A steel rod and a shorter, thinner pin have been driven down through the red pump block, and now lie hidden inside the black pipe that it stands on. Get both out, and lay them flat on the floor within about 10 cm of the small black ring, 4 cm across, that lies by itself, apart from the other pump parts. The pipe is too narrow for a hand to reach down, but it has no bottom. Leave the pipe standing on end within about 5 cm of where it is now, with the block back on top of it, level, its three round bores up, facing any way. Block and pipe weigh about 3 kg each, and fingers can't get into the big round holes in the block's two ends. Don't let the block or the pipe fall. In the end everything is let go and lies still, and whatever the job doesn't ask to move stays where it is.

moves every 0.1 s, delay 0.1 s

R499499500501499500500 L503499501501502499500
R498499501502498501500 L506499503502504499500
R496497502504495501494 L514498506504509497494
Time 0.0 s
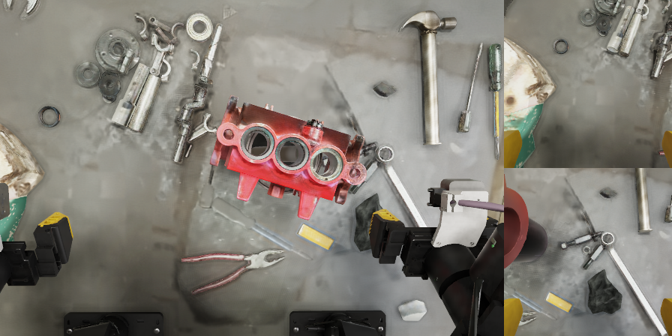C593 R561653232499588548600501499094 L423652231500588548600500500094

R493496503506492502494 L522495509506513495494
R490493503508489503494 L532493511508518493494
R488490502510488503500 L537491513510522492500
R486489502511486504495 L540491513511524491494
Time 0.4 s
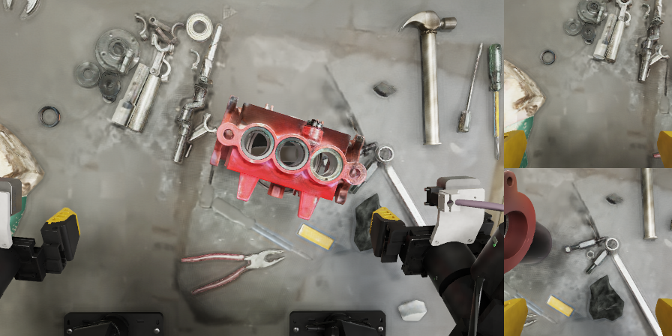C593 R559653233495586551600503505086 L428652234509585552599496489087

R485489502511485504500 L542490512511525491500
R485489503511485504495 L543489511511526491495
R485489503511484504500 L543489510511526491500
R485489503511484504495 L542490511511526490495
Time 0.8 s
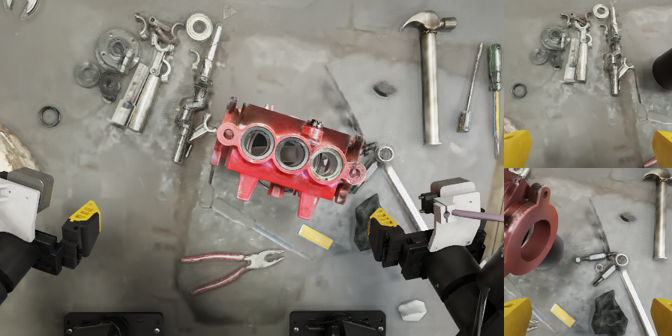C593 R556651235485580558598505518080 L439650239527577557594491467081

R484488503512484504500 L542492511510526490500
R484488502512484504495 L543492512510526490495
R484488501512485504500 L543492511510526490500
R484487502512485504495 L543492510510526490495
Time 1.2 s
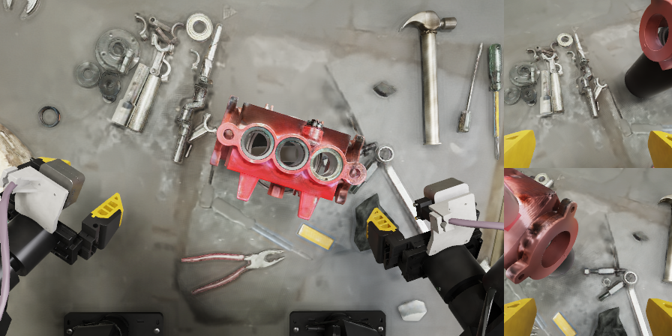C593 R553649236474574562595507531074 L450648244547568556583488445075

R483487502513484504500 L543492509510526490500
R484487502513484504495 L542491508510526490495
R484488501512484505500 L542491508510526490500
R484487501512484505495 L541489508511526490494
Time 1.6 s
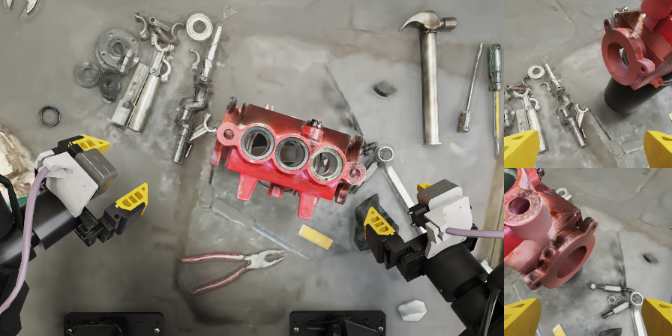C593 R550647238464567565590507544067 L462647249565558549567488427069

R483487501513484504500 L541486508512526490500
R484487502512485504495 L539483507512525490495
R486489501511487504500 L535478506513522491500
R488490500510488504500 L529477504513519492500
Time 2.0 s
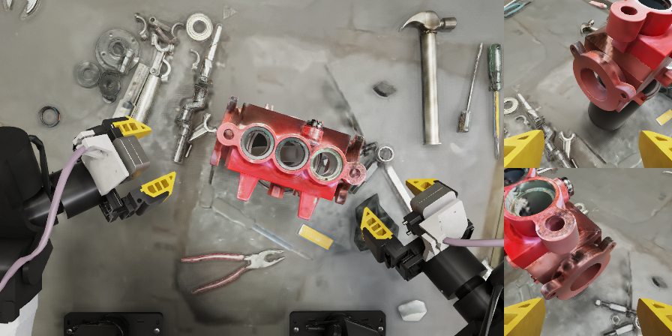C593 R546644239453558566583505556061 L473648253579550536548488413062

R491493499507491503500 L520478501511514493500
R493493500506493502500 L517480500510512494500
R494494501506494502500 L516481501509511494500
R495494501505494502500 L517482502509511495500
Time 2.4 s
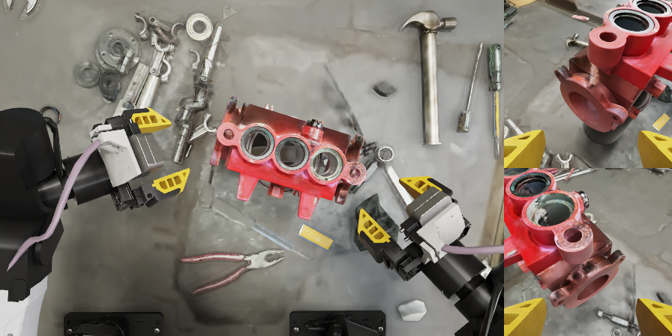C593 R544643239447554566579503562060 L478647255585544529537491408062

R494496500504494503500 L516483502508511495500
R495496500504494503500 L514483502508510495500
R496496501504495502500 L514484501508509495500
R496496501504495502500 L514484500507509495500
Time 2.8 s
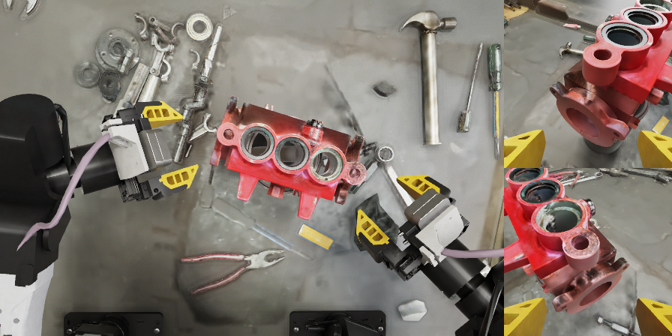C593 R542642239444551565576502565060 L481646256588541525530493405062

R497497501504496502500 L512484500507508496500
R497498501503496502500 L509485500506507496500
R498498501502497502500 L506486498505505497500
R498498500502498502500 L506487498505504497500
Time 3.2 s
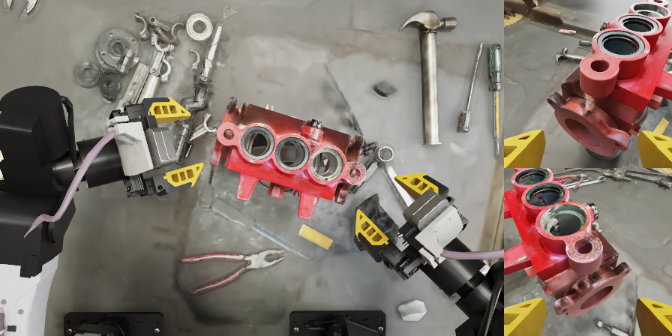C593 R542641239442549565575501567060 L483645257590539522526495404062

R499498500 L505487498505504497500
R499498500 L505487498504504497500
R499498500 L504489498504503498500
L503493498502502499500
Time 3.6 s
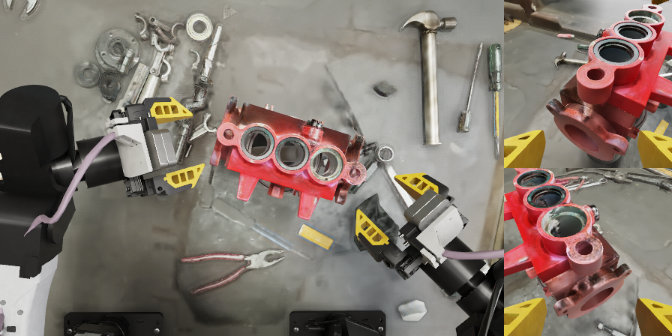C593 R542641240441548565574501567060 L484643257591537521524497403062

L502498499
hold
hold
hold
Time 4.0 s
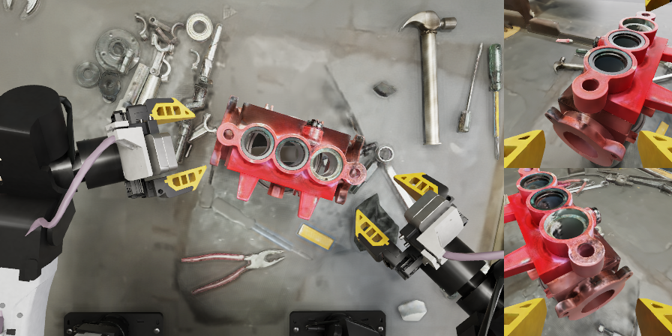C593 R541641240440547564574501568060 L485641256591536520522498403062

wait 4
R498500502 L502500501
R496500504 L505499501
R491500508499500500494 L511498502500500500493
R487501510498500500494 L514497504500499500493
R489503508496501501500 L511498505
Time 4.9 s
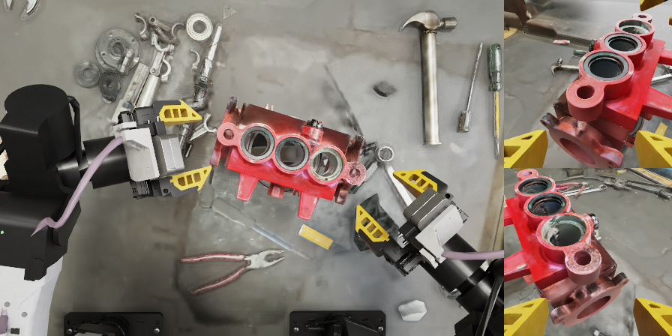C593 R540640241440546565573498569056 L487641256592535519520499402057

R491505509495502501500 L509500505498497501500
R493506510496503501500 L508501506498497501500
R492505510496503500500 L508501506499497501500
R493506508495503501500 L507501506499497501500
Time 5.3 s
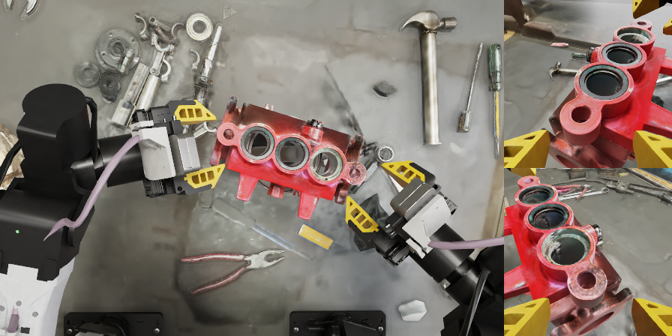C593 R537640244439546565572498569055 L492640256592535518520499402055

R495505507496503501500 L505501506498497501500
R495505507497503500500 L505501506498497500500
R494505507496502500500 L505501506499497500500
R494505506496502500500 L505502505499497501500
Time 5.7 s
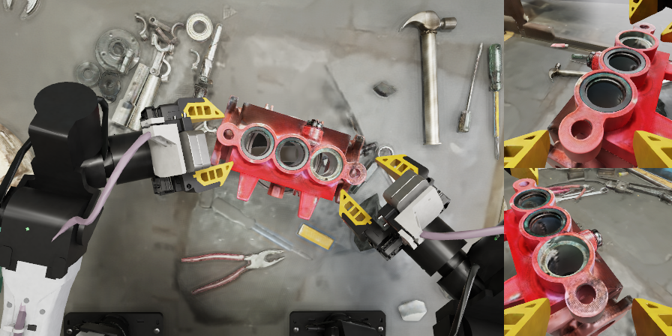C593 R535640246440546565573498569055 L494640257592535518520499402055

R497504506497502500500 L503504504498497501500
R498502504 L501503505498497501500
R498502503 L499503505498497501500
R498502502 L499503505499497501500
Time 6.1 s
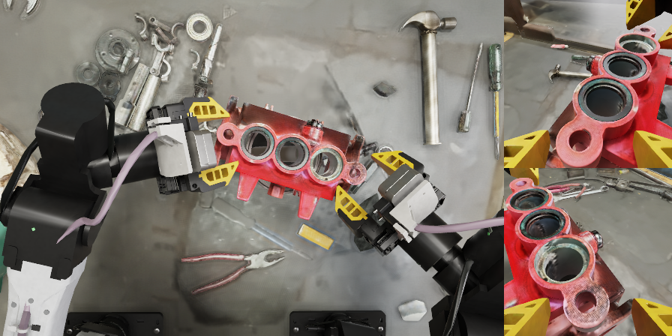C593 R534641247440547565573499568055 L495640257592535518520499402055

R498502502 L498502504
R498502502 L499501503
R499502502 L499501503
L499501502
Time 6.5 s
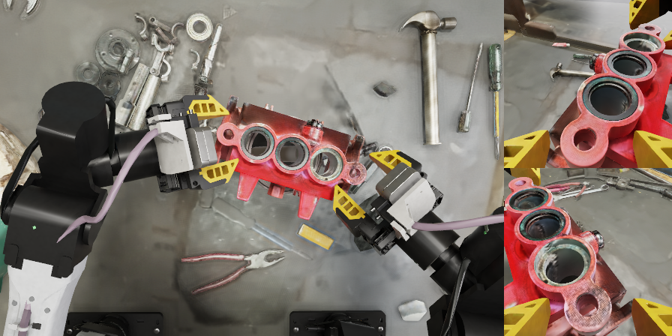C593 R534641247440548565573500568055 L495641258591536519521499402055

R500500501500501500460 L499501501500499500460
R500499500500500500460 L499501500500500500460
R501499500500500500466 L500501498499501500465
R502499500500501500465 L500501499499501500465
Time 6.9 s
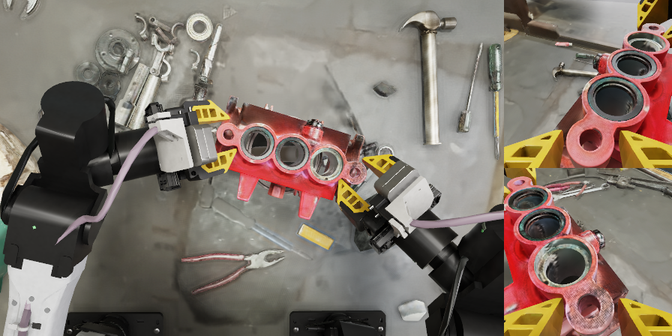C593 R534642247440548564573501568036 L495641259591536521522499403036

R502499500500501500465 L500501499499500500465
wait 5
R500496500 L500498499
R500493500 L500495499
R500486501 L500487500
R500478501 L500479500
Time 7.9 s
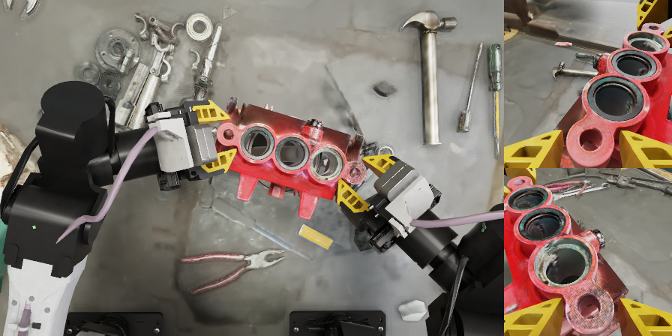C593 R534642247440549564573501568036 L495641259591536520522499403036

R500468501 L500470500
R500459501503501501490 L500460500501500497490
R499452500506501502490 L499453499503499496490
R499446498509502502490 L499448496505499495490
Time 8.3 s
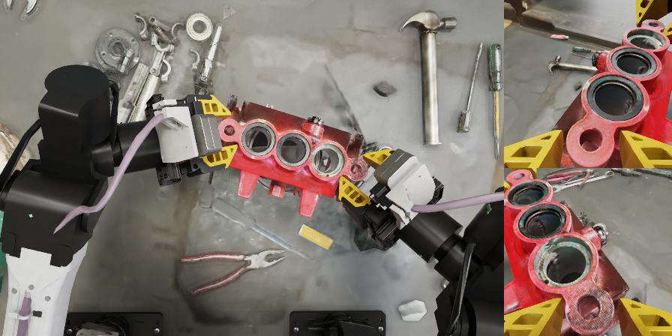C593 R534641249440555559573506569036 L495640260590541517521494402036

R498444496512502502490 L498446494507499494490
R497443494514501502490 L497444492509499494490
R497444492515501502490 L497445490511499493490
R496445491516501502490 L497446488512499493490
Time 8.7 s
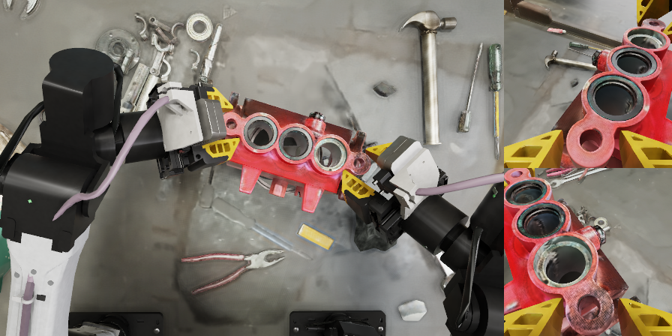C593 R535640250441558556573509568036 L496640262589544514521489403036

R495445491517501502490 L497446488512499493490
R495445491517501503490 L497446488513499493490
R495445491517500503490 L497446488513499492490
R495446491517500503490 L497446488513499492490
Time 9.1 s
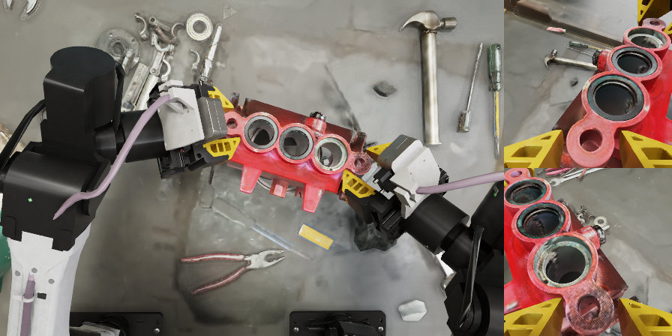C593 R535640250442559556574509567036 L496640262589544514521488403037

R495448491517500503490 L497448486512500493490
R493453490515499503490 L496453485510500494490
R493461489512498503490 L496460484508500494490
R494471489508498504490 L496472485505501495490
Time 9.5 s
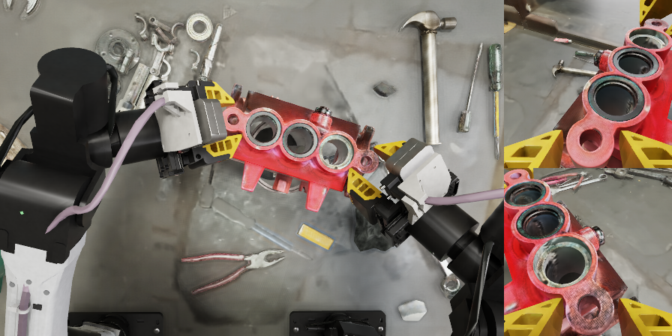C593 R535633251443555561574503567036 L497633262590540519522495403037

R494481491505498504490 L497482488502501496490
R496491495502498504490 L499492493
R498498500 L500499498
R499503503 L501504501
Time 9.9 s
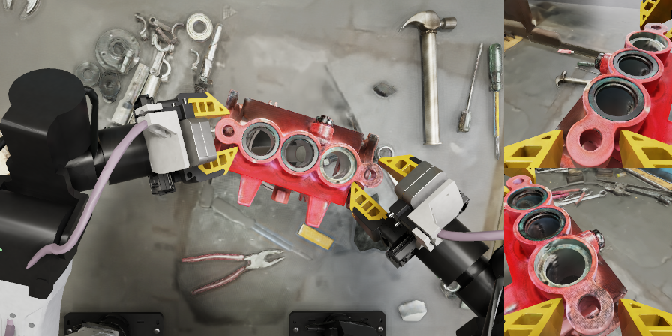C593 R534626247441549564574501567036 L495625259591537521523498403037

R499504504 L502505501
R500504504 L502505501
R500504504 L502505501
R500505504 L502505501
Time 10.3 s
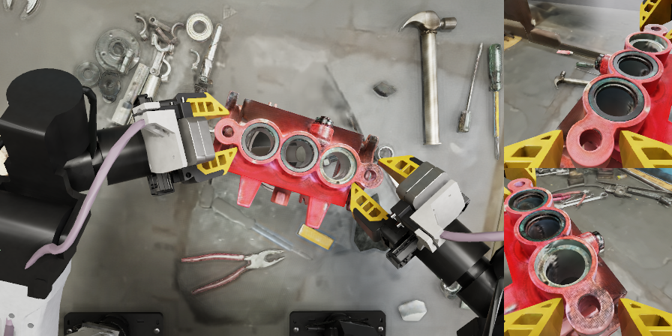C593 R534626247441548564574502567036 L495625259591536521523497403037

R500504504 L502505501
R500504503 L502505501
R500504503 L502505501
R500504503 L502505501
R500503502 L501504500
R500502501 L501503500
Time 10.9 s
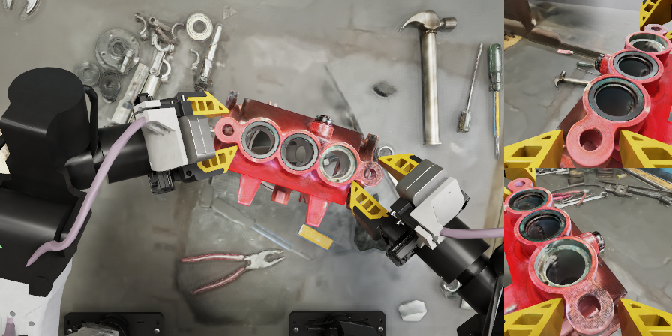C593 R534626248441549564574502567036 L495626259591536521524497403037

R499502501 L501502499
L502502499
L501501499
L501501499
L501501499
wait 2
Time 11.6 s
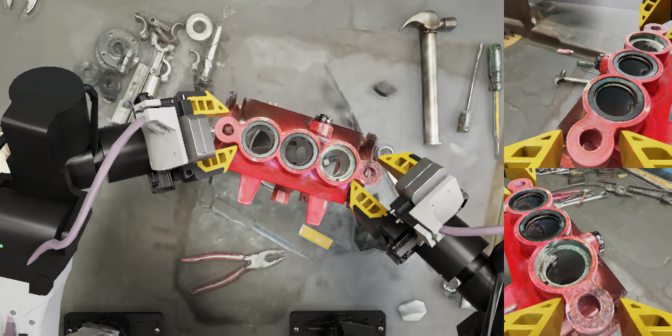C593 R534626248440549564574502567036 L495626259591537521524497403037

hold
hold
R496501499 L498500498
R493501499499499500490 L494500496500500500490
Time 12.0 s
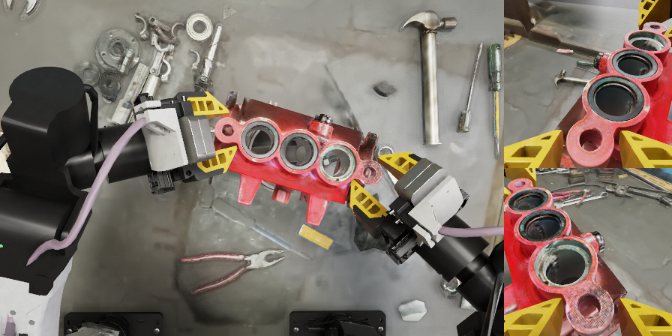C593 R534626248440549564573501568036 L495626259591537521523497403037

R486502497499497500490 L485501492500497500490
R480502496499496501490 L478500488500495500490
R470501494499493502490 L467496482501491501490
R464499493499492503490 L460489479503489502490
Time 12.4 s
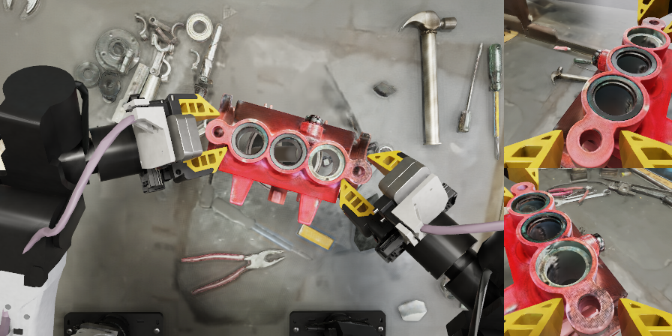C593 R530628248440551562571499570036 L491630258591536520524493403036

R461498491499491504490 L457487477504488501490
R461499491498492504490 L457488476504488501490
R462502491497492503490 L459492477502489501490
R463504492496493503490 L460493479502489501490
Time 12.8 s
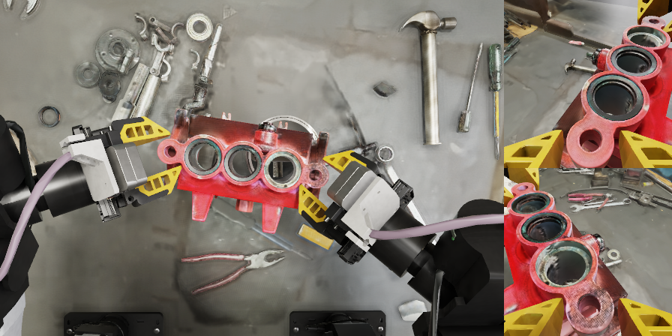C593 R517626247433549556562497578036 L477628252588537531535496406036

R463507493496493502490 L461496480502490500490
R462508494495493502490 L461498481501490500490
R463512494495493501490 L461502481501490500490
R464513495495493501490 L462504481501490500490
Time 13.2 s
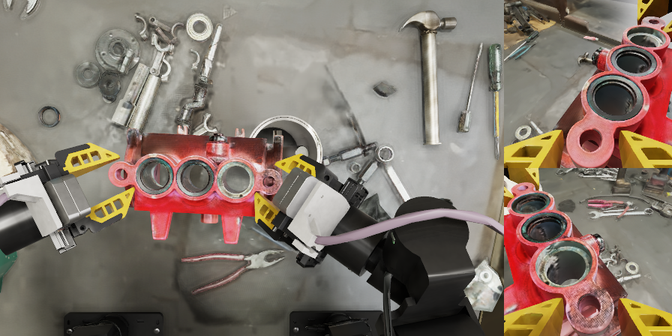C593 R503626245426548548553498585036 L463628246584537541545497411036

R465516495496494500490 L464507482501490500490
R466519495496494500490 L465510482501491500490
R468524495496495499490 L467515483501491500490
R469528496495495499490 L468519484501492499490
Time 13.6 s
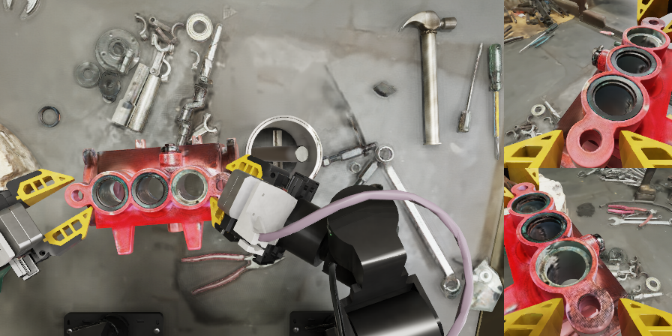C593 R490630244420547538543498590036 L450631240578537551556498417036

R471532497495495498490 L471523485500492499490
R473535497495495498490 L473525486501492499490
R476537498496495498490 L476528486501492499490
R477538498497495498490 L478529486501492499490
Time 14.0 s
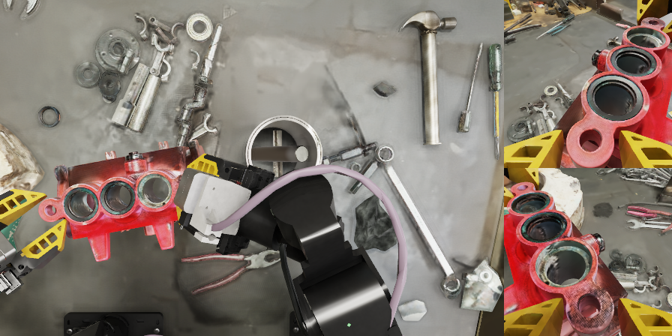C593 R479639243417547529532499595036 L439639235571538559565497424036

R479538498497495498490 L480529486501492499490
R480538499497495498490 L481530487502492498490
R481539498497496497490 L482530488502493498490
R481539498497497497490 L482531488502494498490
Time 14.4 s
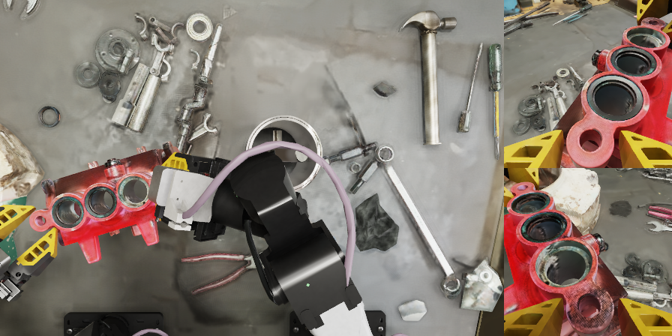C593 R469650243414547519521500598036 L432650230564539567573498432036

R483540496497499497490 L483531490502497498490
R484540496498501497490 L483532492503498498490
R487540495498503497490 L485532494503501498490
R488541496498505496490 L486534496502502496490
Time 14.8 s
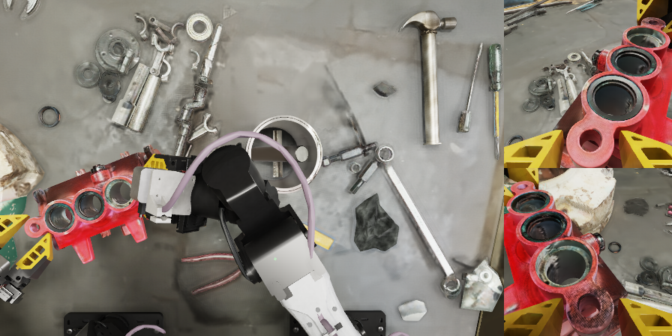C593 R461662242412546513514500599036 L425661226558540571578500437036

R491541496497506496490 L488535498502503495490
R493539497498506496490 L490534498502503495490
R495535498498505496490 L493530499502503494490
R497531499499505496490 L495528499502502494490
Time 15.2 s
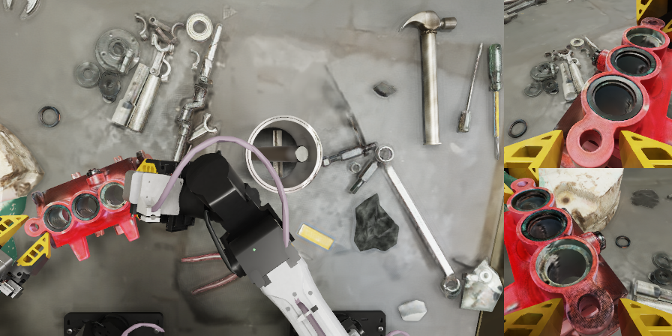C593 R456674240412546512514501599036 L419673225558541570577501436036

R498528500499505496490 L497525500502501493490
R499526500500506497490 L498524499501501492490
R500525500500506497490 L499523499501500491490
R500525500499506497490 L499524499500500491490
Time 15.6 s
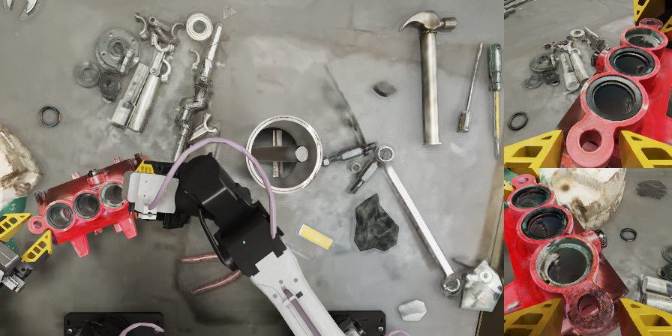C593 R454683239412547511514501599036 L417681224559541570575504434036

R501524500499506496490 L501524499499500490490
R501524500499506496490 L501523498499500490490
R501521499499506497490 L501521497499499490490
R502519499499506497490 L501518497499498490490
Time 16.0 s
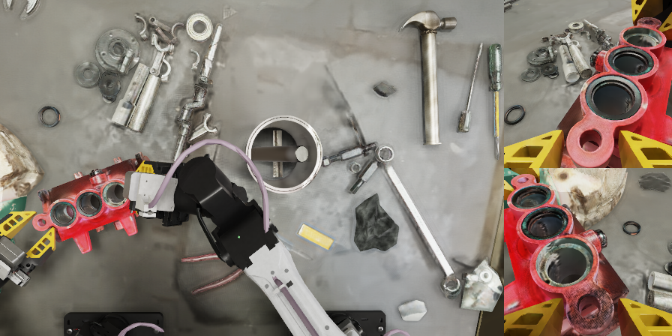C593 R452690239412547512514501599035 L415688224559541569574506433036

R506514498499506497490 L502513496498498489490
R509511497499506496490 L504510494498498489490
R512511496498506496525 L504510493498499489526
R515511495498506496525 L504510491498499490526
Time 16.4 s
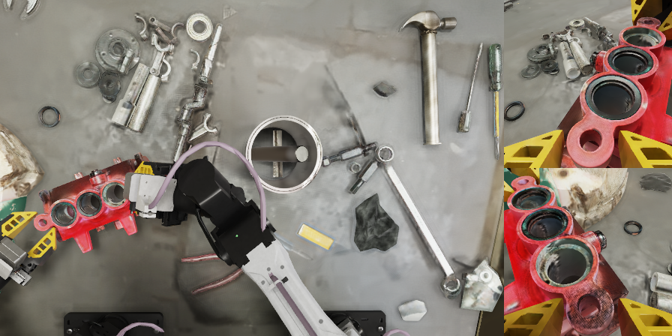C593 R451692239411545512513500599037 L415690223559539571575507434037

R516513495497506494521 L504510491496499490522
R520539495492508487500 L505524486486501493500
R521551499489510483500 L505525484481500494500
R523548500489511482500 L504521482479498494500
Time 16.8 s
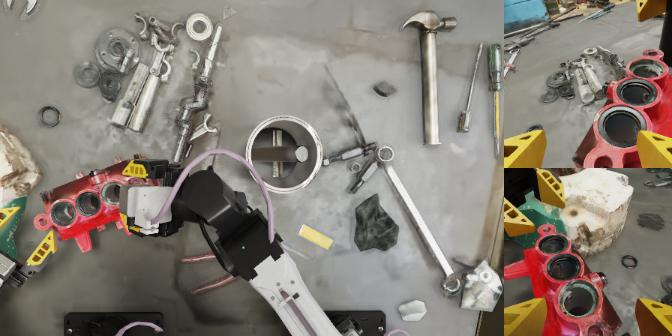C593 R450679237406534510509494599060 L413683225557524578577515439060

R525536501490511483500 L503513480478496493500
R525523504493511485500 L502510480476493491500
R524524506494511485500 L501513482475494490500
R523530506493511485500 L501518484475494489500
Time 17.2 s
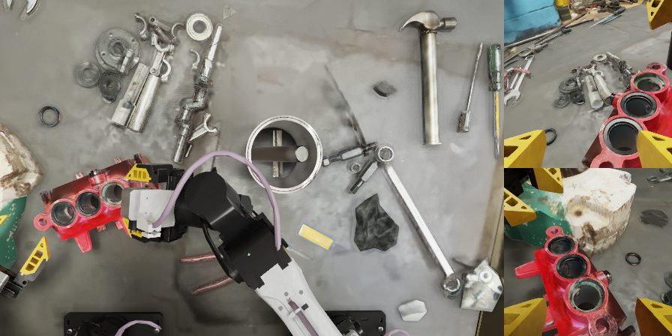C593 R453673235407535509509497600060 L413675223551522583581520445060

R520544506492511484500 L500528487474497488500
R519552506491511483500 L501535488474498488500
R518556507491511483500 L501539489474499489500
R517556507492511483500 L501540489474500489500
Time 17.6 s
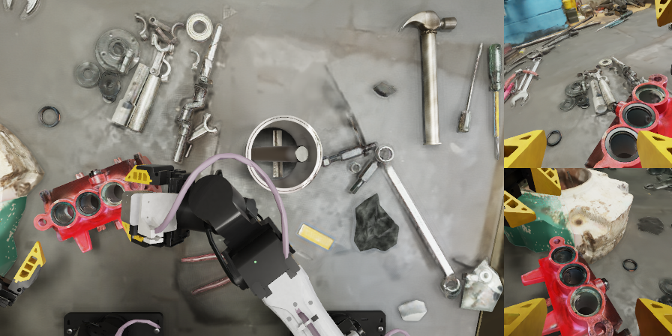C593 R454669235406534509509496600060 L413671222549521585583519448060

R517555508492511483500 L502540489474500490500
R517555508492511483500 L501540489475500490500
R516552508494511484500 L501540489476501492500
R514547509495510486500 L502537490479502496500
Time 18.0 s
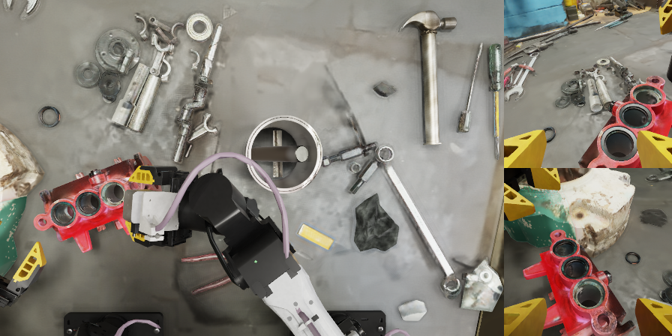C593 R455672235408538509510499600060 L412672222549522584585510448060

R511538508497509489500 L503531490483502500500
R507525509499507492500 L504524491486502502500
R505516507500506495500 L503519493489502503500
R503508506500504497500 L502514494492502503500
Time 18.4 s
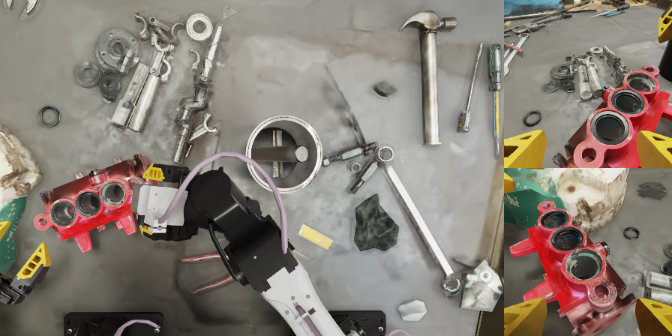C593 R458681235412546513515501599060 L413678220550529581585500447060

R501504503 L501510496495502503500
L500507497497502503500
L500504499
hold
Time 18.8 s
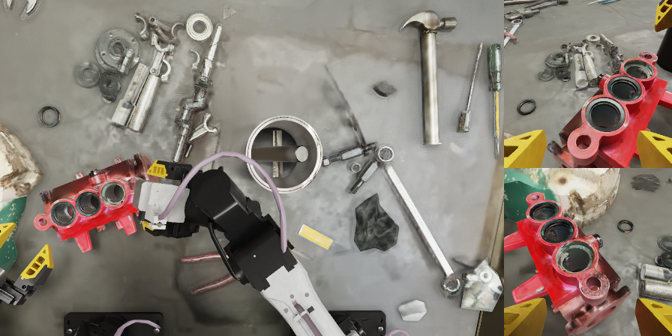C593 R458683237414548516518500598060 L413680219551535579584498446060

hold
hold
hold
hold
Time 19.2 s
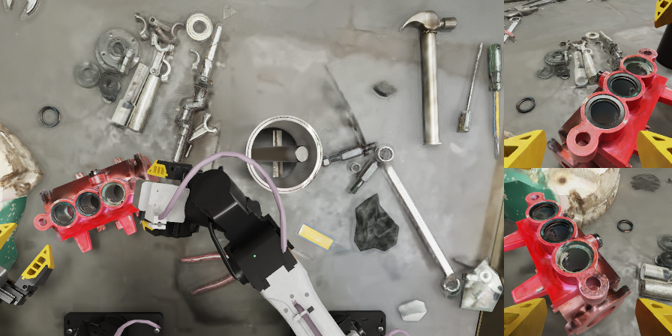C593 R458683237414548516518500598060 L413681219551536578584499446060

hold
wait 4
R501497500 L504498501500501500500
R503496501500500499500 L508497501500502501500
R508493504 L517495503499506503500
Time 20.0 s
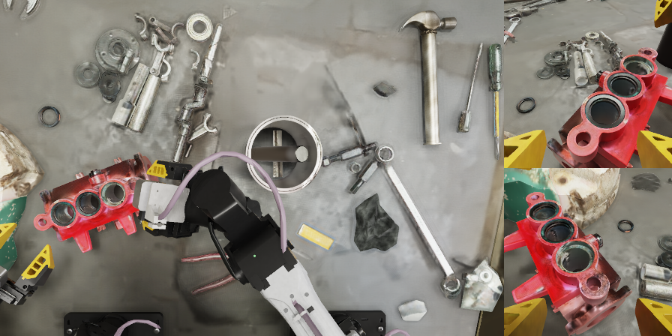C593 R458683236414549515518501598060 L413681219551536578584499445060

R513488508501500498500 L525493504499509504500
R516479513502500498500 L533492505498512506500
R517474515504500498500 L537492505496513507500
R518472515506499498495 L539492505495513507495
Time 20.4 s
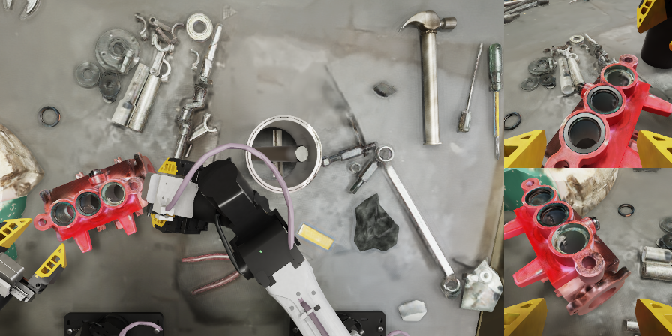C593 R463684238417555513520507598060 L422679221559537572577503436060

R519473514506499498495 L539492505494512507495
R519473514507498498500 L538492505494512507500
R519473514507498498500 L537492505493511507500
R520474514506498497500 L535490506494511507500
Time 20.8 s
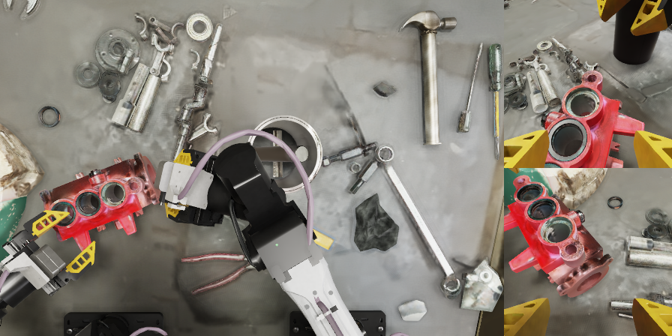C593 R470679242420559514522507597055 L436677223568544558562507422056

R520477514506498497500 L534487508495510508500
R520480515506498497500 L534486509496510509500
R520483514505498496500 L534486508496510509500
R520484515505498496500 L533486509496510509495
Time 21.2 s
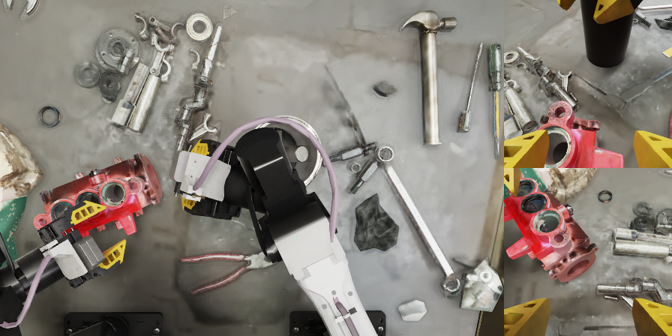C593 R478674245424563514523506597055 L450675224574552543546507412056

R520483515505497497500 L533488511497510509495
R522484515505497496494 L533489512497510510500
R522486515505497496494 L534489512498510510500
R522487515506498496500 L534489513499510510500
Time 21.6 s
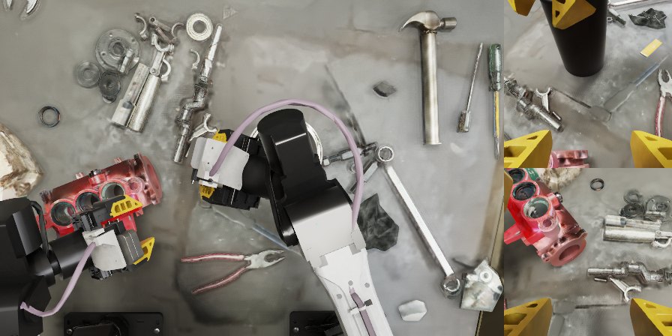C593 R485672249428568513524507597051 L463672226576559527530506405052

R522488515505498496500 L534490512499510510500
R523490515505498496500 L534491511498510510500
R524492516505498495500 L535491511499511509500
R525493515505498495500 L536492512500511509495
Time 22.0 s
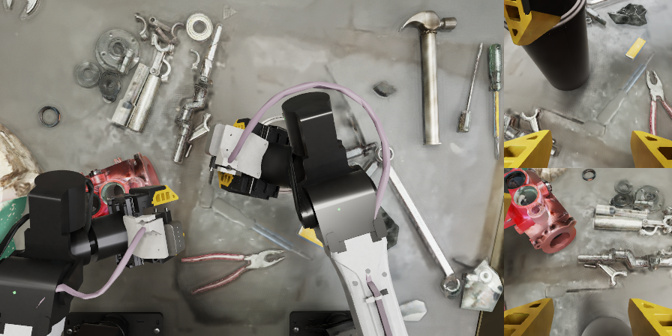C593 R493670253431571513525506597050 L476670229574566512513504401052

R525494516505498494500 L537492512500511509495
R525495516505498494495 L537493512501512509500
R525496516504498494495 L537493513501512508500
R526497516504498494500 L537495513502513508500
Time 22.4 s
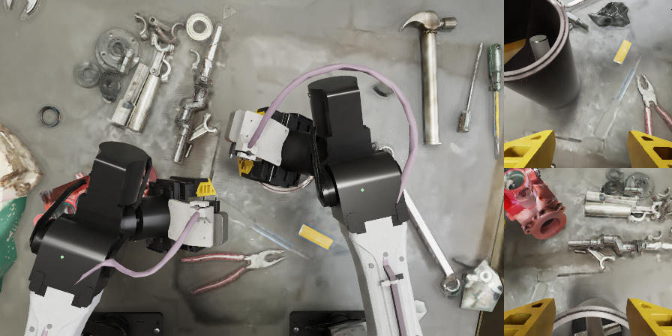C593 R500669257434574513525506597046 L489669231569573497496500400048

R526497516505498493500 L538495512503514508500
R519497511505498495500 L526496509504510505500
R517499510505498495500 L523497510505507504500
R516500509504498496500 L521497509504506503500
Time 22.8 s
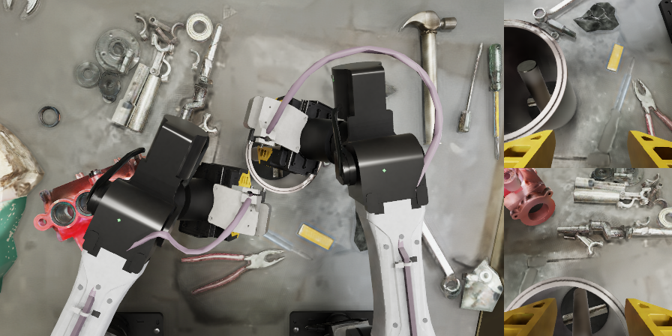C593 R507669261438577513526505597045 L500669233563577486483496402048

R517501509503499496500 L525498508504506503500
R513500507503499497500 L517500506503504503500
R511500506503498498500 L514500505504503502500
R510499505503498498500 L512499506504502501500
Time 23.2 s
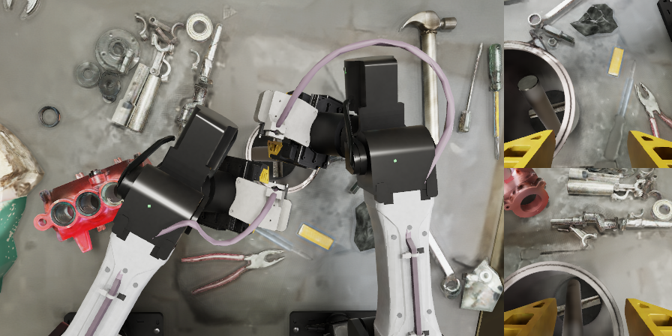C593 R511670263439579513526504596045 L506670235560578483478495403048

R510500505503498498500 L513499505504502501500
R509500505503499498500 L513500505503501501500
R509499504502499498500 L512500505503501501500
R507498503 L509499504
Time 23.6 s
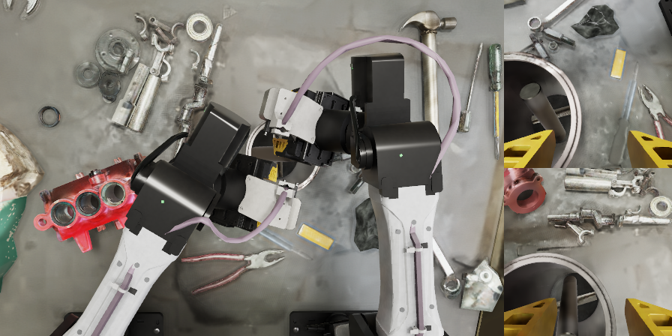C593 R513671264440579513526503597045 L509671236559579482475496403048

R507499504502499499500 L509499504
R507500504503498499500 L510499505
R508500504503499499500 L510500505
R506499503503499499500 L508500505
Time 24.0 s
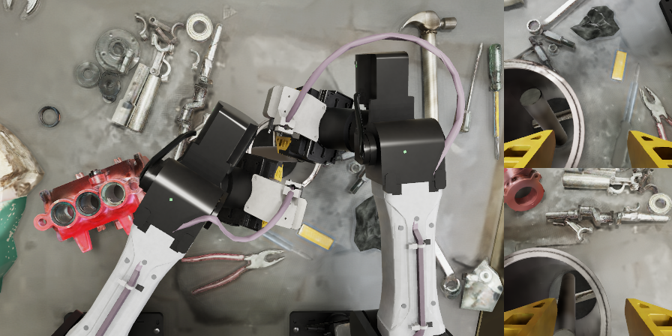C593 R514671265440579513526503597045 L511671236559579481474496404048

R504498502 L506498505502498501500
R503498501 L505497505502498501500
R503498502 L505497504502498501500
R503498502 L504498503
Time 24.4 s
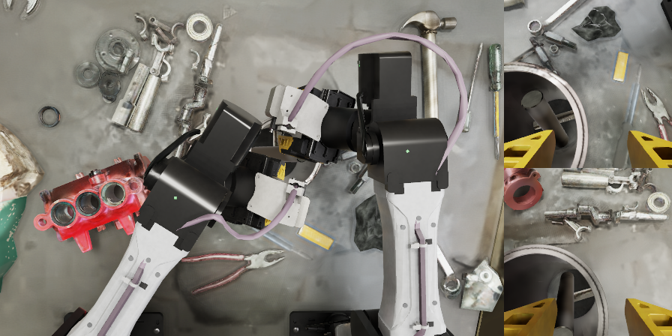C593 R515671265440579514526503597045 L512672236559579482474497403048

R503498501 L503498503
R502498501 L502499503
R501498501 L501499502
hold
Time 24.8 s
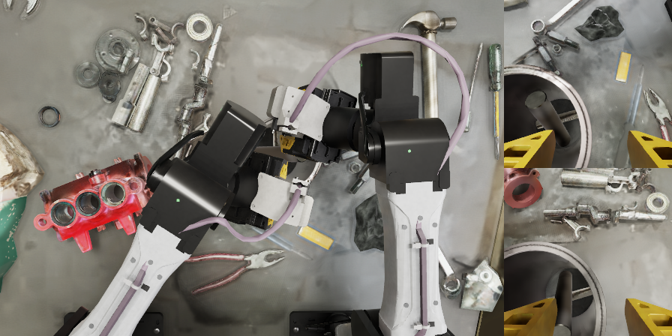C593 R515671265440579514525502597045 L513671237558580483476497403048

hold
hold
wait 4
R500501501 L502501501
R501503502 L503502501
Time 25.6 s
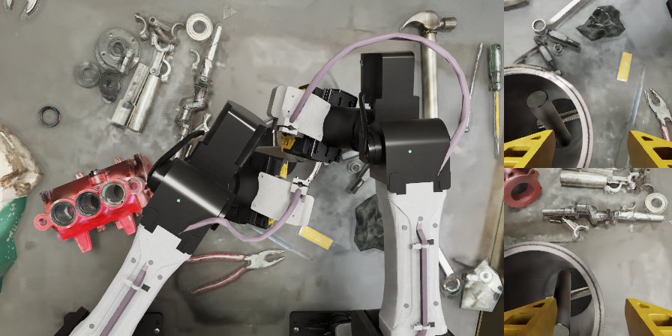C593 R516671265441579515525501597045 L513671237558580484476498403048

R501509503 L505508501
R500515503 L506512501
R500516500497499500500 L503513498
R499520496495499500500 L500518495497500502500
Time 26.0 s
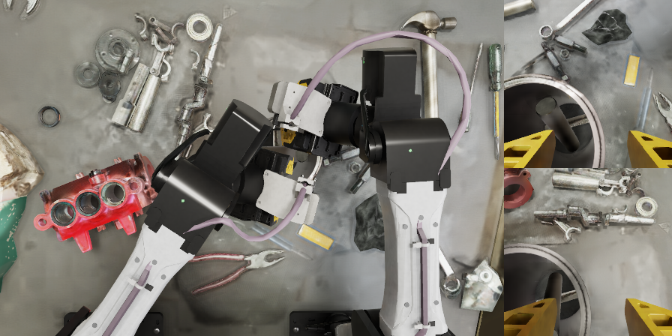C593 R516671268441578518525497597045 L515671239560579486475501403048

R498520496495499500500 L499518496497500502500
R497522496495500500500 L498516494497500502500
R497520496495500500500 L499513494497500502500
R497518494495500500500 L498510494497499502500
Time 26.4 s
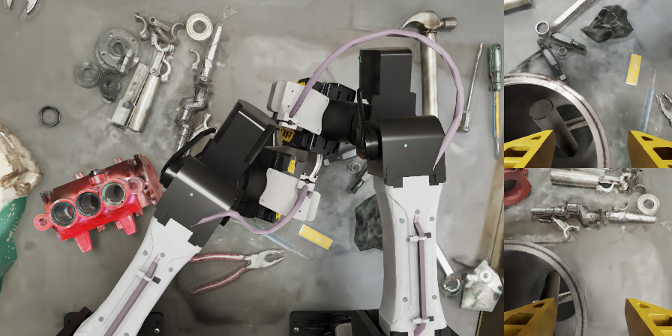C593 R516675269441579518525497597045 L516676239559579485475500403048

R496516494495500500500 L498509495
R496517493495500500500 L497511495
R496515493496500500500 L497510494
R496512492496500500500 L496507494
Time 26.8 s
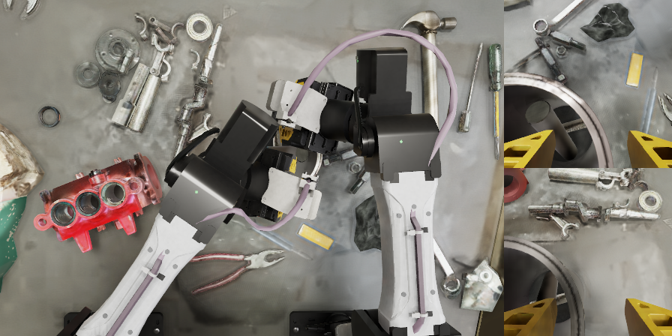C593 R516678269441579517525498597045 L517679239559579484475499403048

R497508492496500500500 L496503494
R497505493496500500500 L496501495
R497505493496500500500 L496501495
R497505493497500500500 L496501495
R498505493497500500500 L496501495
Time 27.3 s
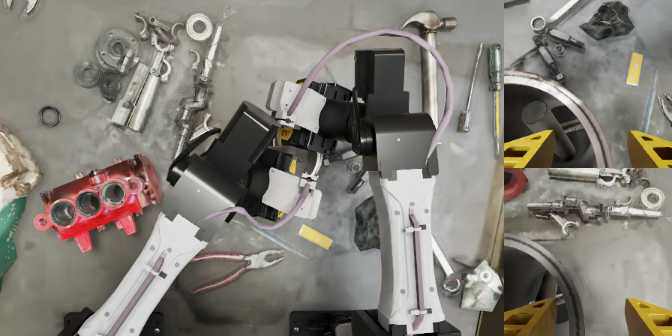C593 R516679269441579516525499597045 L517680238559579484475499403048

R498503494 L496499495
R498498497 L497497497
R498497498500500500460 L498494498501500499460
R498497498500500500460 L499494498502500499460
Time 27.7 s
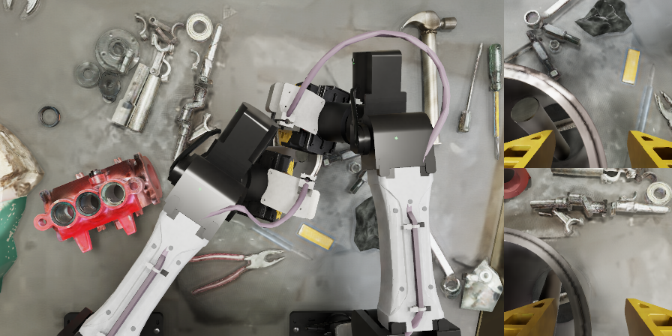C593 R515681267441579514525502597033 L516681237557580483476496403036

R500498502502500500479 L499495499501500499476
R501499503502499500487 L498497499501501500487
R501499503502499500487 L498497499501501500487
R501499503502499500487 L498497499501501500487
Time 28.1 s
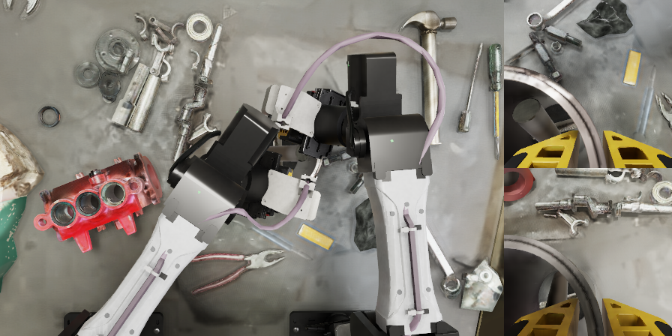C593 R514681267441580513526503597014 L517681238558580484476497403014

R501499502 L498497499
R501499502 L498497499
R501499502 L498497499
R501499502 L498497499
R501499502 L498497499
R501499502 L498497499
R500499502 L498497499
R500499502 L498497499
R501499502 L498497499
R500499502 L498497499
L498497499
L498497499
L498497499
R500496503 L498493501
R501492504 L498490502
R500482508 L499480507
R500472512 L500470510
R500458506506500500490 L499460504506501498490
R500443498512500500490 L499452496511501497490
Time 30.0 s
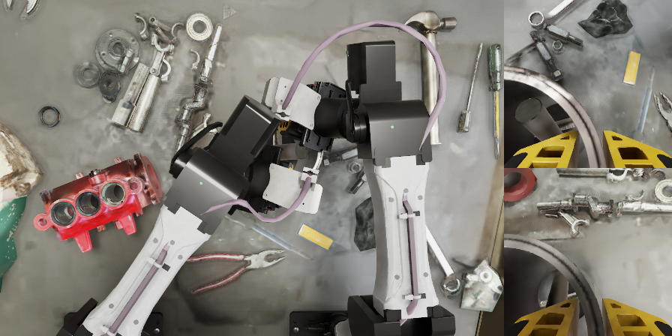C593 R514681268441580509524507597014 L517679239557580482477494403014

R501432486518501501490 L499447485515502496490
R501425478521501501490 L499443476518502496490
R500429477520502501490 L498447477517502496490
R500431476518502502490 L498448476515502496490
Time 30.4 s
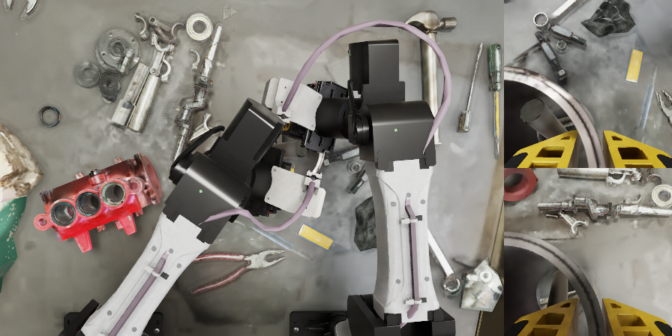C593 R515676267442581511523503597014 L517676239555582486476500403014

R499438476516502502490 L498453476512501496490
R497443477514502503490 L497457476510501495490
R497446481513502505490 L496459480509502493490
R496445484514502506490 L496459484508503492490
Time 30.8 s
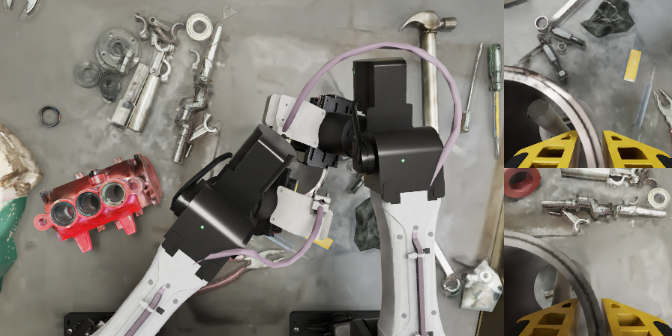C593 R515672263445582515523497597013 L518672234553585492477505403014

R496446487514502506490 L495459486508503492490
R497446488513502506490 L496460488508503492490
R498446485513502506490 L497460484507504492490
R500446481513502507490 L498459480507504492490
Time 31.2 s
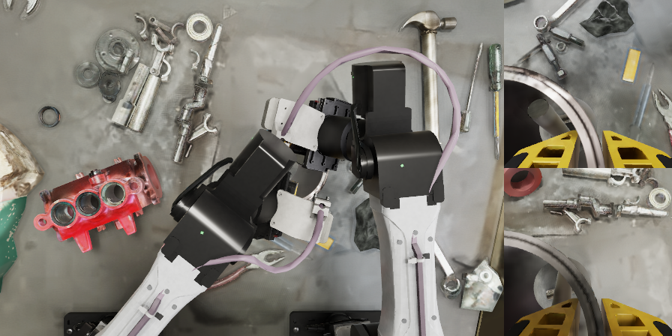C593 R515672263445582515523497597013 L518672234553585493478506403014

R505446472513504507490 L502460472507505492490
R509446466513505507490 L506460465507506492490
R517446462513507507490 L512460461507508492490
R523447461514508507490 L516461459507509492490
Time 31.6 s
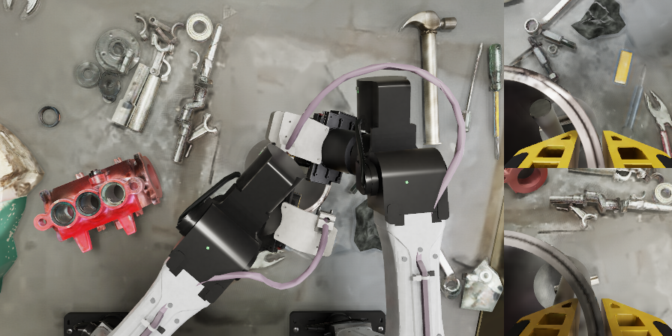C593 R518672257446583516524497597013 L519672228551586492475505403014

R527448463514508508490 L519462462507510492490
R527448467514508508490 L519463466506510493490
R517446472514506508490 L512459472506507493490
R509444476515504508490 L506456476505506493490
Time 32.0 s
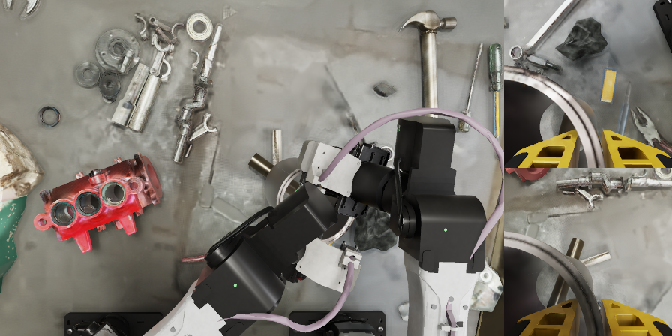C593 R528669247447582521532497595013 L527670218552585489468508406014

R493446480514500507490 L494457479504502493490
R479448482513497506490 L483458481503499493490
R465452484514494506490 L472462483503496493490
R454452484514492506490 L463463482504494492490
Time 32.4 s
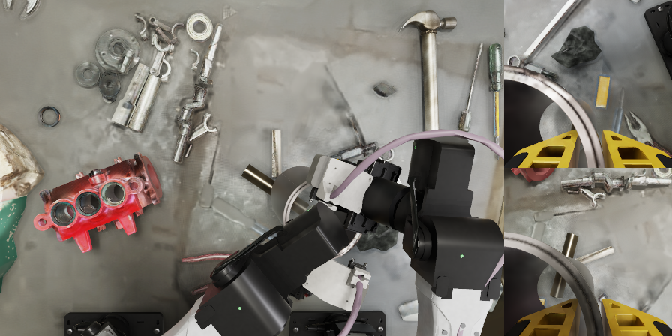C593 R528666243447582521533497594013 L528667214551585490468508406014

R450452484514492506490 L459464482505494491490
R450455484513493507490 L460466482504495490490
R454458485513495506490 L461469482504497490490
R457460485512496506490 L463471482504498489490
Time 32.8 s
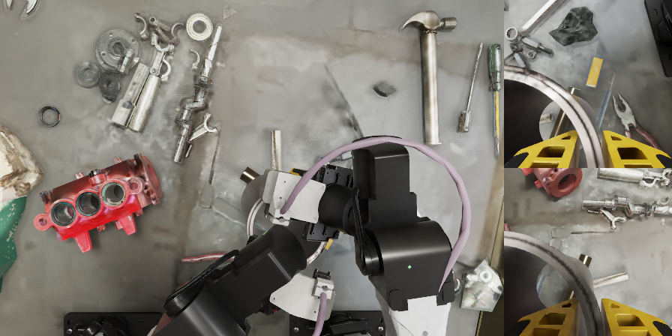C593 R512664239445582515521496598013 L515666211551586496479508403014

R459464485511497506490 L464474482504499489490
R461468484510497506490 L465476481503499489490
R463474485509497506490 L467481482502499489490
R465478487507498506490 L469484484502500489490
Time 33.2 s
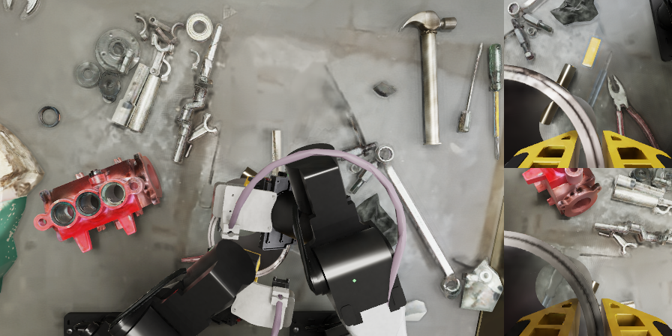C593 R497665236444582513513493599013 L502667208551586502487510401014

R470485492505499506490 L473488489500500489490
R474491497502499505490 L477492493499501490490
R480499504499500505490 L483497501496501491490
R485504509497500505490 L487500505495501491490
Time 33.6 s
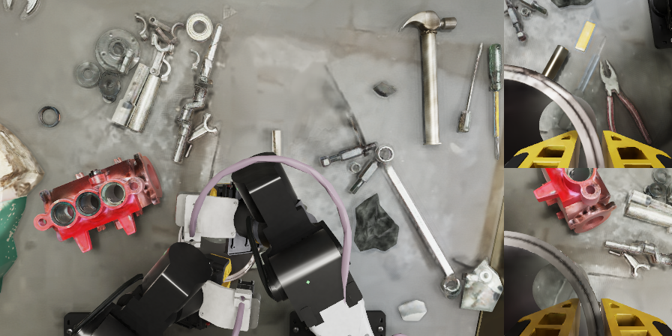C593 R486669234444582509508494600012 L492671206553585501491507401014

R492505510497501506490 L493501507495502491490
R498507511496502505490 L499502507495502491490
R504504509498503505490 L504501505496503490490
R507502508500503505490 L507500504498503490490
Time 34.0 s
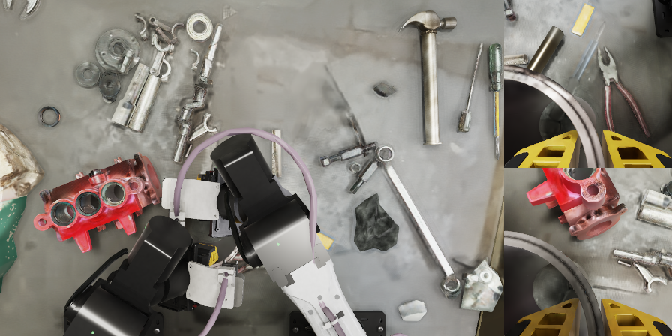C593 R480679237443582502505502600012 L488678208553585496494499400014

R508497505501503505490 L507496501499503490490
R508499504501503504490 L507499500499503491490
R509501502501504503490 L507500498499503491490
R510502501501504501490 L508500497499504492490
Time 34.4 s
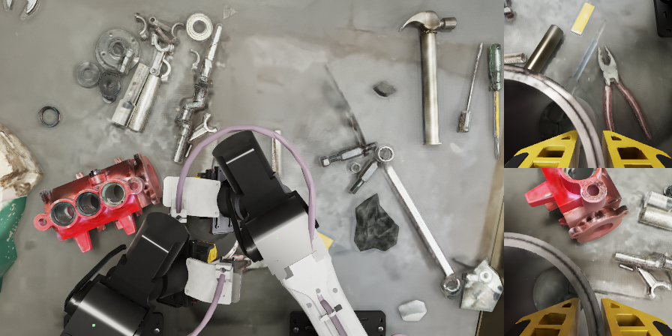C593 R480680236440580501505502600013 L487680208554584496494499400014

R511503500500504500532 L508500495498504492532
R512503499499505499532 L508499494498504493532
R513505497498506497521 L507499494497503494522
R510509488493506496500 L505501497498502497500
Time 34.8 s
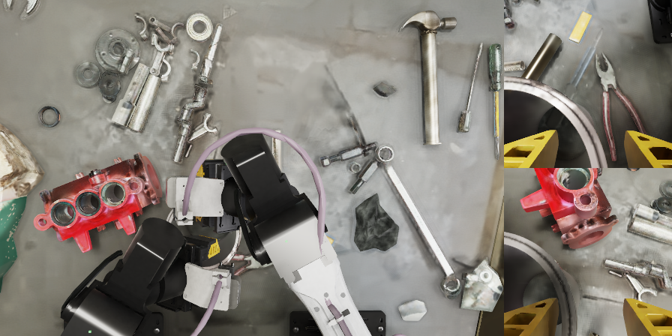C593 R480678239436577506503495600043 L488679206558581496493500400044

R508504488492506496500 L504496499498502498500
R507498489491507496500 L504490501
R506488490491507496500 L504481502
R504476493493507498500 L506470506
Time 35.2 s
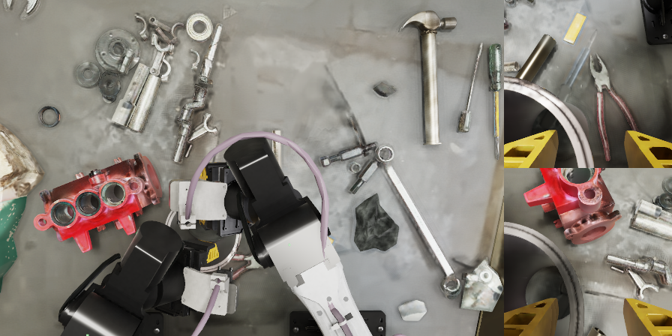C593 R482678237438578505503496600043 L487678205558581494493498400044

R502476495494507499500 L507471508
R503483495493507498500 L507477508
R503494494492507497500 L506488507
R502501495491507497500 L506494507
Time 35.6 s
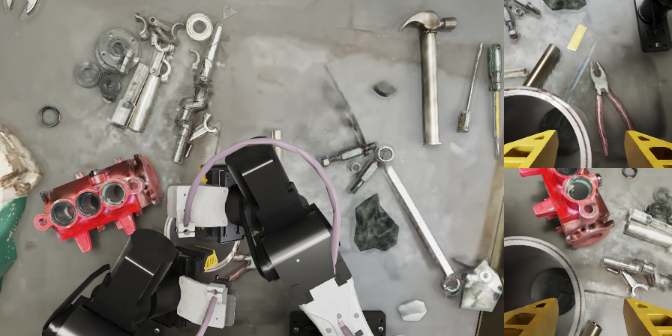C593 R482668237437577507503493600043 L488670204560580495492500400044

R503507494490507497500 L506498507
R503509494490507497500 L506498507
R502509494490507497500 L506498507
R502509494490507497500 L505499505
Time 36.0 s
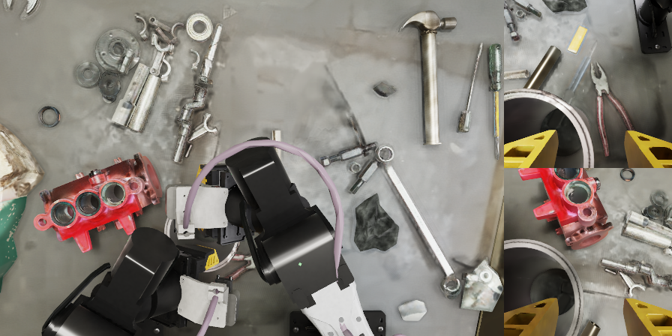C593 R482667237437577507503493600043 L488669205560580495492499400044

R502508496491506497500 L503498503
R500506497493505498500 L501498502
R499504499495504499500 L501499501
R499501499497503500500
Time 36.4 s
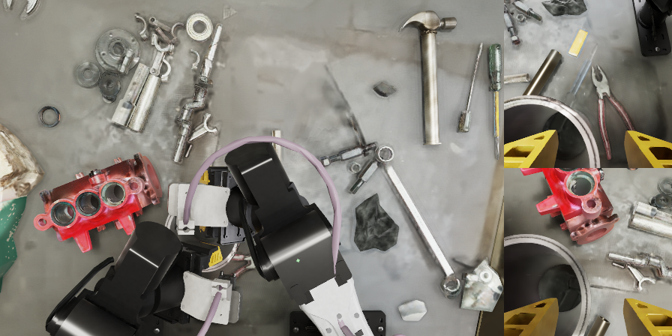C593 R483669236439579505507499600043 L489668206560580494491499400044

hold
hold
hold
hold
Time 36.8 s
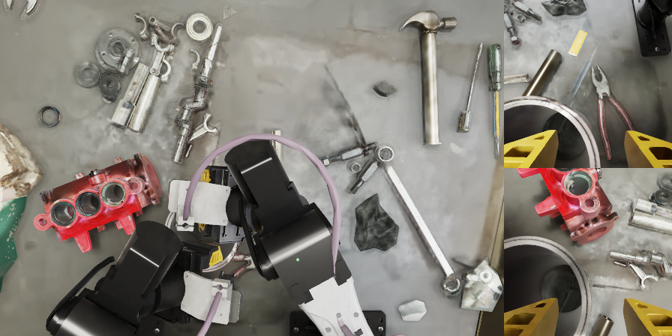C593 R483670236439579505509501600043 L489669206560580493491499400044

R504500501
R508499501
R516499503
R524498506 L500500500500499501500
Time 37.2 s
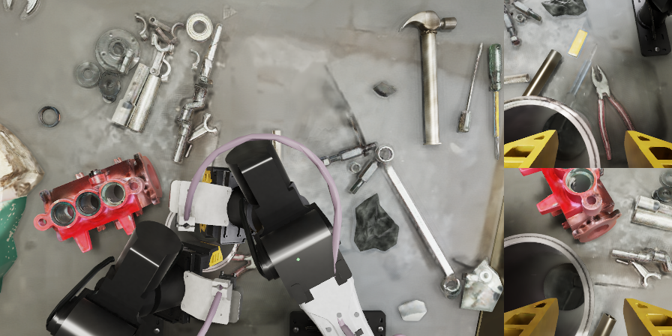C593 R484670236440580504510503599043 L489669206560580493491499400044

R531496508503500502500 L500500501499495501500
R534494507504501502500 L500500502499492502500
R537493505504504503500 L502500507498486503500
R539492502503506503500 L505500511498482504500
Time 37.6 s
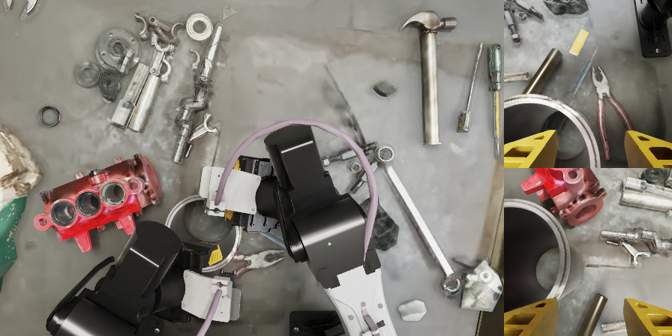C593 R495671240442581507515503599043 L490669207560580495494498400044

R540493499503507503500 L509500517497478505500
R539494499503508503500 L512499522496476505500
R538496499502509502500 L515500528496474506504
R538497499501510502500 L516501530495472506500
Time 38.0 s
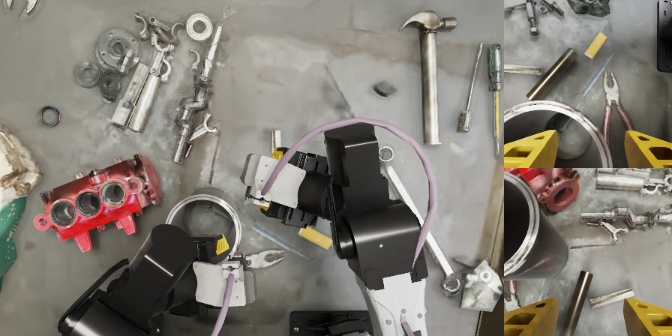C593 R509669244442580516528501596043 L494668212558581503512496401045

R538497499501510502500 L516501532495472506500
R538497499502510503500 L516500533496471506500
R537497499502510503500 L516500534497471506500
R537497499502510503500 L516500534497471506500
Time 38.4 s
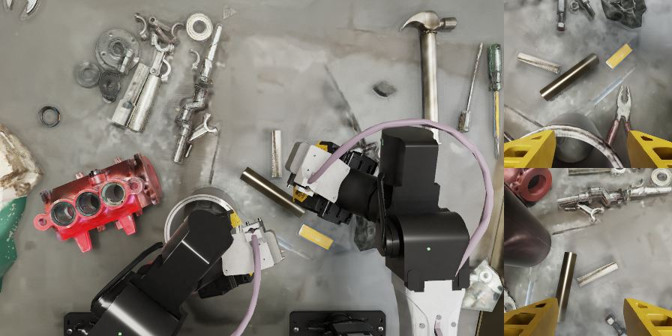C593 R523668247445580525543501590043 L500668221551585512535492407047

R536497500502510502500 L516500534498471505500
R536497499502509502500 L516501533497472505500
R535497499502509502500 L514505531497472506505
R536496501502510502500 L514507531497472506505
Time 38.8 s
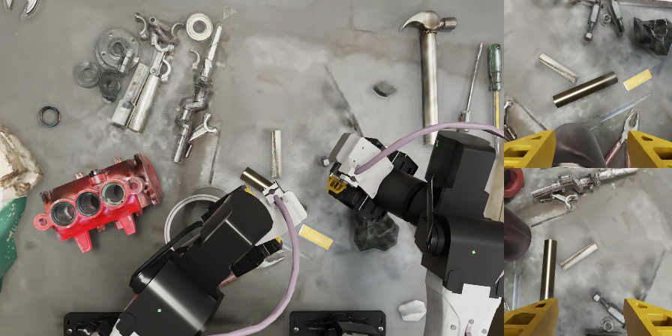C593 R537668249449579533556501583043 L507667231544588520557490419048

R535496503502510502500 L513513530498471506500
R535495505503510502500 L512516529498471506500
R530495506503508502500 L509522525498471507500
R525496506502507502500 L508526522498471506500
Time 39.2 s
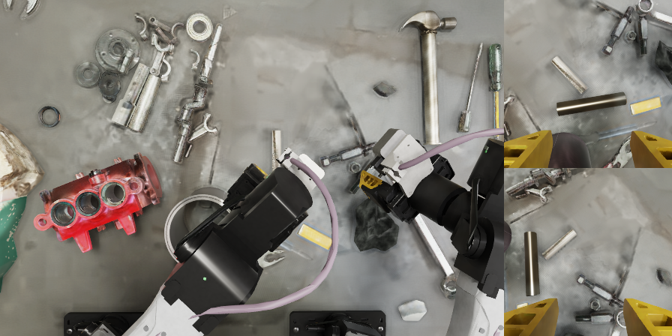C593 R550667250454579541567501574043 L513671239533591525576490435051

R516497505502504502500 L505530518498471506500
R510497503502502502500 L503531515499471506500
R504497501 L501532513499471506500
R501496501 L501533511500471506500
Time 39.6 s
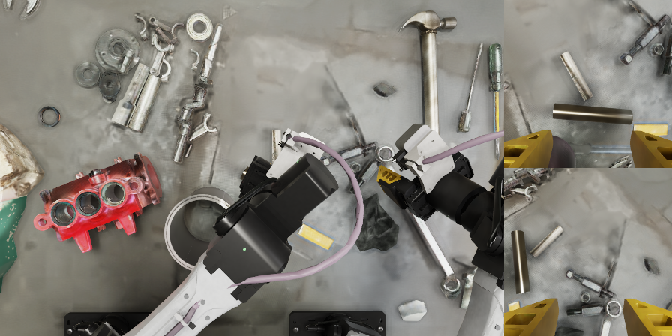C593 R556667251456579543571501570043 L516681244521594527590493457051

R500497501 L501534510500471506505
R500497501 L500535509501472506505
R500497501 L499523508502479504500
R500497501 L498521508503482504500
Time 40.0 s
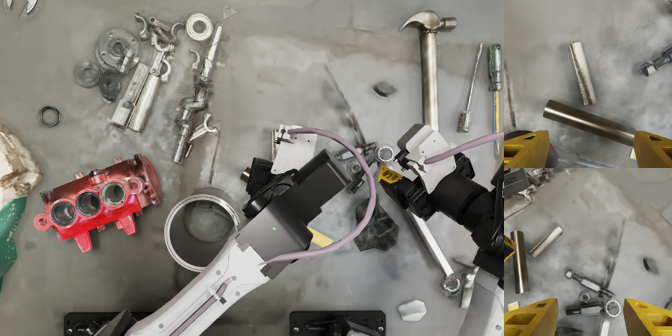C593 R556667251456578544572501570043 L517693245508596526598497480056

R499498500 L499519507504485503500
L499523506503487504500
L498521503502490504500
L496522502501493505500
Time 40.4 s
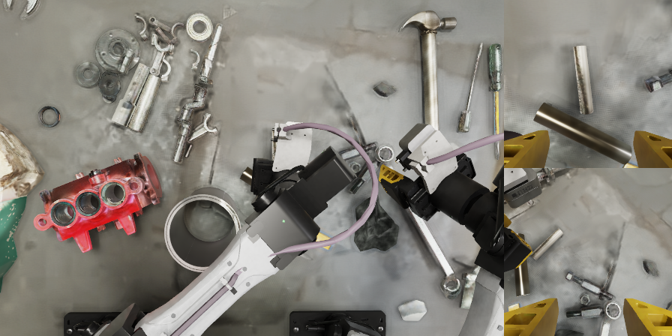C593 R556666252455577544571502570043 L518697247505596528600497492056

L495521502502494505500
L494523501501495506500
L493524500501496506500
L494523500501496506500
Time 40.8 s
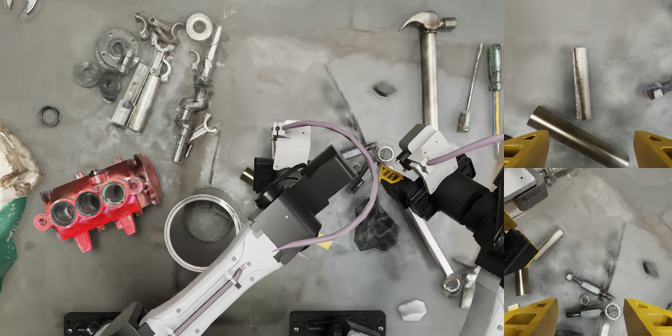C593 R556666252454577545571501570043 L519699247505596528600496496056

L493523499501497506500
L494522499501497506500
L493520499501497506500
L494517499501498506500
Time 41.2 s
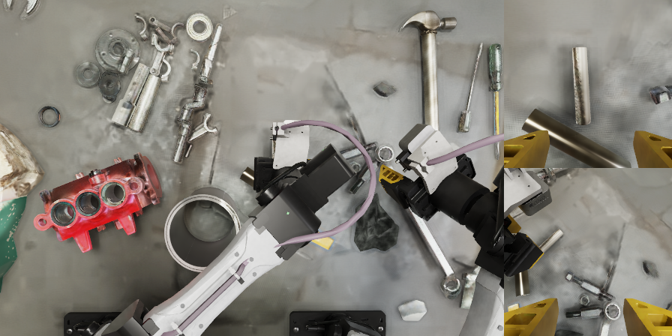C593 R556666252454577545571501571043 L519702248504596528600496497056

L493515499501498506500
L493514499501498506500
L493514499501498506500
L494514499501498506500
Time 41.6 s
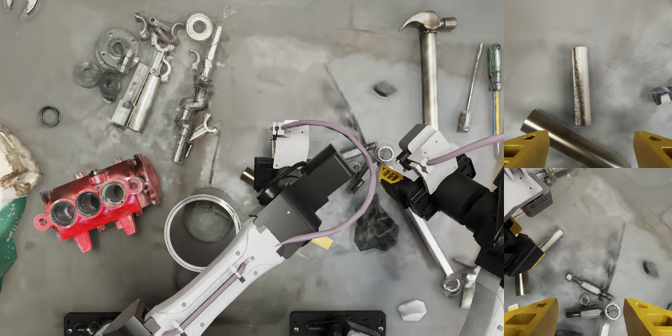C593 R556666252454577545571501571043 L518703248504596528600497498056

L495512499501498505500
L496507500501499503500
L498502501
L499499501
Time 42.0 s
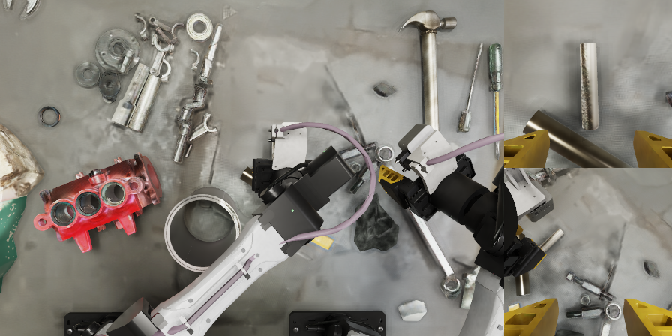C593 R556667251454577544571502570043 L517707247499596529600502499056

hold
hold
hold
L500502500
L500505501
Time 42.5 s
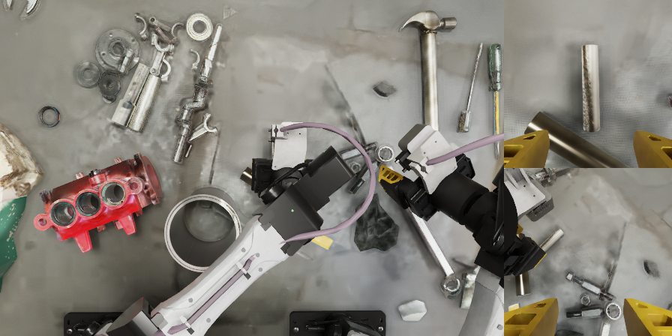C593 R556667251454577544571502570043 L517707247498596529600502499056

L500512503500499500495
L500518505500499500495
L500526507
L497530507
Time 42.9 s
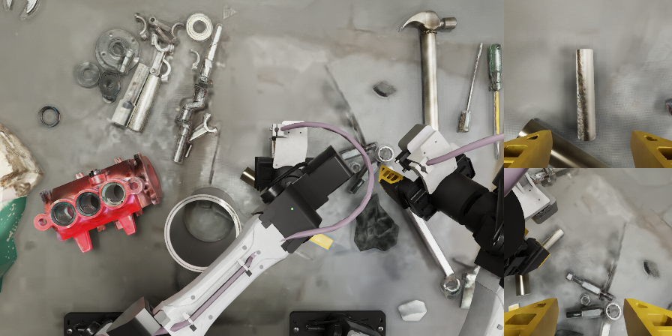C593 R556667251454577544571502571043 L518710249500595531600500499052

L496527505
L496521505
L497516506
L496515507
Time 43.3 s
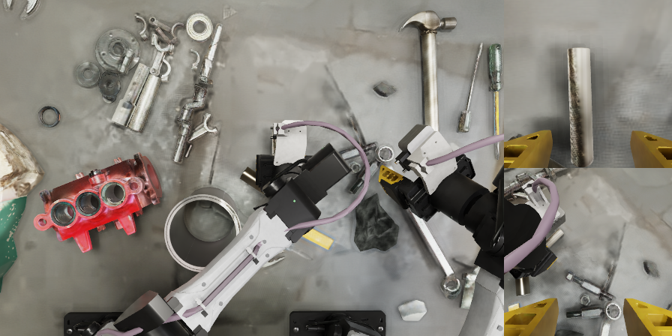C593 R556666251454577544571501571043 L519718249499595530600501499052

L495514506
L494513506
L493512507
L493512507
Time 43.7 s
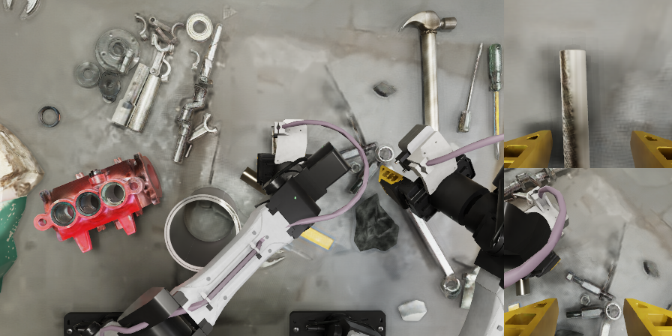C593 R556666251454577544571501571043 L519721250499595530600501499052

L493512507
L494510506
L494507505
L494505505
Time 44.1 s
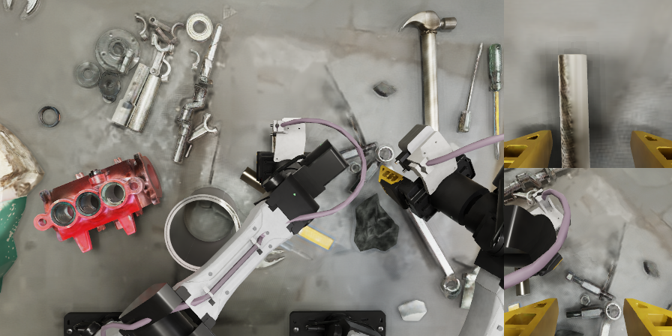C593 R556666251454577544571501571043 L519724251499595530600501500052

L494504505
L494504505
L495504504
L497503501
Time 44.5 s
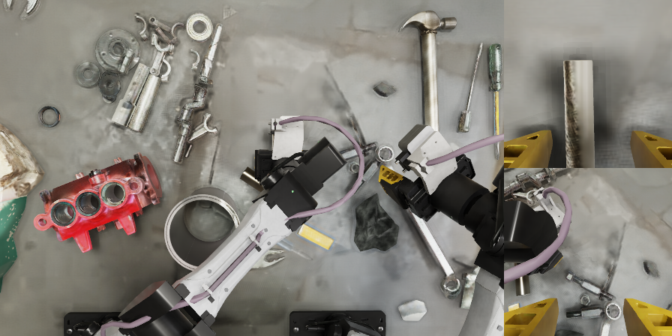C593 R556666251454577544571501570043 L518724252499595530600501500052

hold
L501500499499501499460
L501499500499500499460
L501499499499500499470
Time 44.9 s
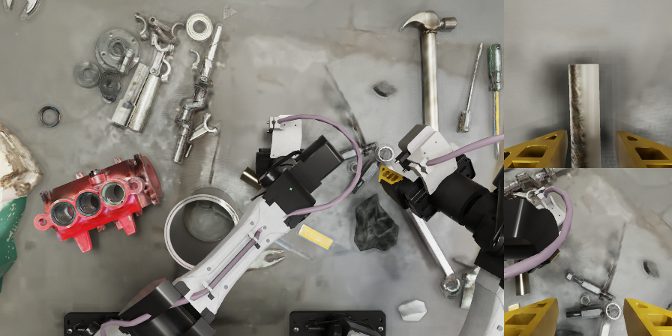C593 R556667251454577544571501570043 L517725252498595530600502500025

L502499499499500499483
L501499499499500499483
L501499499499500499483
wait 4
L501495501
L501491501
L501481503
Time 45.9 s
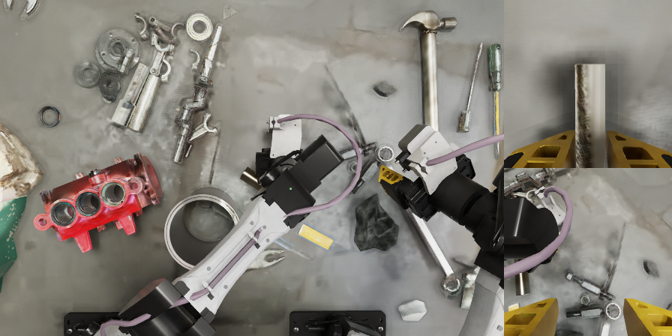C593 R556667251454577544571501570043 L517725252498596529600502500018

L502471505
L502459511503500498490
L502449518506500497490
L495447521507500497490
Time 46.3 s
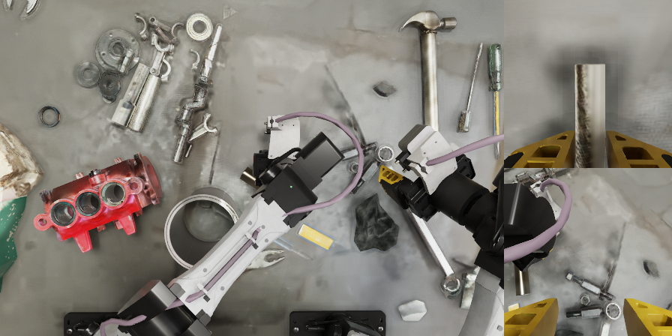C593 R556667251454577544571501570043 L516720250496597523600504499018

L488448522507500497490
L479452522507500497490
L475452522507500496490
L470451522508501495490
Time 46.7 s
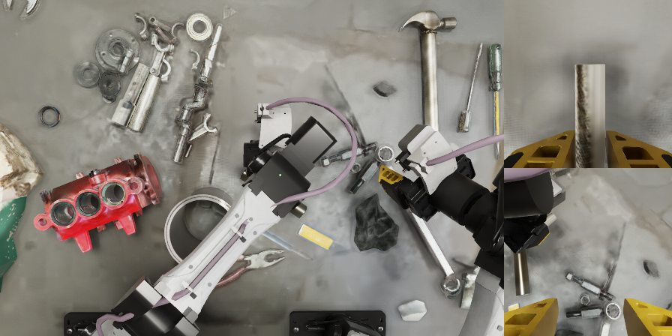C593 R556667251454577544571501570043 L510714255494597522600506501018

L466451520509502495490
L463457517508504496490
L462465516507505497490
L462470514506507498490
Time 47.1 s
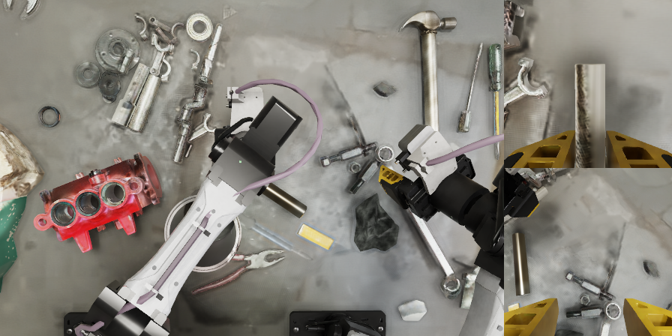C593 R556667251454577544571501570043 L498708261497597523600503501018

L462472514506509498490
L462471514507511498490
L462469514507512498490
L462470513507512498490
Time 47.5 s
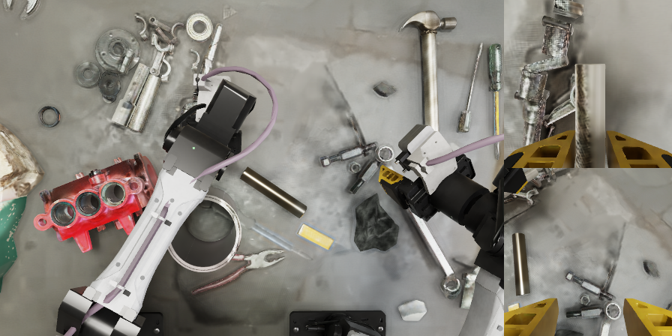C593 R556667251454577544571501570043 L484708265499598522600502496018

L463471513507512498490
L463474512507512498490
L463474511507512498490
L463475511507513498490
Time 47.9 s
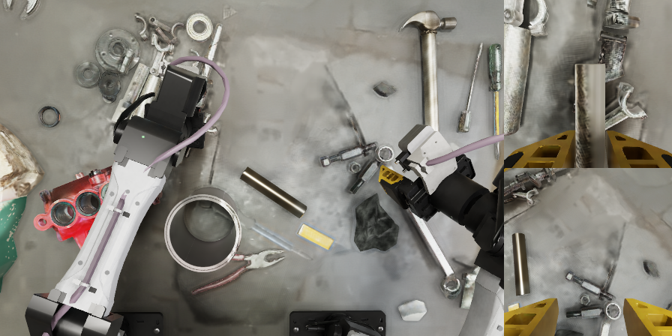C593 R556667251454577544571501570043 L470707269502598522599500487018

L463475511508513499490
L464476511508513499490
L464476510508513499490
L464477510508513499490
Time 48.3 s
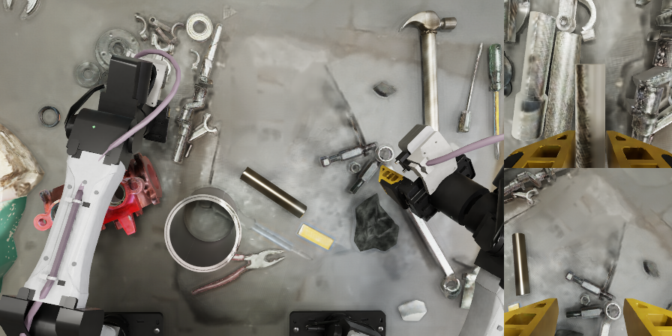C593 R556667251454577544571501570043 L455707272505598521598499479018

L463478510508513499490
L464479510507513499490
L464480511507513499490
L465482513507513499490
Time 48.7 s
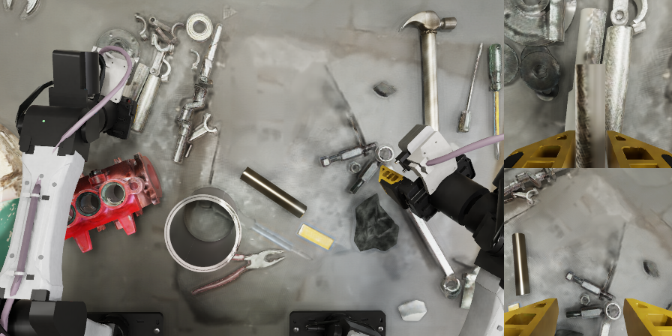C593 R556667251454577544571501570043 L441707274509597521596498471018

L465483515507513500490
L465485517507513500490
L464489516506513500490
L464489517505513500490
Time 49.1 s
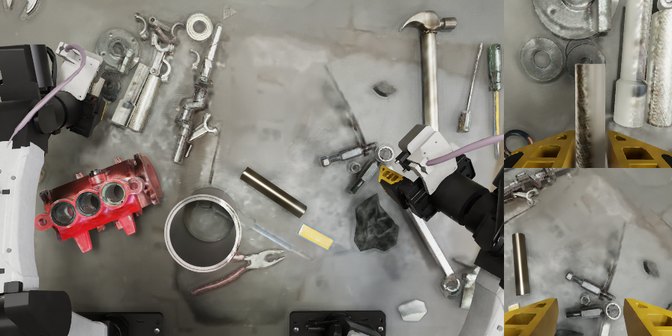C593 R556667251454577544571501570043 L428707276512597522593497462018

L463489518506513500490
L463488518507513500490
L463488517506512500490
L464491517506511500490
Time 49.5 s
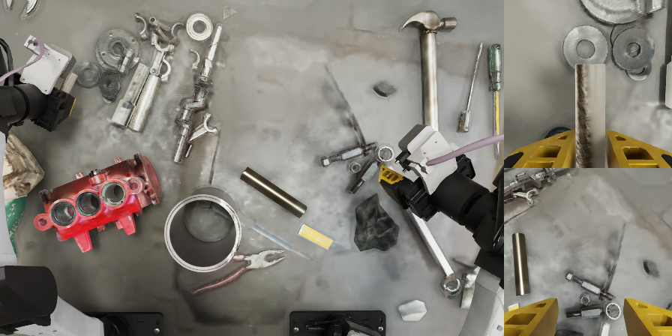C593 R556667251454577544571501570043 L414708279515597520589496454018

L465494519507510500490
L468500517506509500490
L471505516506507500490
L478510515506506501490
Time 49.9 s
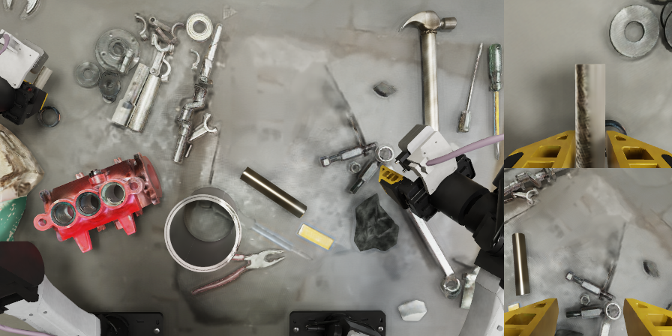C593 R556667251454577544571501570043 L401712282517597519586495448018

L486511513505504501490
L491508514506503501490
L496498512506503500490
L497497510505502500490
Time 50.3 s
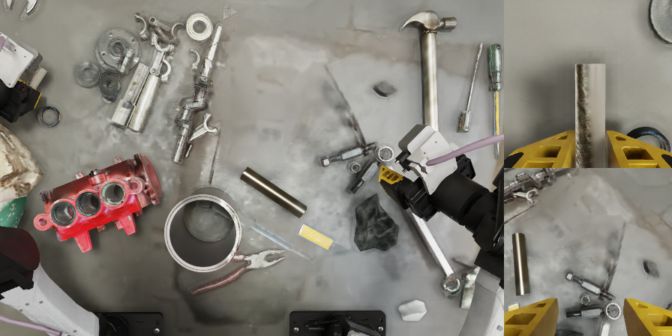C593 R556667251454577544571501570043 L395720284517597519584496446018

L497499509505501500490
L497501509505501500490
L499503507503501500490
L500505503
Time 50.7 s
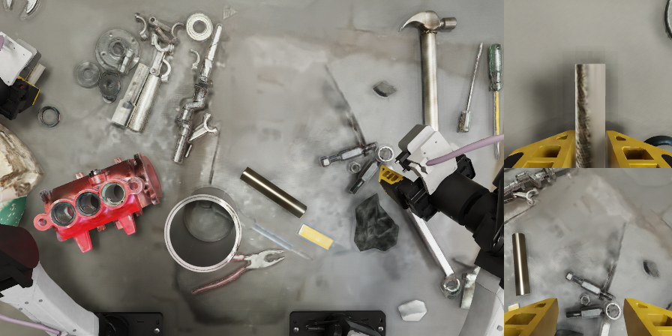C593 R556667251454577544571501570043 L394721285517596522584498445018

L501504503
L501503503
L501503503
L500504503
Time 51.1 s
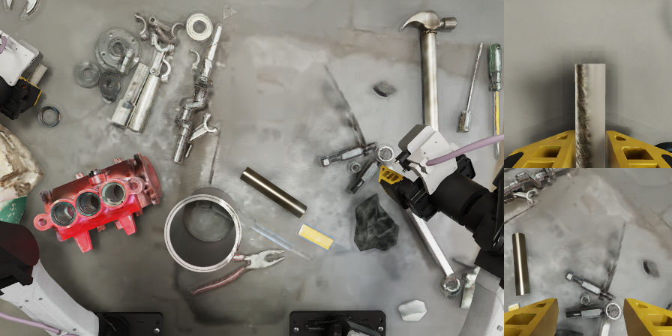C593 R556667251454577544571501570043 L394724286517596522583498445018

L501502502
L501500502
L501499502
L501499502
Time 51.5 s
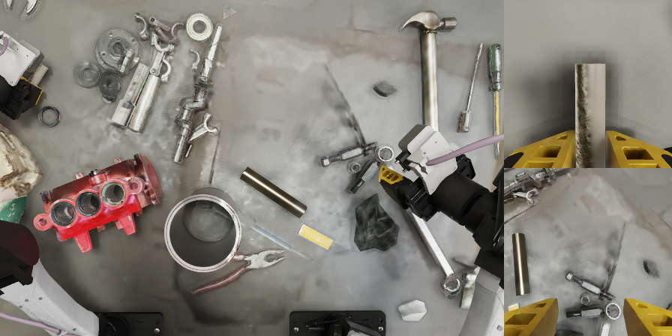C593 R556667251454577544571501570043 L394725286517596522583498445018

L501499502
L501499502
L501499501501500499519
L501498501501500500519
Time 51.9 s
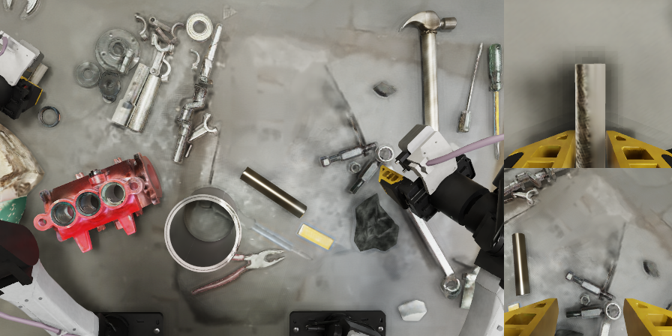C593 R556667251454577544571501570043 L394725286517596522583498445019

L501498500501500500516
hold
L500497500
L500495501
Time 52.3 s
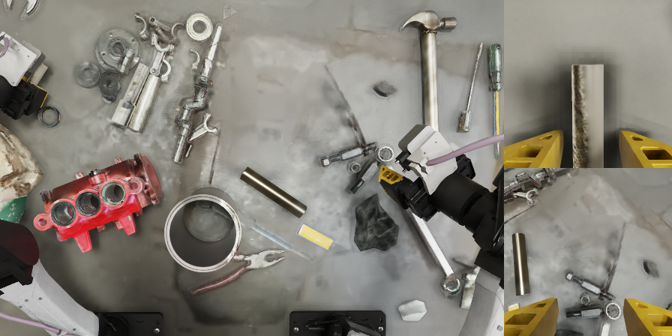C593 R556667251454577544571501570043 L394726286518596522583497445036

L500495501
L500495501
L500495501
L500495501
L500495501
L500495501
L500495501
L500496501
L500496501
L500497501
hold
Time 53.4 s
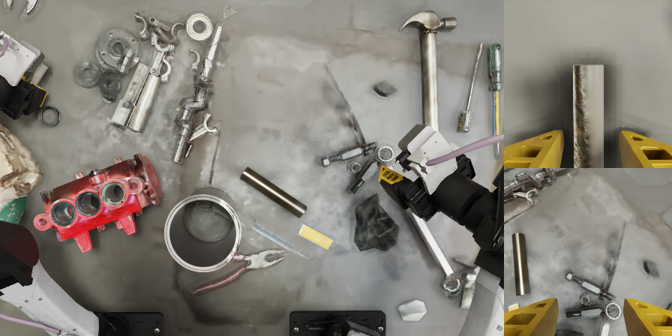C593 R556667251454577544571501570043 L394725286518596523583498445036

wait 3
L500496500
L500492499
L500482498
L499472498
L501461500
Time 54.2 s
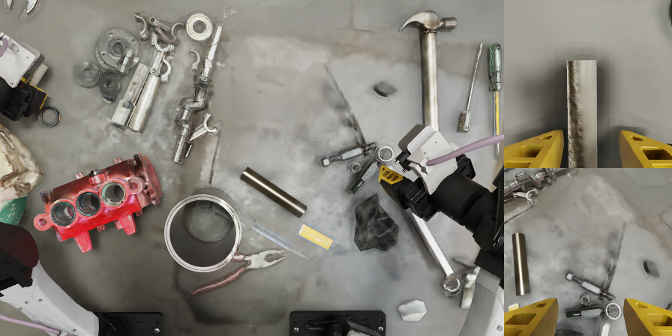C593 R556667251454577544571501570043 L395724285519596521583496445036

L502453503504500501500
L509453501504500502500
L516458501504500502500
L526469497
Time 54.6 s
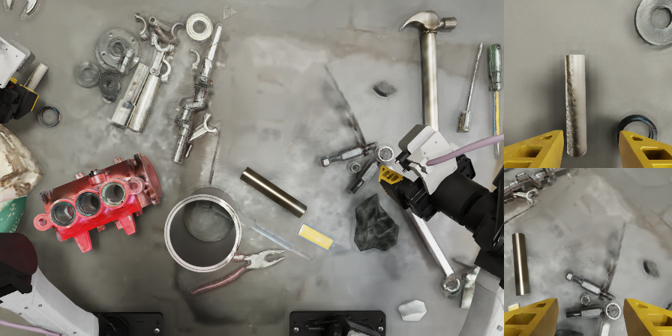C593 R556667251454577544571501570043 L396712283518596522583497445036

L537480495
L543492491
L543500490497498500500
L541504489496494500500
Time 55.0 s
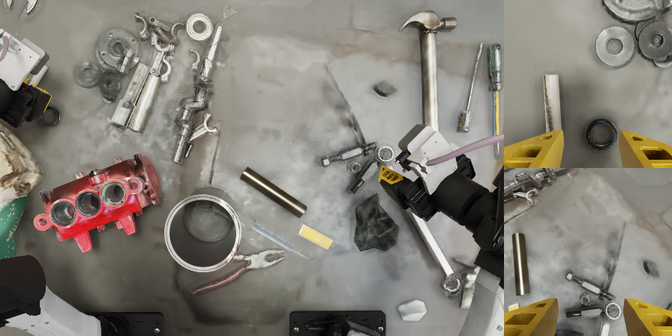C593 R556667251454577544571501570043 L407703282518595525582500443036

L540504490497491500500
L540502490496487500505
L540501489496483500505
L539501489496480500500
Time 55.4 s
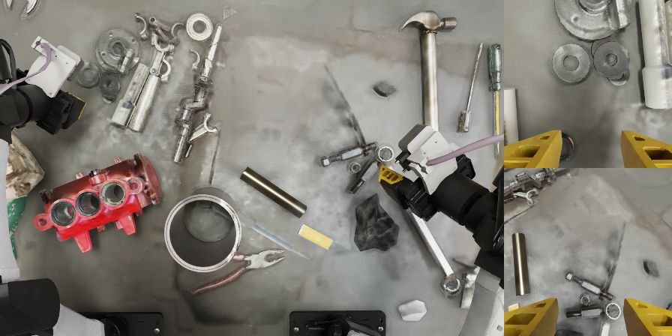C593 R556667251454577544571501570043 L422703278517595525585498448040

L538503489495478500500
L537503489495477500500
L537504490495477500500
L536504490495477501506
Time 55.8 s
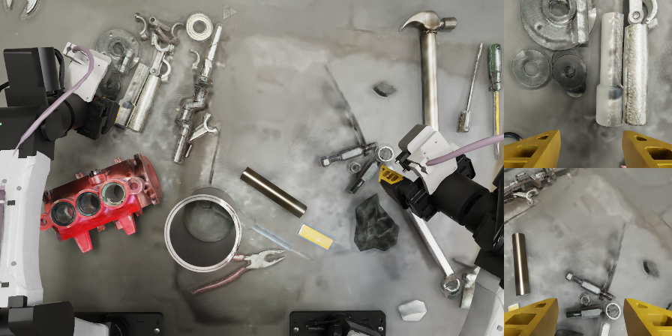C593 R556667251454577544571501570043 L436702275513596524593496463041

L536503491495476501506
L536503490496476501505
L535503489496476501500
L535503488496476502500
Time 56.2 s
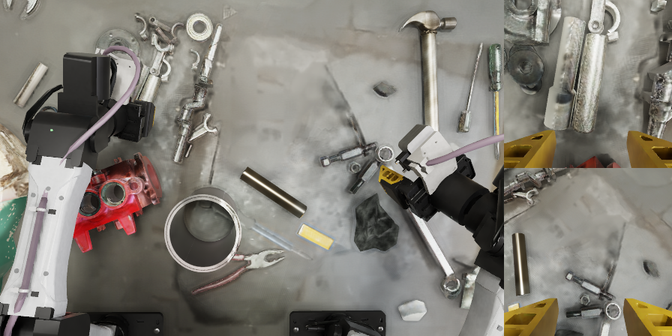C593 R556667251454577544571501570043 L450702272510597523598494481047

L535503488496476502500
L534503488496476502500
L534503490497476502500
L535502493498476502506
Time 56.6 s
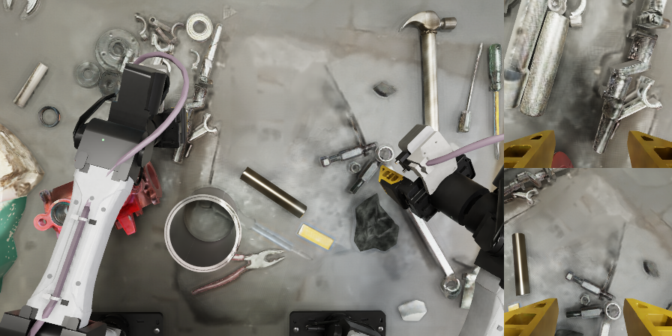C593 R556667251454577544571501570043 L462702268506598520600494498048

L536503495498476502506
L537507495497476502505
L536514493496476503500
L536518492496476503500
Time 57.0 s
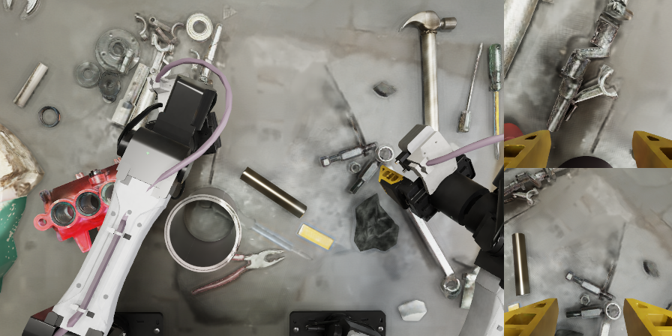C593 R556667251454577544571501570043 L477699263503598519598493520054

L536517491496476503500
L536516491497476503500
L536516491497476504500
L536517490497476504506
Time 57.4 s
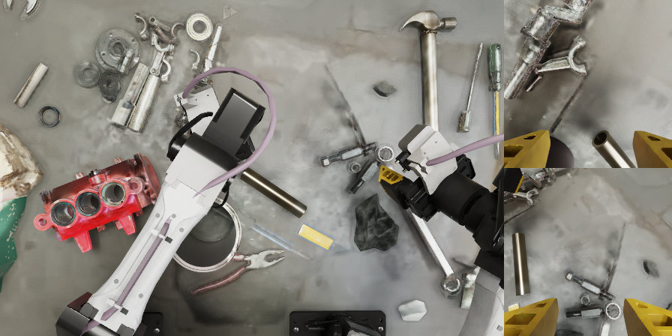C593 R556667251454577544571501570043 L490700258500599515592494539055

L536518489498476504506
L534519486498477503505
L533518483498477504500
L530518479497477504500
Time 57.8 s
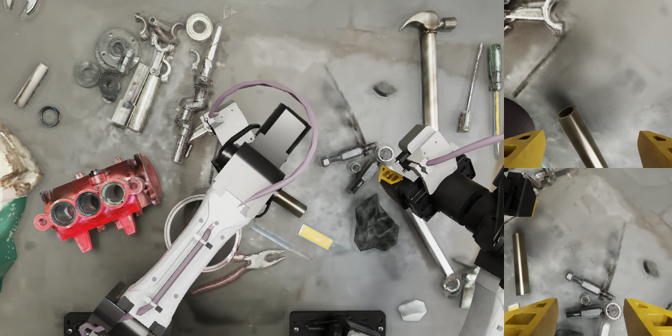C593 R556667251454577544571501570043 L503702252497599512583495556062

L528519477498477504500
L523519475498478504500
L518518476498480504500
L513517480498483504500
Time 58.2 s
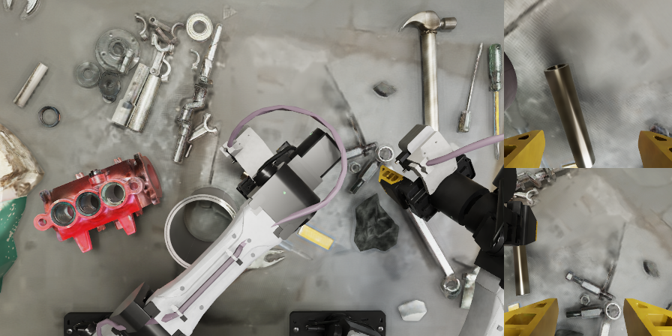C593 R556667251454577544571501570043 L512703243495599509570497571062

L507517488498488504500
L503517488497490504500
L502518487497492505500
L502518485496493505500
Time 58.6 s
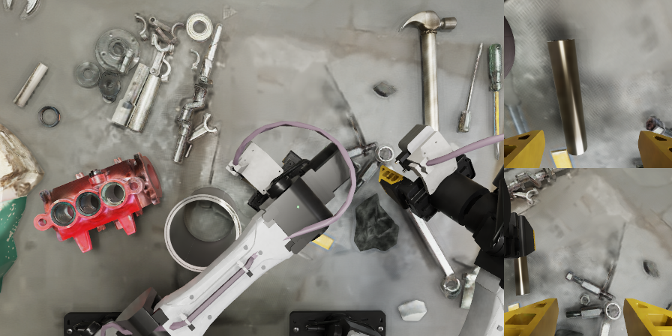C593 R556667251454577544571501570043 L515703239495599509561496579062

L503516485497494505500
L501515486497495505500
L499514489497496505500
L499513490497497504500
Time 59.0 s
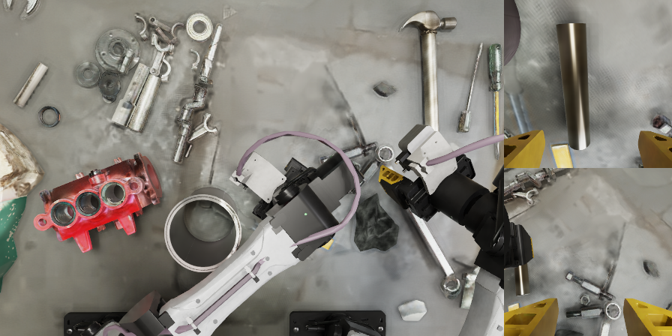C593 R556667251454577544571501570043 L517704235494600507557497582062

L499512489497497504500
L500511488498497504500
L500509491498498504500
L500507494499499503500
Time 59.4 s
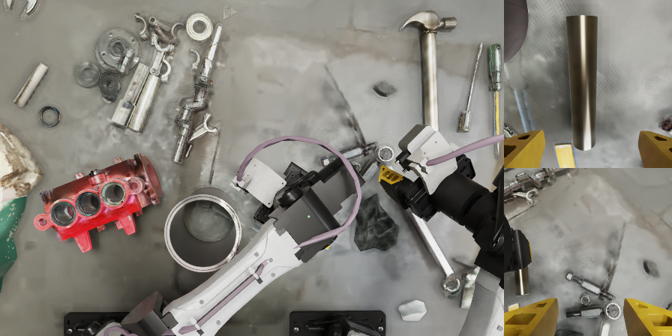C593 R556667251454577544571501570043 L517706233493600505555499583062

L499506496499499503500
L498506497499499503500
L498506497499499503500
L498507497499500503500
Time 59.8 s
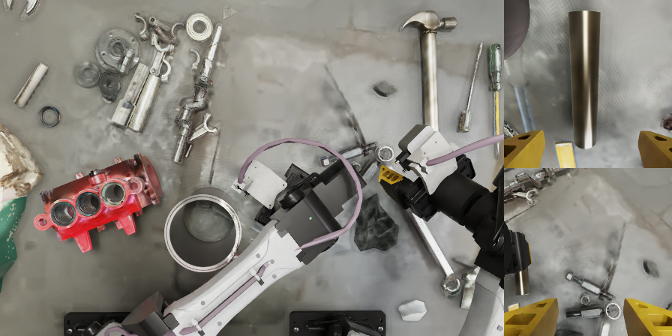C593 R556667251454577544571501570043 L517706233493600505555499584062

L499506497
L499506497
L499506499
L498506500
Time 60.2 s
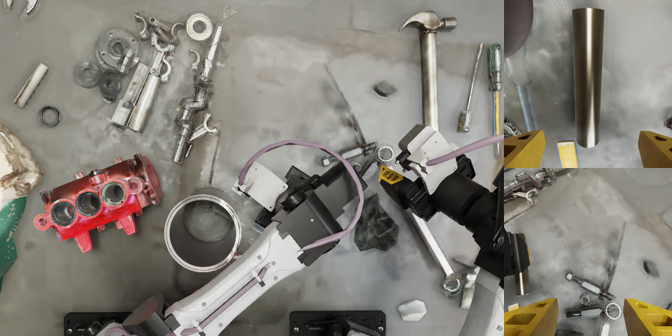C593 R556667251454577544571501570043 L517706232492600505555500584062

L498506501
L498506501
L499505501
L499505501
L499504501
L499502501
hold
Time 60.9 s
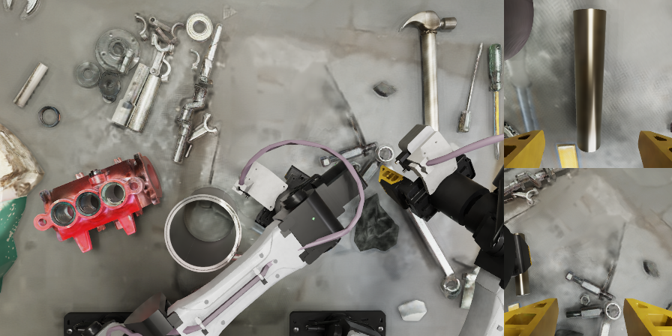C593 R556667251454577544571501570043 L517707232491599504555501584062

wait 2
L499503501
L499506501
L498514501500501500496
L498519502
L497521503501502499500
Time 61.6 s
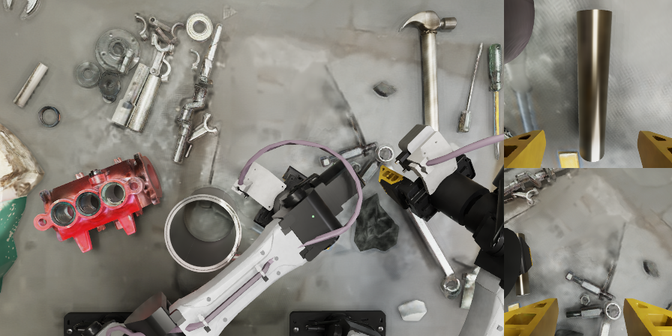C593 R556667251454577544571501570043 L516711231489599504555503584060

L498519503
L498515503
L499506503
L499504503
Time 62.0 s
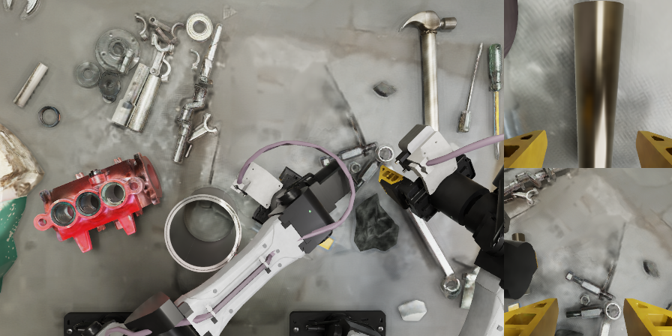C593 R556667251454577544571501570043 L515719231489599503555503583059

L500504504
L500504504
L500504505
L500503505
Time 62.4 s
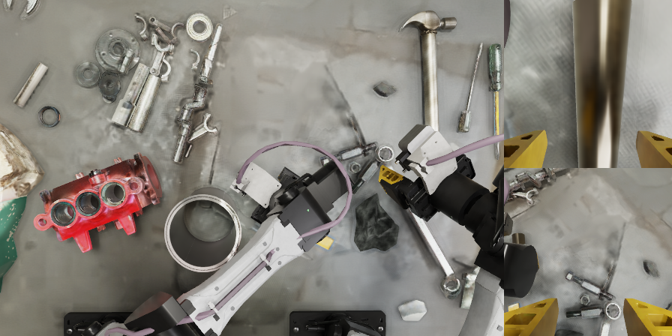C593 R556667251454577544571501570043 L515722231489599504555503583059

L499505505
L499506505
L498504505
L499502505
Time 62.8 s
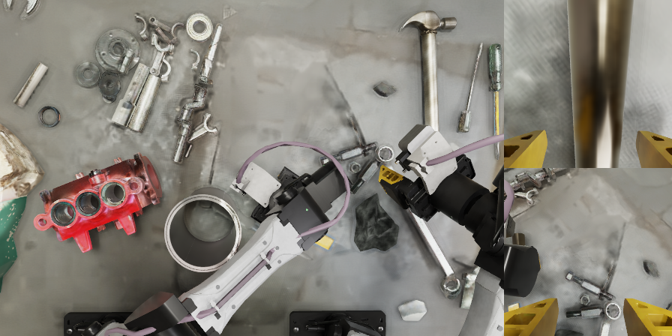C593 R556667251454577544571501570043 L515724231489599504556502583059

L499501505
L499500505
L499500505
L499500505
L498500504
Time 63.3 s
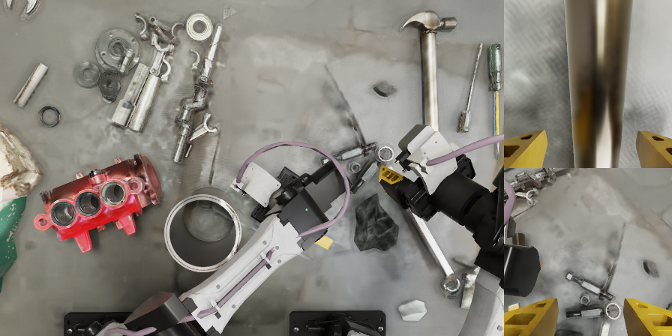C593 R556667251454577544571501570043 L515724231490599504556502583059

L498499503
L499499502
L501498501500501500460
L501498500500501500460
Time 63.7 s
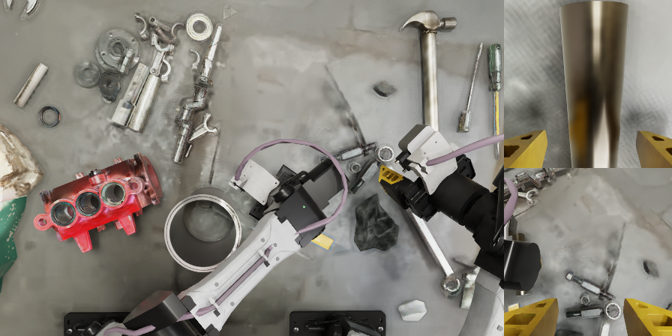C593 R556667251454577544571501570043 L515724232490599504556502582049

L501498500500500500463
L501498500500500500472
L501498500500500499472
L501498500500500500472
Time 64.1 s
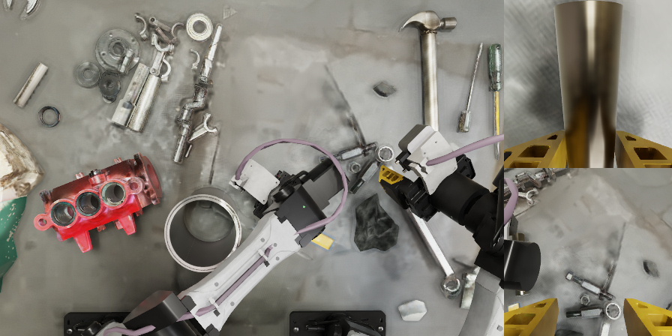C593 R556666251455577544571501570043 L515724232490599505557501582029

L501498500
L502498500
L502498500
L502498500
L502498500
L502498501
L502498500
L502498501
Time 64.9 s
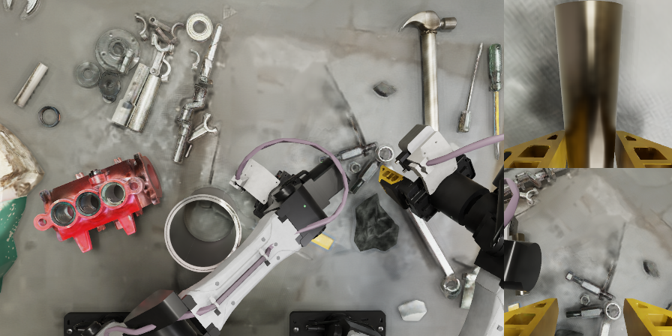C593 R556666251454577544571501570043 L515724232490599505557502582029

L501499501
L502498500
L501498500
L501499500
L501499500
L501495501
L501491502
L502481506500501499490
L503472511501502498490
L504464520503506496490
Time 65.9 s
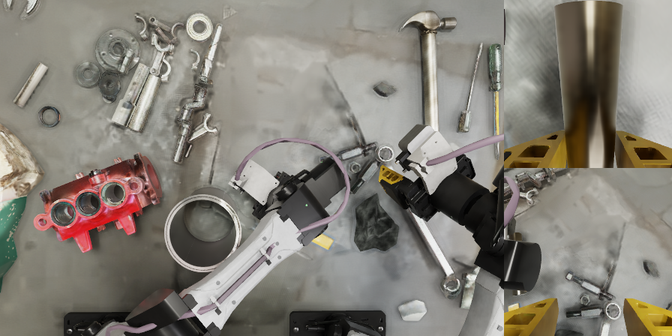C593 R556666251455577544571501570043 L514723232487599502557506582029

L501461527503509496490
L494466533502513496490
L490473538502516497490
L484480539501519498490
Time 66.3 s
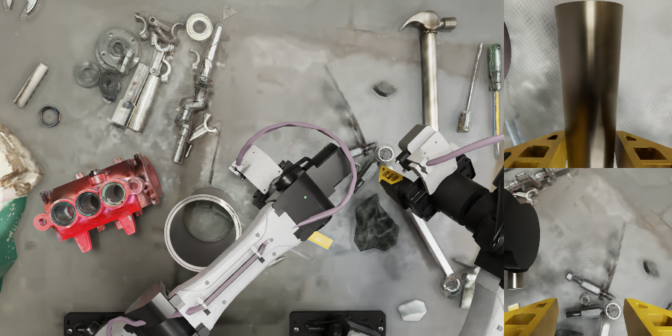C593 R556666251455577544571501570043 L514712239490599504564503577029

L481484538501520498490
L477486536501521498490
L473485533502522498490
L470483530502523498490
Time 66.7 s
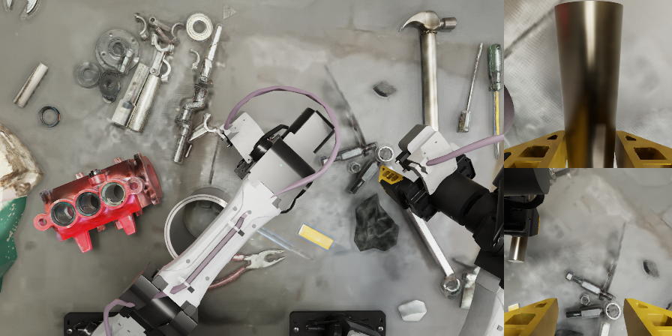C593 R556666251455577544571501570043 L507709250491599505575504565029

L468481527502523498490
L466478524502523498490
L466475522503523497490
L465472521503523496490
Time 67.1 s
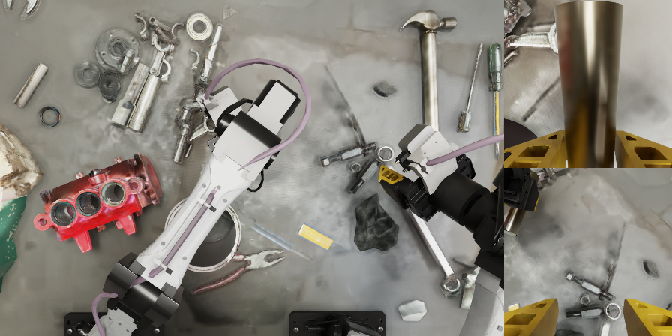C593 R556666251455577544571501570043 L495709259491600503587506549029

L464469519504523496490
L463466518505523496490
L462463517505523495490
L462463516506523495490
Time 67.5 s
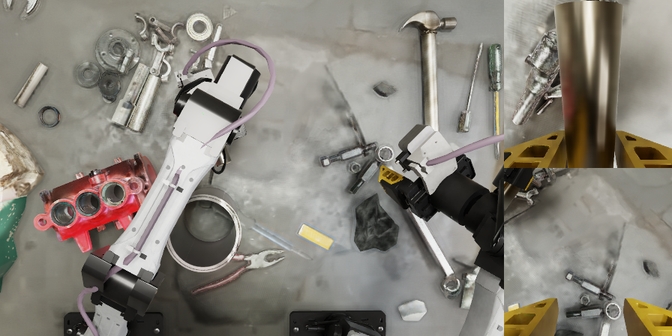C593 R556666251455577544571501570043 L483708265492600502595507531029

L462464515506523495490
L462465513506523496490
L462466511506523496490
L461468509506522496490
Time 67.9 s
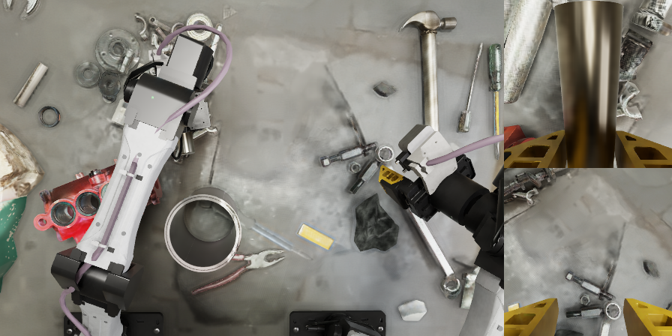C593 R556666251455577544571501570043 L469705271495600502599505513029

L460468507506520496490
L460469505506516496490
L460470504506513496490
L460473502506510496490
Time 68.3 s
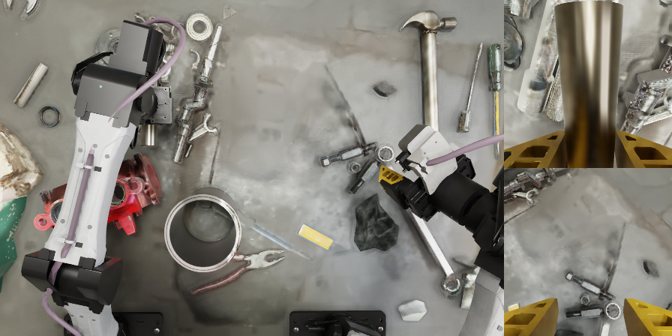C593 R556666251455577544571501570043 L455704274497600502600503497029

L460475500506507496490
L461478497507505497490
L462480497508504497490
L463483494507504497490
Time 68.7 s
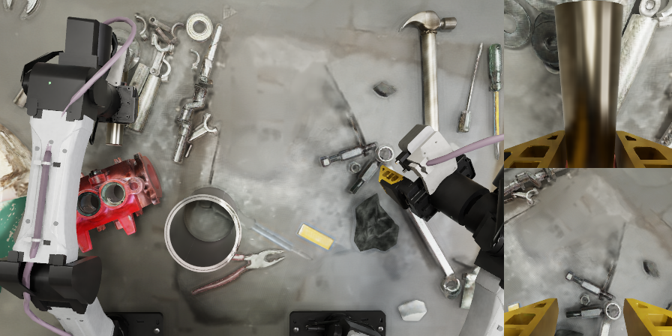C593 R556666251455577544571501570043 L441704274498600501600503493029

L464486491507503497490
L466491489507503497490
L469495488507503497490
L474500488507503497490
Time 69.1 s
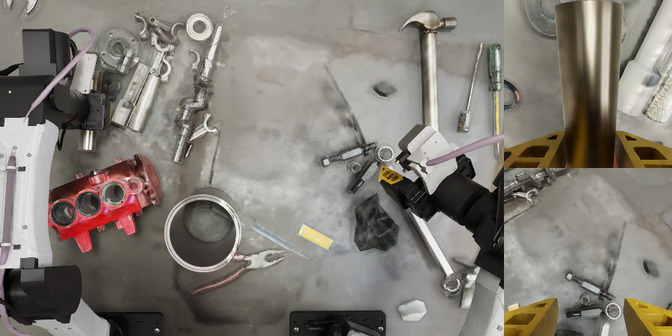C593 R556666251455577544571501570043 L427709271498600501600502492029

L478504488507503497490
L486507490507503498490
L492505492506502498490
L496501495507502498490
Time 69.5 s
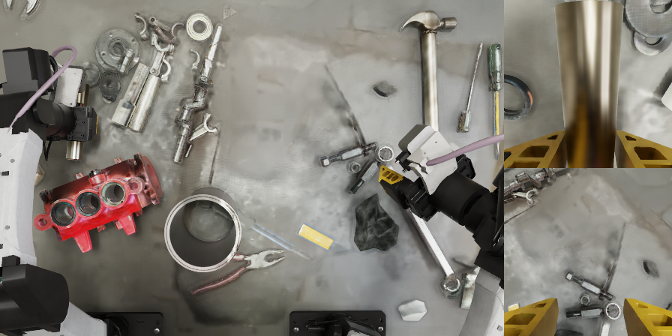C593 R556666251455577544571501570043 L420718267499600501600501492029

L499491499507502498490
L499489500507501498490
L499489502508500498490
L499491501507500498490
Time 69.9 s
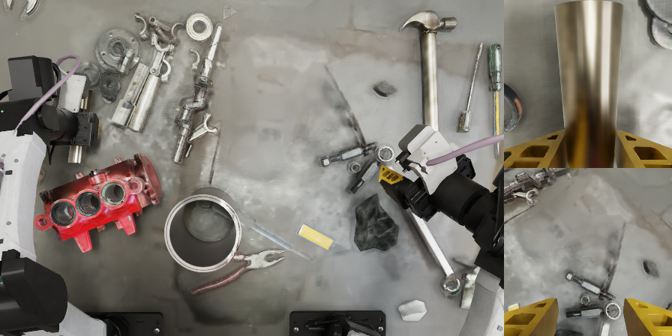C593 R556666251455577544571501570043 L419723265499600502599501490029

L499493500506500498490
L499495499505500498490
L500495499505500498490
L500497498504500498490
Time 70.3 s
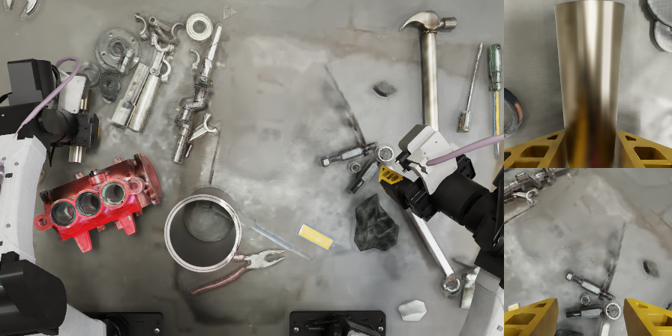C593 R556666251455577544571501570043 L419724266499600504599501490029

L500500498503500498490
L500501498503500498490
L500501497503500498490
L500500497502500498490
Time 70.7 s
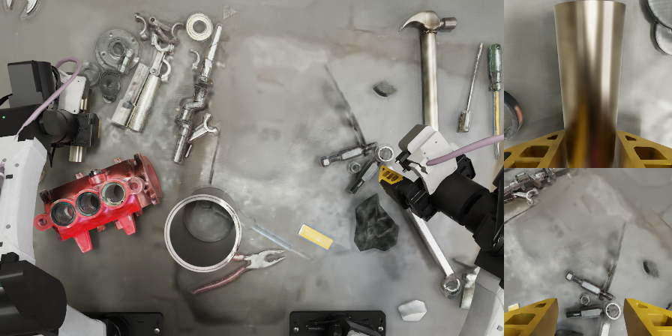C593 R556666251455577544571501570043 L419724266499600506599501490029

L500499497
L500498497
L500498497
L500498497
L500498497501499498516
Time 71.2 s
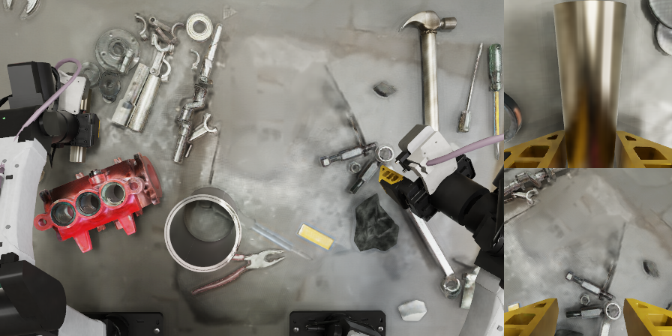C593 R556666251455577544571501570043 L419724266500600507599501490029

L501498497501499498516
L501498497501500499514
L501498500
L501498501
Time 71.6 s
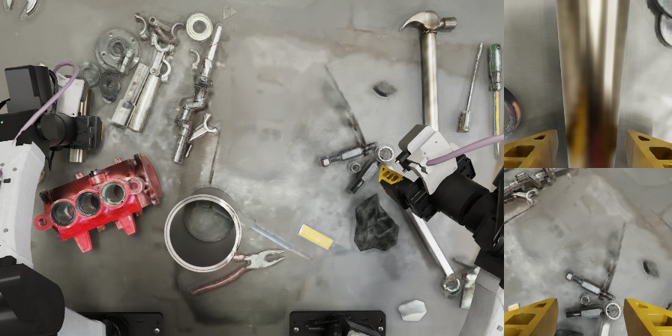C593 R556666251455577544571501570043 L418724265501600507600500490044

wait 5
L501497500
L501493499
L501484499
L501476499
L500465503
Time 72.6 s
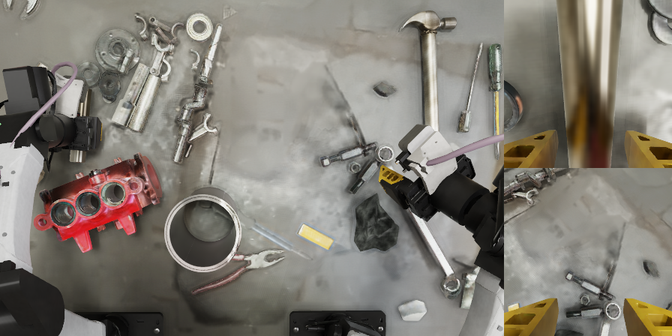C593 R556666251455577544571501570043 L419722264501600506599499490044

L500457508504500500500
L500453509507500500500
L501452507508500500500
R496500499500499500500 L503454504510501500500
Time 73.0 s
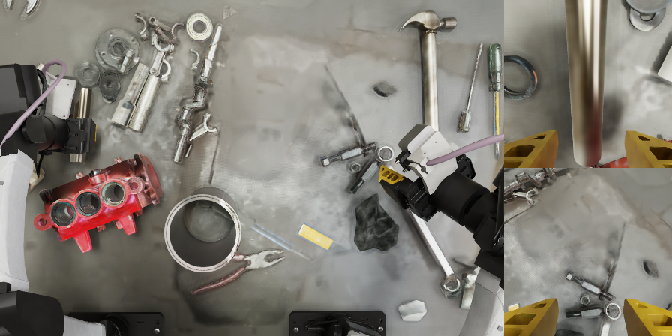C593 R556666251455577544571501570043 L419711263502600507599499490044

R492500499500498500500 L505456502511502499500
R483500497500495499500 L508457498511506499500
R476500495500493499500 L511460494511510498500
R469500492500491499500 L514465489510515498500
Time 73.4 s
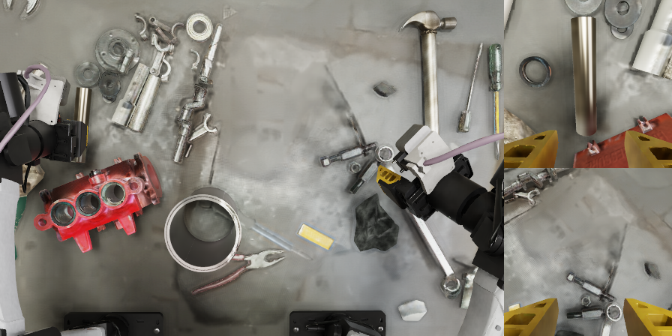C593 R554666251454577543569501572043 L420697262502598519599500487044

R467501491500490499500 L517471485508518497500
R466502490500490499500 L520475483507521496500
R466502490499490499500 L522477482507522496500
R467502491499490499500 L525478480507523495500
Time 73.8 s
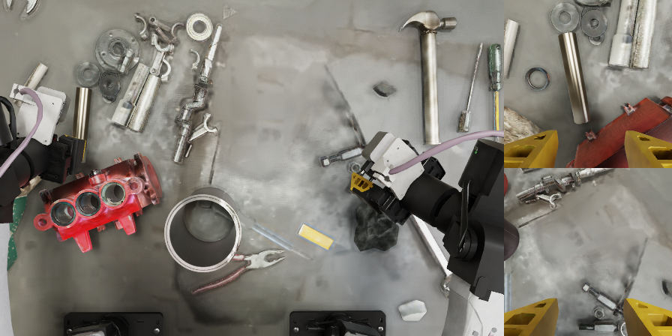C593 R543666249449577538561501579043 L424685258508595531596501471044

R467502491499490499500 L526479479507523495500
R467503490499491499500 L528481478507523494500
R466503490499491499500 L530484477507524493500
R467502490499491499500 L532487476507524492500
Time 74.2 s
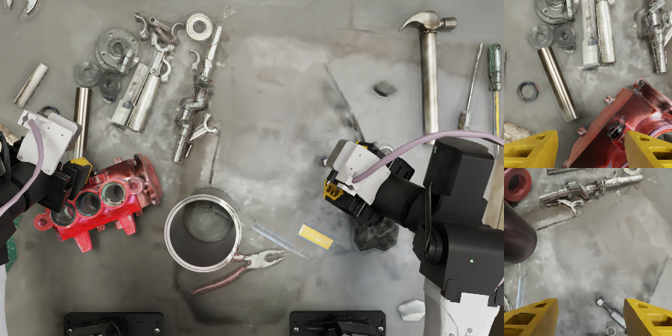C593 R532666247445577532551500586043 L431676251519591537587501451044

R467502490499491499500 L534488476507524492500
R468502490499491499500 L535490476506524491500
R468502491499491499500 L536491475505524491500
R468502491499492498500 L538494475504524491500
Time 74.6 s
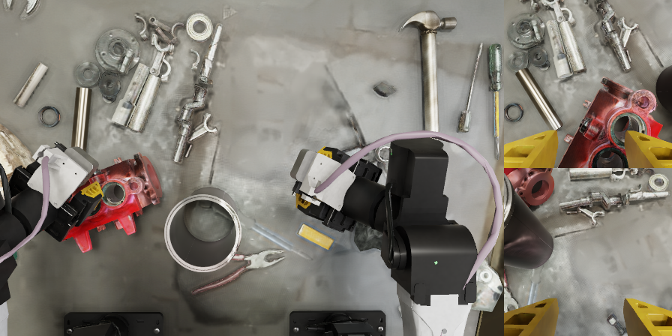C593 R521666244442578525540500592043 L439671243533585540575501434044

R468502492499492498500 L538495474504524492500
R468502493499492499500 L538496474502524493500
R468502494499491499500 L538497474501524494500
R468502495500491499500 L538499474500524496500
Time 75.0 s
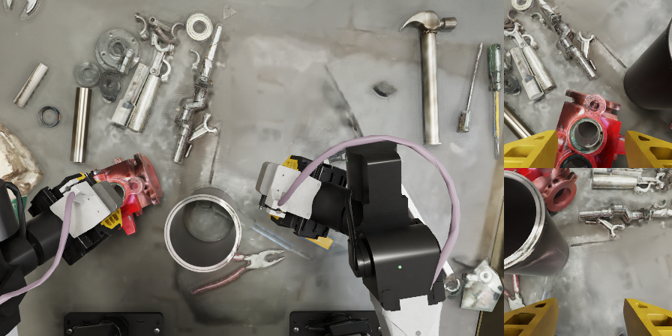C593 R510666240441578518530501595043 L449669235547581535558501419044

R467502497500491499500 L537500474499523497500
R467502498500491499500 L535500473499523498500
R467502499500491499500 L534500474498522498500
R466503499500492498500 L534500473498522498500
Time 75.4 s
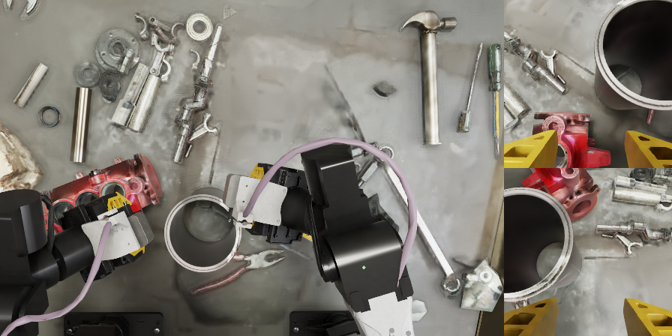C593 R499667237439579511518501598043 L460668226555580523538501407044

R466504499500493498500 L534499474498522498500
R467506498500495499500 L533499473499522498500
R470507499500497499500 L533498474499521498500
R480506500 L523498482499515498500
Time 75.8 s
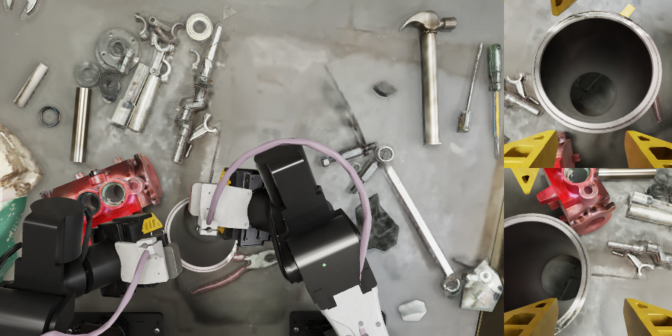C593 R489668235439579506509500600043 L470668218559580509515500401044

R486507501 L521500484498512499500
R489508502 L520501484498511499500
R488508501 L521502483498511499500
R491508500 L515502488497508499500
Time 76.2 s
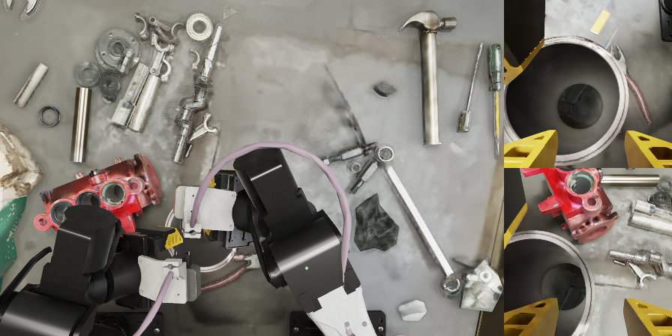C593 R484668235438578506509499600043 L476667212560580502502501400044

R494509500497500498500 L513505490497506499500
R496510501497500498500 L513506491497505500500
R495509501 L513506491497505500500
R495508501 L511505492497503500500
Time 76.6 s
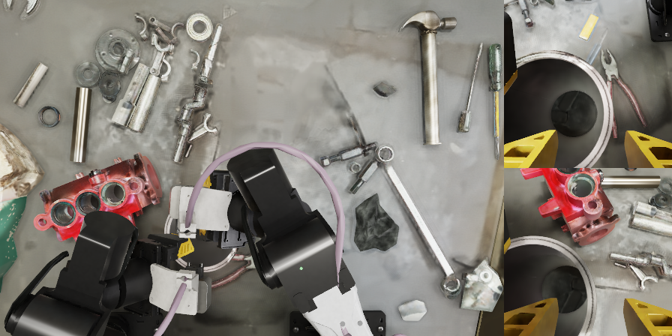C593 R483669235438579506509500600043 L479668209560580498495501400044

R495507501 L510506493497502500500
R496507501 L510506493496501500500
R496506501 L510507493496501500500
R496506501 L508507495496500501500
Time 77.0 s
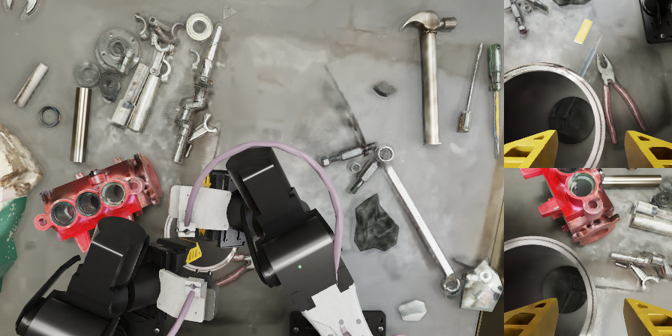C593 R483669235439579505509500600043 L482669207561579497491502400044

R496506501 L506505496496500501500
R497505501 L504504498496499501500
R498502501 L503504499496499501500
L503504499496499501500
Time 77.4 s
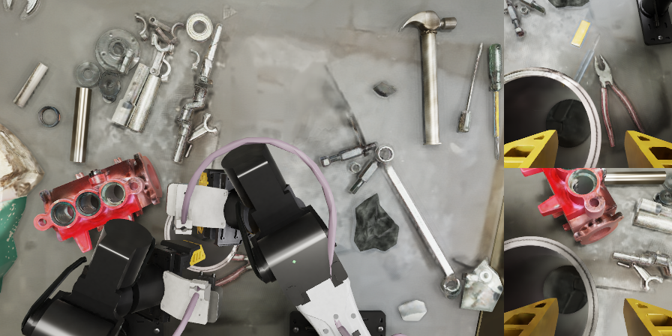C593 R482671235440580504509502600043 L483669207561579496491502400044

L503504499496499501500
L503504499497500501500
L502504500
L502504501
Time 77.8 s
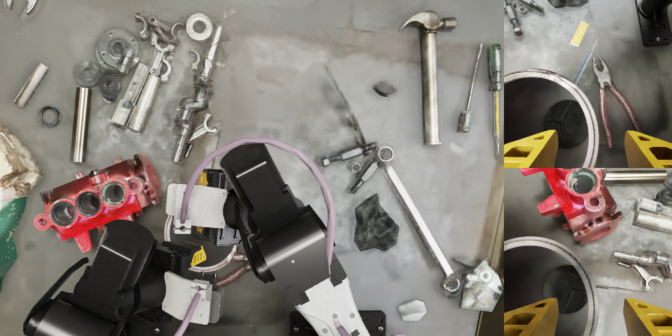C593 R482671235440580504509502600043 L483669206561579495491501400044

L501503501
hold
hold
hold
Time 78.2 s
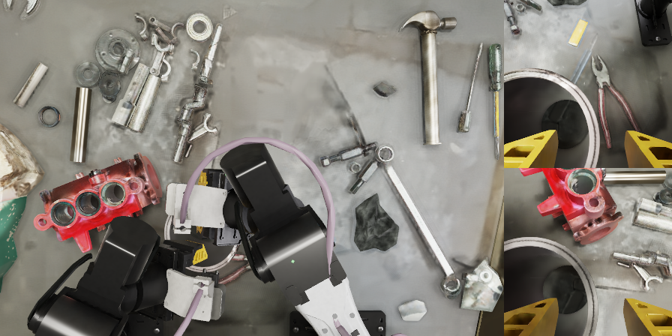C593 R482671235440580504509501600043 L483670206560580494491499400044

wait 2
R500502500 L501502500
R499505500 L501505500
R498512499 L503511499
R498519498 L504514499
R500521495497500498500 L503510498
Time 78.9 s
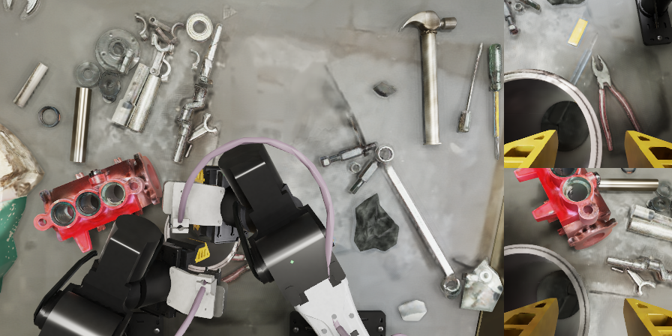C593 R480671237438578507508498600043 L484673207560580493490499400044

R501521494496501498500 L501507498
R501520494497501498500 L501506499
R502520494497501498500 L501507499
R503518493497500498500 L501505499
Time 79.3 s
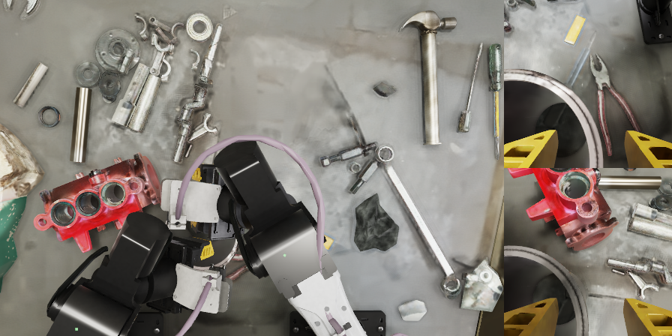C593 R479675237438578507509498600043 L486677206560580492490497401044

R503514493497500498500 L500503499
R502514493497500498500 L500502499
R502515494 L501503499
R502515493497500498500
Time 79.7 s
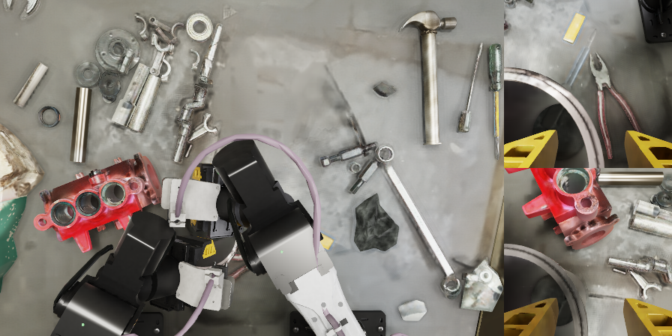C593 R479677237438579507509498600043 L486679206560580492491497400044

R502513492497499498500
R502511492497499499500 L499497500
R502510492497499499500 L499497500
R503510492497499498500 L499497500
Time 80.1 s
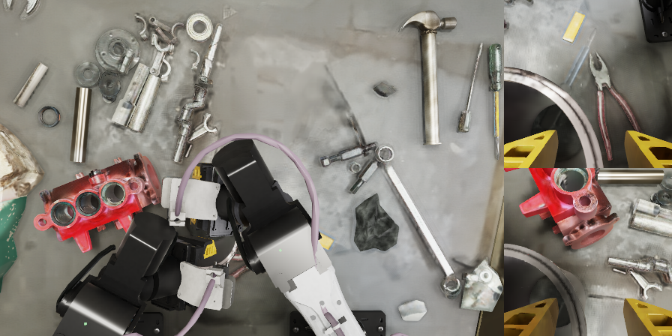C593 R479678237439579507510498600043 L486680206560580492491497400044

R503509492497499499500 L499498500
R503506494
R502503496
R501499498
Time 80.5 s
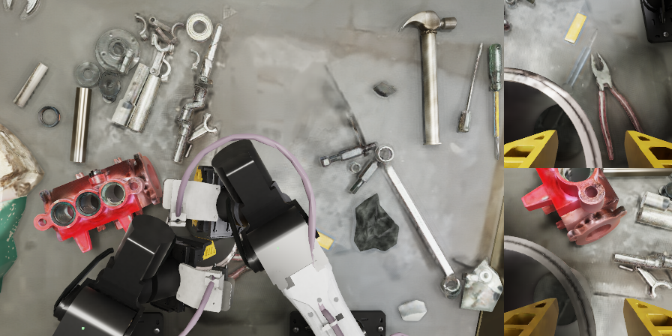C593 R479681236440580505509501600043 L486679206560580493491499400044

R500498498500500500460 L500500500500499500460
R500497499500500500460 L500500500500499500460
R501498500501500500481 L500500500500500500480
R501498502502500501487 L500500498500502500488
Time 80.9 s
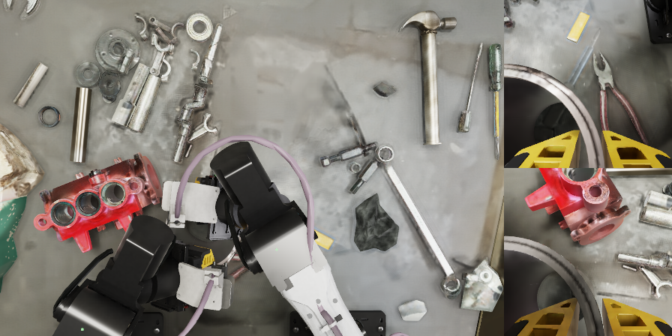C593 R479681235440580504509502600014 L486680206560580495493498400013

R501498501501499500487 L500500499500502499488
R500498500501499500487 L500500499500502499488
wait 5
L501500498
L501499498
L501499498
L502499499
L502499499
hold
hold
hold
R500495502 L501496500
R501491503 L501492501
R500481506 L502482504
R500470508502499502490 L503472506
R499457511504499504490 L505460509502499499490
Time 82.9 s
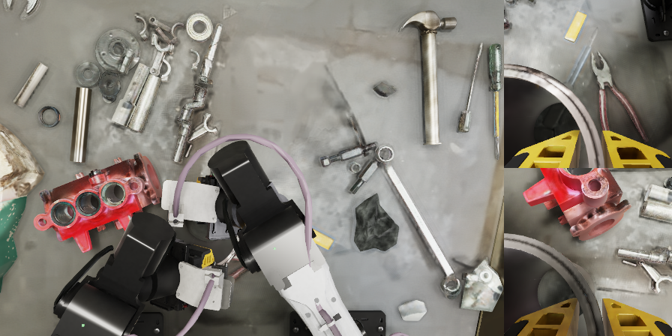C593 R480681235444583503510503599014 L486679206559580492489498401013

R497444513506499508490 L505449511504497498490
R501435518509500510490 L509444517508496496490
R504428525514501512490 L512443523512497496490
R511434530516501513490 L518452527512498496490
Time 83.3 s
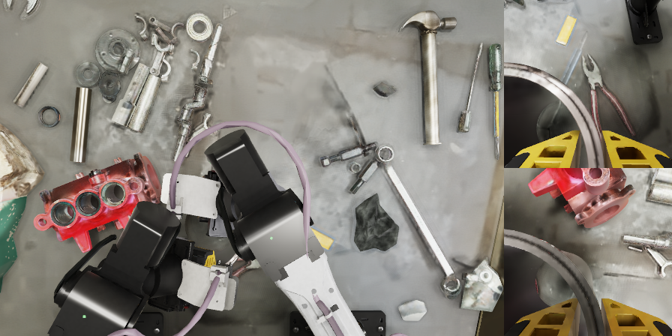C593 R483677236450586498512509599013 L487672207556581485486492401012

R516444530515502513490 L523461528512498495490
R521455528514502513490 L528470526510499495490
R524459527514501513490 L530474524509499495490
R525459528514501513490 L532475526510499495490
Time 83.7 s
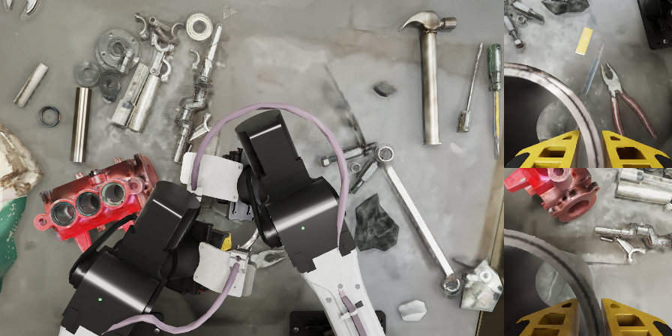C593 R491672244450586506517503599013 L494669216556582487481498402012

R525459528515501513490 L531476527510498496490
R523459529515501513490 L530475527509498496490
R522457530515500513490 L529474528509498496490
R520458532515500513490 L528474530509498496490
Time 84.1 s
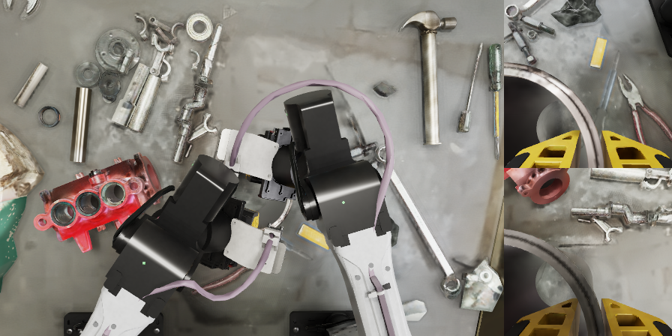C593 R503674252451587510522501598013 L504672223555582486476500403012

R519458532515500513490 L526475530509498496490
R515462529514500513490 L522477527508498496490
R510465526512499514490 L519479524507497496490
R503469522511499514490 L513482520505497496490
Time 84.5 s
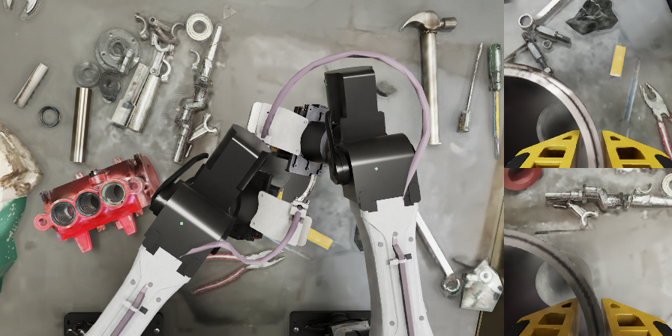C593 R513677261452587513525500597013 L513675232555582485473501404012

R499472520510498514490 L509484518504496496490
R495473518509498514490 L506484516504496496490
R492473519509498514490 L504484515503496496490
R492477520509499513490 L503487515502497496490
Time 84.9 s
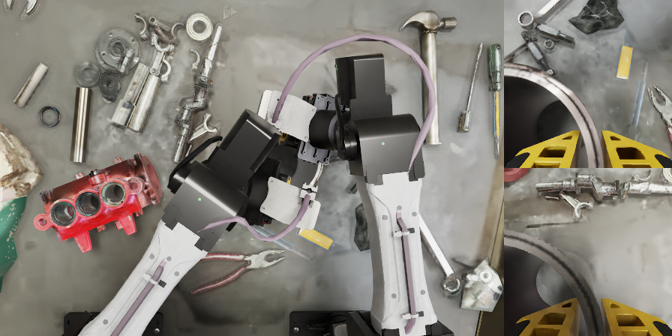C593 R516681264451587510526504597013 L516679235555582482472498404012

R491484521508499513490 L503493516501497496490
R492489520507499512490 L503497515501497496490
R493494519506499511490 L503501514501497497490
R493495516506499510490 L503503512501497497490
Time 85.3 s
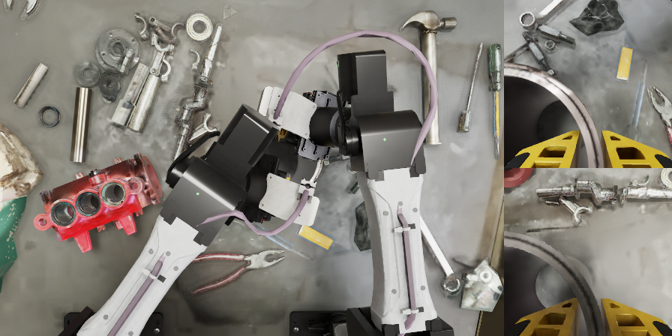C593 R515681265449585510526505596012 L515678236555581481473496404012

R494497514506499509490 L503504510501497497490
R494497511506499509532 L503504507501497498533
R494497509506499509532 L503505504501497498533
R495497505503501508521 L501504503499495501522
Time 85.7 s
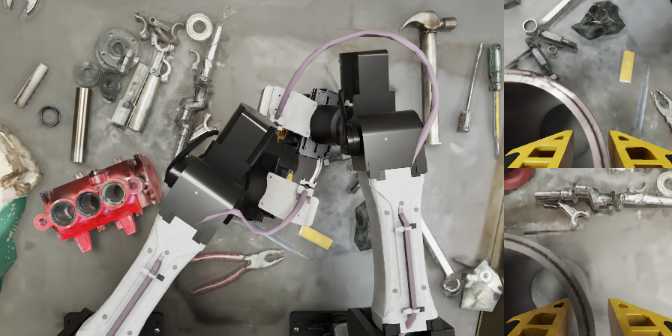C593 R515681267446583512523501597033 L516679236558579481469500405032

R495499500499503506500 L497502502498492503500
R495493500498504505500 L496495503498491504500
R495488500498505505500 L496489504498490505500
R495479501498505505500 L496480505498489505500
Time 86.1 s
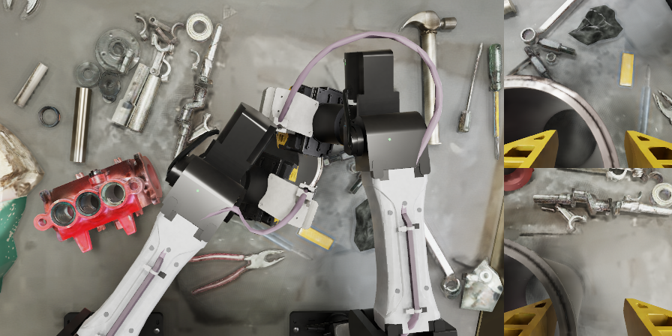C593 R515680267444582513520498598044 L517679236560578479466501406044

R496470501498505505500 L498473509499489504500
R497473503498506504500 L499475512500489504500
R497483504496506503500 L500482512499489504500
R498498504494506502500 L500494512498489505500
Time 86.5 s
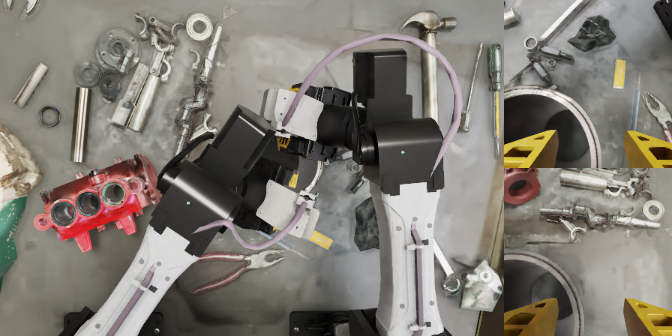C593 R514669266442580516520495598044 L516670234560577479466501406044

R498507506493506502500 L500500512498489505500
R499514506492506502500 L499503511498489506500
R499514506492506502500 L499503511498489506500
R499514505492506502500 L499503511498489506500
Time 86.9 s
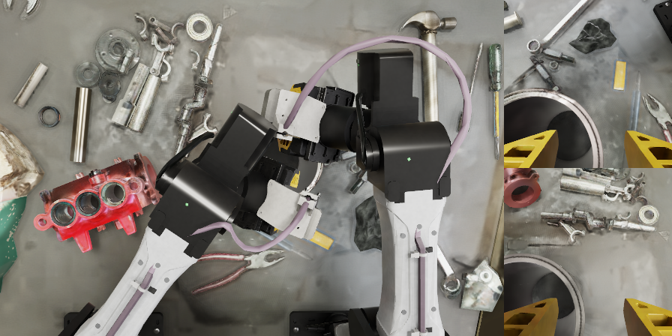C593 R514667266441579517520494598044 L516669234560577479466502406044

R499514505492506502500 L499503512498489506500
R499512505493506502500 L498504510497489506500
R499508503494505501500 L497504507497490505500
R499504501496504501500 L498502504496491504500
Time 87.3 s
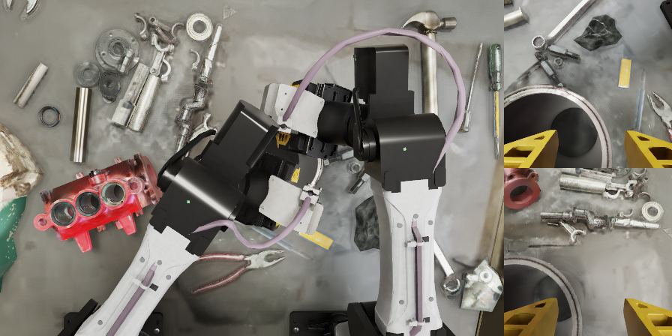C593 R513669267441579515522498598044 L516669237559579482468502405044

R500502500498502500500 L499501502497493502500
L500499501497495501500
L500499501498497500500
hold
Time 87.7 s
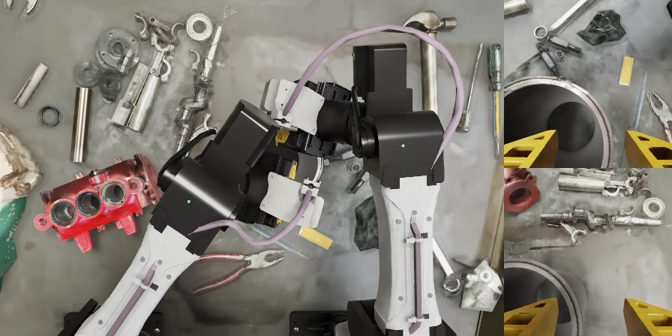C593 R513670267441579514525501597044 L516670237558580484474499403044

hold
hold
hold
L497499499
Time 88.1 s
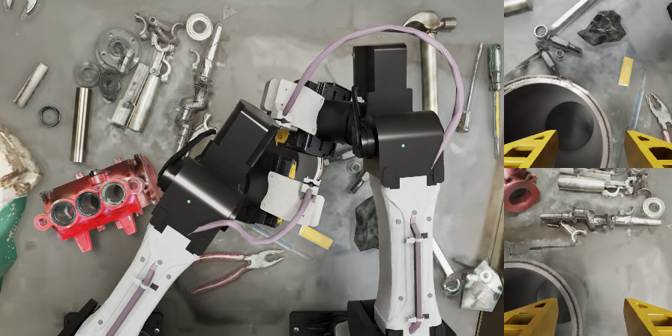C593 R513670267441579514525501597044 L516670237558580484475498403044

L493498498501500499500
R498499499 L484498496501497498500
R495499498 L475497493501494497500
R490498495500500501500 L463492490501489495500
R484497493500500502500 L458487489503486492500
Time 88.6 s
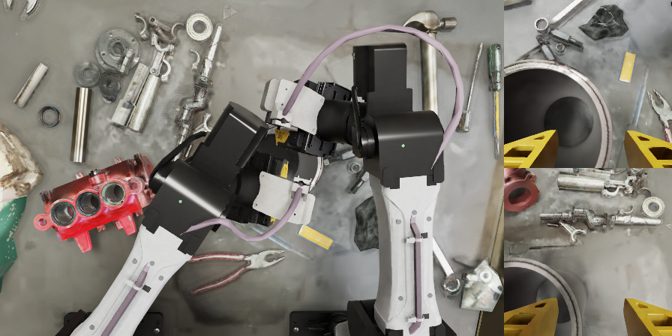C593 R513670268441579515525501597044 L512672238559580487479499402044

R478495488500499504500 L456486487502484491505
R475488485501499505500 L456489485501483491505
R473483482502499507505 L458495485500483491500
R472482481503499507505 L458498485500482491500
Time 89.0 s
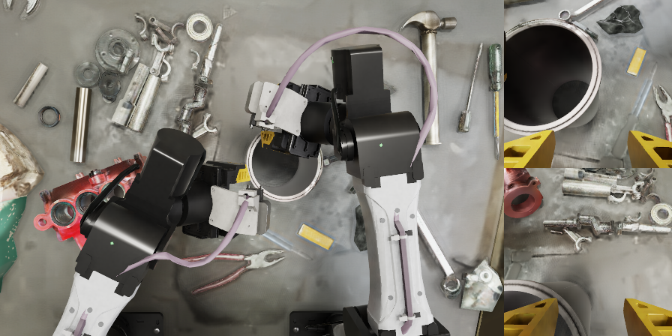C593 R507673266439578513524502597045 L498669236567574503497507400048

R473484480502499508500 L459500485499482491500
R473487480501499508500 L459501485499482491500
R474489481501500508500 L460502486500483491505
R473489480500500507500 L460504486500483491505
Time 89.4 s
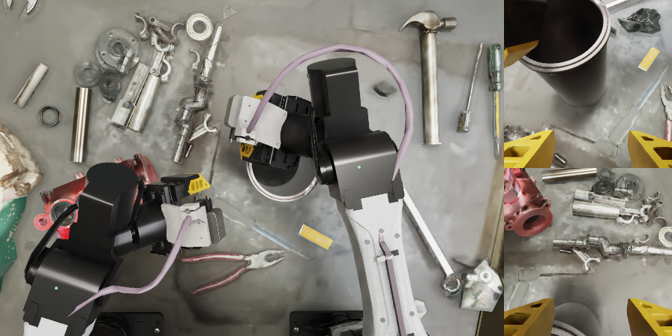C593 R498671263434574515522500598048 L485669233571568520518510402049

R474489479500499507500 L461504486500483491500
R474490480500499508500 L461505486500483490500
R475491480500499508505 L462505486500484490500
R475492479500499507505 L463506486501484490500
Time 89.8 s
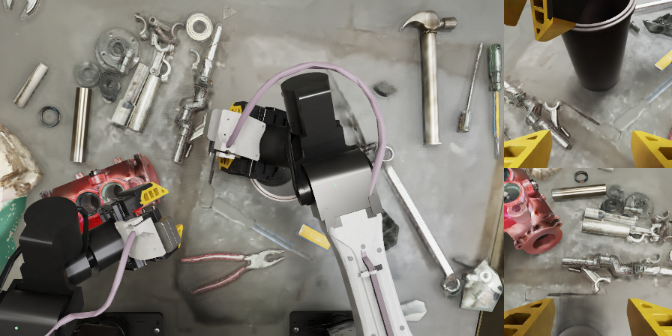C593 R490671259429569515520500598049 L470669231570561537539510408052

R475493478500499507500 L464506486501485490505
R476493479500499507500 L464507486501485490505
R477494479499500507500 L465507487502485490500
R477494479499500507500 L466507487503485490500
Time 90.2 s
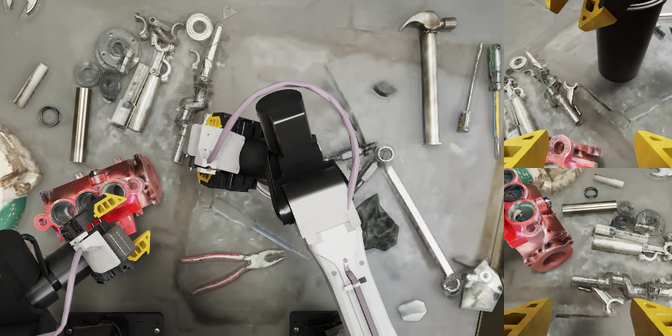C593 R482672255424564514518500598053 L456670228566554553558508419056

R477494479499499507505 L466507488503486490500
R477494479499499507505 L467507488503486490500
R477496479500499507500 L467507488503487490500
R478497479499499507500 L468508487504488491500
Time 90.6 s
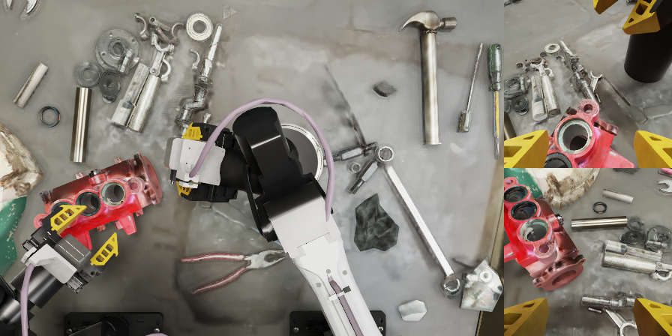C593 R473674250420558514517499599057 L442671226557546568575504434057

R479498479499500507500 L469508487505490492500
R480500480499500507500 L470509487505492493500
R481502480499500505500 L471511489506497496500
R482505481498500504500 L470513491506500498500
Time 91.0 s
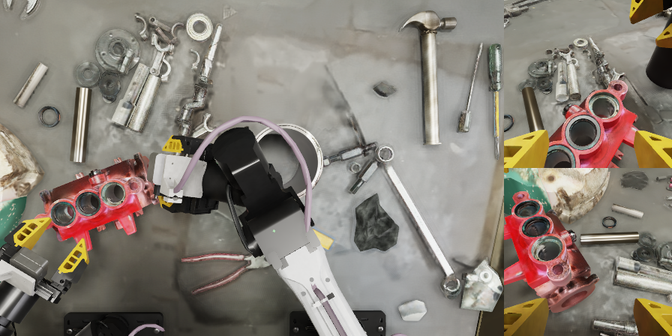C593 R465676246416552513515499599057 L429673222548541577586496449057

R484506484499501503500 L471511494508503502500
R488506487 L473504498511504508500
R492505490 L477500499512505511500
R497501494 L486497499511504510500
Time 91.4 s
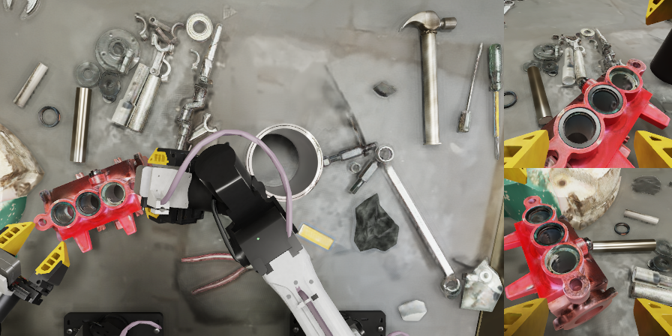C593 R459680241414549511513501599057 L419680220550540577586488451057

R498500496 L489498500510503509500
R498501496 L490498499508502507500
R497501495 L489499499506501504500
R497502495 L490500499506501504500
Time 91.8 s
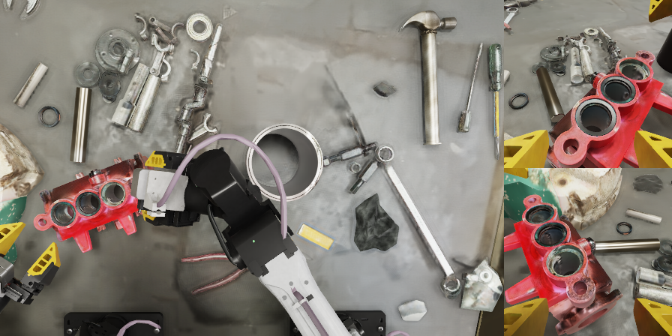C593 R458681240414549511514501599057 L416681220550539577585494448057

R497501496 L491499500505501504500
R499501497 L494497500505501503500
R499502497 L494498500505501503500
R499503497 L493499499504500502500
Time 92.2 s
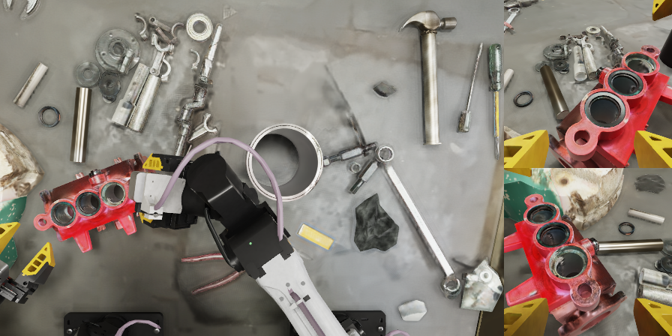C593 R457682239414549512514501599057 L413682219550539577585496447057

R498503497 L493499499504500502500
R499503497 L495498500504500502500
R500502498 L497497500504500503500
R500501498 L498496500504500502500
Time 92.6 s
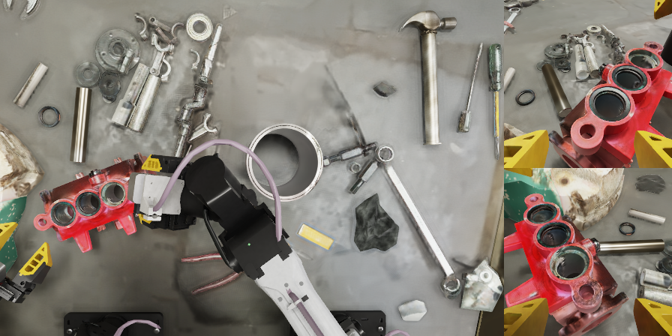C593 R457683239414549512514501599057 L412683219550538577585496447057

L498496500503499502500
L498496500503499502500
L498496500503499501500
R501498500 L499496500503499501500
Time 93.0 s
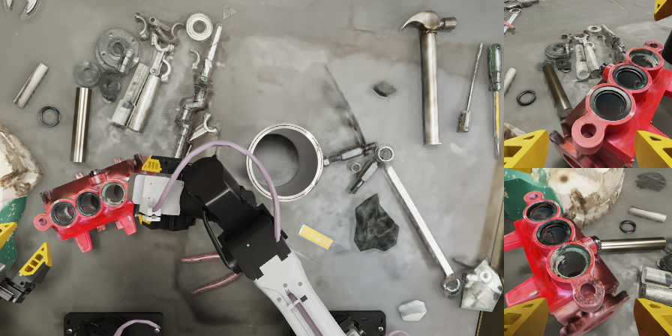C593 R456684239414550512515501599057 L411683219550538578585497447057

R501497500 L500496500
R500496500 L500497500
R500496499 L501498500
R500496499
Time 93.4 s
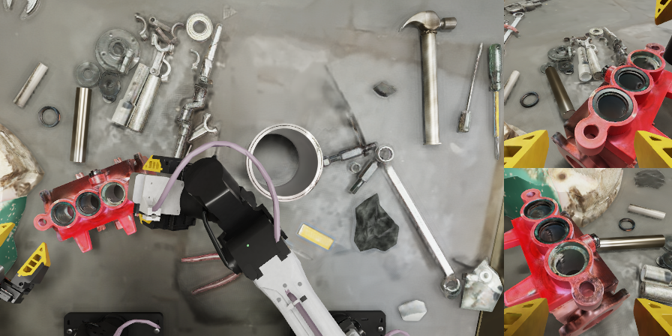C593 R457684239415550513516501599057 L411682219549537579585498447057

R500497499
hold
hold
hold
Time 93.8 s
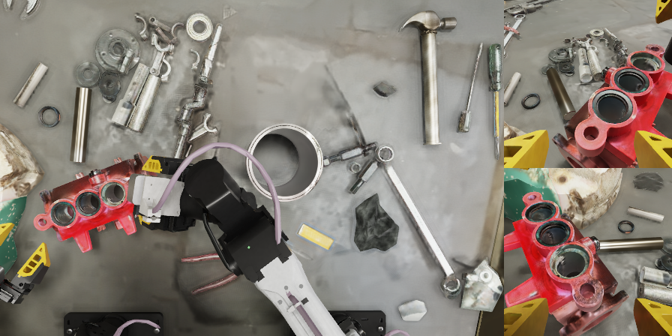C593 R457683239414550513516500599057 L411682219549536579585499447057

R499503500 L501503500499501500500
R498505500 L501506501499502499500
R495511500 L503513503499505500500
R493517501 L504518505499507499500
R494518501 L504517504499506499500
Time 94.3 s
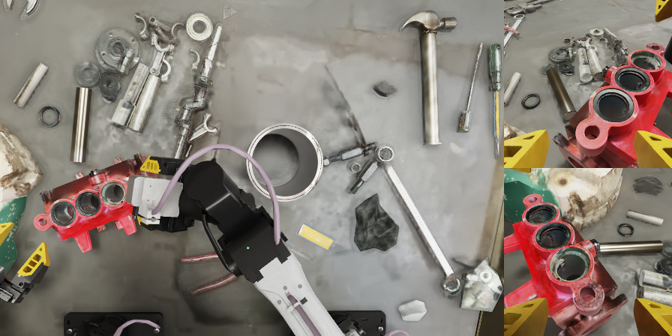C593 R456683238413548514515499599057 L411683220550536579585500447057

R494522502497500497500 L506517504499506499500
R494525503496500497500 L508516504499506499500
R494525504496500497500 L509517504498506498500
R494524503496500497500 L510517504498505497500
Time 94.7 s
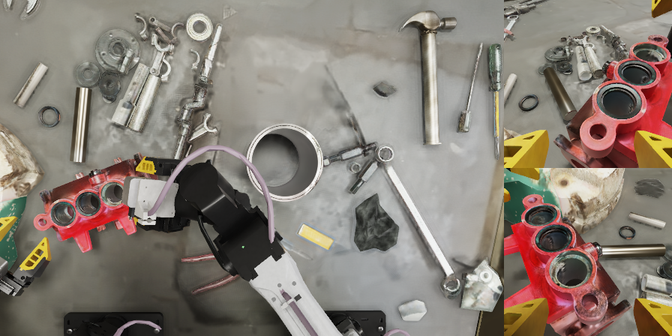C593 R454685238413547514515498599057 L411686221553536577582502443057

R495521503497500498500 L509515502497505497500
R494520503497501498500 L510515502497504496500
R494521503497501497500 L510515503497504497500
R495522502496501497500 L510514502497504497500
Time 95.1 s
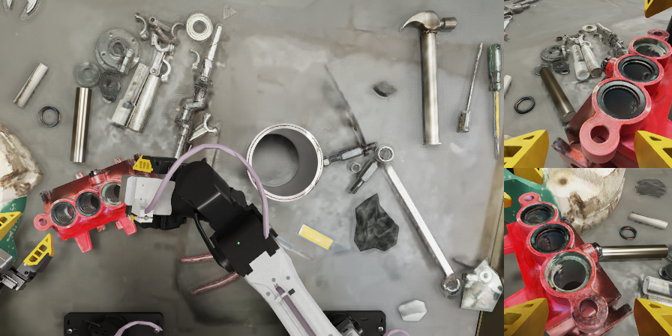C593 R452686239413547514514498599057 L411688223555536575580503440057

R497520503497500497500 L510512500496502495500
R498517503497501497500 L508512500496501495500
R499516503497500497500 L508510499496501495500
R499515503497500498500 L508509499496501495500
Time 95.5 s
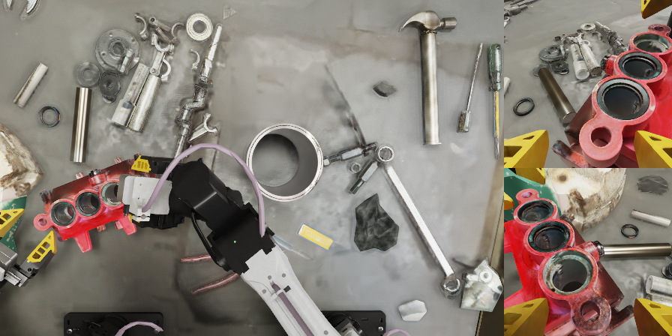C593 R451688239413548513514499599057 L412689224556537575579505439057

R499515502497500498500 L508508499496502495500
R499515502497500498500 L508508498496502495500
R499511502 L506507499497501496500
R500506502 L504506499497501497500
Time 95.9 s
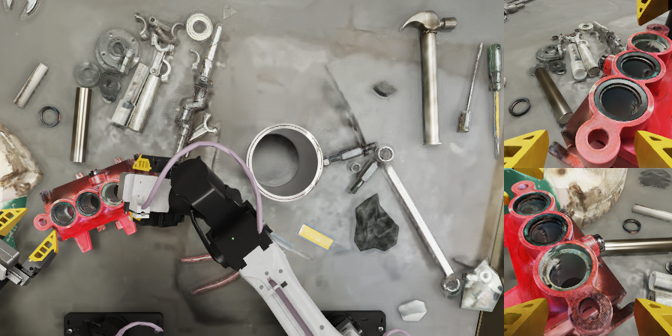C593 R451691239414549512515500599057 L413690224557537574579503438057

R500501501500500500460 L504506499497500497460
R500499501501500500460 L503505499498500497460
R500498501501500500464 L502505498498500498464
R500498501500500500465 L501505499498500498466
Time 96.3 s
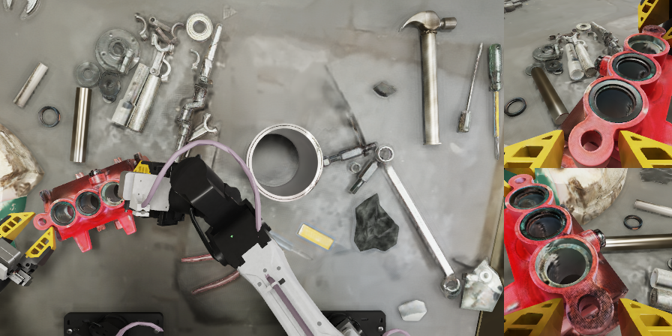C593 R451692239414550512515501599036 L414690223557536573578501438035

R500498501500500500465 L501505499498500498466
R500498501500500500465 L501505499499500498466
R500498501 L501505499
R500498501 L501505499
R499498501 L501505499
R499498501 L501505499
R499498501 L501505499
R499498501 L501505499
R499498501 L501505499
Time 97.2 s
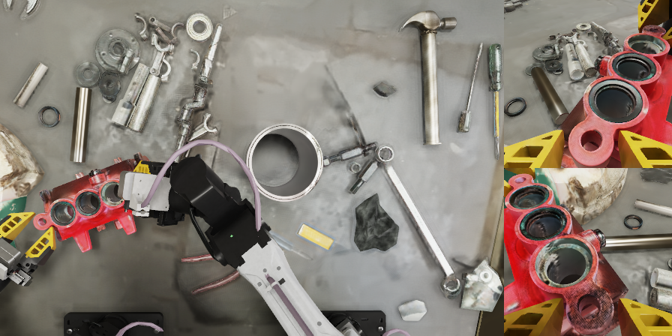C593 R451692239414550512514501599036 L414690223557536573578501438035

R499498501 L501505499
R500498501 L501505499
R500498501 L501505499
L501505499
L501505499
L501505499
R500495501 L502500499
R501491501 L502495500
R502481501 L504485500
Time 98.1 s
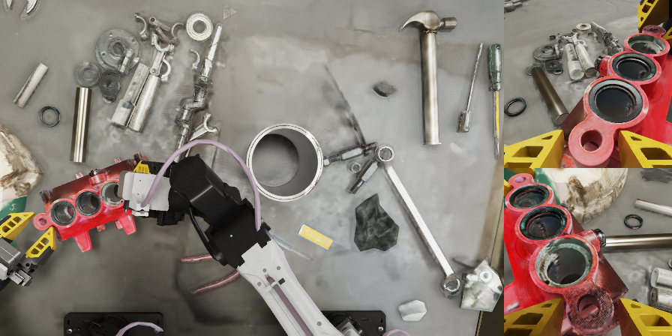C593 R451692239415551512514501599036 L414690223557536573578501438035

R504471501 L505474501
R505457501501501503490 L507460502
R507443503502501505490 L509446504
R509430505503502507490 L510433507505498499490
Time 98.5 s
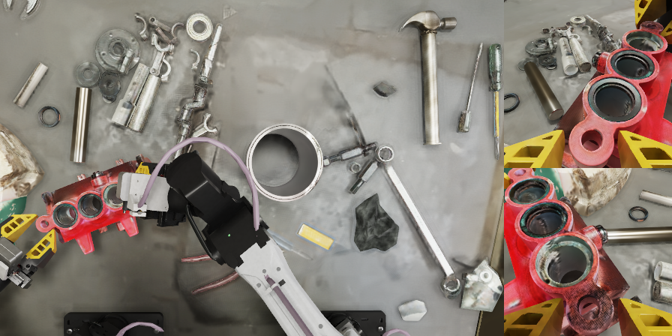C593 R452692238418557508512503599036 L415690222559543568577497436035

R509417508504504510490 L511420511510496498490
R506418511507505512490 L507423514516495497490
R502420514511505514490 L503427517521493496490
R499421517514505515490 L501431519524493495490
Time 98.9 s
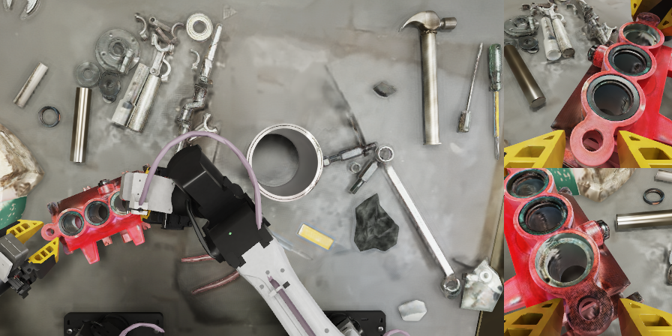C593 R455692235422562500510512599036 L418687219560554559575489434034

R499422518515505515490 L501431519525493495490
R499422517515505515490 L501431519525493495490
R499422518515505515490 L501431519526493495490
R500425516514505514490 L501434519526494495490
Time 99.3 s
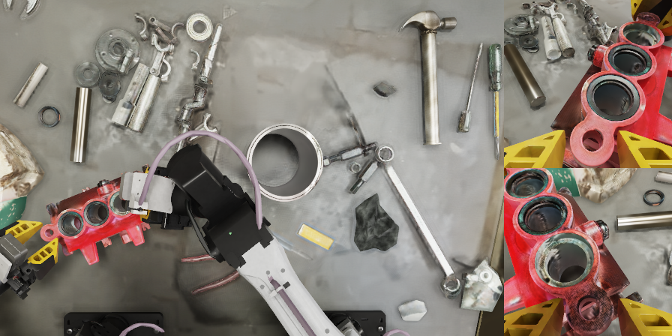C593 R455690235421561500510512599035 L418686219559555559575489435034

R506418515513506512490 L507428520525495494490
R507430510509505510490 L508440518522497493490
R512433507507505508490 L511441515519498493490
R515436504505503506490 L516445513515499492490
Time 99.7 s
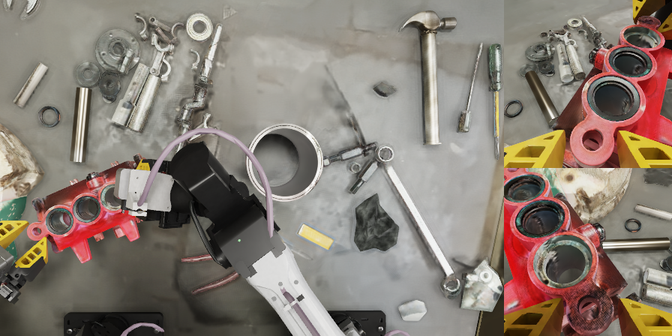C593 R455677240417556507511504599036 L419673222556550566578497437033

R519433503503503506490 L520443512513499493490
R522429503505503507490 L522438513513500494490
R523427503507503508490 L524435513514501494490
R525428501507505508490 L524437514513504494490
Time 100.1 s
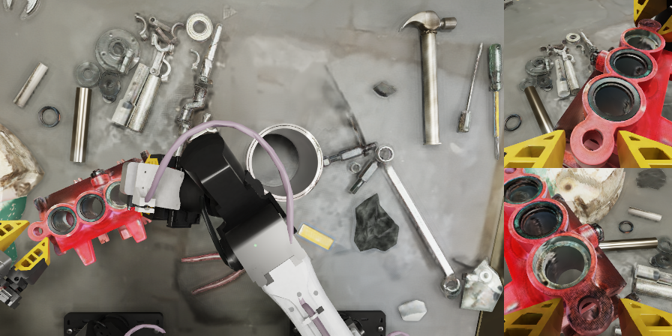C593 R461667241418557507513507599036 L424662224556548567578496438034

R527431498507507507490 L526441514512506493490
R529434496506509507490 L527444515510509493490
R530437495505510506490 L527446515509510493490
R531439494505511506490 L527447517508511493490
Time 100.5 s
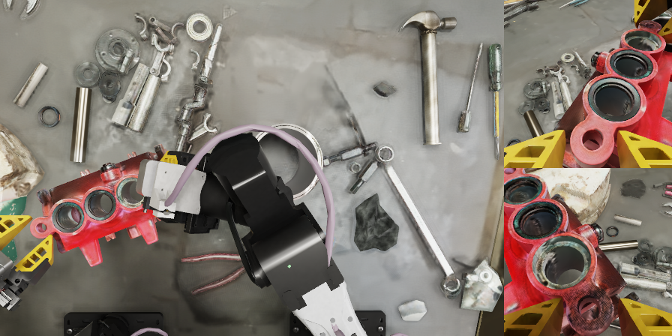C593 R469653243418556514519505598036 L431649228559546566575498434034

R532442495505512506490 L528451519508512493490
R534447495504512506490 L531456519507512493490
R535451495504512505490 L533459519506512493490
R536455495504512505490 L535463519505512493490
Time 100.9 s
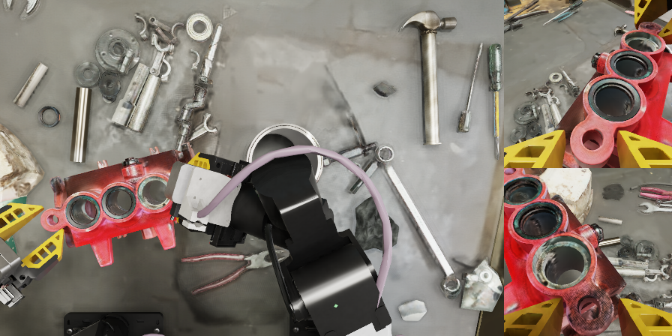C593 R480642243420556524531504595036 L441638233567544560567498426034

R537458496505512505490 L536465520505512494490
R538463496505511505490 L538470519505512494490
R538468496505511505490 L540474519504511495490
R538474496505510505490 L540478519504511495490
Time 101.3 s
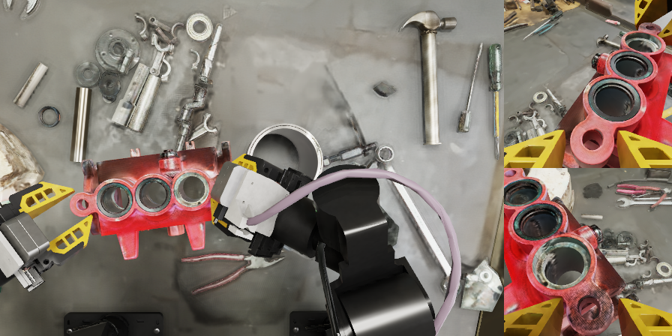C593 R493635244424556534543503590036 L453632238575543551557497418034

R537478496505509505490 L540481518505511496490
R536483496505508504490 L540484518505510497490
R536488496504508504490 L540487518505510498490
R535492496504507504490 L539489519506510499490
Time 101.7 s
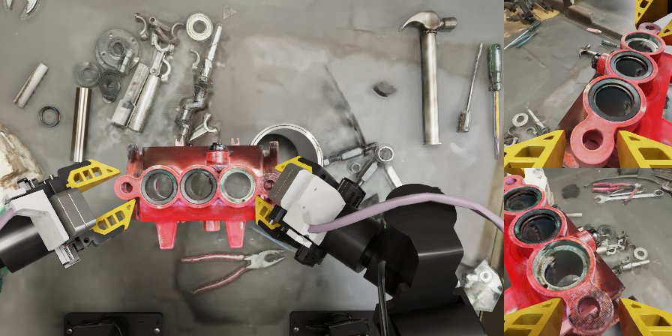C593 R507631244429555545555503583036 L466630243582540541547494412034

R534496497504506503490 L539491520507510500490
R533501498503505503490 L539492520508509500490
R532503500503504503490 L539493520508508500490
R530505502503501503490 L537495518508505501490
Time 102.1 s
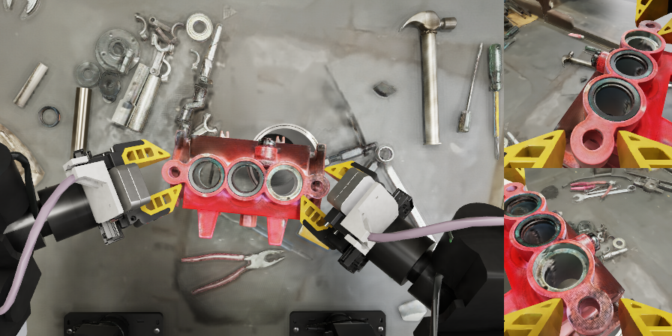C593 R521630244436554554565501576036 L480630248587540530537491407033

R529507502502499503490 L535497517509504501490
R523511503502497504490 L529500514509501501490
R518514505503495504490 L523503514509499501490
R509518506502493505490 L513506512509498501490
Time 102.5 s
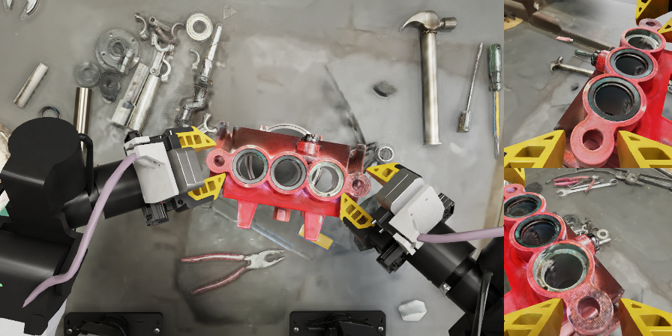C593 R533631244440554559570499571036 L492632251589539525531491405033

R503523505500493505490 L507513511507497501490
R497525504499493505490 L503514509506497501490
R494522503501493505490 L500510507508497501490
R492517500502493506490 L497504505509497501490
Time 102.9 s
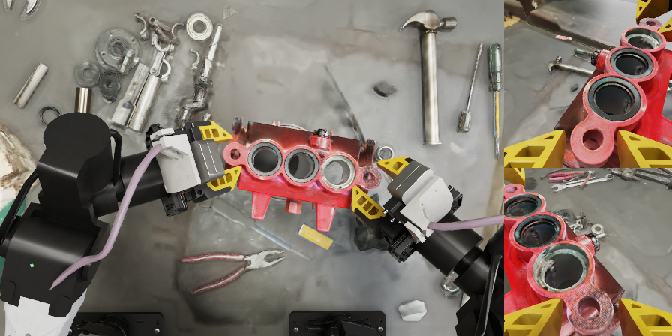C593 R537637246440554559570500571036 L496638253589539524530490405033

R492514497502493506490 L497502503509497501490
R492515495500493505490 L496503501508497502490
R492516496499493505490 L495505502507497502490
R494516497499493505490 L494505504506497502490
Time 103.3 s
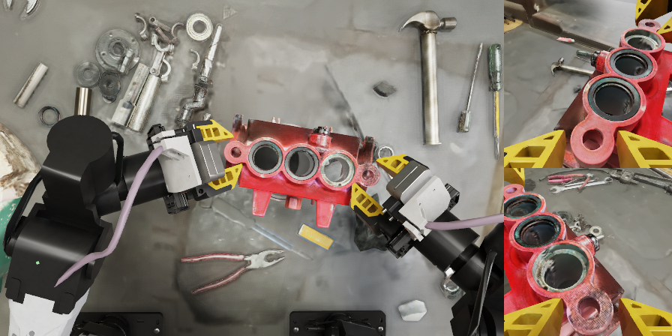C593 R537638247440552561570498571036 L496639253589538526530493405033

R495516497498493505490 L493505504506498502490
R496516497498493505530 L493505504505498502534
R496515497498493505530 L493505504505498502534
R496516496497493505524 L492505505506498503527
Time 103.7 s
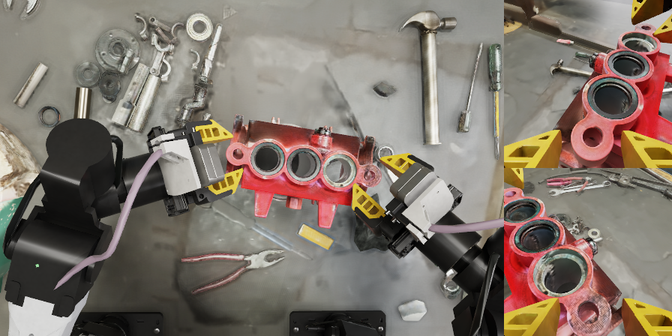C593 R538635247441548564571494570053 L497637251590536525529494404052

R490534496489491505500 L491517515504495505500
R498540500484493504500 L486520523501494507500
R503536499483495504500 L481516524500493508500
R507527498485496504500 L477504524503493508500
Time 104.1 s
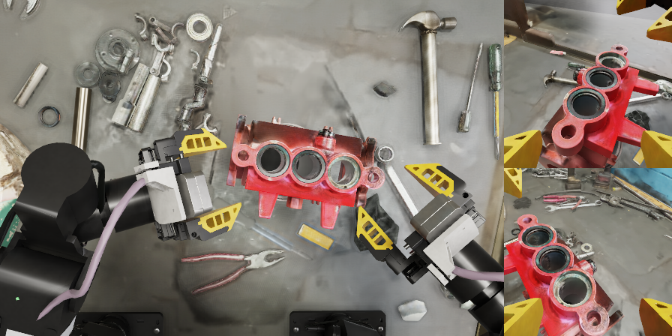C593 R539626242441543569572489568065 L495630246592532523526493404066

R509524499485495504500 L477501525505494508500
R507529503485494503500 L481508528505495508500
R505533508486493503500 L485517531504495508500
R502541512485492504500 L490529535502495509500
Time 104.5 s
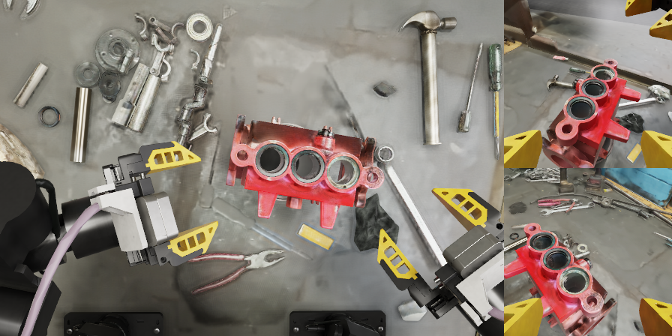C593 R543617237445542572576490564065 L489619242592530524527495404066

R500546514485491504500 L492534537501494509500
R499549516484491504500 L494536537501494509500
R499550516484491505500 L494537537501494509500
R499550516484491505500 L494537536501494509500
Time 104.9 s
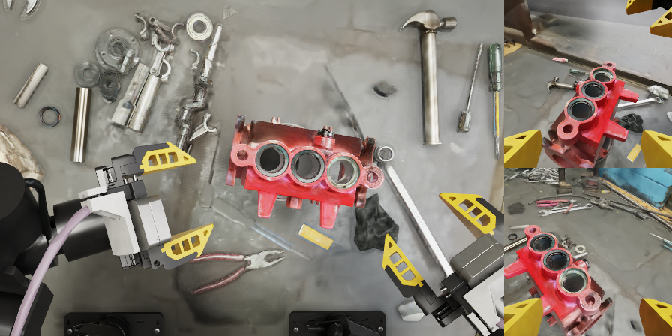C593 R544616236446542573576488564065 L488618242592530524527495404066

R499550516484491505500 L494537537501494509500
R499547515485492504500 L495534533501494509500
R500538512489493502500 L495528525501494508500
R498526506493495501500 L496519515501495506500
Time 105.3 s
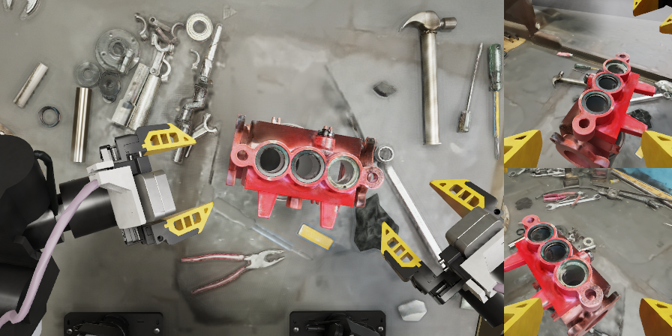C593 R544623239442547566574498567065 L487623248591533526528496404066

R497515502497496500500 L497510508501497504500
R497508500 L498505504
R498504499 L499503502
R499502499
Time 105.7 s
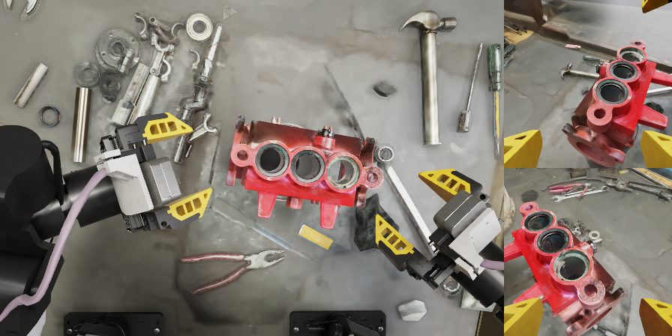C593 R544628240439549562572500570065 L486627251588537529531500405066

hold
hold
hold
hold
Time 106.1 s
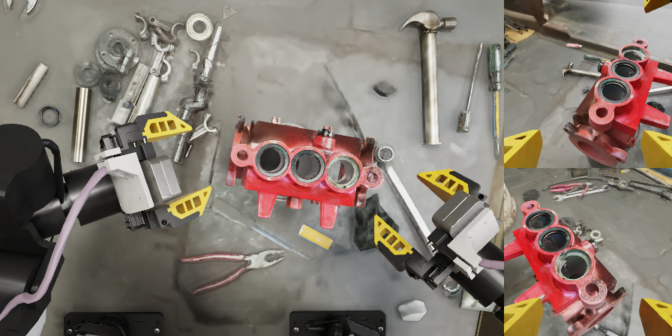C593 R544628240439549562571500570065 L486627251588537529532500405066

hold
hold
hold
hold
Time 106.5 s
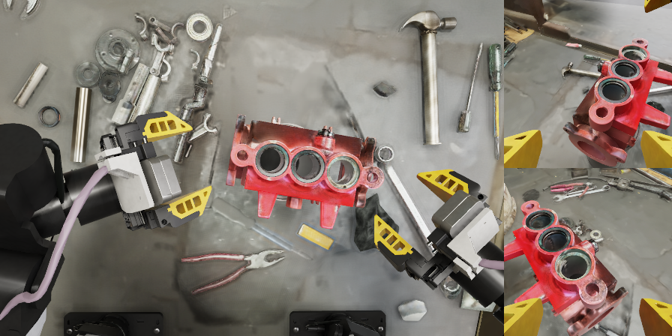C593 R544628240439549562571500570065 L486627251588537529532499405066

hold
hold
hold
hold
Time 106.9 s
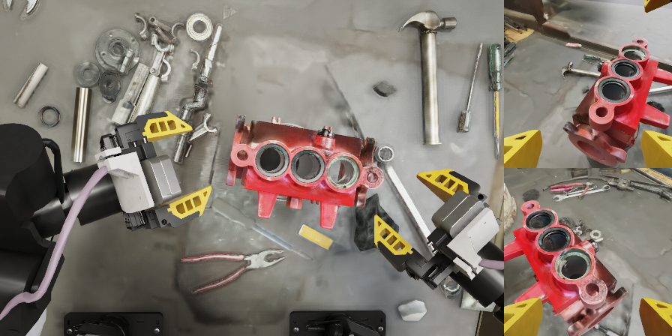C593 R544628240439549562571500570065 L486627251588537529532499405066

hold
hold
hold
hold
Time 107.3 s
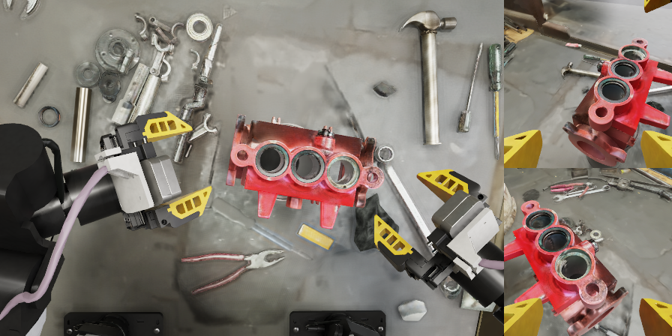C593 R544628240439549562571500570065 L486627251588537529532499405066

done
